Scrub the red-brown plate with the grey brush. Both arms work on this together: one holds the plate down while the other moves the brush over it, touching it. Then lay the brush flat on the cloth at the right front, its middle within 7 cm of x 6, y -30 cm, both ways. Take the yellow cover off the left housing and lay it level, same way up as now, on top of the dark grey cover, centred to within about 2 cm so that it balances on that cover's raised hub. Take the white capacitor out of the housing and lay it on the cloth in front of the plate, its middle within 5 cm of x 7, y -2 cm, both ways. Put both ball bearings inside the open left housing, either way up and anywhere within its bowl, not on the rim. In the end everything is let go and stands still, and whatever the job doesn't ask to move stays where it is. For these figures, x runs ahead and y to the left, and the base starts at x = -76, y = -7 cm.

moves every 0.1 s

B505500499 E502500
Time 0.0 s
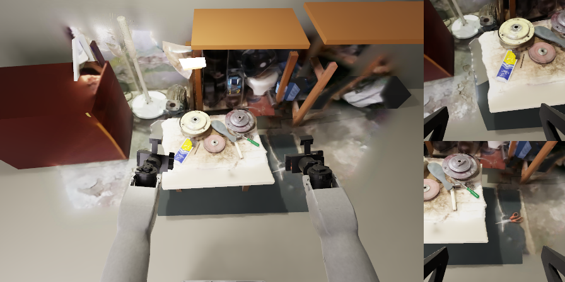C556 R587686356510562577599483500089e578655206 L446687360494562578599515496089e450655208 E500555

R502500500 L502499501 B510499500
R502500500 L502499501 B515499501
R502500501 L502499501 B518499501
R502500501 L502499501 B519498501
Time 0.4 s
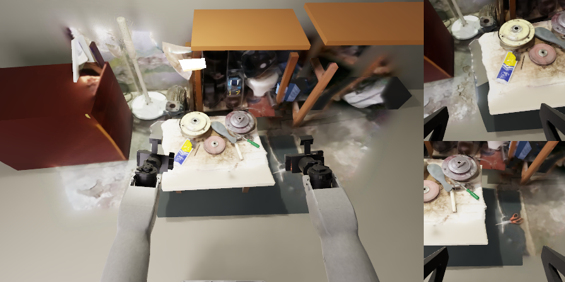C555 R592681359510562578599483501089e584649208 L450681361493562578599515497089e456649210 E500555

R502500500 B519498501
B520498501
B520498500
B520498500
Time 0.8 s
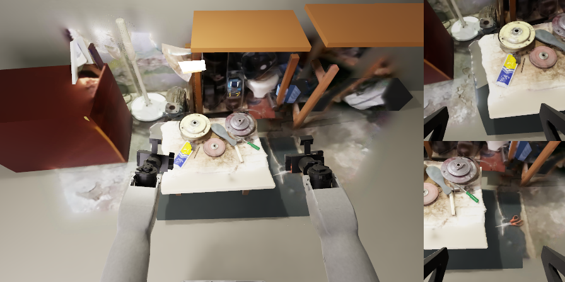C555 R586681363510562578599483501089e579650212 L444682365493562578599515497089e450650214 E500555

B520497501
B519497501
B519497501
B519498501
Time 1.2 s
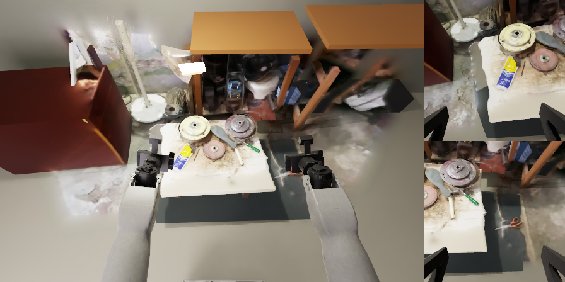C554 R587679364509562578599483502089e580648213 L445679365493562578599515497089e451648214 E500555

B519498501
B519498501
B519498501
B520497501
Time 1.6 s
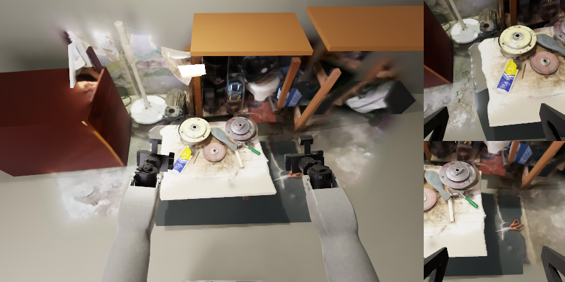C555 R582681358510562577599483501089e574650207 L440682361494562578599515496089e445650209 E500555

B520497501
B520497501
B520498501
B519498501
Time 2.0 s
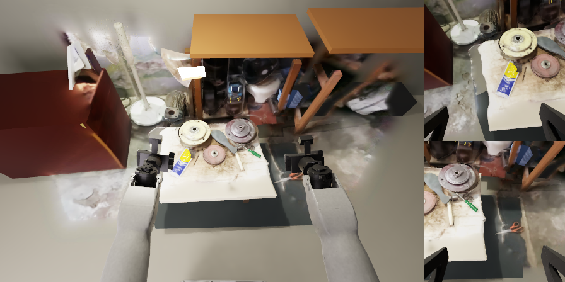C555 R587683361510562578599483501089e580652210 L445684363493562578599515496089e451652212 E500555

B519498501
B519498501
B519497501
B519497501
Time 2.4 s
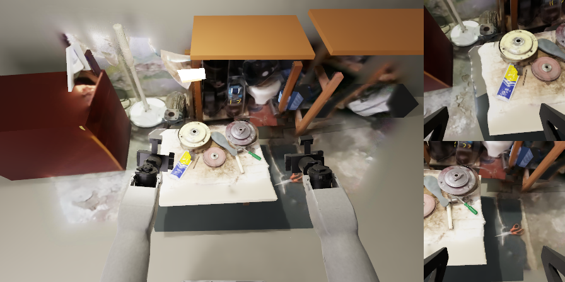C555 R590680357510562578599483501089e582649206 L448681359494562578599515496089e454649207 E500555

B520497501
B520498501
B520498501
B520498501
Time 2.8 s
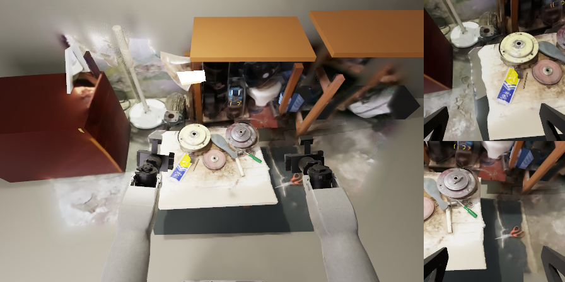C555 R586681366510562577599483501089e577650215 L444682368494562578599515496089e449650217 E500555

B519498501
B519498502
B519497502
B519497501
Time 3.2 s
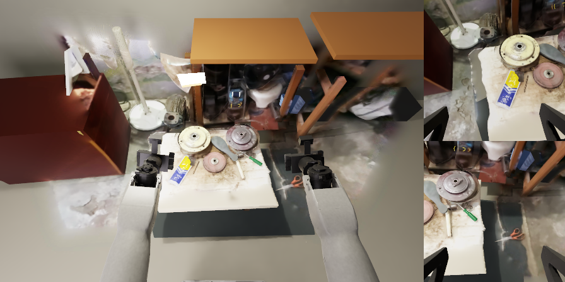C556 R586687360509562578599483502089e579656209 L444687361493562578599515497089e451656210 E500555

B519497501
B520498501
B520498501
B520498501
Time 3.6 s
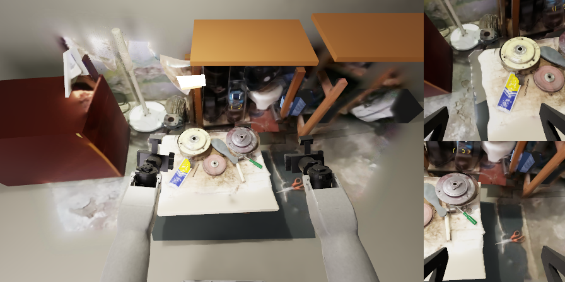C555 R588681362510562578599483501089e580650211 L446682364493562578599515497089e452650212 E500555

B520498501
B519497501
B519497501
B519497501
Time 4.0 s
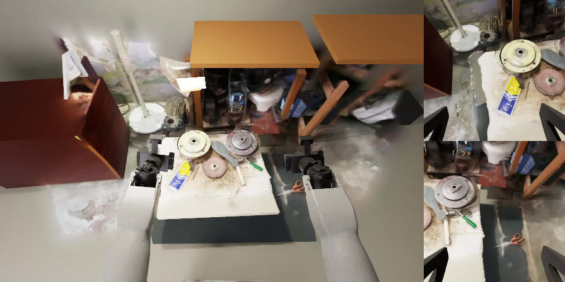C556 R585682362510562577599483501089e577651211 L443683365494562578599515496089e448651213 E500555

B519498501
B519498501
B519498501
B520498501
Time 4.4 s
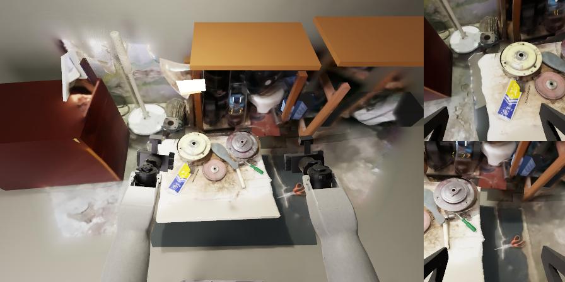C556 R589685360509562578599483502089e582654209 L447686361493562578599515497089e453654210 E500555

B520497501
B520497501
B520497501
B519498501
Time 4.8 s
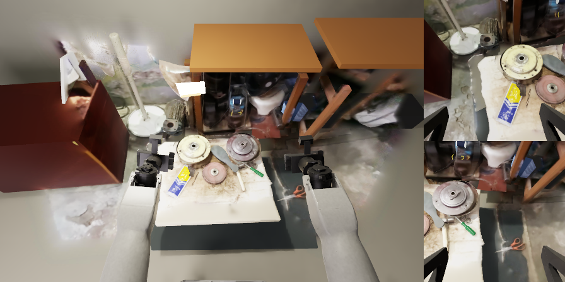C555 R586681360510562577599483501089e578650209 L444682363494562578599515496089e449650211 E500555

B519498501
B519498501
B519498501
B519497501
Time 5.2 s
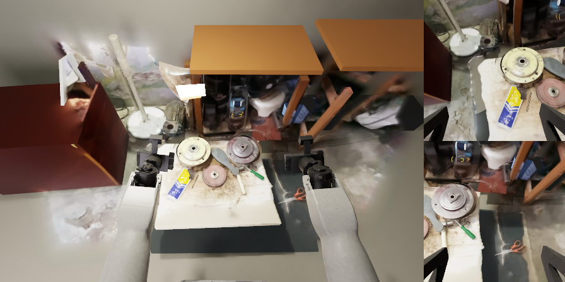C555 R590686359510562578599483501089e583655208 L448687361493562578599515497089e454655209 E500555

B520497501
B520497501
B520498502
B520498502
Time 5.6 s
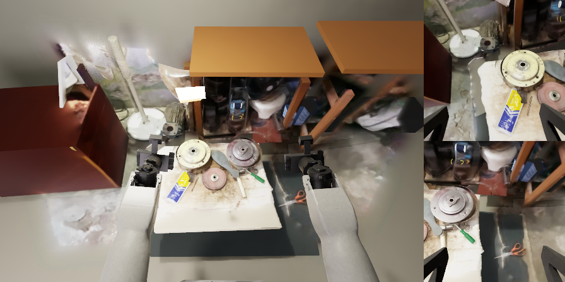C555 R586682359510562577599483501089e578651208 L444683361494562578599515496089e449651210 E500555

B519498501
B519498501
B519498501
B519497501
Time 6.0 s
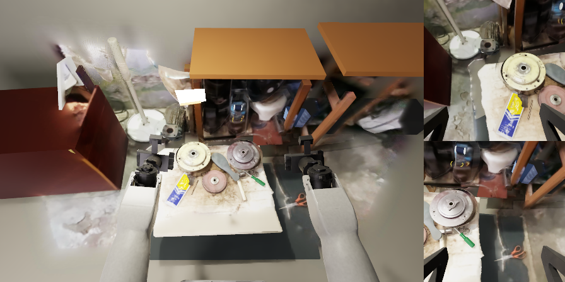C556 R588685357509562578599483502089e582654206 L446686357492562578599515498089e454654206 E500555

B519497501
B519497501
B520498501
B520498501
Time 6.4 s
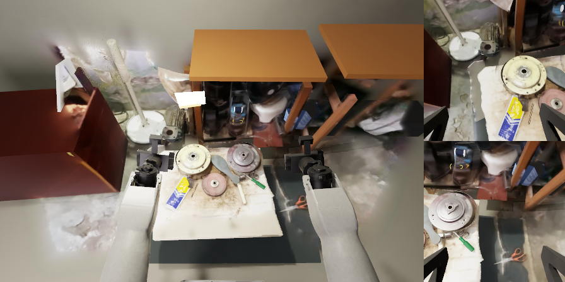C555 R587681361511562577599483500089e578650210 L446682365494562578599515495089e450650213 E500555

B520498501
B520498501
B519497501
B519497501
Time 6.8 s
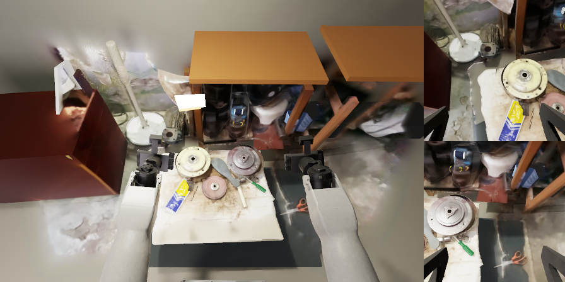C555 R585683360510562577599483500089e576652209 L443683363494562578599515496089e447652212 E500555

B519497501
B519498501
B519498501
B520498501
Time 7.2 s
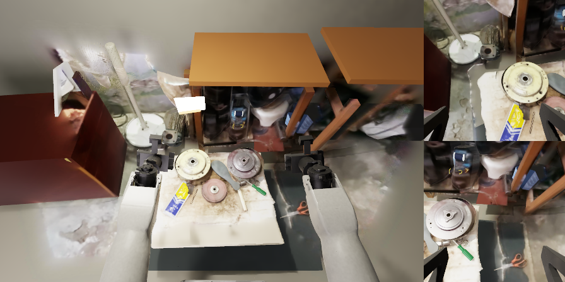C556 R588678361509562578599483502089e581647210 L446679363493562578599515497089e453647211 E500555

B520498501
B520497501
B520497501
B519497502
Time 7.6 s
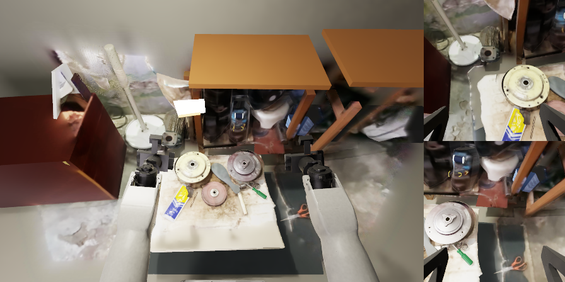C555 R585682359510562577599483500089e576650208 L443682363494562578599515496089e447651211 E500555

B519498502
B519498501
B519498501
B519498501
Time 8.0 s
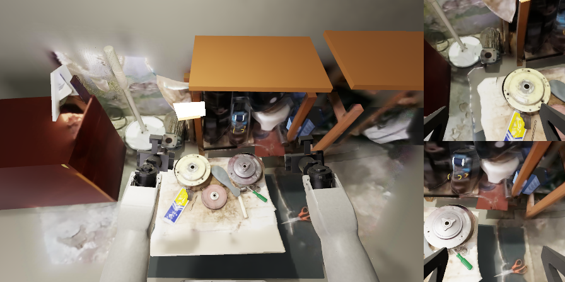C556 R583682356510562578599483501089e575651205 L441683358494562578599515496089e447651206 E500555

B520498501
B520497501
B520497501
B519497501
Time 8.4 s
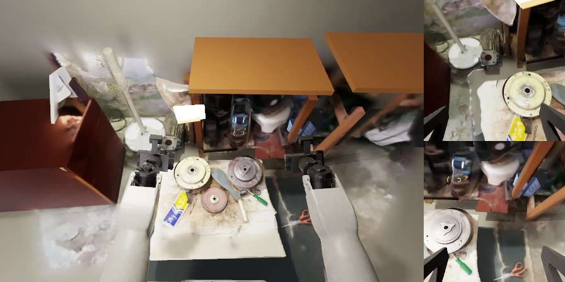C555 R585678361509562578599483501089e578647210 L443679362493562578599515497089e449647211 E500555

B519498501
B519498501
B519498501
B520498501
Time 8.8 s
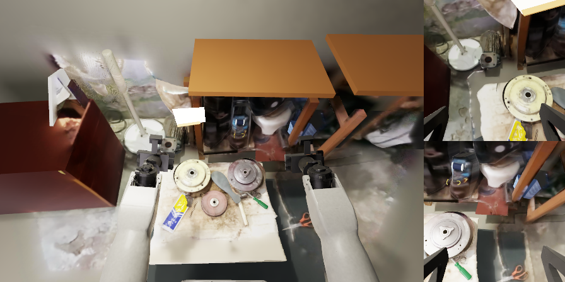C555 R588683359510562577599483500089e579652208 L446684362494562578599515496089e451652210 E500555

B520497501
B520497501
B520497501
B519498501
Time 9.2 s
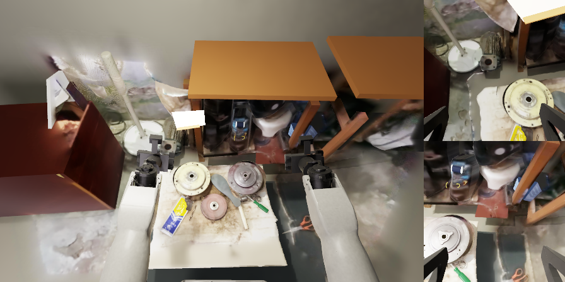C555 R589686361510562577599483501089e581654210 L447686363494562578599515496089e452654212 E500555

B519498502
B519498502
B519498501
B519497501
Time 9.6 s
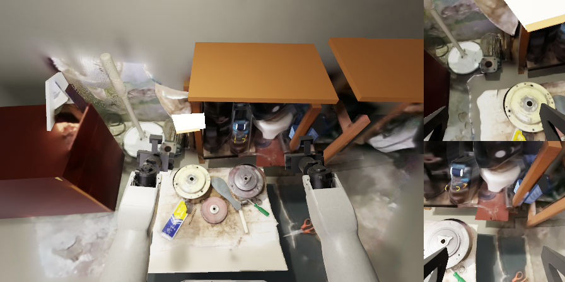C555 R586681359510562578599483501089e578650208 L444682362493562578599515496089e450650210 E500555

B519497501
B519497501
B520498501
B520498501
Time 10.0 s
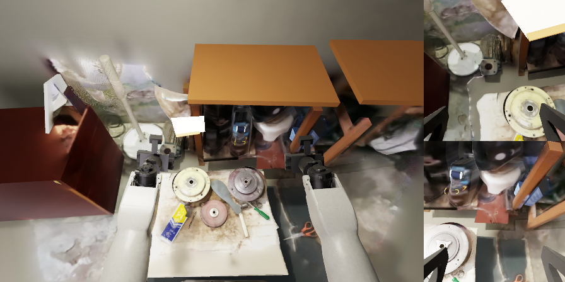C555 R589682362509562578599483501089e582651211 L447683363493562578599515497089e453651212 E500555

B520498501
B520498501
B519498501
B519497501
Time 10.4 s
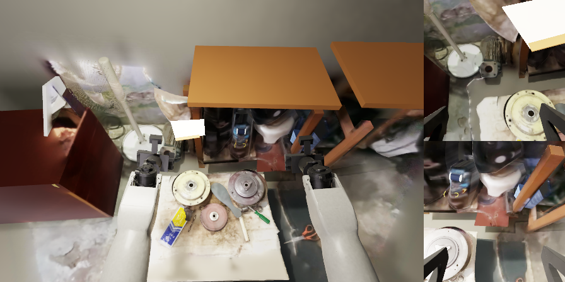C555 R590680365510562578599483501089e582649213 L448681366493562578599515497089e454649215 E500555

B514498501
B509498501
B505499500
hold
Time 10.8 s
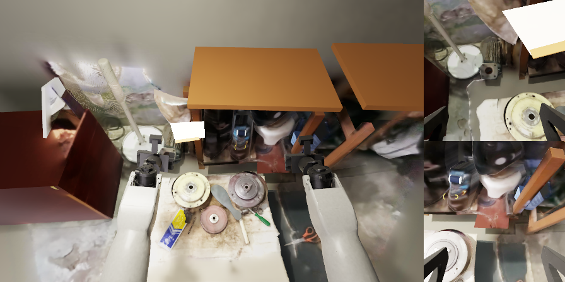C555 R584682357509562578599483501089e577650206 L442682359493562578599515497089e448650207 E500555

hold
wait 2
R496509497500498500500 L504514495500504499491
R492519494500497501500 L508527490501509498491
R490526492500496501500 L510538484500511498500
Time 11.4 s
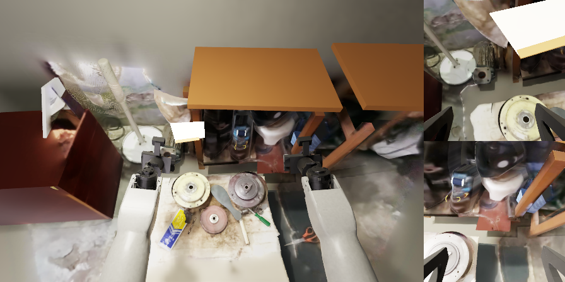C555 R582684357507561579599484503089e577650205 L446686358501560580599512489080e446650206 E500555

R492524491499497501500 L502533484499507499500
R492524490499497501493 L503530486500507499492
R490527490499496501493 L509530488501509498492
R486532489499495501500 L512534486501511497500
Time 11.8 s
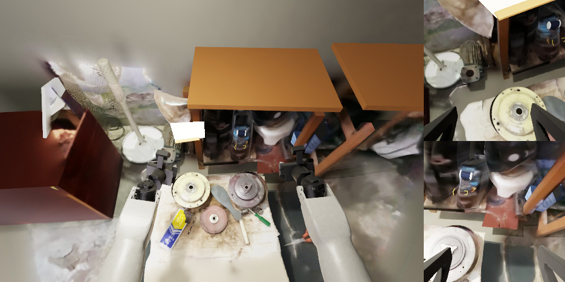C555 R578694354502561579599486509082e578650202 L449698353513559580597510477072e441649202 E500555

R491526490499496501500 L503527489500507498500
R492527489499496501500 L502529487499507499491
R490529490500496501500 L508530487500509498491
R487532489500495502500 L511534486501510498495
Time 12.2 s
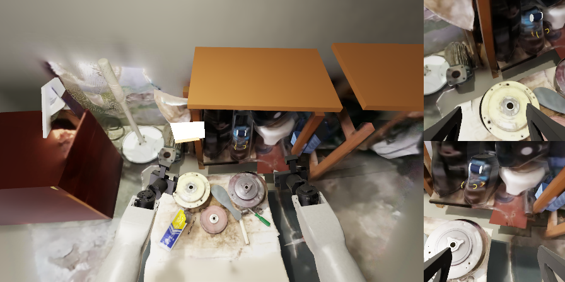C555 R574704351496561579598487515082e578650201 L453710348524557578594508466063e438649201 E500555

R490526490499497501500 L505527489500507499500
R491526490499497501493 L504526489500508498491
R489528491500496501493 L507528489501509498491
R486532489500495501500 L507534488501510498500
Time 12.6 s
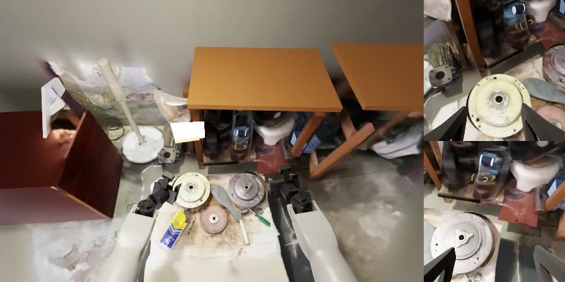C555 R569716347491561579597489520075e578650200 L456722343535556575589505454053e435648202 E500555

R492525491499496501500 L505526491500507499500
R492524492499496501500 L505524492501507499491
R490527492500496501500 L508525492502509498491
R487531491500495501500 L509532490501511498500
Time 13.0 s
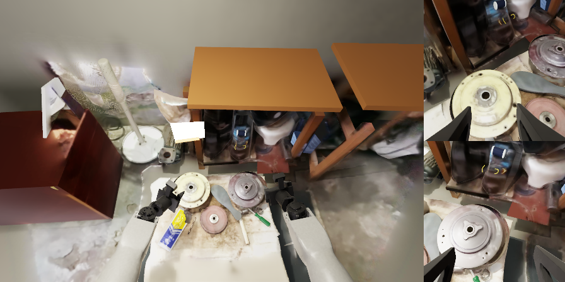C555 R565727343485561578596491525075e578650200 L460733338546553571583503444044e435648206 E500555

R490524491499496501500 L504525492500507499500
R491523492500496501493 L503523493500507499492
R489526493501496501493 L508526491502510498492
R486531491500495501500 L509532490502511498500
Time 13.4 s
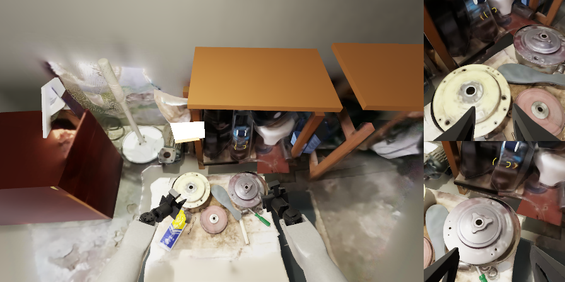C555 R561737339479560577595492531068e577650203 L463744333556551565575502434036e435648213 E500555

R490524492499496500500 L505524494500507498500
R489523493500496501500 L507523495500507498491
R486526493500496502500 L513525493502509497491
R485530492500495501500 L514531492501510498495
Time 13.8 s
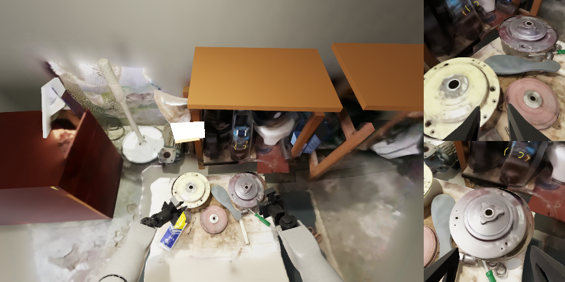C555 R557748336474560576593494536068e576651206 L465756328565549558567501425027e439647226 E500555

R488523493500496501500 L510522496500507498500
R489523493500496501493 L510521497501508498491e517500545
R487526493500496501493 L511526495502509498491
R485533492500495501500 L512532493501509499500
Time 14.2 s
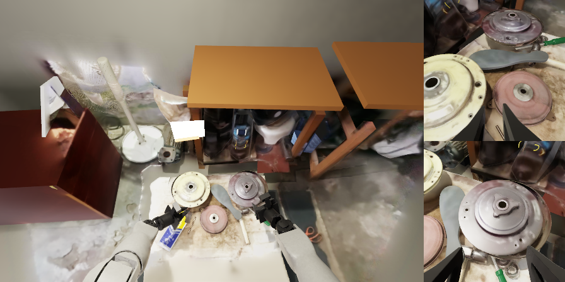C555 R552754333469559574591495542061e575652209 L468763324572546551558500418017e445645242 E500555

R490526493500497501500 L510525496500507498500e514514533
R495518496 L508516500501504498500e506515516
R492522495500497501500 L507520497501505500492
R494519495499497500500 L505518495501505499492
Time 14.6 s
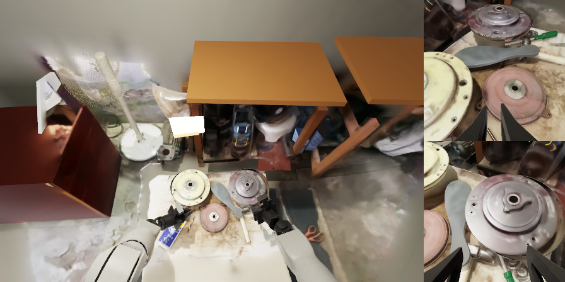C555 R552755335466559574590496544061e577653211 L475764326578545545550500414011e451644254 E500555

R491524493500496500500 L507524491501506499500
R494518494 L504519495501505498500
R492525492500497501500 L506524491500506499500
R497520493 L504520495501505498500
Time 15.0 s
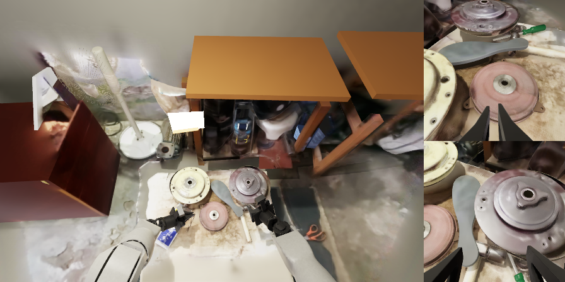C554 R545752335464558573589497546061e572652211 L474761326582543538542499409008e447643257 E500555

R497517494 L503516497501504498500
R494523492500497500493 L505522493501505500491
R495519494500497500493 L504518496501504499491
R493524493500496501500 L506523492501506499500
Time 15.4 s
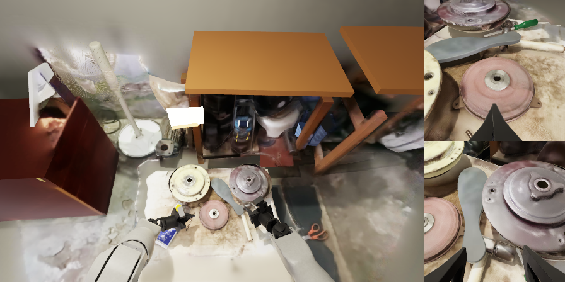C555 R545748335460558571586498550054e577649211 L479757325585541534538499407000e451640258 E500555

R497518495 L504518495501505498500
R495521494500497500500 L505522495501506498500
R493523492 L505524495501507498500
R492525492499497500500 L507518499500504501500
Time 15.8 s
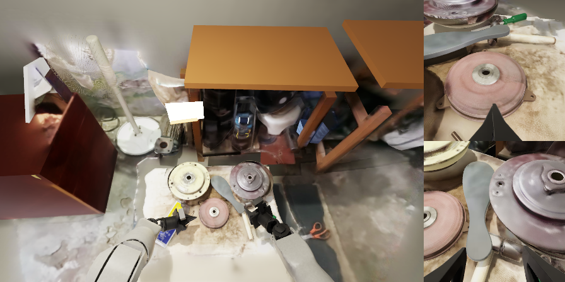C556 R547745326457557570585498553054e582647202 L485755316588539528530500405000e454639250 E500555

R493525491499497501500 L508511502499502503500
R495518494 L506506499499500504500
R497511499500498500500 L503507494498500504500
R495507501 L501506494499500503500
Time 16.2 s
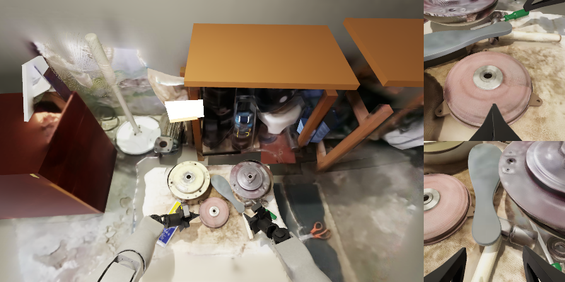C555 R542757325455558568583499555054e577654206 L484761320586543527530500404000e447649244 E500555

R494506501 L502504498499501502500
R494506500501499501500 L503502501500500502500
R495508497 L504502502499500503500e497504491
R496509497500499500500 L504501502
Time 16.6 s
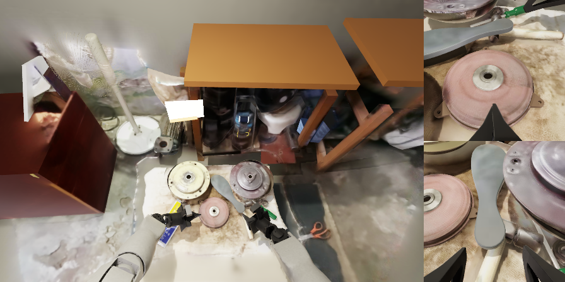C555 R541759325454557568583499556054e576654208 L485761322585546526530500404000e446649243 E500555

R496505499 L501503497
R497502501 L499504496
R498501501 L499504497
R498500501 L499503498
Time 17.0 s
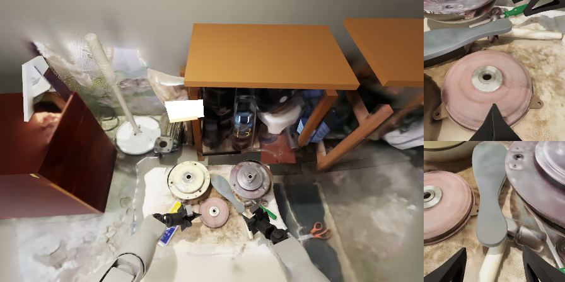C555 R540760325454557568582499557054e576654209 L486761321585546526529500404000e446649242 E500555

R498500501 L499502499e498503495
R498501500 L499502499
R498502499 L498502499
hold
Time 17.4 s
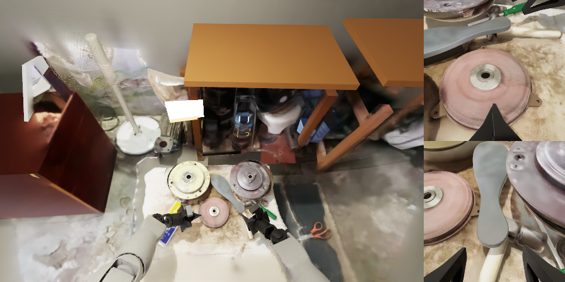C555 R540760325454557568582499557054e576654209 L485762321585547526529500404000e446649242 E500555

hold
hold
hold
R496504505 L504506500498500508500
R492508509500499500500 L507512499496500515500
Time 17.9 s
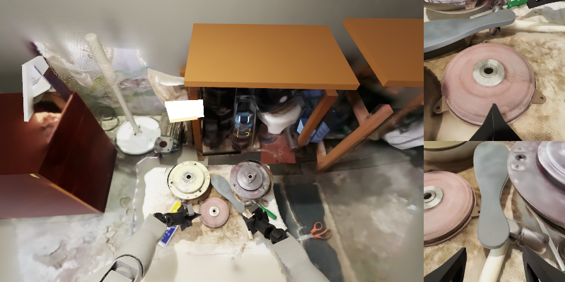C555 R539761326453557568582499557054e575655211 L486763322580554526530500405000e445650240 E500555

R488510514 L510513496495502517500
R487509516 L509513496495501516500
R491506512 L507507499497501510500
R493505509 L507505501499500507500
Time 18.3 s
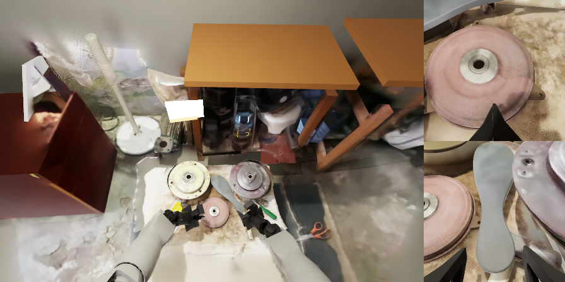C555 R535764331453556568582499558054e571654219 L489767321569570521529500404000e443651234 E500555

R495507508 L505508501498500509500
R496509505 L506508500497500508500
R495506504 L507505501499501505500
R496505505 L506505503
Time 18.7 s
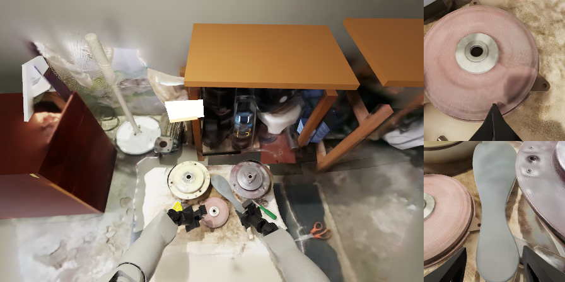C555 R533766332453557567582500558054e569654224 L488771320561577519529500404000e444651234 E500555

R497505506 L507505503
R496505507 L508506504
R496505506 L507505505
R497503503 L506504504
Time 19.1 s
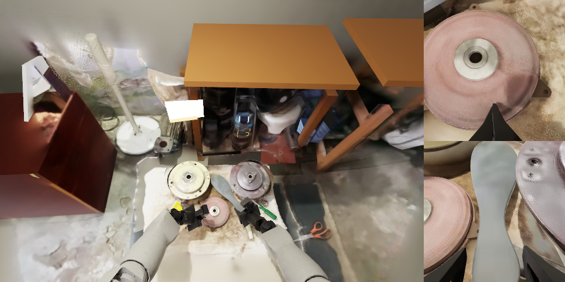C555 R532768335453557567582499558054e567653228 L490771321562576520529501404000e446651235 E500555

R500500500 L500500500 B500500500
R500500500 L500500500500500500500
L501499502
R501502499 L502503498
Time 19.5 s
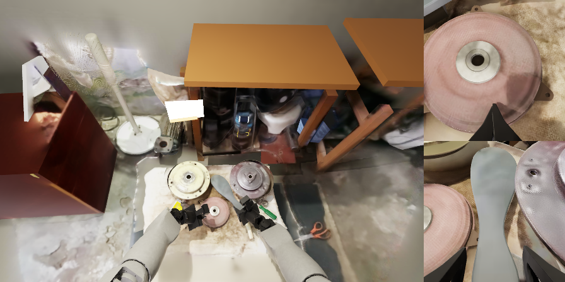C555 R531766336453556568582499558054e567653228 L491771321561576520529501404000e446651236 E500555

R502503498 L501502499
R502503498
R502503498
R502503498
R502506497 L502502500
R503508496 L502503501499500500500
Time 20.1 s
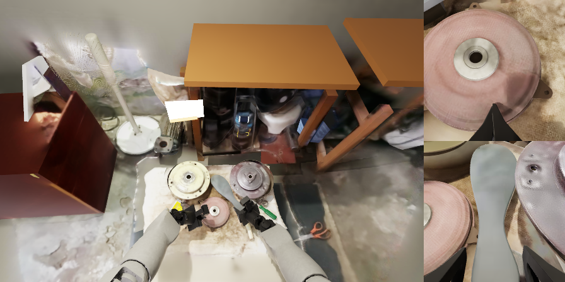C555 R532768335453557568582499558054e567653229 L490772320561576520529501404000e446651236 E500555

R502508496 L502503502
R501505498499499500500 L502503501
R499501501500499500460 L502502501
R499500502500500500460 L502502501
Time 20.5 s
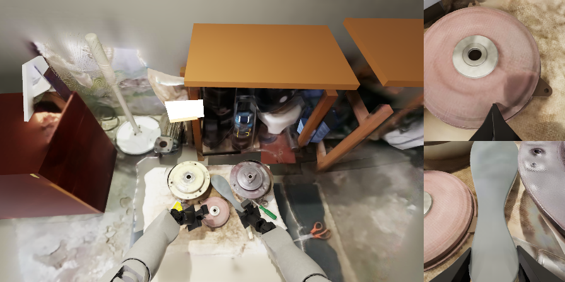C555 R533770333453557567582499558040e567653229 L490772321562576519529501404000e447651237 E500555

R499500501500500500460 L502502500
R499501501500500500461 L502502500
R499501501500500500461 L501502500
R499500501500500500461
L501502500
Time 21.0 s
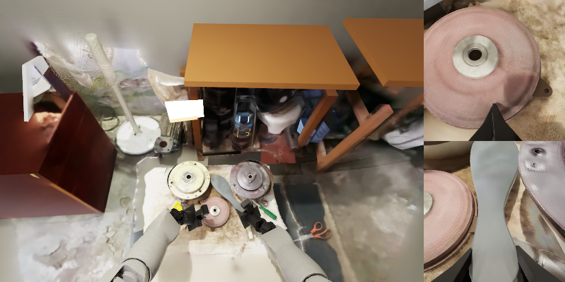C555 R533770333453558567582499558039e567653229 L490772321562576519529501404000e447651237 E500555

hold
hold
L501502499
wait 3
R499493493 L501499500499501501500
R499484485 L501497500
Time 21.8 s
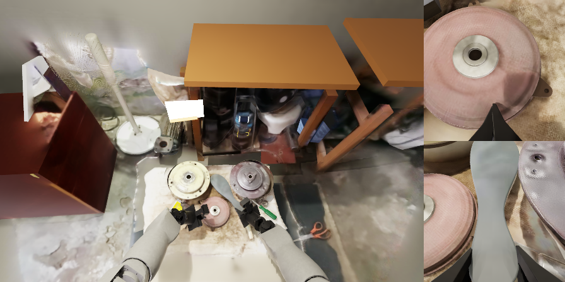C555 R531766334453558567582499558039e567654225 L490772321561577519529500404000e447651237 E500555

R498484472502499502490 L501498501
R501494459501499502490 L504498502
R502499462 L503500501
R499500467501499501490 L501501500
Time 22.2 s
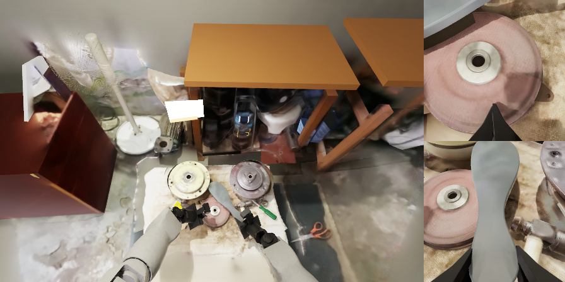C555 R530764319451557566581501559039e571655209 L491771322561577519529501404000e447651237 E500555

R497499473503499501490 L500502500
R496496480503499502490 L501502499
R497498481 L502502500
R500500486502500501490 L502500502
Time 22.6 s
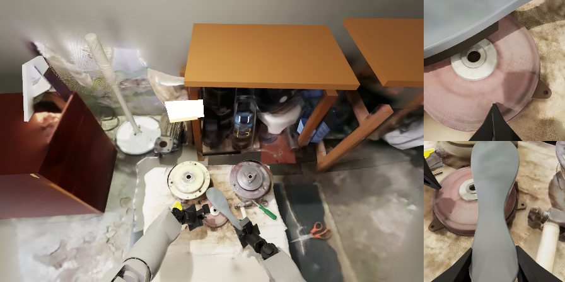C555 R527763311450554567580501559039e571654202 L491772321561577518529500404000e447651237 E500555

R500502490 L501500502
R498503492 L501501502
R497503495 L501501501
R497503495 L501501501
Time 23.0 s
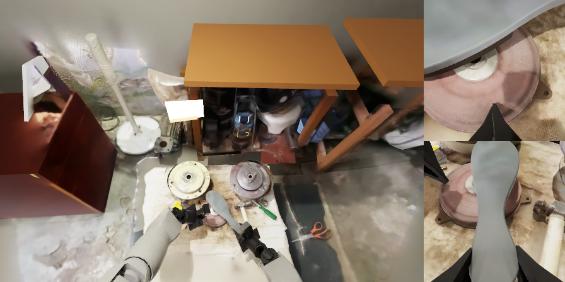C555 R527764308450554568581500559039e571654200 L491772321561577518529500404000e447651238 E500555

R498503495
R497503495 L500502501
R496503495 L500502501
R496502497
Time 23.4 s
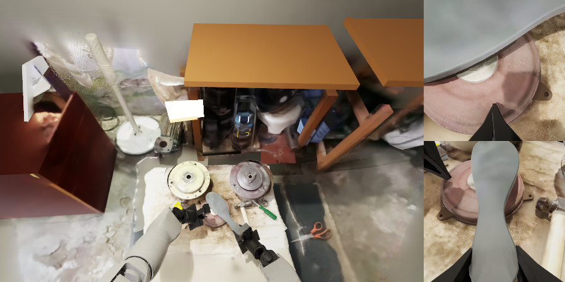C555 R527765307450554568581500559039e571654199 L492772321561577518528500404000e448651238 E500555

R497500499
hold
hold
hold
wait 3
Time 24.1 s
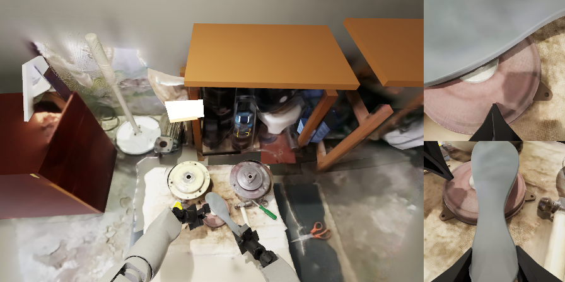C555 R526765307450553568580500559039e571654199 L492772322561577518528500404000e448651238 E500555

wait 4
R505501494
R510501488500499500490 L500502500
R519502477 L500503499
R527504469498500499490 L500503500
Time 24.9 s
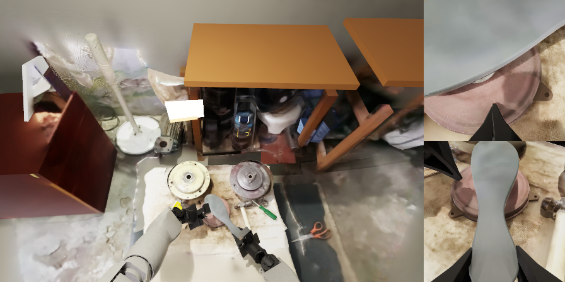C555 R527763302448552568580500561039e573654195 L492772322561577518528500404000e448651238 E500555

R523505476 L500503499
R518506481 L499503499
R514504484498500499490 L499503498
R505501499 L499503498
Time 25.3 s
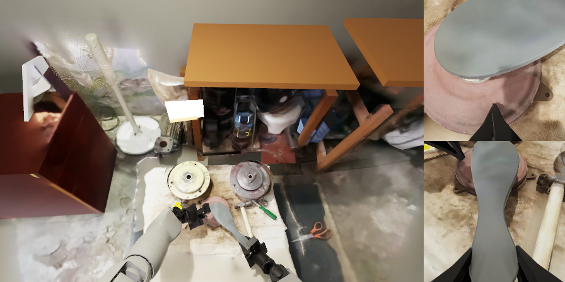C555 R533765294449554567580500561039e576652189 L492772322562577518528500404000e448651239 E500555

R496501510499500499490 L499503498
R487502521 L499503498
R482502532499501498490 L499503498
R483500525 L499503498
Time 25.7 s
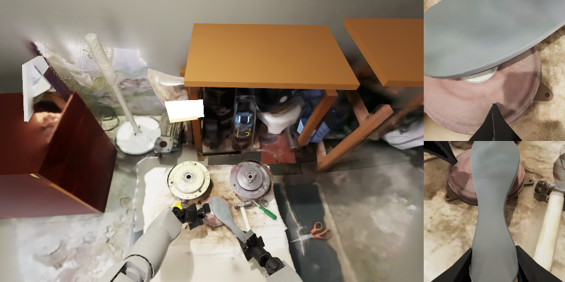C555 R530765302451556567580499560039e574653194 L492772322562577518528500404000e448651239 E500555

R485500518 L499502498
R490501515499500500490 L499503498
R499504500497499499490 L499502499
R509503490 L499502499
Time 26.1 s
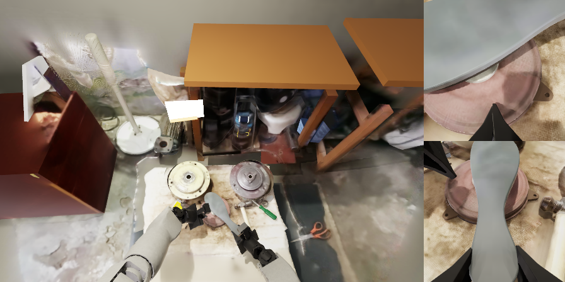C555 R526764306450556566580500560039e572654197 L492772322561577518528500404000e448651239 E500555

R518502478 L499502499
R526505468498500498490
R521507473
R518506481
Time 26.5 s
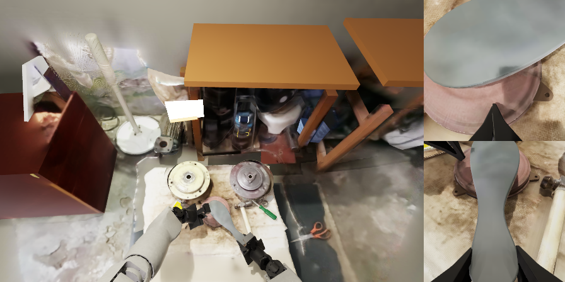C555 R532765296450558565579500561039e576652190 L492772322561577518528500404000e448651239 E500555

R515504485
R507502499498501499490
R496502509
R487502521
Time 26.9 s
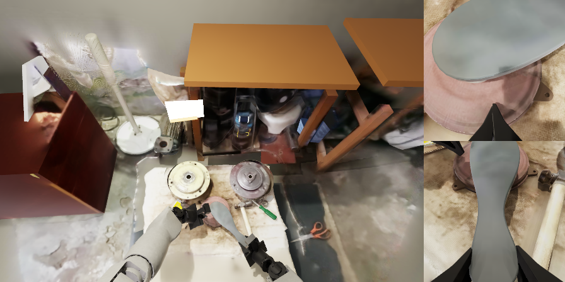C555 R533765296451559564579500561039e577652189 L492772322561577518528500404000e448651239 E500555

R482502530498500498490
R484500525
R487499519
R491501515
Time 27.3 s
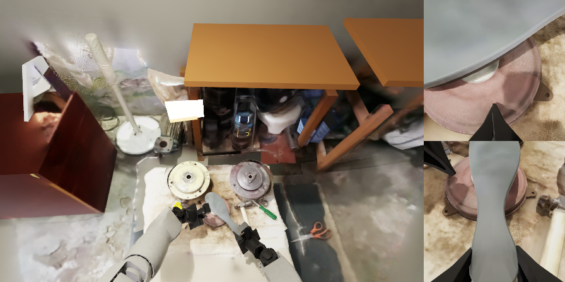C555 R527764306452560564580499560039e573654196 L492772322561577518528500404000e448651239 E500555

R499504500498500499490
R509504489
R518503478498500499490
R524505469
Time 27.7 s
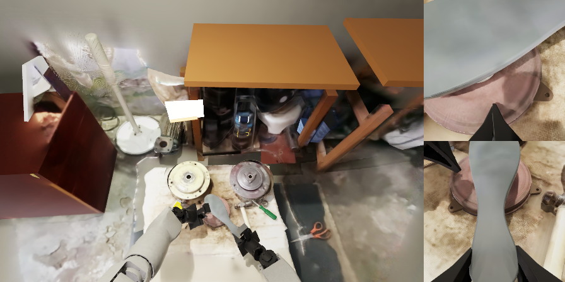C555 R527764302452561563579500561039e573653193 L492772322561577518528500404000e448651239 E500555

R522506474
R519505481
R515503484498501499490
R506502498
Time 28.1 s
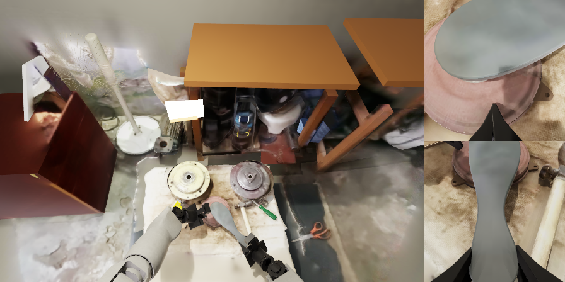C555 R533765294453563562579500561039e577652188 L492772322561577518528500404000e448651239 E500555

R496502509499500499490
R487503521498500499490
R481502531
R483500524
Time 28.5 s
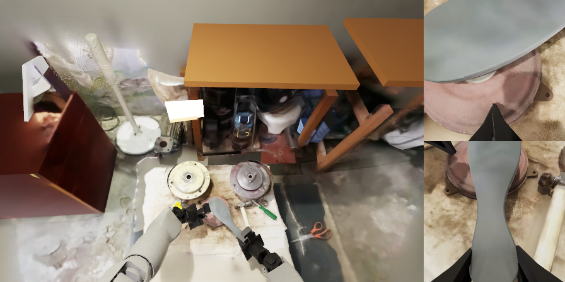C555 R530765302454564561580500560039e575653193 L492772322561577518528500404000e448651239 E500555

R486500518499500499490
R490502515
R499504501
R510503490498500499490
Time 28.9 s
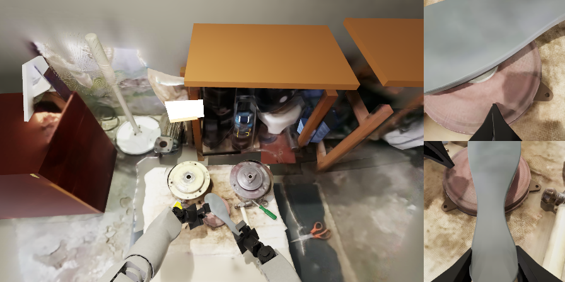C555 R526765306454565561580500560039e572654196 L492772322561577518528500404000e448651239 E500555

R515501483
R517504479
R518506479
R516505485499501499490
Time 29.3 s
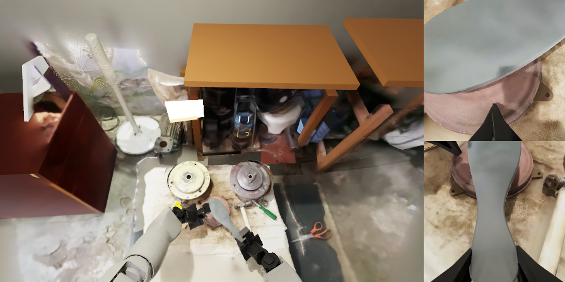C555 R530765298454566560579500561039e575653191 L492772322561577518528500404000e448651239 E500555

R511502490
R509503492
R510503493499500499490
R510503493
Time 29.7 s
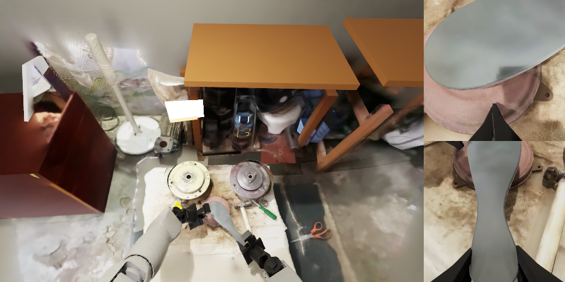C555 R532765296454566560579500561039e576652188 L492772322561577518528500404000e448651239 E500555

R510502494
R510502493498501499490
R508503494
R506503496
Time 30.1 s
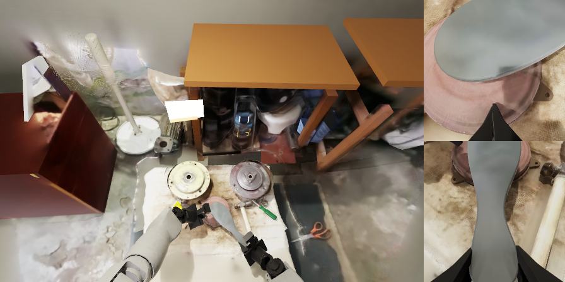C555 R533764294455567559580500561039e578652186 L492772322561577518528500404000e448651239 E500555

R505503498
R505503499
R505504499
R505504499
R504503499
R503502500
R502502500
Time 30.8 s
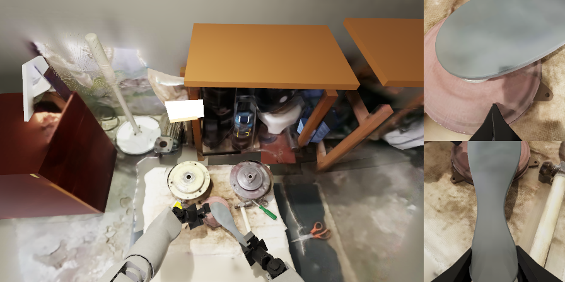C555 R534764294455567559580500561039e578651185 L492772322561577518528500404000e448651238 E500555

R502502499
R501502499
R501502500
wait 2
R505491494500501500490 L496485505499499501514
R511481487500503500490 L493470510499499501508
R516485479501507500490 L492463513500501501514
R516494474501509500490 L482468517500501503508
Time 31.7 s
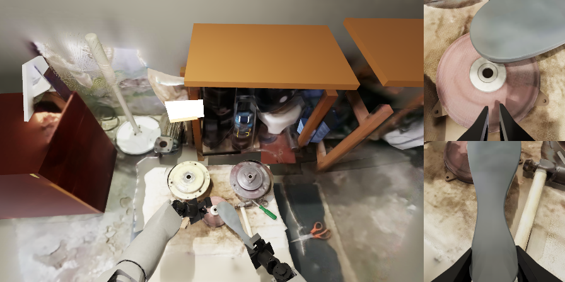C555 R541760290461568562584499554039e581649178 L491762326559579517528499404013e442651234 E500555

R512498475500509501490 L483473516499501504505
R510498475500510502490 L485475520499501505513
R510498478501512502490 L485475523498501507512
R510499479502512501490 L484475525498501508507
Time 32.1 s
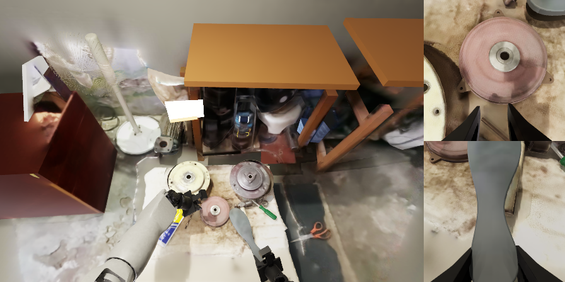C555 R549760279472569567592499540039e579645167 L484754331551585513528498404027e436649235 E500555

R511500478501512501490 L486472533500502507512
R512499477501512502490 L485473534500502507511
R512499478502512502490 L482476531499502508506
R511501476501512501490 L482478530499502508510
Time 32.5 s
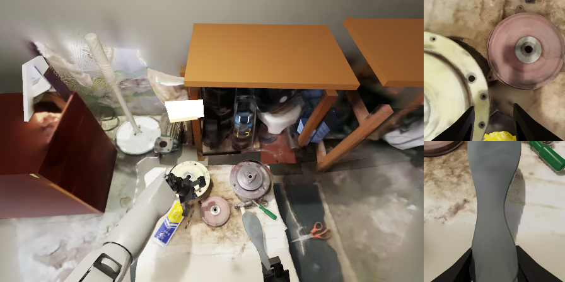C555 R557760271484568572597499523039e575642160 L478745343541591510526499404040e433646243 E500555

R511503476501512501490 L483479532499502507510
R510502479501511501490 L483480532499502507505
R511509479501509501490 L481481532499502507510
R511513481501507501490 L481482530498502507510
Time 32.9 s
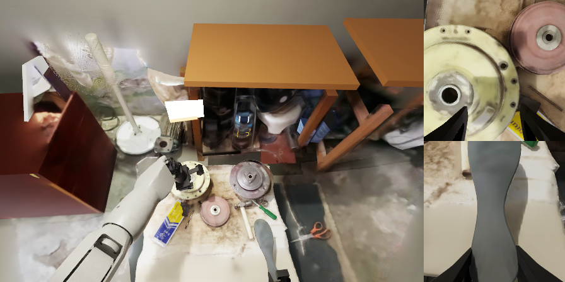C555 R563763261494568573600499509039e571639155 L472739354531595507523500403053e433643253 E500555

R509514485501506501490 L483484527498501506505
R506510490501505501490 L489487522499501504500
R501507496502503501490 L492489517500501503506
R499507499 L493493512499501503506
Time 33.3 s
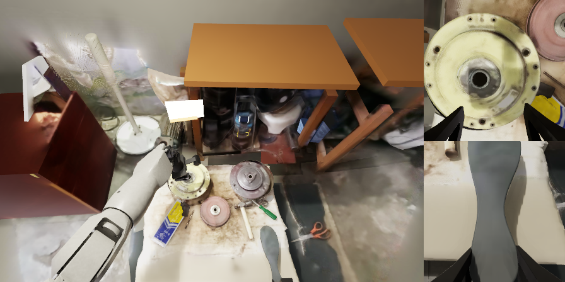C555 R567768256498568573600499503039e570640156 L467734362524597506522501403060e433639260 E500555

R499506501 L494494510499501502500
R499505502 L495495508499501502500
R499505501 L496494508
R499505501 L497494508499501501500
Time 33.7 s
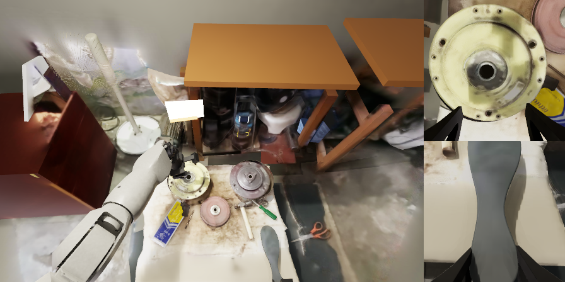C555 R568769256498567574600499503039e570641157 L464733364521598505522500402061e433637263 E500555

R500505499 L496495507
R500505499 L498495507500501501500
R500505499500501500490 L499496506
R499504499 L501498503
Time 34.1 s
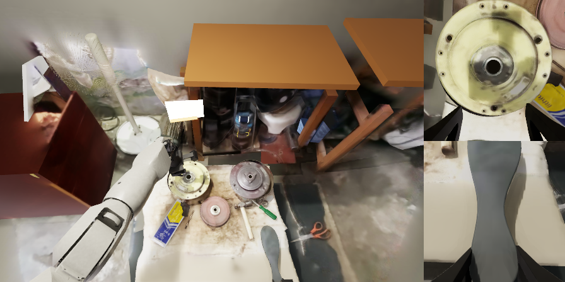C555 R568770256498566575600499503039e570641158 L463732367519598505522501402061e433636265 E500555

R499503499 L501499502
R499502499 L502499501
R499502499 L502499501
R499502499 L502498501
R499502499 L502498501
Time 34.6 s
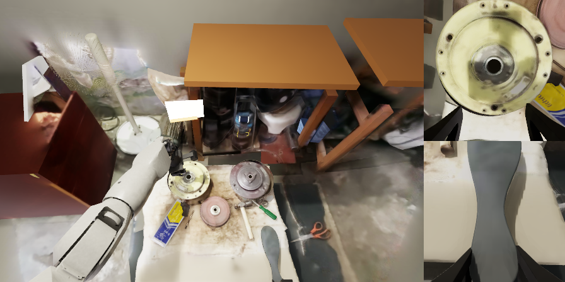C555 R568771256499566575600499502039e569641158 L462732367519598505522500402061e433636266 E500555

L502499500
hold
hold
R500501500500500500519
R500501500500500500519
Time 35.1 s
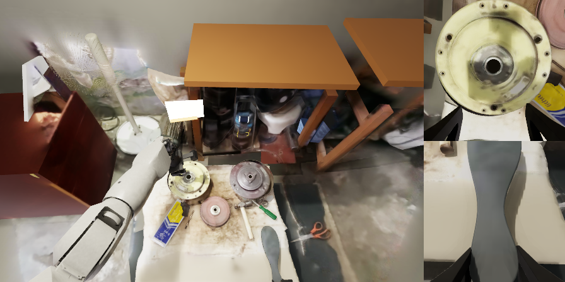C555 R568771256499567575600499502047e569641158 L462732367519598504522500402061e433636266 E500555

R500501501500500500517
R499500502
R498500502
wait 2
R500488504501498500500
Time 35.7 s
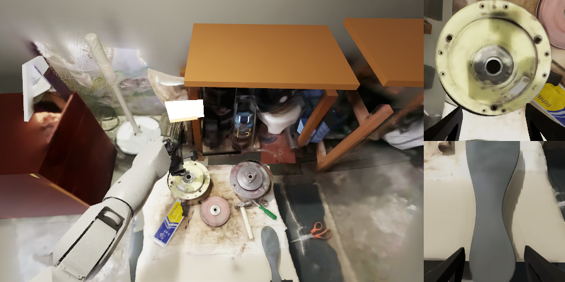C555 R568771256499567574600499502056e570641158 L463731367519598504521500402061e433636266 E500555

R502476507501497501500
R506472518503492501500
R512479520504487500500
R514489514503490499500
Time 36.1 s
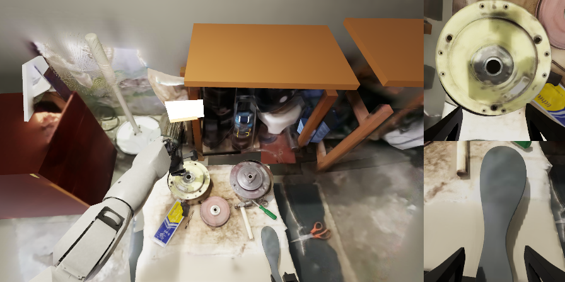C555 R569762261489564576599502513056e575639155 L463731367519598504521500402061e433636266 E500555

R515490521503490499500
R511489530504486500500
R508491528505487500500
R515493532505487500500
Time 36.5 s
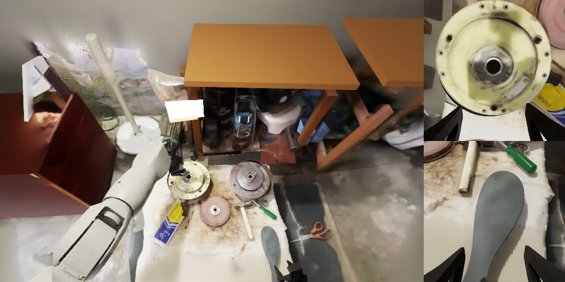C555 R571757272475559577596502529056e585641161 L463731367519598504521500402061e433636266 E500555

R514497533504485502500
R515499527502489501500
R515498532503489500500
R511500534503486502500
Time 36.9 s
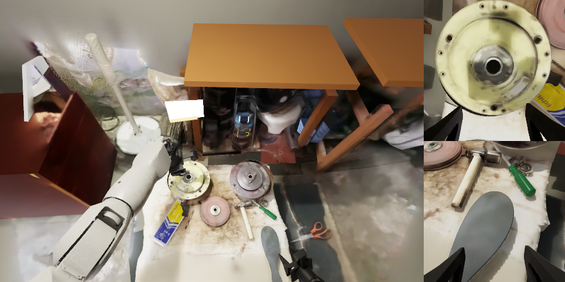C555 R576756282460556573588503547056e594644171 L463731367519598504521500402061e433636266 E500555

R510504526502488502500
R514500533503488501500
R514499536503485502500
R514502531502488501500
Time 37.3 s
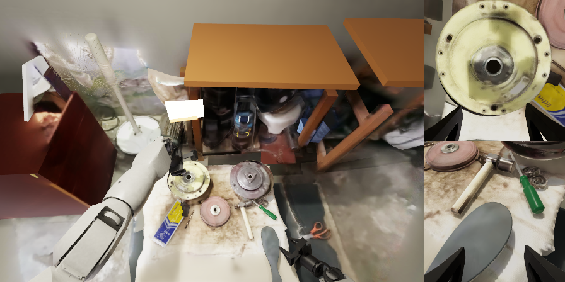C555 R579758293444552565578505563056e599647186 L463731367519598504521500402061e433636266 E500555

R516499537503489501500
R511499533503488502500
R510502523501491501500
R510500521502494501500
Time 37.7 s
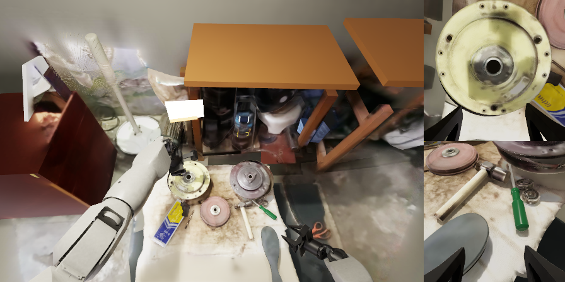C555 R582757304434549558568504573056e602649203 L463731367519598504521500402061e433636266 E500555

R510499527503490502500
R512504530501486502500
R513501532502488502500e497499565
R514497543504486502500e489493592 L502507501
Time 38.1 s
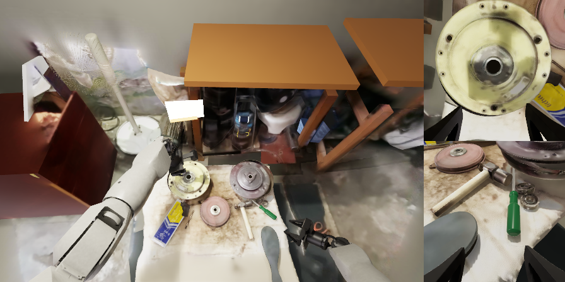C555 R586759310426546548556505582056e602649219 L463732367519598504521500402061e434637266 E500555

R514497548504484503500e486494606 L505512501
R511499542503484503500e490501590 L506512501
R511499546503481504500e481492619 L506515501
R512492550503481501500e487492606 L505519501
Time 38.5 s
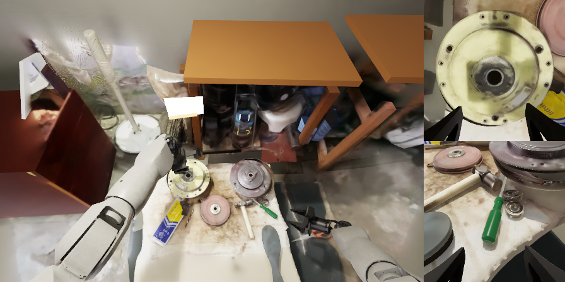C555 R593755323419544539544503590056e605644245 L470728370521598505522500402061e438635268 E500555

R510491542503482504500e492496587 L501516501
R502486536502484506500e498500568 L498512499
R500483539503483503496e502500558 L499516500
R498489531503486505500e504507541 L498516500
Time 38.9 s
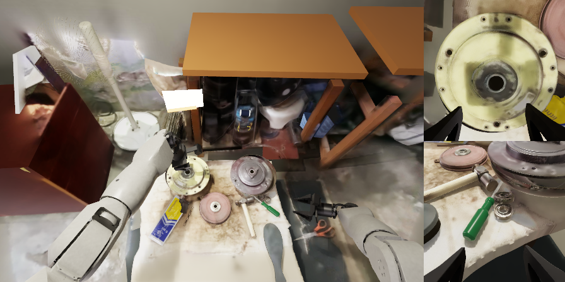C555 R592740328412541525528502596054e599634259 L467718367521598505522501402061e431632263 E500555

R503491532503488502500e505509533 L501518499
R507501524502493503500e506518518 L502513500
R509506515501494502500 L499513500
R512509512500493500500 L498514501
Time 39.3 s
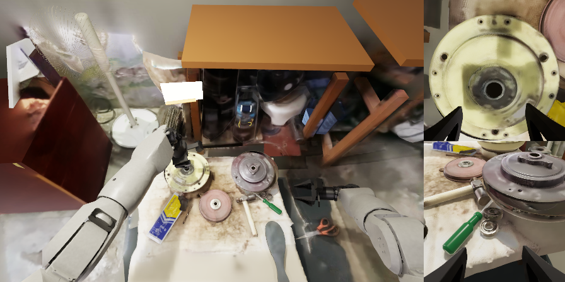C555 R590726337408537516518500598053e598626268 L467709367521598505521500402061e427629263 E500555

R510509509500495501500 L497513500
R508507513501494502500 L499513500
R507506517501494502500 L500512501
R508504518501494501500 L500512500
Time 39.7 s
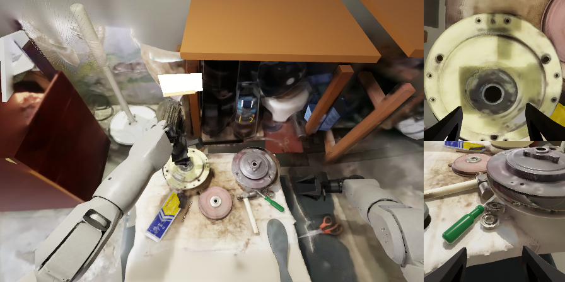C555 R593722341407536508509501600053e600625273 L469706368521598504520500402061e425632264 E500555

R508504516501495501500 L499511501
R507505510501497501500 L498509501
R503503505 L498511501
R500499501 L499510502
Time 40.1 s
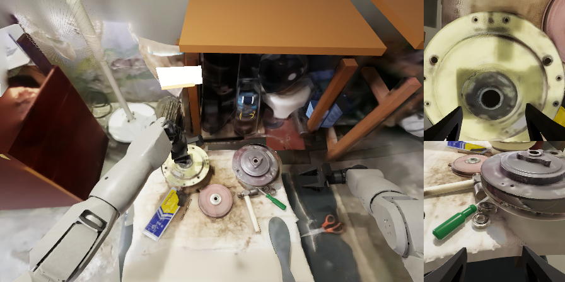C555 R597712344406535505505499600053e604620275 L471700367520598504521500402061e426629263 E500555

R499496500 L501508502
R497494499 L502507501
R497493499 L505506501
R498498494e511514470 L504503501
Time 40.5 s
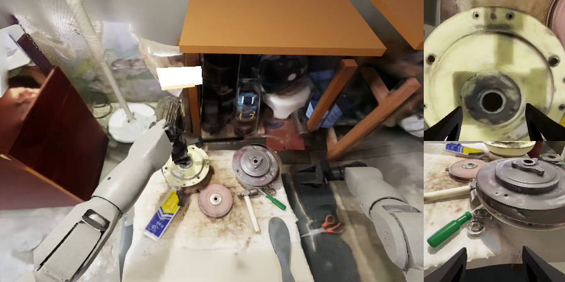C555 R594709347406534505505498600053e604624269 L471703367520598504521500402061e427629263 E500555

R503503490e510502485 L501502501
R508502492
R508496502
R505495503 L499499502
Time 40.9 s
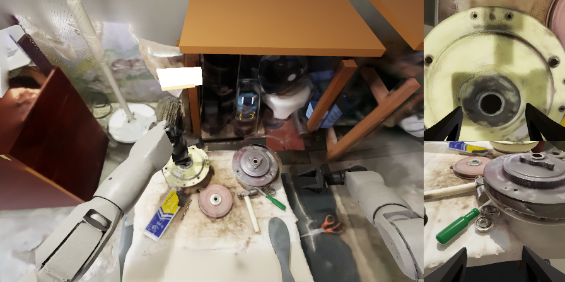C555 R595712343406535504505500600053e606626265 L471704367520598504521499402061e428630263 E500555

R502498501
R502499500
hold
hold
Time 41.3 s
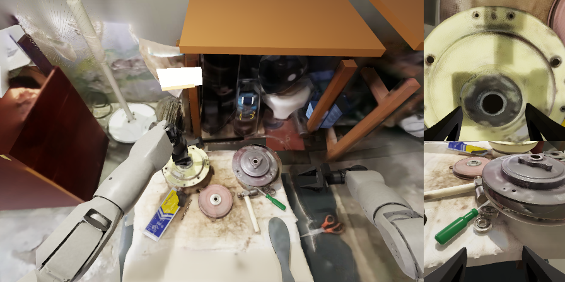C555 R595711344406535504505500600053e607626266 L471704367520598504521500402061e428630263 E500555

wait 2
L500502500
L500505500
L500504499
L501505499499500501500
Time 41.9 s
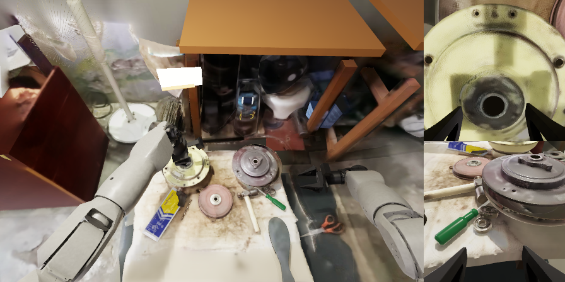C555 R595711344406535505505500600053e607626266 L471706367519598504521500402061e429630264 E500555

L500506500
L501505500
L501504500
L500505500
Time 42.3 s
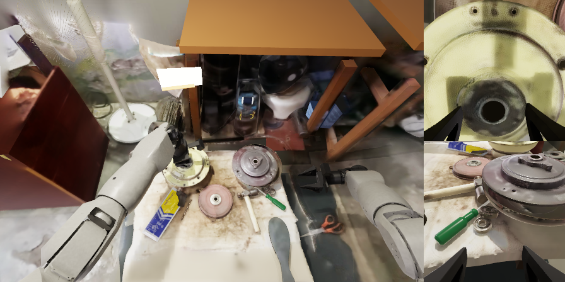C555 R595711344406535505505500600053e607626266 L471708367519598504521500402061e430630264 E500555

L500503500
L501501499
L501501500
L500502500
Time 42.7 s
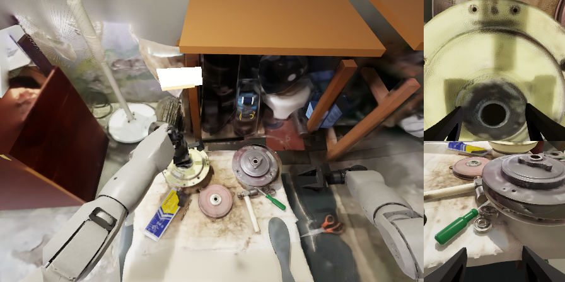C555 R595711344406535505505500600053e607626266 L471710367519598504521500402061e430630264 E500555

L500502499
L500501499
L501502499
L501502499
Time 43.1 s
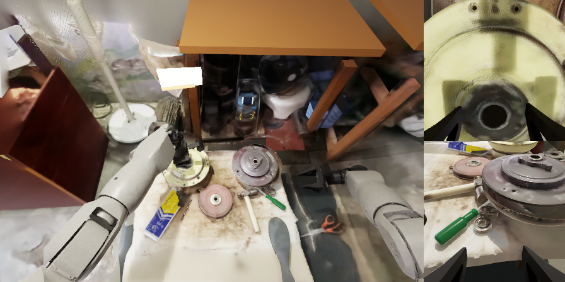C555 R595711344406535505505500600053e607626266 L471710368519598504521500402061e431630264 E500555

L501502499
L500500500
hold
hold
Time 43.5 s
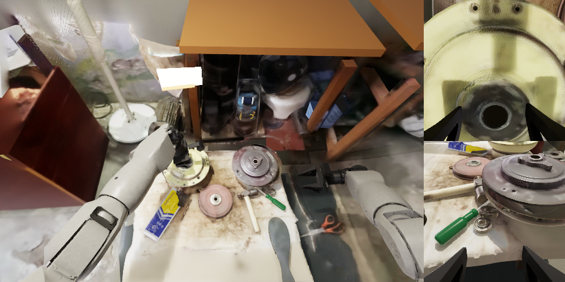C555 R595711344406535505505500600053e607626266 L471710368519598504521500402061e431630265 E500555

hold
L500500499500500500460
Re502502496 L499500498500500500460
Re502502496 L499500497500500500460
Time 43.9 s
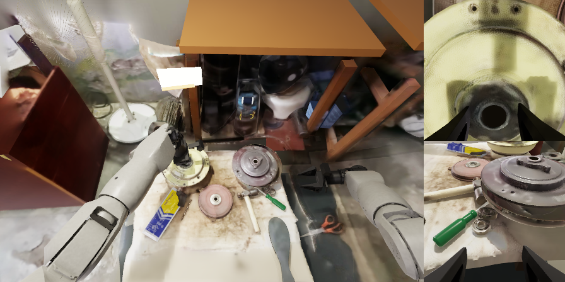C555 R595711344406534505505500600053e607626266 L471710368519598504521500402046e431630265 E500555

R502499499 L499499499500500500460
R502498500 L499499500500500500460
L499498500500500500460
L500498500
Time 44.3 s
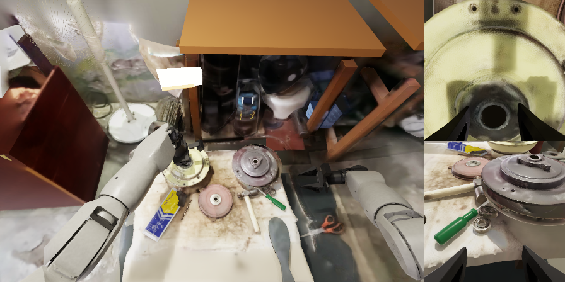C555 R596711344406535505505500600053e607626265 L471710368519598504521500402046e431630265 E500555

hold
hold
hold
L503489500
L507479500
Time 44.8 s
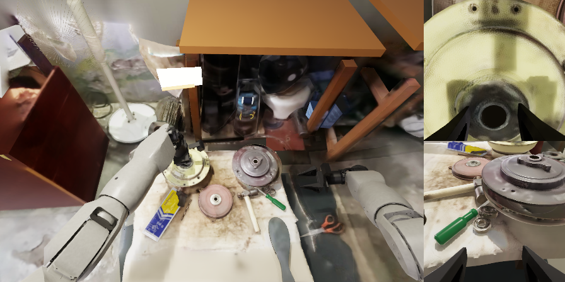C555 R595711344406535505505500600053e607626265 L472710367518598503521499402046e431630264 E500555

L522469501
L532464505
L538466508
L539471508
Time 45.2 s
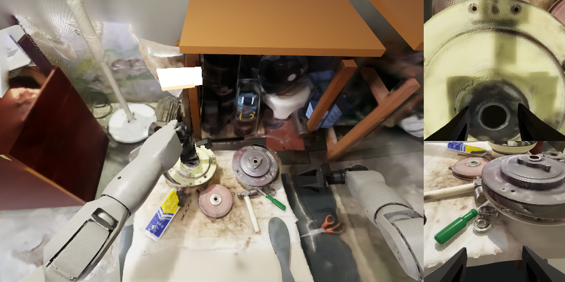C555 R595711344406535505505500600053e607626265 L481702365517599503521499402046e431630265 E500555

L542474507
L529480506
L528483506
L532485507
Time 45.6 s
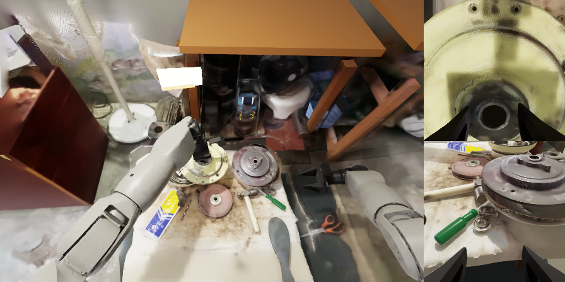C555 R595711344406535505505500600053e607626265 L493698365518598502521499402046e437630267 E500555

L539484506
L529485506
L533486505
L534490505e527501505
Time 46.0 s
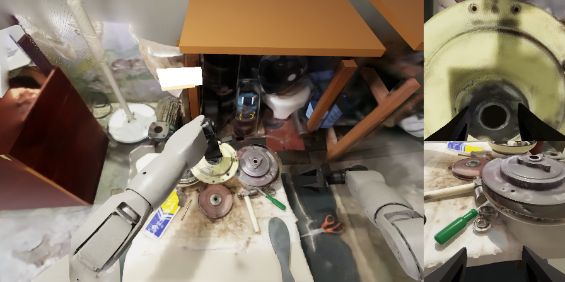C555 R595711344406535505505500600053e607626265 L504696365517598503520499402046e444631269 E500555

L539491506e533501505
L532491504
L537491500
L536492503
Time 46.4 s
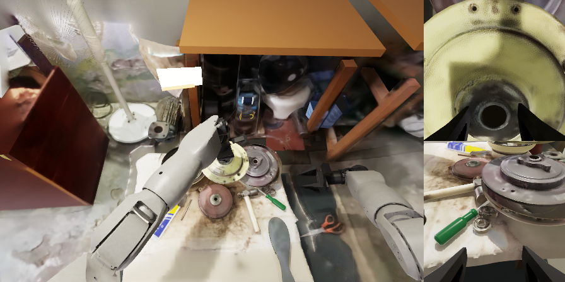C555 R595711344406535505505500600053e607626265 L516697365518598502520499402046e453632270 E500555

L539492505
L530489506
L534488506e529497504
L536491507e534496504
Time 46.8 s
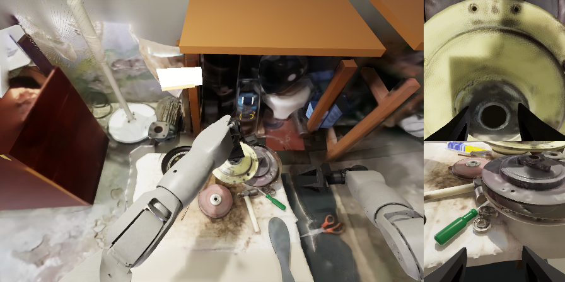C555 R595711344406535505505500600053e607626265 L526697366517599503521500402046e462631271 E500555

L542494505
L535492499
L531492502
L526493507
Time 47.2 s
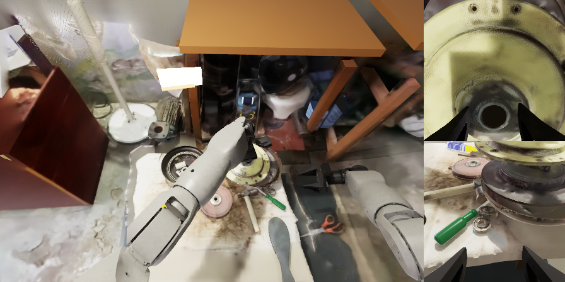C555 R595711344406535505505500600053e607626265 L539698364518598502520499402046e472630271 E500555

L525494508
L522494505
L522491505
L518492506
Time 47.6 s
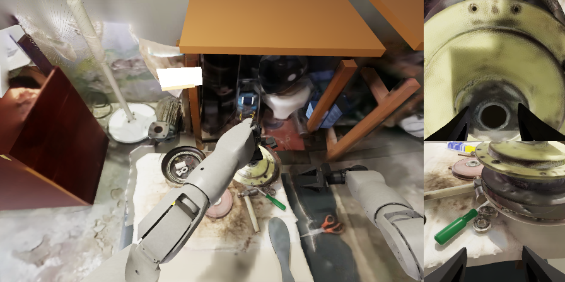C555 R595711344406535505505500600053e607626265 L545700364517598502520499402046e478628272 E500555

L514493507
L511493506
L511493505
L512493505
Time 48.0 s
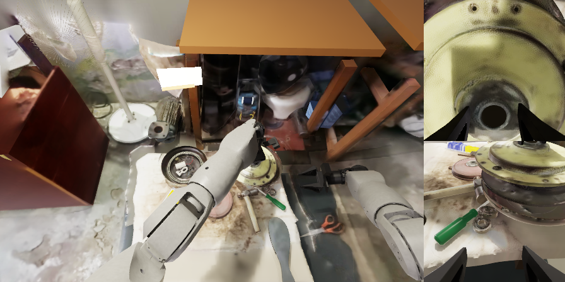C555 R595711344406535505505500600053e607626265 L547701365517599503521499402046e481627273 E500555

L513493505
L511493504
L508492504
L505492504
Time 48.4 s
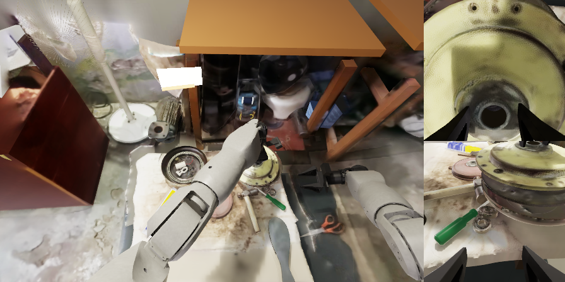C555 R595711344406535505505500600053e607626265 L549702365517599503521499402046e483626273 E500555

L504492504
L503493504
L504492504
L504493504
L503493503
L502495502
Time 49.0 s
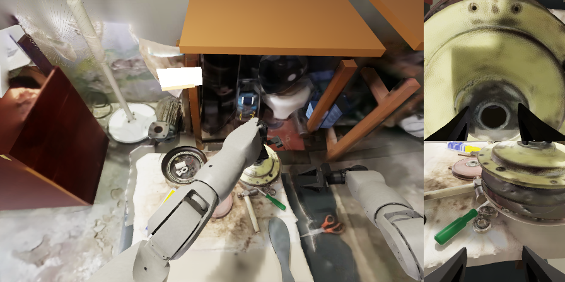C555 R595711344406535505505500600053e607626265 L550700366518598503521500402046e484626274 E500555

L501498501
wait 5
L499500501
L498501501
L498502500
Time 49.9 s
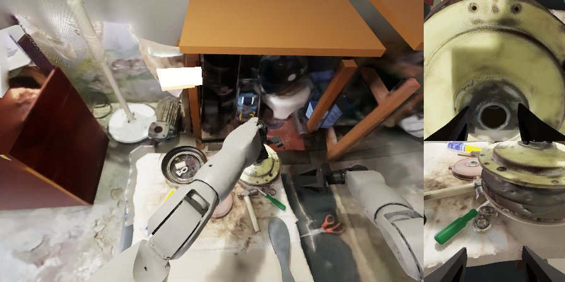C555 R595711344406535505505500600053e607626265 L550701366518598503521500402046e484626274 E500555

L499502500
L499503500
L500503499
L500503499
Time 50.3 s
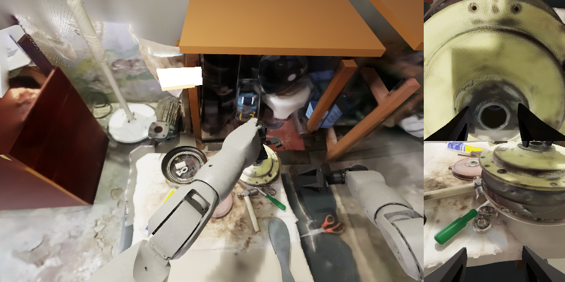C555 R595711344406535505505500600053e607626265 L550702366518598504521500402046e484626274 E500555

L501503499
L500504499
L499505498
L498506498e496498502
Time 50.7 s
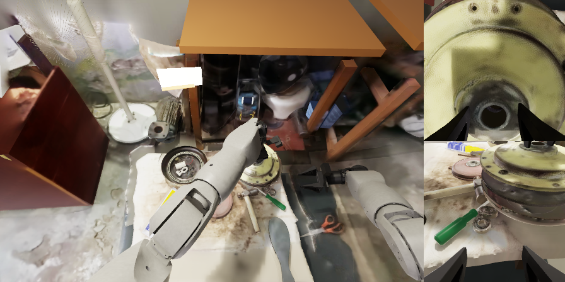C555 R595711344406535505505500600053e607626265 L551702367519598504521500402046e485625274 E500555

L500500500
L500500500500500500490
hold
L499502498
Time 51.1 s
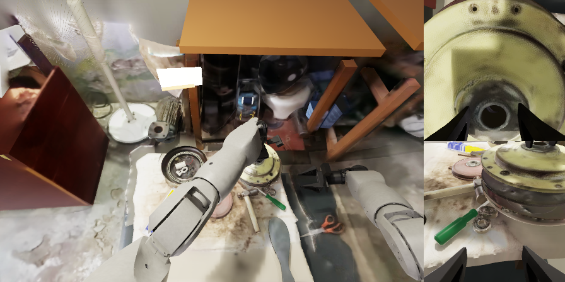C555 R595711344406535505505500600053e607626265 L551701367519598504521500402046e484625275 E500555

L499502497499500500516
L499502497499500500516
L499502498500500500515
L498503498
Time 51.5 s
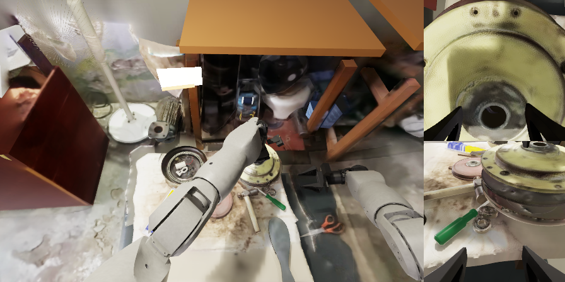C555 R595711344406535505505500600053e607626265 L552701367520598504521500402061e484625275 E500555

L498503497
L497502499
L498501500
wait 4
L494488500
L488477500
L475477502
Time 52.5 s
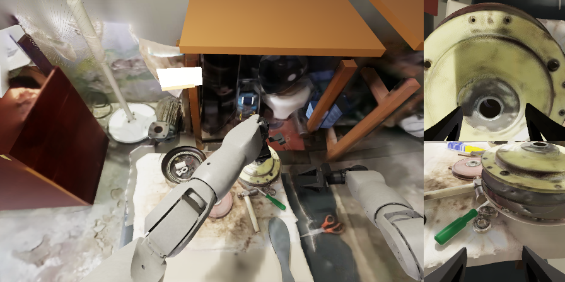C555 R595711344406535505505500600053e607626265 L552695367522598504519500402061e480626275 E500555

L461487504
L460494502
L460500500
L461500499
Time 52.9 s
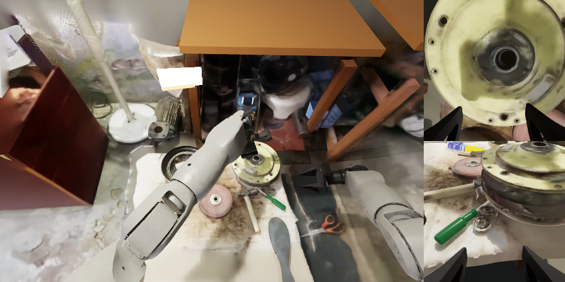C555 R595711344406535505505500600053e607626265 L537692368520598505520501402061e468628274 E500555

L461499500
L472499501
L470503501499498501496
L468504499499497500500e487506489
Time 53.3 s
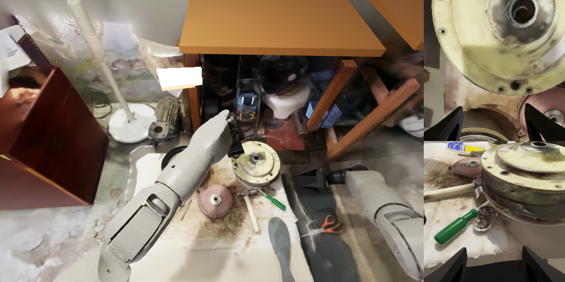C555 R595711344406535505505500600053e607626265 L524692370519598505522501402059e460630272 E500555

L464504499e486508487
L476506497
L474509496499498501495
L469508499499496500495
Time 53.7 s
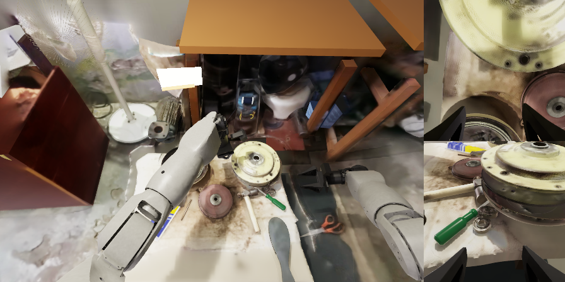C555 R595711344406535505505500600053e607626265 L514694369520598505525500403054e455632269 E500555

L463508500499496500500
L470507500500497501500
L470508500500497501495
L469508500499497500495e492504491
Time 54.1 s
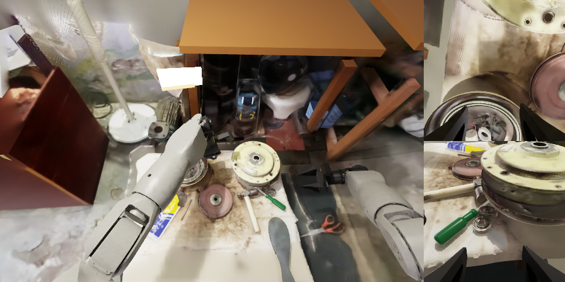C555 R595711344406535505505500600053e607626265 L500697370518598506529501404049e449633267 E500555

L466508500499496499500e492504490
L476507498
L477509496499498500495
L469510498499497500495
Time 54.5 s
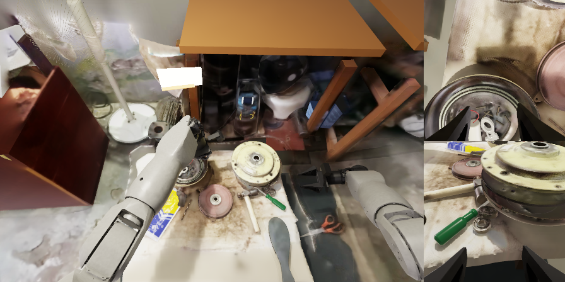C555 R595711344406535505505500600053e607626265 L491700370520598507532500405044e447634264 E500555

L462510500500496500500
L468508500500497501500
L471509498499498501500
L471510499499498500500
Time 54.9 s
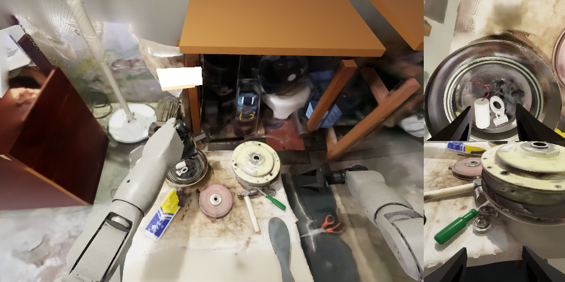C555 R595711344406535505505500600053e607626265 L478703371518598508536501407043e441634263 E500555

L471510499499497500500
L474509499
L476508499
L481507500
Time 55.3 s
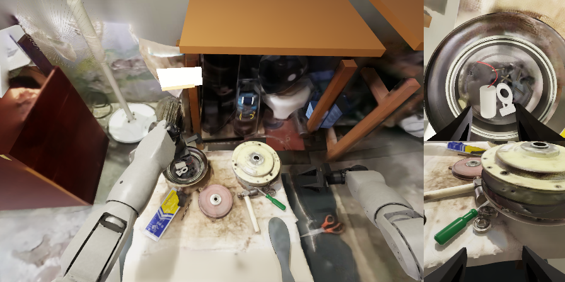C555 R595711344406535505505500600053e607626265 L469706371518598508537500407043e439634262 E500555

L486506499
L489505499
L490503500
L490503500
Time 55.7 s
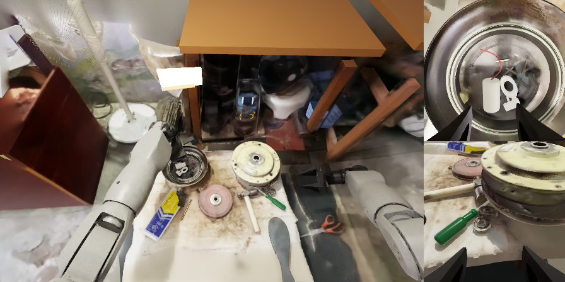C555 R595711344406535505505500600053e607626265 L465708371518598507537500407043e438634262 E500555

L491502500
L491502500
L491502500
L493501500
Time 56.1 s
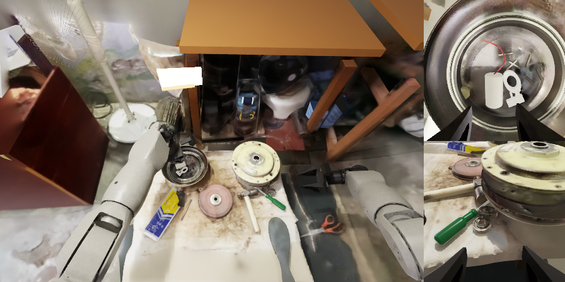C555 R595711344406535505505500600053e607626265 L463709371518598507537500407043e437633262 E500555

L496500500
hold
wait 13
L501509500500498500500
L502518500501497499500
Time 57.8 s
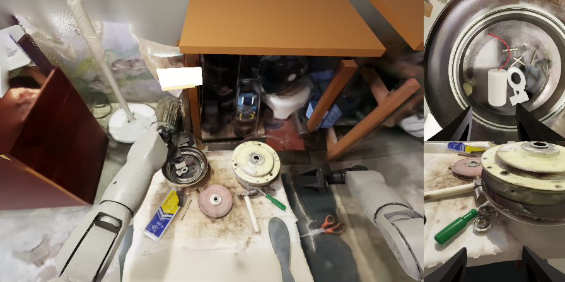C555 R595711344406535505505500600053e607626265 L460712372517598509540501408043e437633262 E500555

L503515498
L509513497
L509514499499499499500
L508514499
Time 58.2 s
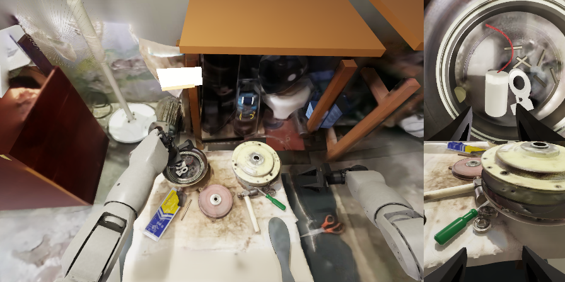C555 R595711344406535505505500600053e607626265 L461719370518598508542500409043e440634263 E500555

L507509499
L505504503
L505502505
L505503504
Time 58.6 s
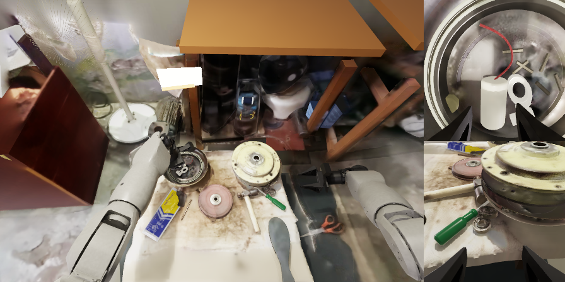C555 R595711344406535505505500600053e607626265 L461722370518598508542500409043e442634264 E500555

L505505502
L505505502
L505503501
L505499502501500500460
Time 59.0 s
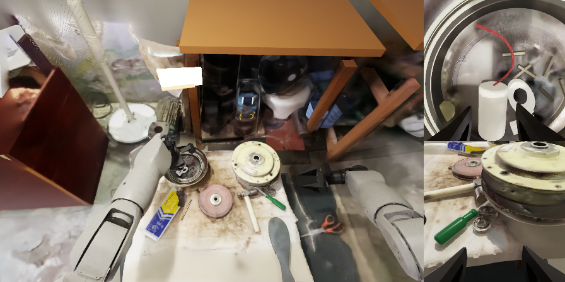C555 R595711344406535505505500600053e607626265 L462725371518598508542500409035e444633265 E500555

L504497502501500500460
L503498501500500500473
L503498501500500500476
L504498500500500500476
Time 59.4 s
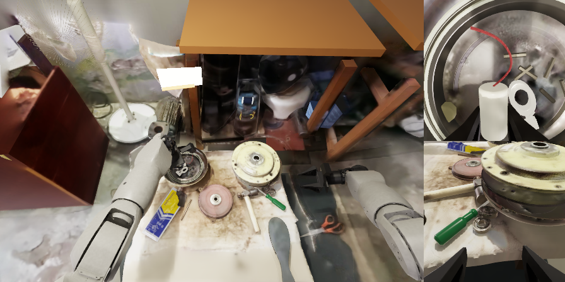C555 R595711344406535505505500600053e607626265 L462725371518598508542500409025e444633265 E500555

L503497501500500500476
L502498500
hold
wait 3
R497502498500502498500 L500485498
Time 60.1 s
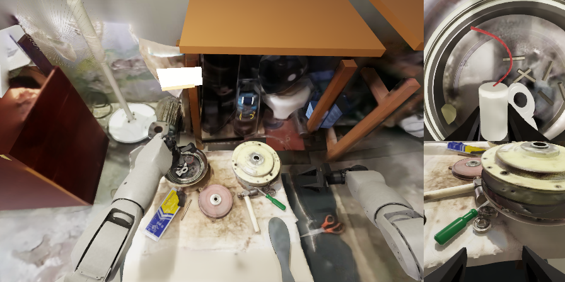C555 R595711345406535506506499600053e608626264 L463724371518598508542500409025e443634264 E500555

R494505497499504496500 L501471497
R495509489498503496500 L504468489
R497512485497502496500 L500474479
R498507491499501497500 L499487474
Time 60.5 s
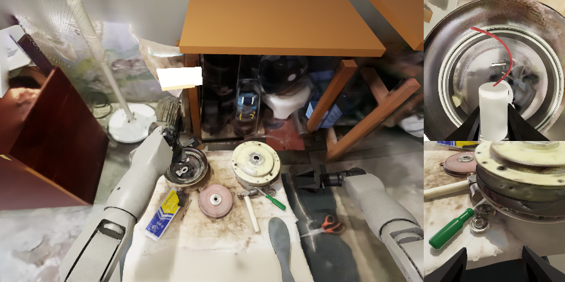C555 R593714343409539510512501599053e611631254 L467710368519598510542501409025e438636257 E500555

R496503495500501497500 L503496468
R495503497499503496500e511502482 L507498465
R494504495499503496500e512502481 L511497461
R500503494 L506500472
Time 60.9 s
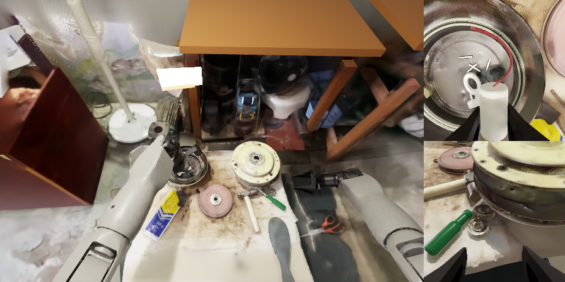C555 R590714343411543513515500599053e614632247 L471708356519598510542501409025e434640246 E500555

R500505492499501498495 L505504472
R497504495499503497495 L507505469
R494504495499503496500 L511503465
R496505494499501497500 L506506472e505508473
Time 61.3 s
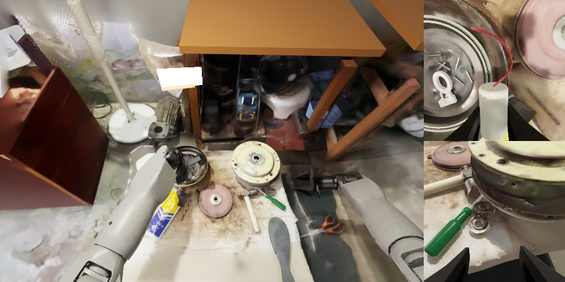C555 R589716342413546517519500598048e616633243 L474709345519598509542501409025e432643237 E500555

R496505494499501497500 L505509471e508508472
R496505495499503496500 L509507469
R495503495499503496500 L516506463
R497505493499501497500 L512507471
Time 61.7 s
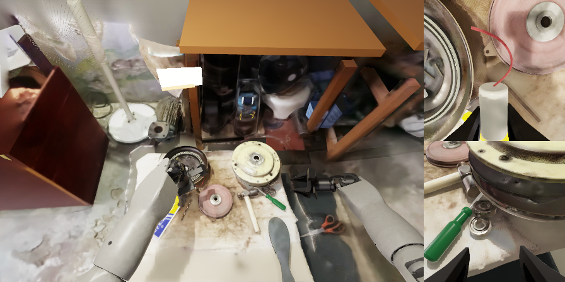C555 R587717341416550519523500597048e617634238 L477711334518598509542501409025e434645226 E500555

R496505494499502497500 L509509470
R496505495499503497500 L510508468e512506468
R494505493499502497500 L513506465e516506463
R496504495499502497500 L514507469
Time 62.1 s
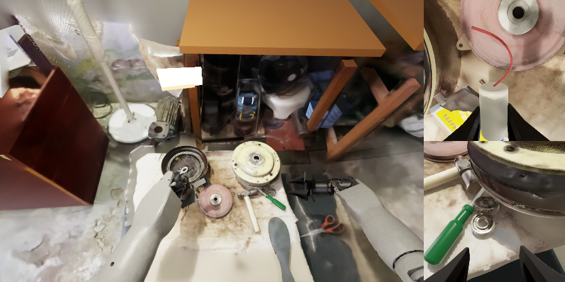C555 R585719339419554522527501596048e618635234 L480714323517598510543502410025e437647216 E500555

R496504495499502497500 L514508467
R496504495499502497500 L511507467
R495505494499503496500 L512506465e516501464
R496504495499502497500 L508507472e520502470
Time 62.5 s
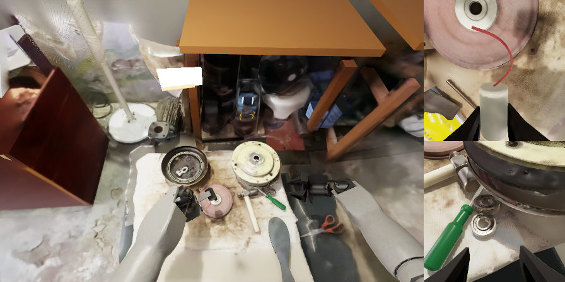C555 R583721339422557525531500595048e618636231 L483716312516598510543502410025e440648205 E500555

R496504494499501497500 L514511469
R496505495499502497500 L517512466
R495504496499503497500 L513511466
R496504495499502497500 L508509473e518498473
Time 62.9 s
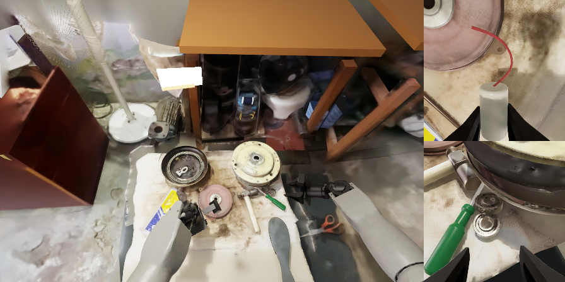C555 R582722338425561527534500594048e618636228 L488720301517598509542501409025e445648195 E500555

R496504495 L509513474e523498474
R496503496499501498500 L512513477
R496503497499502497500 L511514478
R496502497 L507513480
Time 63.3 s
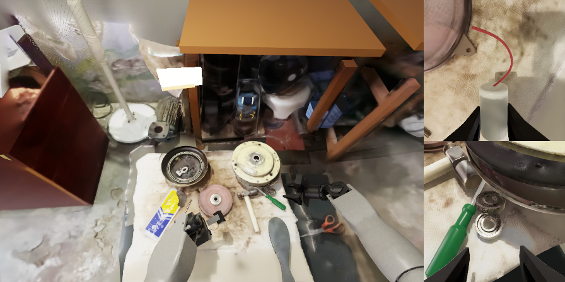C555 R580723337428563528536500593048e618636226 L492724294518598510543501410025e452647187 E500555

R498502496 L505509484e515497485
R498502498500501498500 L503509487e517497487
R498502498 L506508489
R496502496499501499500 L505507491
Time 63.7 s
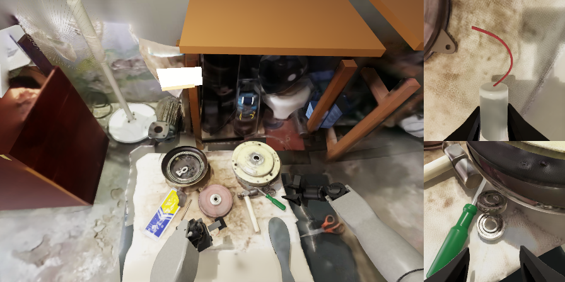C555 R580724336429564529538499593048e618637225 L493727290518598509543501410025e456646183 E500555

R497502497 L501507492
R497502498500501498500 L501507492
R498502498 L502507492e511497493
R497502497499501499500 L503507492e513497493
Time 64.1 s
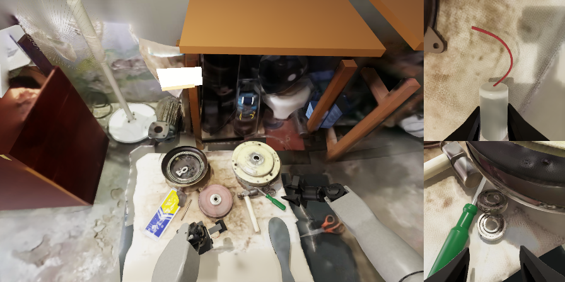C555 R579725336431566530539499592048e618637224 L493729288518598509542501409025e458646182 E500555

R498501497 L504505493
R498501498 L502502495
L499501498
L499501498
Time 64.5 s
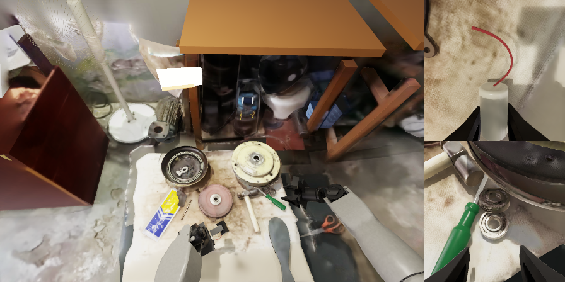C555 R579725335431566530540500592048e618637223 L495730287518598509543500410025e460646181 E500555

L499501498
hold
L499501498
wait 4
R494503503501493500500 L500499500500501500518
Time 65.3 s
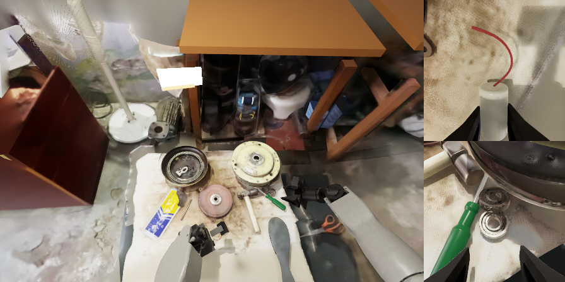C555 R579726335431567529538499593048e618637225 L495730286519598509542500409025e460646180 E500555

R487508506501487500500 L500499500500500500518
R483509511500488500500 L500497501500500500521
R482504517501490500500 L500497500500500500508
R485502512501494501500 L499487500
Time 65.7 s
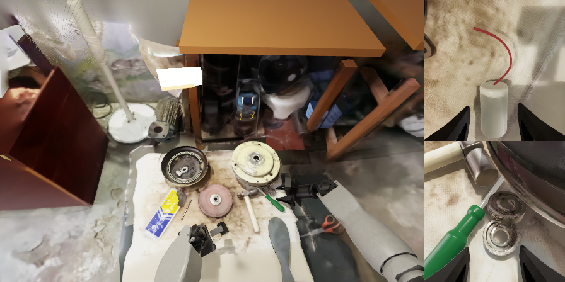C555 R573730337428567518523499597048e614637234 L495730286519598509542500409047e460646180 E500555

R492501507 L498480500
R496501501 L497478501
R498503499 L498483500e505497495
R498501500 L500486499e508497495
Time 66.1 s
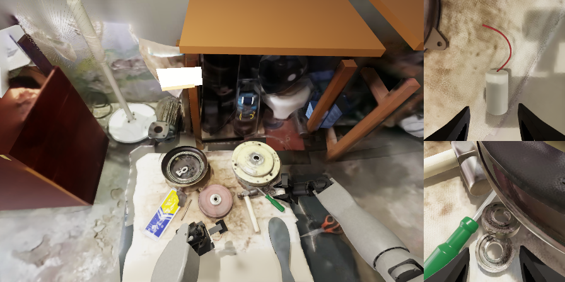C555 R571731339427566517522499597048e611638237 L493724287517598509542501409047e459645179 E500555

R499500500 L501489498
R498500500 L503489500
R498500500 L501490501
R498501500 L500490500
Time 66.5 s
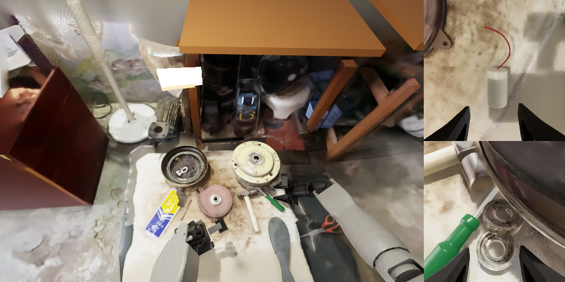C555 R571732338427567517522499597048e611638237 L493720287518598509542501409047e460645178 E500555

R497500500 L500490499e507498496
R497500500 L501492499e509498496
R498499501500500500460 L502496499
R498499501500500500460 L503497499
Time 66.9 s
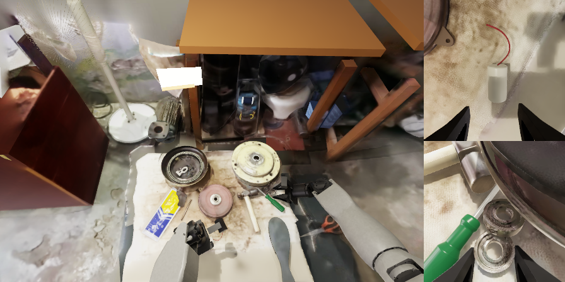C555 R571732338428567517522499597038e611638237 L493719286517598509542501409047e461645177 E500555

R499499500500500500463 L502497500
R499498500500500500463 L501497500
R499499500500500500463 L501498500
hold
hold
R499498500
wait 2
R507495499 L497491500501500499500
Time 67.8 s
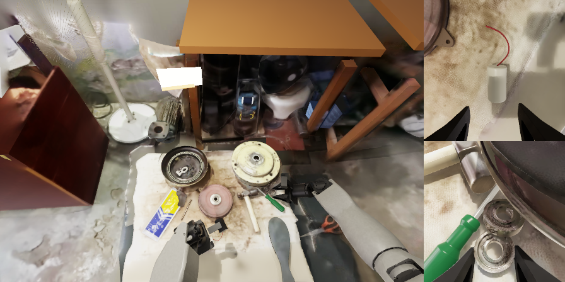C555 R571732338428567517522499597038e611638236 L493718286518598509542501409047e461645177 E500555

R513489497 L493483501501499498500
R509478492 L490480502503498497500
R507471487 L487482504504497496500
R497474479 L488487502504497495500
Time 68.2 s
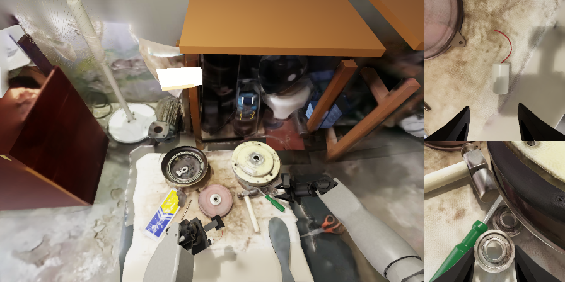C555 R571724335428567517522499598038e616637230 L491710288523596513544501410047e461644174 E500555

R486480474 L490491501504497495500
R481483474 L491493502504497495500
R475484478500502501490 L492493502504496495500
R472483482500505500490 L492493503505496495500
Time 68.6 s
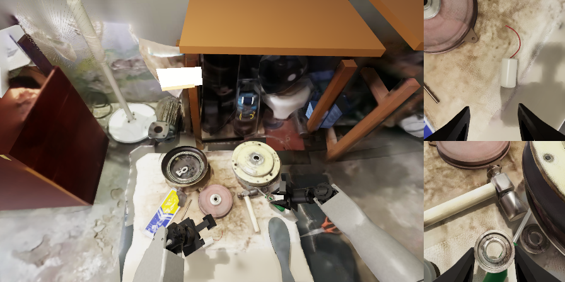C555 R562718327429568519524499597038e620637219 L487708289529594520548504412047e461642170 E500555

R470483483500505500490 L494493502505496494500
R469485488500507500490 L494493502504496494500
R467487494499509499490 L493494502504496494500e494496493
R463486497499510500490 L493493503505497494500e492496493
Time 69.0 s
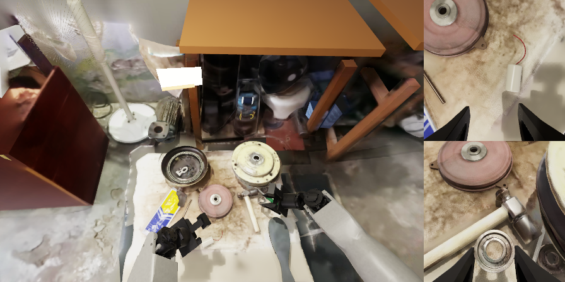C555 R551713323433569526536499593038e618638211 L486705290537589527553504415047e462641167 E500555

R473489498500506501490 L494496501503498497500
R474490502500504501490 L490496502503497498500
R471491507500505499490 L493494503504497496500
R466490509500506499490 L492493503505497495500e495496494
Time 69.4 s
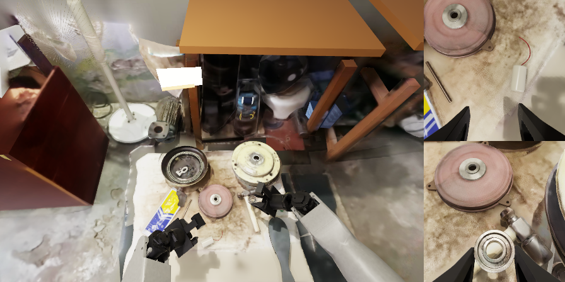C555 R541712324437571531544500590038e611641209 L483703291540585533556506417047e461640165 E500555

R472488507501503502490 L495496502503497497500e492497496
R471489509 L494496501502498497500
R472493515 L491494503504497496500
R470492521 L491492504505496494500
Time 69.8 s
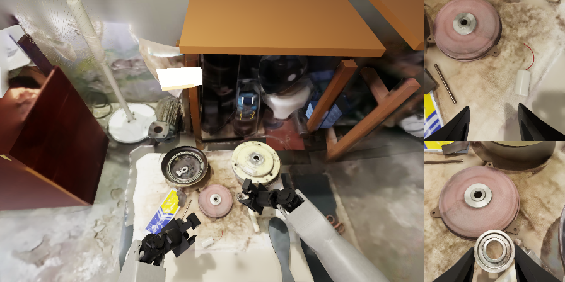C555 R529710327436570532545500589038e604644212 L480701292544581539559507419047e460639163 E500555

R477490518501501500490 L493496501502497496500
R474490515 L497496501502498496500e494497496
R472493517 L495493503504497495500e492497496
R468493519 L492494502505497495500
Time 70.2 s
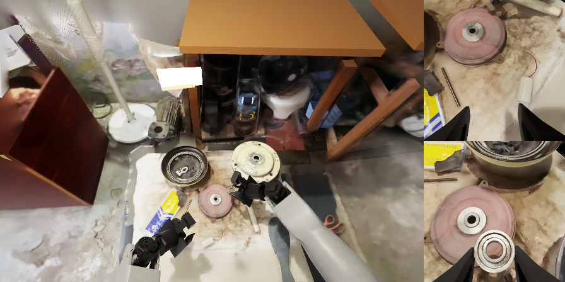C555 R519708333437571532546500589038e597646218 L480699293549575544562506422047e460639162 E500555

R475492515 L492497500503498498500
R477491518 L493496502502497497500
R475495521500500499490 L493494504504497495500
R472496525499500497490 L491493504505496495500e495497496
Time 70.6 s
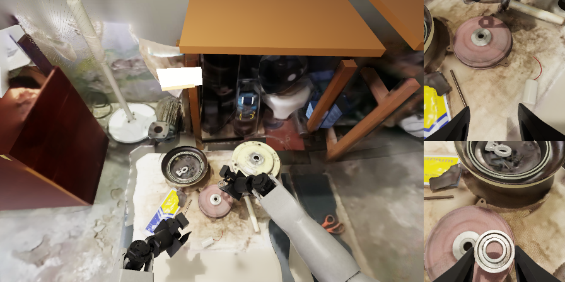C555 R510708339438572532546500589038e589647226 L477697294551570550565507424047e460638161 E500555

R478492520 L494497501502497497500e491497496
R477490522500500499490 L494497499502498497500
R478496525499500497490 L491495502504497496500
R477501527498500495490 L491495503504496495500
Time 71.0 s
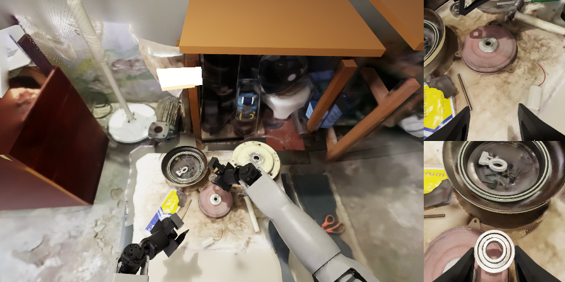C555 R501708347442575530546500589038e581646235 L474694295553565555568507427047e459637159 E500555

R482495523 L493498501502497496500
R478491524500500498490 L495497501502497496500e493497497
R477496526498500497490 L494495503504497495500e491497497
R476501528497500495490 L491496502504497495500
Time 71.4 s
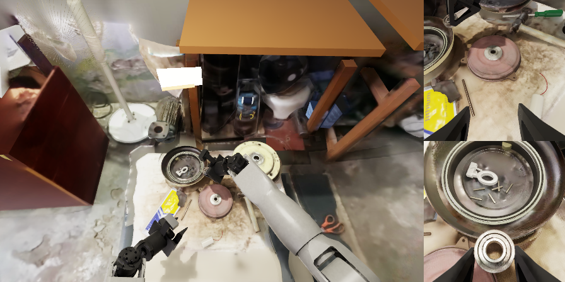C555 R494709356446579528546500589038e572643246 L473692296556558560571505430047e459636158 E500555

R480493523 L492498500502498497500
R478494523500500499490 L491497502503497497500
R477504523499500497490 L492494503504496495500
R479512522498501496490 L491495503504496494500e495497497
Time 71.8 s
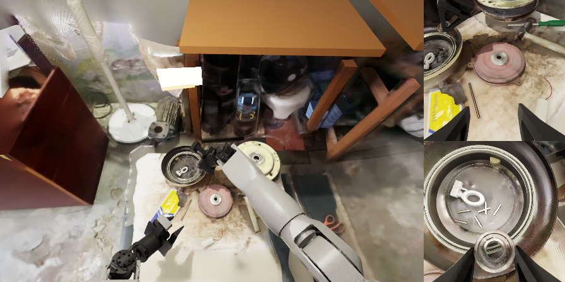C555 R486711365450582527546499589038e562638257 L470690297556551565574504433047e459636158 E500555

R476512517 L492496502503496494500e493497497
R479512514500499500490 L492497501503497496500
R485512510 L492497501503497497500
R490512507 L493497501502497497500
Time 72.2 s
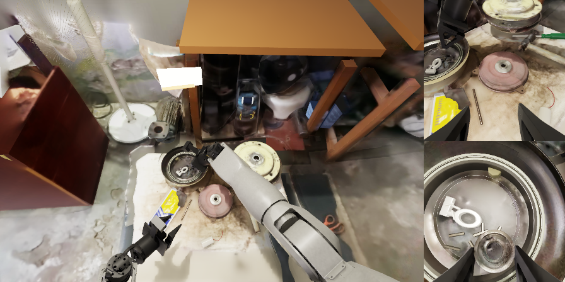C555 R479717370451583526546499589038e552633264 L468689297557545569576503435047e458636157 E500555

R493507505 L495499501e493498499
R495505504e496491511 L496499501501498498500e492498499
R495505504e497491511 L496499500501499498500
R498503506 L495499500501499498500
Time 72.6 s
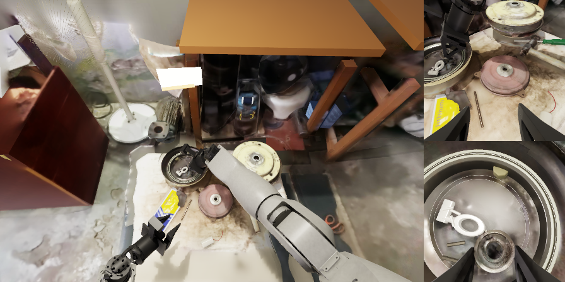C555 R476721370451583526545499589038e549630268 L468688298557541571577501437047e457635156 E500555

R500502507 L495499501501498498500
R498503503 L494499501
R495504502 L495499501501499499500
R495503503 L496498501502499498500
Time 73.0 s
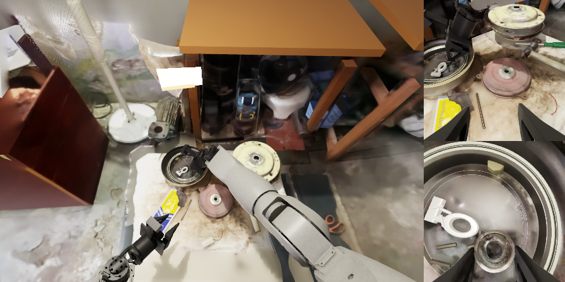C555 R476724371451583526545498589038e546628270 L467687298557539572578501437047e457635156 E500555

R496499503 L496499501e493498499
R498498502 L497500501e492498499
R500498501 L497501500
R500498501 L497501500
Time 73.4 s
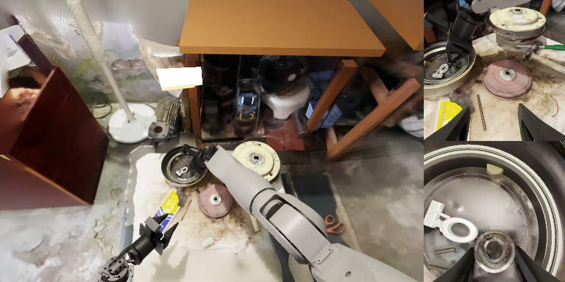C555 R476724371451583526545498589038e544626271 L466687298557538573578501438047e456635156 E500555

R500498501 L497501500
R501498501
R500498501
hold
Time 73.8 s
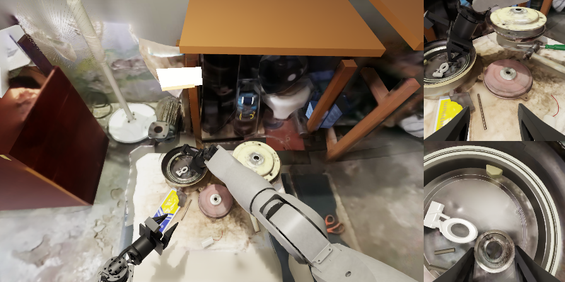C555 R476724371451583526545499589038e544626271 L466687298557538573579501438047e456635156 E500555

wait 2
R501499500500500500514
R501499500500500500513
R500499500500500500512
R500499500
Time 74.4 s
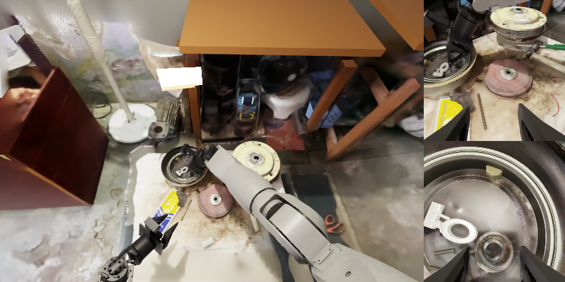C555 R475724371451583526545499589049e545627271 L466687298557538573579501438047e455635156 E500555

hold
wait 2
R504485497
R509472494
R519464485
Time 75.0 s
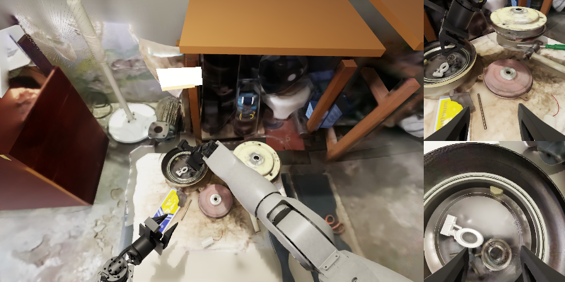C555 R474714371449581527545499589049e551631267 L466687298557538573579501438047e455635156 E500555

R533469476
R538481470e555523468
R536487468e549518469
R534492470
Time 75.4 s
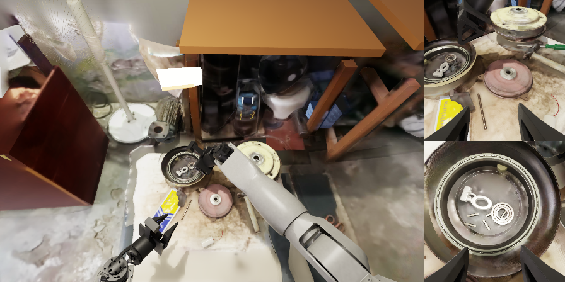C555 R486706361450582527545498589049e569639256 L466687298557538573579501438047e455635156 E500555

R531497471
R530501471
R530502471
R522503480
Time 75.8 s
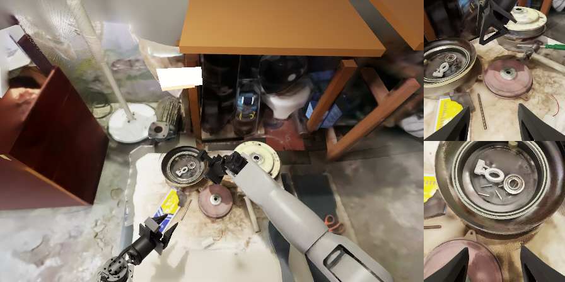C555 R496705350450582527545498589049e581643246 L466687298557538573579501438047e455635156 E500555

R524503481
R526502478
R528498475
R523503481
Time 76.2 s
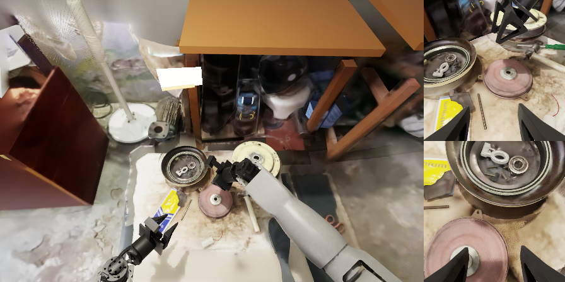C555 R504704343449582527545498589049e590644238 L466687298557538573579501438047e455635156 E500555

R526507481500500501500
R528504480501500504500
R531502477502499505500
R525507482
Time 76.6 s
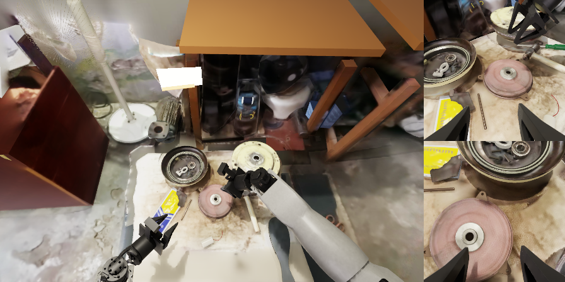C555 R515705336445579529545499589049e599644229 L466687298557538573579501438047e455635156 E500555

R527508483500499502500
R528504482502499505500
R532502482503499506500e522495471
R527507485
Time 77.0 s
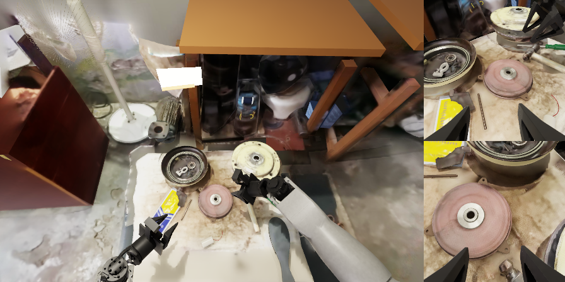C555 R525705332440574531544499590049e607643221 L466687298557538573579501438047e455635156 E500555

R526511481500499503500
R527507481502499505500
R534505483502499505500
R527507486
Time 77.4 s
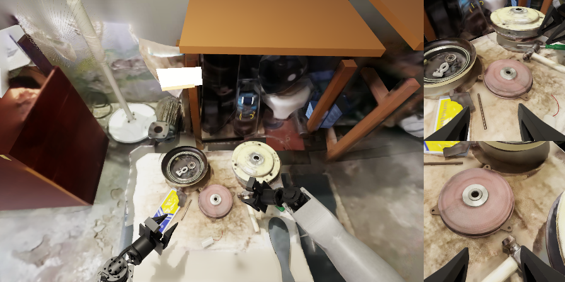C555 R535708326434569531543499590049e613641213 L466687298557538573579501438047e455635156 E500555

R528510490500500501500
R530509493
R535510493501500502500
R526508495
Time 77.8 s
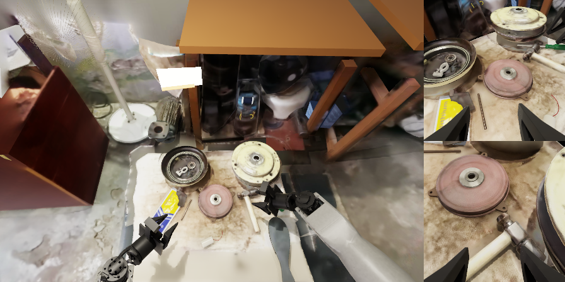C555 R546710324432566533543499590049e618638210 L466687298557538573579501438047e455635156 E500555

R528512496499499499500
R530512500
R534512503500499501500
R523508502
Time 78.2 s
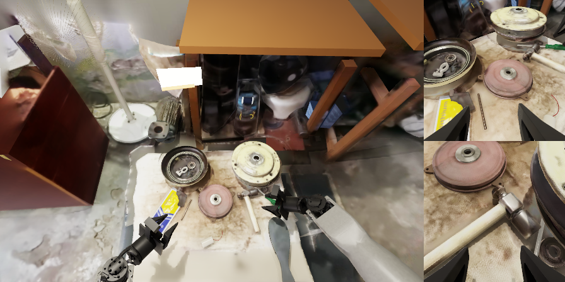C555 R556716323431566531541501591049e621637211 L466687298557538573579501438047e455635156 E500555

R526506508501497502500
R526506513502493506500
R529507516502495505500
R528507520502494506500
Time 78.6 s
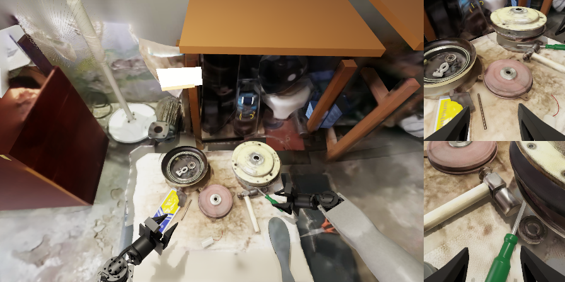C555 R567719326424559526533501594049e622635218 L466687298557538573579501438047e455635156 E500555

R524505521503490509500
R525506522502493506500
R516502523502494506500
R509502518502493507500
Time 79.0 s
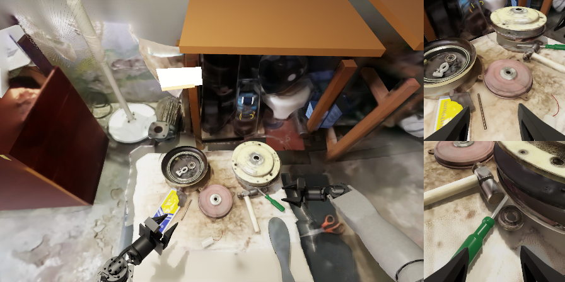C555 R577721333416551518522501598049e619635231 L466687298557538573579501438047e455635156 E500555

R507506515501494505500
R506503514502496504500
R503501510501498503500
R499503507501498502500
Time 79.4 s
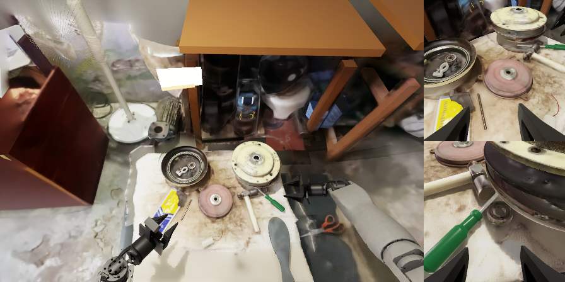C555 R580722338412546515517500599049e613635243 L466687298557538573579501438047e455635156 E500555

R496505505501498502500
R494506504500498502500
R493505505500498502500
R494505505500498502500
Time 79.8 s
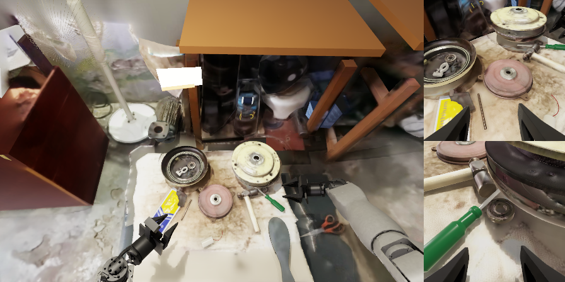C555 R579726338411544513514500599049e609634249 L466687298557538573579501438047e455635156 E500555

R495502507
R496500505
R497500501
R498500499
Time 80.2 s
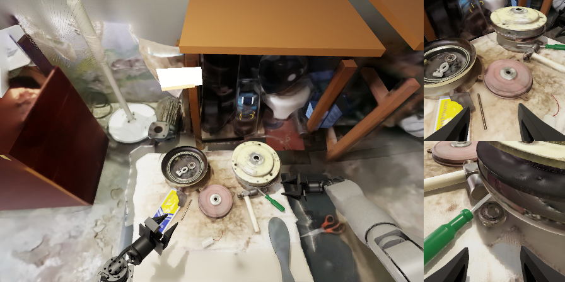C555 R579726341411543513514499599049e606633253 L466687298557538573579501438047e455635156 E500555

R498500498
R498500498
R498501498
R499500498
hold
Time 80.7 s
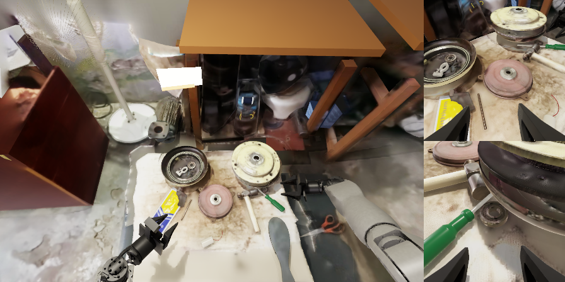C555 R578726341410543513514499599049e606634253 L466687298557538573579501438047e455635156 E500555

hold
hold
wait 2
R490503500500506499500
R479507500499513497500
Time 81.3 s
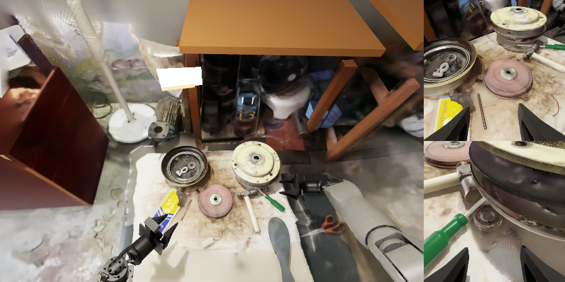C555 R576726343412543520521498598049e606635249 L466687298557538573579501438047e455635156 E500555

R475511493499514497500
R480513487498511497500
R486510491498508498500
R488504498500504499500
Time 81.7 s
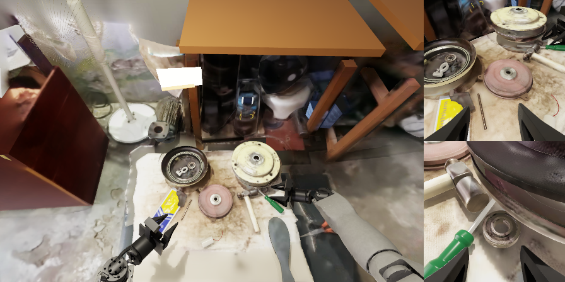C555 R568732339417547530534500594049e607639237 L466687298557538573579501438047e455635156 E500555

R490500504
R491498507
R491499506
R492499506
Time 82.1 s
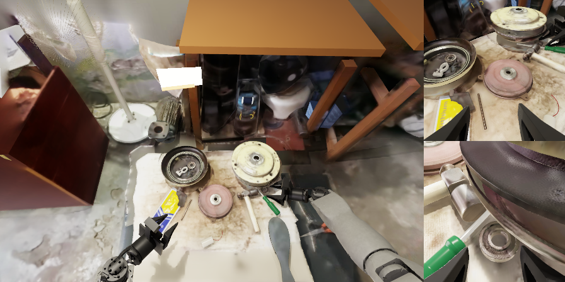C555 R564731341417547531535499594049e606640237 L466687298557538573579501438047e455635156 E500555

R494499504
R495499503
R495499502
R495499503
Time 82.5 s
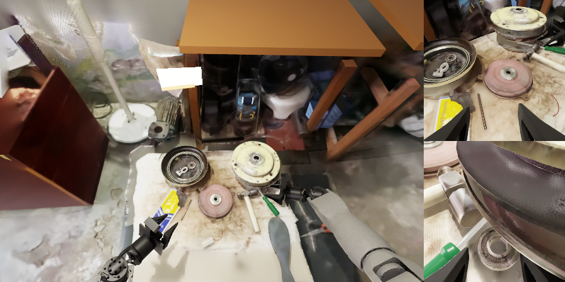C555 R563731341417547531535499594049e605640238 L466687298557538573579501438047e455635156 E500555

R497499503
R497498503
R497498503
R498498502
R498498502
R499498502
R499498502
R499498501
R500498501
R500498501
hold
R500498501
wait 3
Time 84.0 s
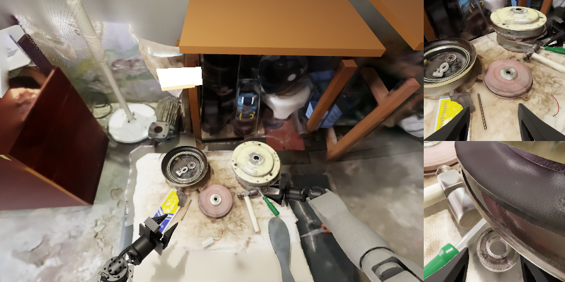C555 R563732342418547531535499594049e604640238 L466687298557538573579501438047e455635156 E500555

R500499501500500500460
R499499501500500500460
R500500499499500500460
R500500498499500500460
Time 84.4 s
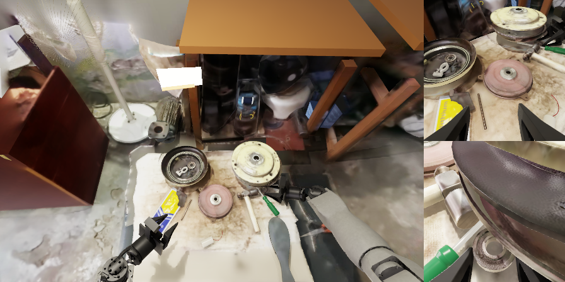C555 R562732342418547532535499594041e604640239 L466687298557538573579501438047e456635156 E500555

R500499499500500500460
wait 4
R508498497 L515503502498501502493
R516497494 L529507505496502504493
R517497494 L530506505496503503500
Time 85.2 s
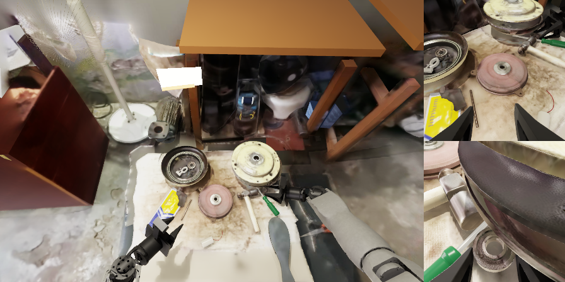C555 R563731341417546531535499594041e605640237 L473691297557543570577500436040e456636157 E500555

R523495493 L528502508497502503493
R526491492 L529504511497502505493
R527489491 L536505510497503504500e500505511
R520493494 L526501508498502502500e497503508
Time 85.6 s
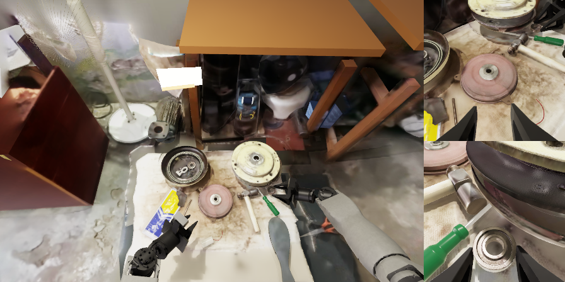C555 R571727339417546531535499594041e611638234 L486693300558549566575500434033e459637159 E500555

R523490497499501498490 L522503507498502503493
R527485499 L522508508496502506493
R531479500499500498490 L535507509496503505500
R528487500499501497490 L526501509498502502500
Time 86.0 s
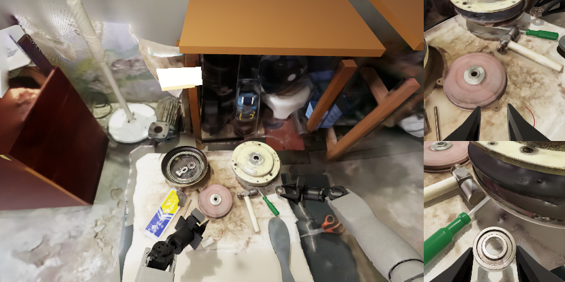C555 R579722338418549531535500594041e617636230 L496697302556556561573502431026e460639163 E500555

R528489503499501497490 L523503509498502502493e501505513
R527489504498501497490 L527508508496502505493e499506516
R527487506498500496490 L535509509496504505500
R521490505 L522502510498502503500
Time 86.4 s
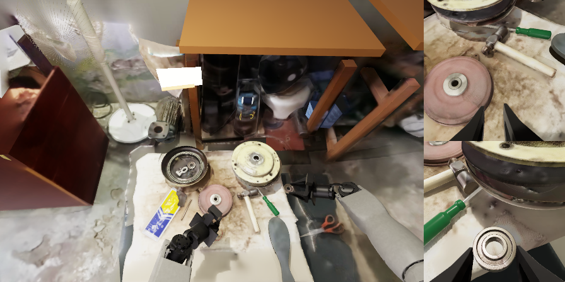C555 R587719339420552530535501594041e622634230 L508700303556562556570501429019e461641168 E500555

R515494504 L522503510498502503493
R507498502 L528506509496502505493
R503500500 L537508509495503504500
L527500510498502502500e502505518
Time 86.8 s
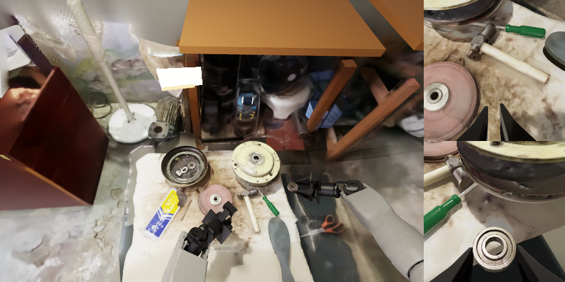C555 R591718339421553530535500594041e623633230 L519704305554568550568500427012e464644174 E500555

Re499500499 L510498508500500501495e487504512
L512503506499501503495
Re499500499 L505505505499501504500e490503513
Re500499499 L506500505e487503512
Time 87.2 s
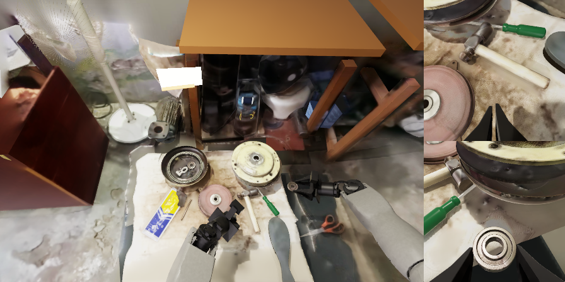C555 R591717340421553530536500593041e623633230 L524706306552570548567501426003e461645178 E500555

Re500499499 L503495504e483502509
L510502507499502503500
Re500499499 L508502506499501503500e495503515
Re500499499 L507498507e490502513
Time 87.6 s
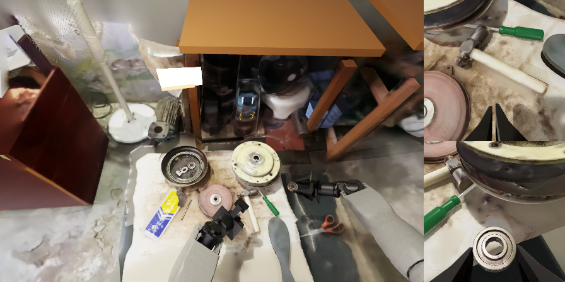C555 R591717340421553530536500593041e623633230 L527707307552571547567501425003e458646183 E500555

L516500506498502501500
L513503505498502503500
Re500499499 L507499508500501502496e500502512
Re500499499 L504495504e492500508
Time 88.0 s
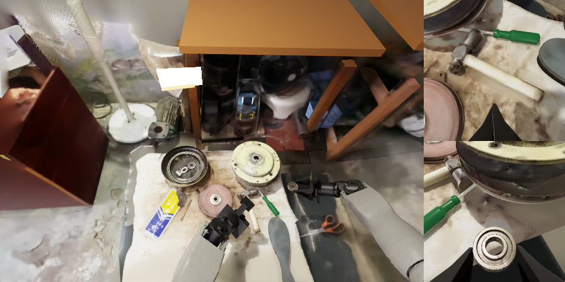C555 R591717340421553530536500593041e623633230 L531708308551573545565500424000e457647187 E500555

L515503505499501502500
Re500499499 L511504506499501502500e498502516
Re500499499 L504500507e491501515
L514502507499501502500
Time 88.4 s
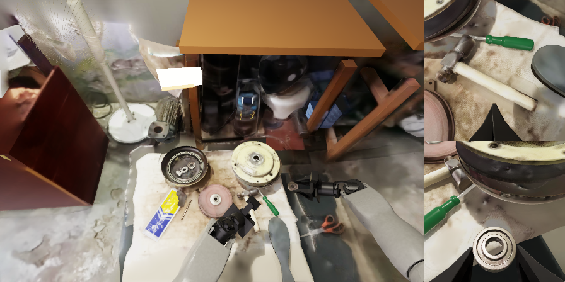C555 R591717340421553530536500593041e623633230 L536709308551575543565500424000e456648191 E500555

Re501499499 L510504506499501503500e500502516
Re501499499 L504501507e494501514
L515501507499502501500
L514503506498502503500
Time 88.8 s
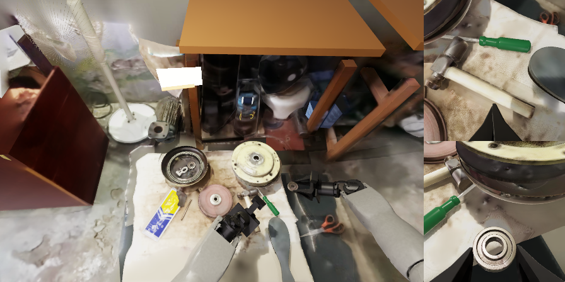C555 R591717340421553530536500593041e623633230 L540712309549577540563500423000e456649197 E500555

Re501499499 L507501507e503500512
Re501499499 L503496504e494500509
L513505506500501501500
Re500499499 L510506506e502500515
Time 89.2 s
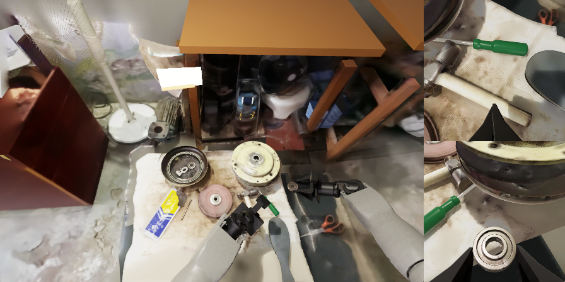C555 R591717340421553530536500593041e623633230 L544714310548578539563500422000e457650201 E500555

L514511510499501502500
Re500499499 L513504507e504500516
L517506509499501501500
L517505508499501502500
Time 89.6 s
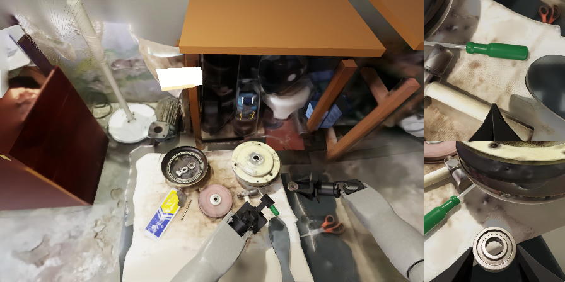C555 R591717340421553530536500593041e623633230 L549718312547580537562500421000e459650207 E500555

L516509509
Re500499499 L512501506e507499511
L510502505500501501500
L510504505
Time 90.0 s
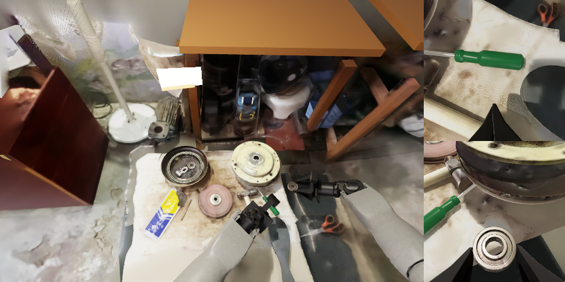C555 R591717340421553530536500593041e623633230 L554721312546581535561500421000e463650210 E500555

L508504507
L507502506
L509500506500501500500
L508500506
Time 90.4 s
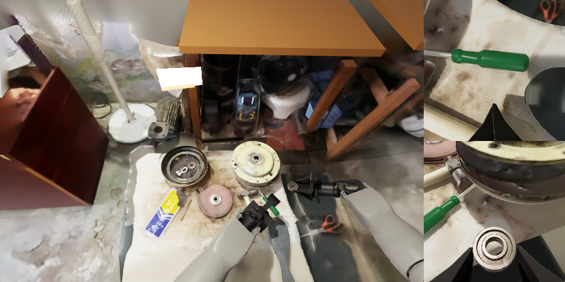C555 R591717340421553530536500593041e623633230 L555724314545582534561500421000e465650213 E500555

L508500506
L509500505500500501500
L507499503
L505497503
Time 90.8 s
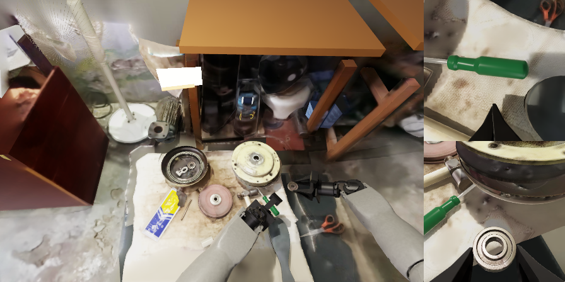C555 R591717340421553530536500593041e623633230 L557725315545583534561499421000e467650214 E500555

L502497503
L500497503
L500497503
L500497503
L501497502
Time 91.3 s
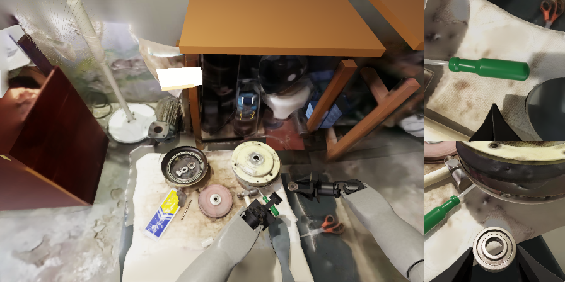C555 R591717340421553530536500593041e623633230 L557725315545583534561500421000e467650215 E500555

L501498501
hold
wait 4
L504506506
L508514511500501499500
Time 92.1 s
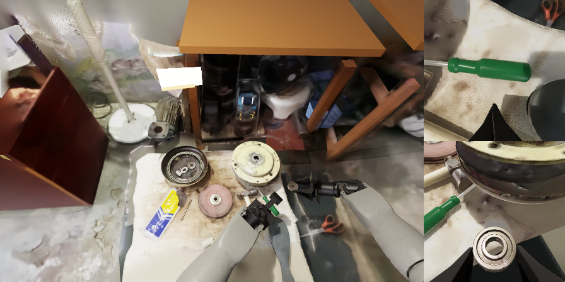C555 R591717340421553530536500593041e623633230 L558727316544583534561500421000e469650216 E500555

L511514514
L512510514
L508504509
L508500506
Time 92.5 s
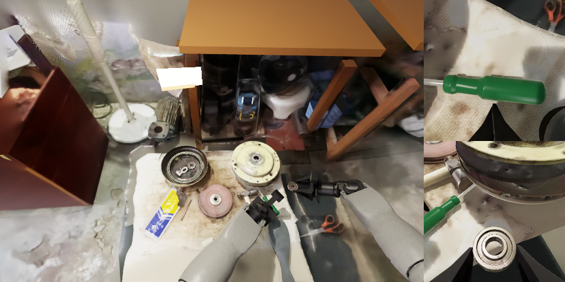C555 R591717340421553530536500593041e623633230 L562731320545583534560500420000e473649222 E500555

L507499505
L507499506e501497512
L509498506e500497513
L504499505
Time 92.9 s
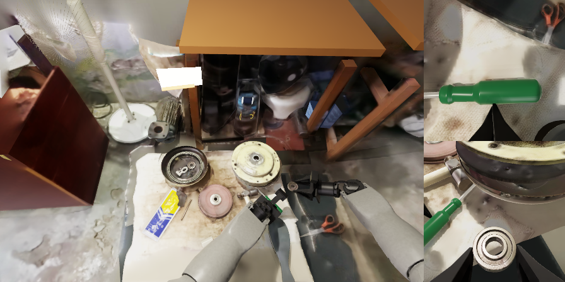C555 R591717340421553530536500593041e623633230 L566731322546582533559500420000e475648225 E500555

L501500506
L503500505
L503500504
L506498505
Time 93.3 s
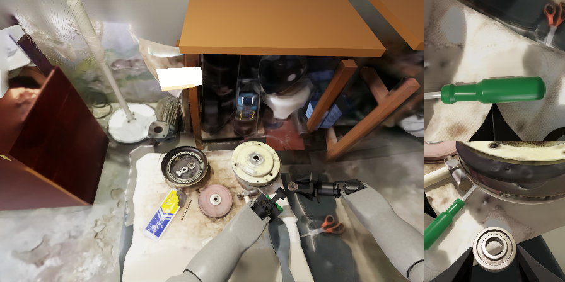C555 R591717340421553530536500593041e623633230 L566731323545583534559500420000e476648227 E500555

L507498505
L505499504e498497510
L503498503e496498508
L500498503
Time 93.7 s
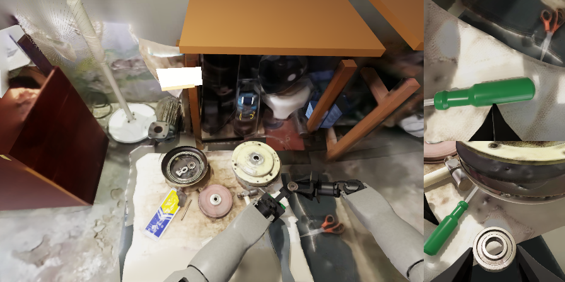C555 R591717340421553530536500593041e623633230 L570730324546582533560499420000e477647230 E500555

L496500502
L496501501
L496501501
L497500500
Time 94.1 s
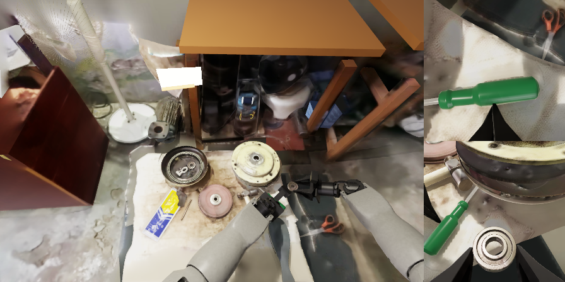C555 R591717340421553530536500593041e623633230 L569730324546582534560499420000e476647230 E500555

hold
hold
hold
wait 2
L495488496
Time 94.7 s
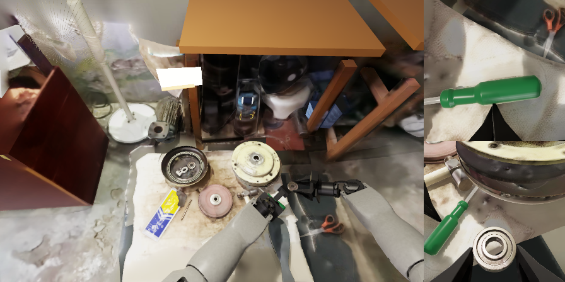C555 R591717340421553530536500593041e623633230 L569730325546582534560500420000e475647229 E500555

L488477492
L479474488501499499514
L473479483502499498510
L474486482501499499508
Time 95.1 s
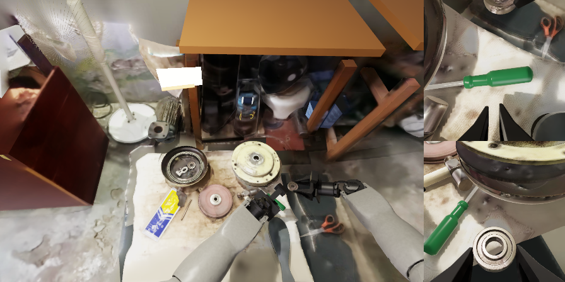C555 R591717340421553530536500593041e623633230 L562719322548580537560501420010e466649222 E500555

R489497494 L472488481500498499511
R479496489 L472484483501498498511
R473496484 L472481482502498497506
R485499487 L480491486
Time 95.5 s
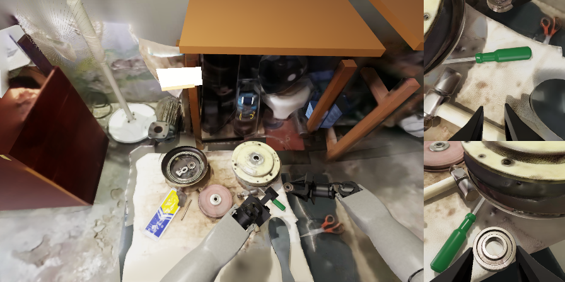C555 R583716337421552531536500593041e623634225 L551713317549577540562501422020e455650213 E500555

R482499486 L478493486501499499510
R474497484 L475488486501498497510
R466493481 L471481485502498496505
R478496485 L479492487
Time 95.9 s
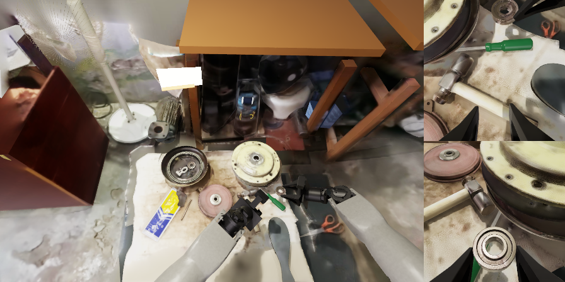C555 R574714332421552531536499593040e623635219 L542707313551575543564501423030e446649206 E500555

R478499484 L476496487501499499500
R474498485499501499490 L472492489503497497500
R466493484500501499490 L469486488504497495500
R475495487 L477496488
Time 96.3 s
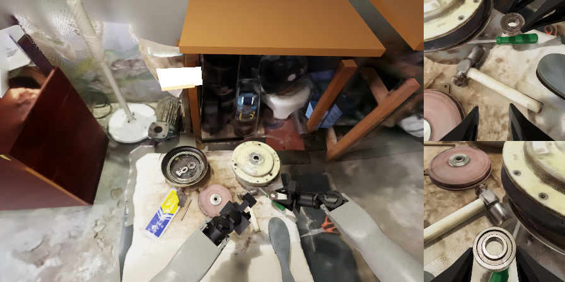C555 R564713327422554532537499593040e623636214 L531704310553570548566502425030e438647198 E500555

R474496489499501498490 L475498490501499498506
R471495492497503494490 L471493492503498497506
R463490491498503494490 L466488493505497496500
R470492493 L477497490502498498500
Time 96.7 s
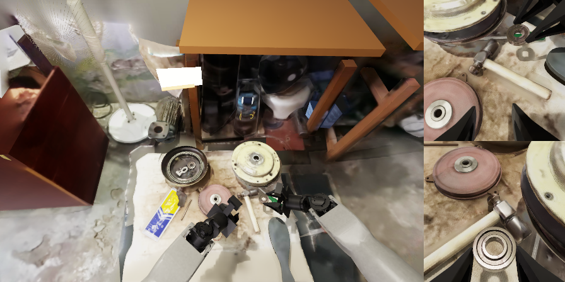C555 R553711324427560533541499591040e621637210 L520700309554565553568503427035e430644192 E500555

R473493497499501497490 L476499488501498498500
R471495500497503494490 L471493491502498496500
R464489502497504493490 L466489490504497495500
R472490502499502497490 L475497490502498498500
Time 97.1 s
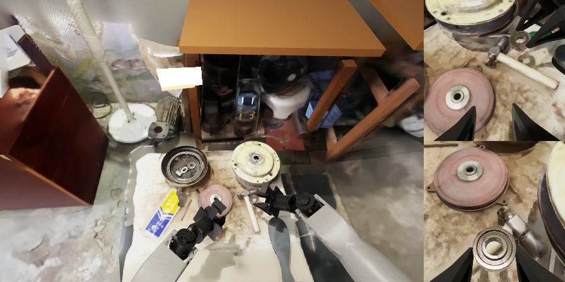C555 R542710323434567533545500589040e617639209 L508698307555560558571503430035e422640185 E500555

R470490507500500499490 L477498489501498498506
R470494511500501498490 L474493490502498496506
R467492516 L467489491504497495500
R475492511 L476497490
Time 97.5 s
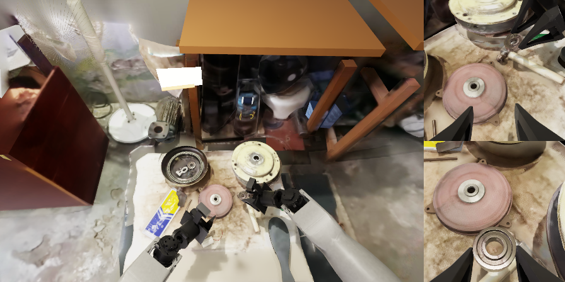C555 R532709327436569534546499589040e610642213 L497695305556554563574503432040e416635179 E500555

R473492512 L477498489501499498500
R472494515 L474494490502498496500
R467494518 L467490491504497496500
R475492515 L477497490
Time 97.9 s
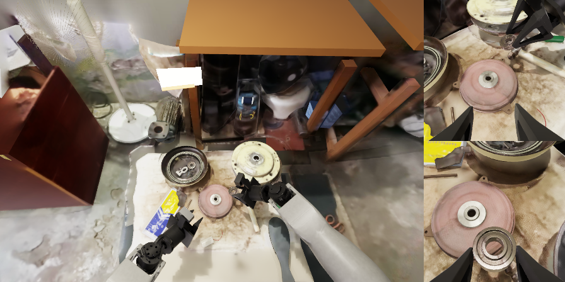C555 R522707332436569533546500589040e603644219 L486693303556549567576503435040e410630174 E500555

R473492515500500500490 L478497490501499498506
R472495517 L474492491503498495506
R467495519 L466490492504497495500
R474492516 L478498489
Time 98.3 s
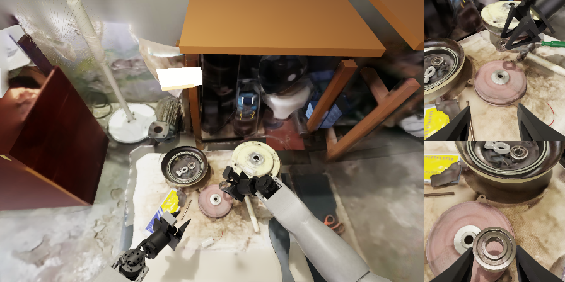C555 R512706338437570533546500589040e595645226 L475689301556543570577502437046e405625170 E500555

R473492515500500498490 L482498490501499498500
R473497518499500495490 L480495493502498497500
R469497522498500495490 L473493494503497497500
R476492518 L484498492
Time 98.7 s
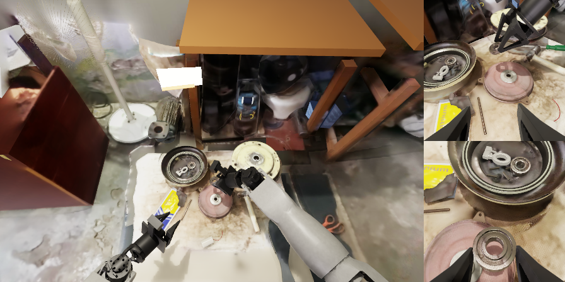C555 R502706344441574531546500589040e587646234 L467686300556538574579502439046e402621166 E500555

R474491518500499498490 L495502493
R473497519498500495490 L501502497
R470502521497500493490 L501501498
R474494517
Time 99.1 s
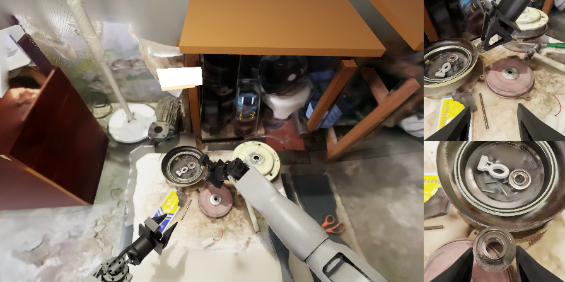C555 R493707350446579528546500589040e578644243 L466687298556538574579502439046e401620166 E500555

R472494518500499498490 L501501498
R473505518499500496490
R476512517498500495490
R476512514
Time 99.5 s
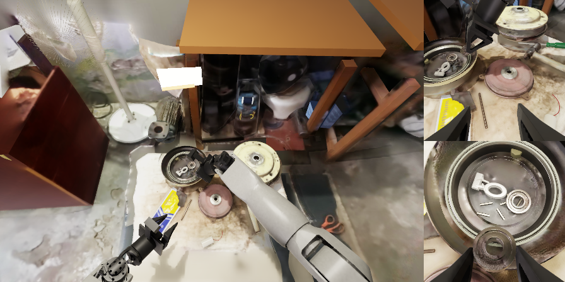C555 R484711356450582527546499589040e568641251 L466687298556538573579501439046e401620166 E500555

R478513511500500499490
R484515507
R488514504
R493508503
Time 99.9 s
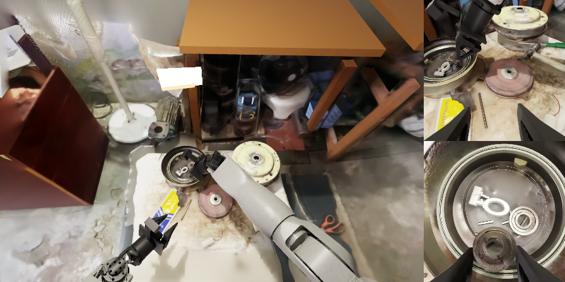C555 R478717359450583526547500588040e559639256 L466687298556538573579501439046e401620166 E500555

R495507503
R495505504
R494504504
R495504502
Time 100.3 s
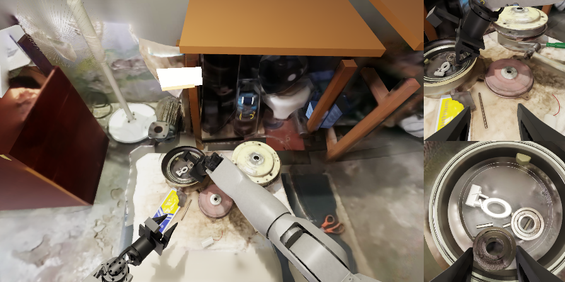C555 R477720360450583526547500589040e557638257 L466687298556538573579501439046e401620166 E500555

R496504502
R496505503
R495504503e498494509
R496501502e501495508
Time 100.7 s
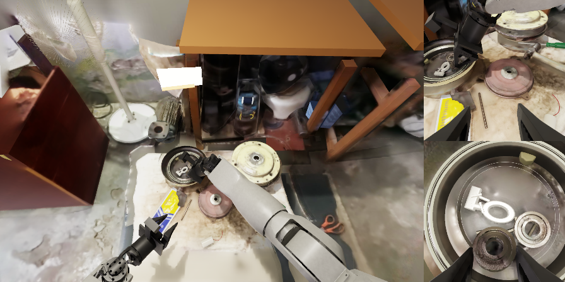C555 R475722360450583527546499589040e555637259 L466687298556538573579501439046e401620166 E500555

R501498502
R503498502
R502499501
R502500501
R502499501
R501499501
hold
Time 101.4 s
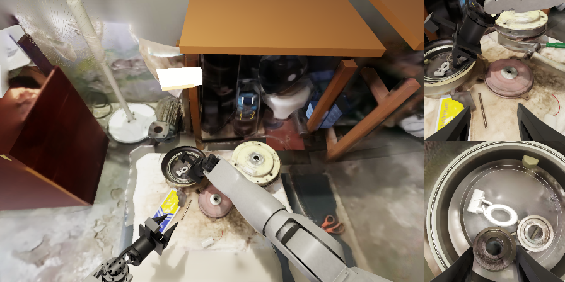C555 R474722360450583527546499589040e555636260 L466687298556538573579501439046e401620166 E500555

R500498501
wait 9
R500499500500500500514
R500499500500500500511
R500499500500500500510
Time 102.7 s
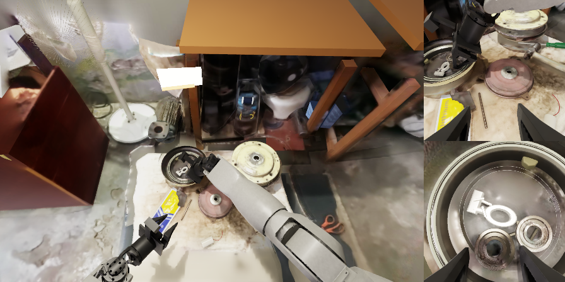C555 R474722360450582527546499589049e555636260 L466687298556538573579501439046e401620166 E500555

hold
hold
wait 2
R503485498
R506470497
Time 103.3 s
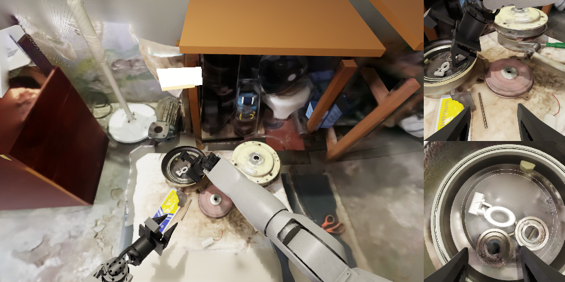C555 R474718360450582527546499589050e557637259 L466687298556538573579501439046e401620166 E500555

R509458498
R512456496
R511458496
R510463495
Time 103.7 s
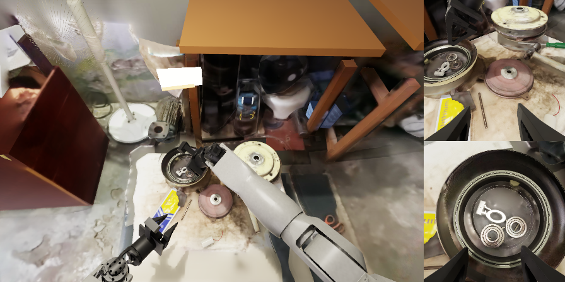C555 R477700359450582527545498589050e566639257 L466687298556538573579501439046e401620166 E500555

R506479498
R504494499
R502502499
R501501498
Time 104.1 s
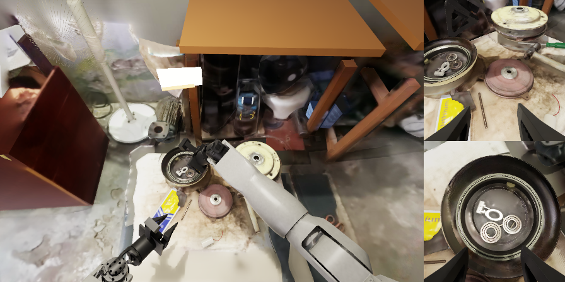C555 R479696359450582528546498589050e569639256 L466687298556538573579501439046e401620166 E500555

hold
hold
hold
hold
hold
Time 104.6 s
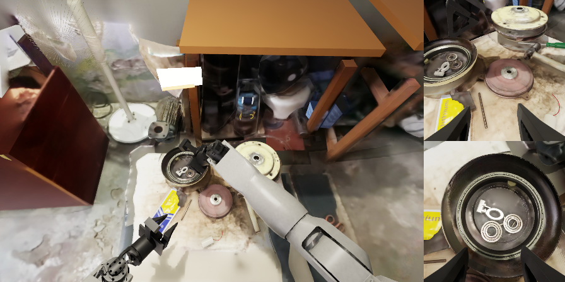C555 R479696359450582527546498589050e569639256 L466687298556538573579501439046e401620166 E500555

hold
hold
hold
hold
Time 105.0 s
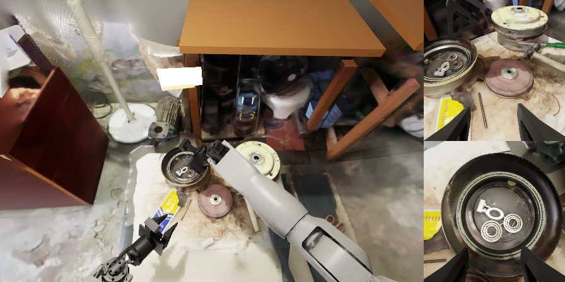C555 R479697359450582527546498589050e569639256 L466687298556538573579501439046e401620166 E500555

hold
hold
hold
hold
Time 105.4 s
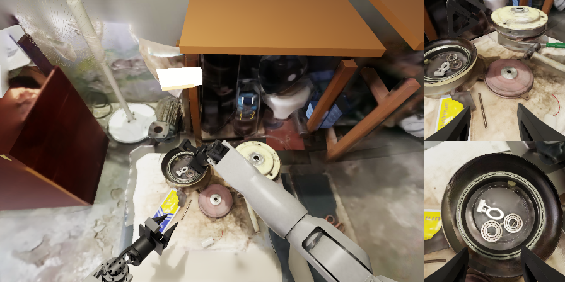C555 R479697359450582527546498589050e569639256 L466687298556538573579501439046e401620166 E500555

hold
hold
hold
hold
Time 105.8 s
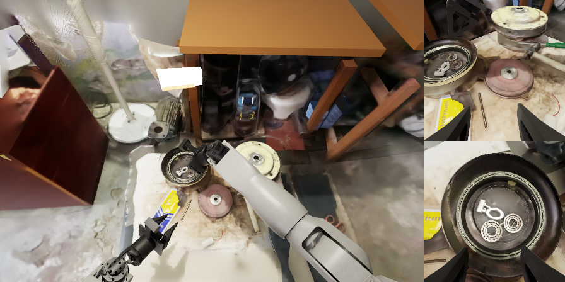C555 R479697359450582527546498589050e569639256 L466687298556538573579501439046e401620166 E500555

done
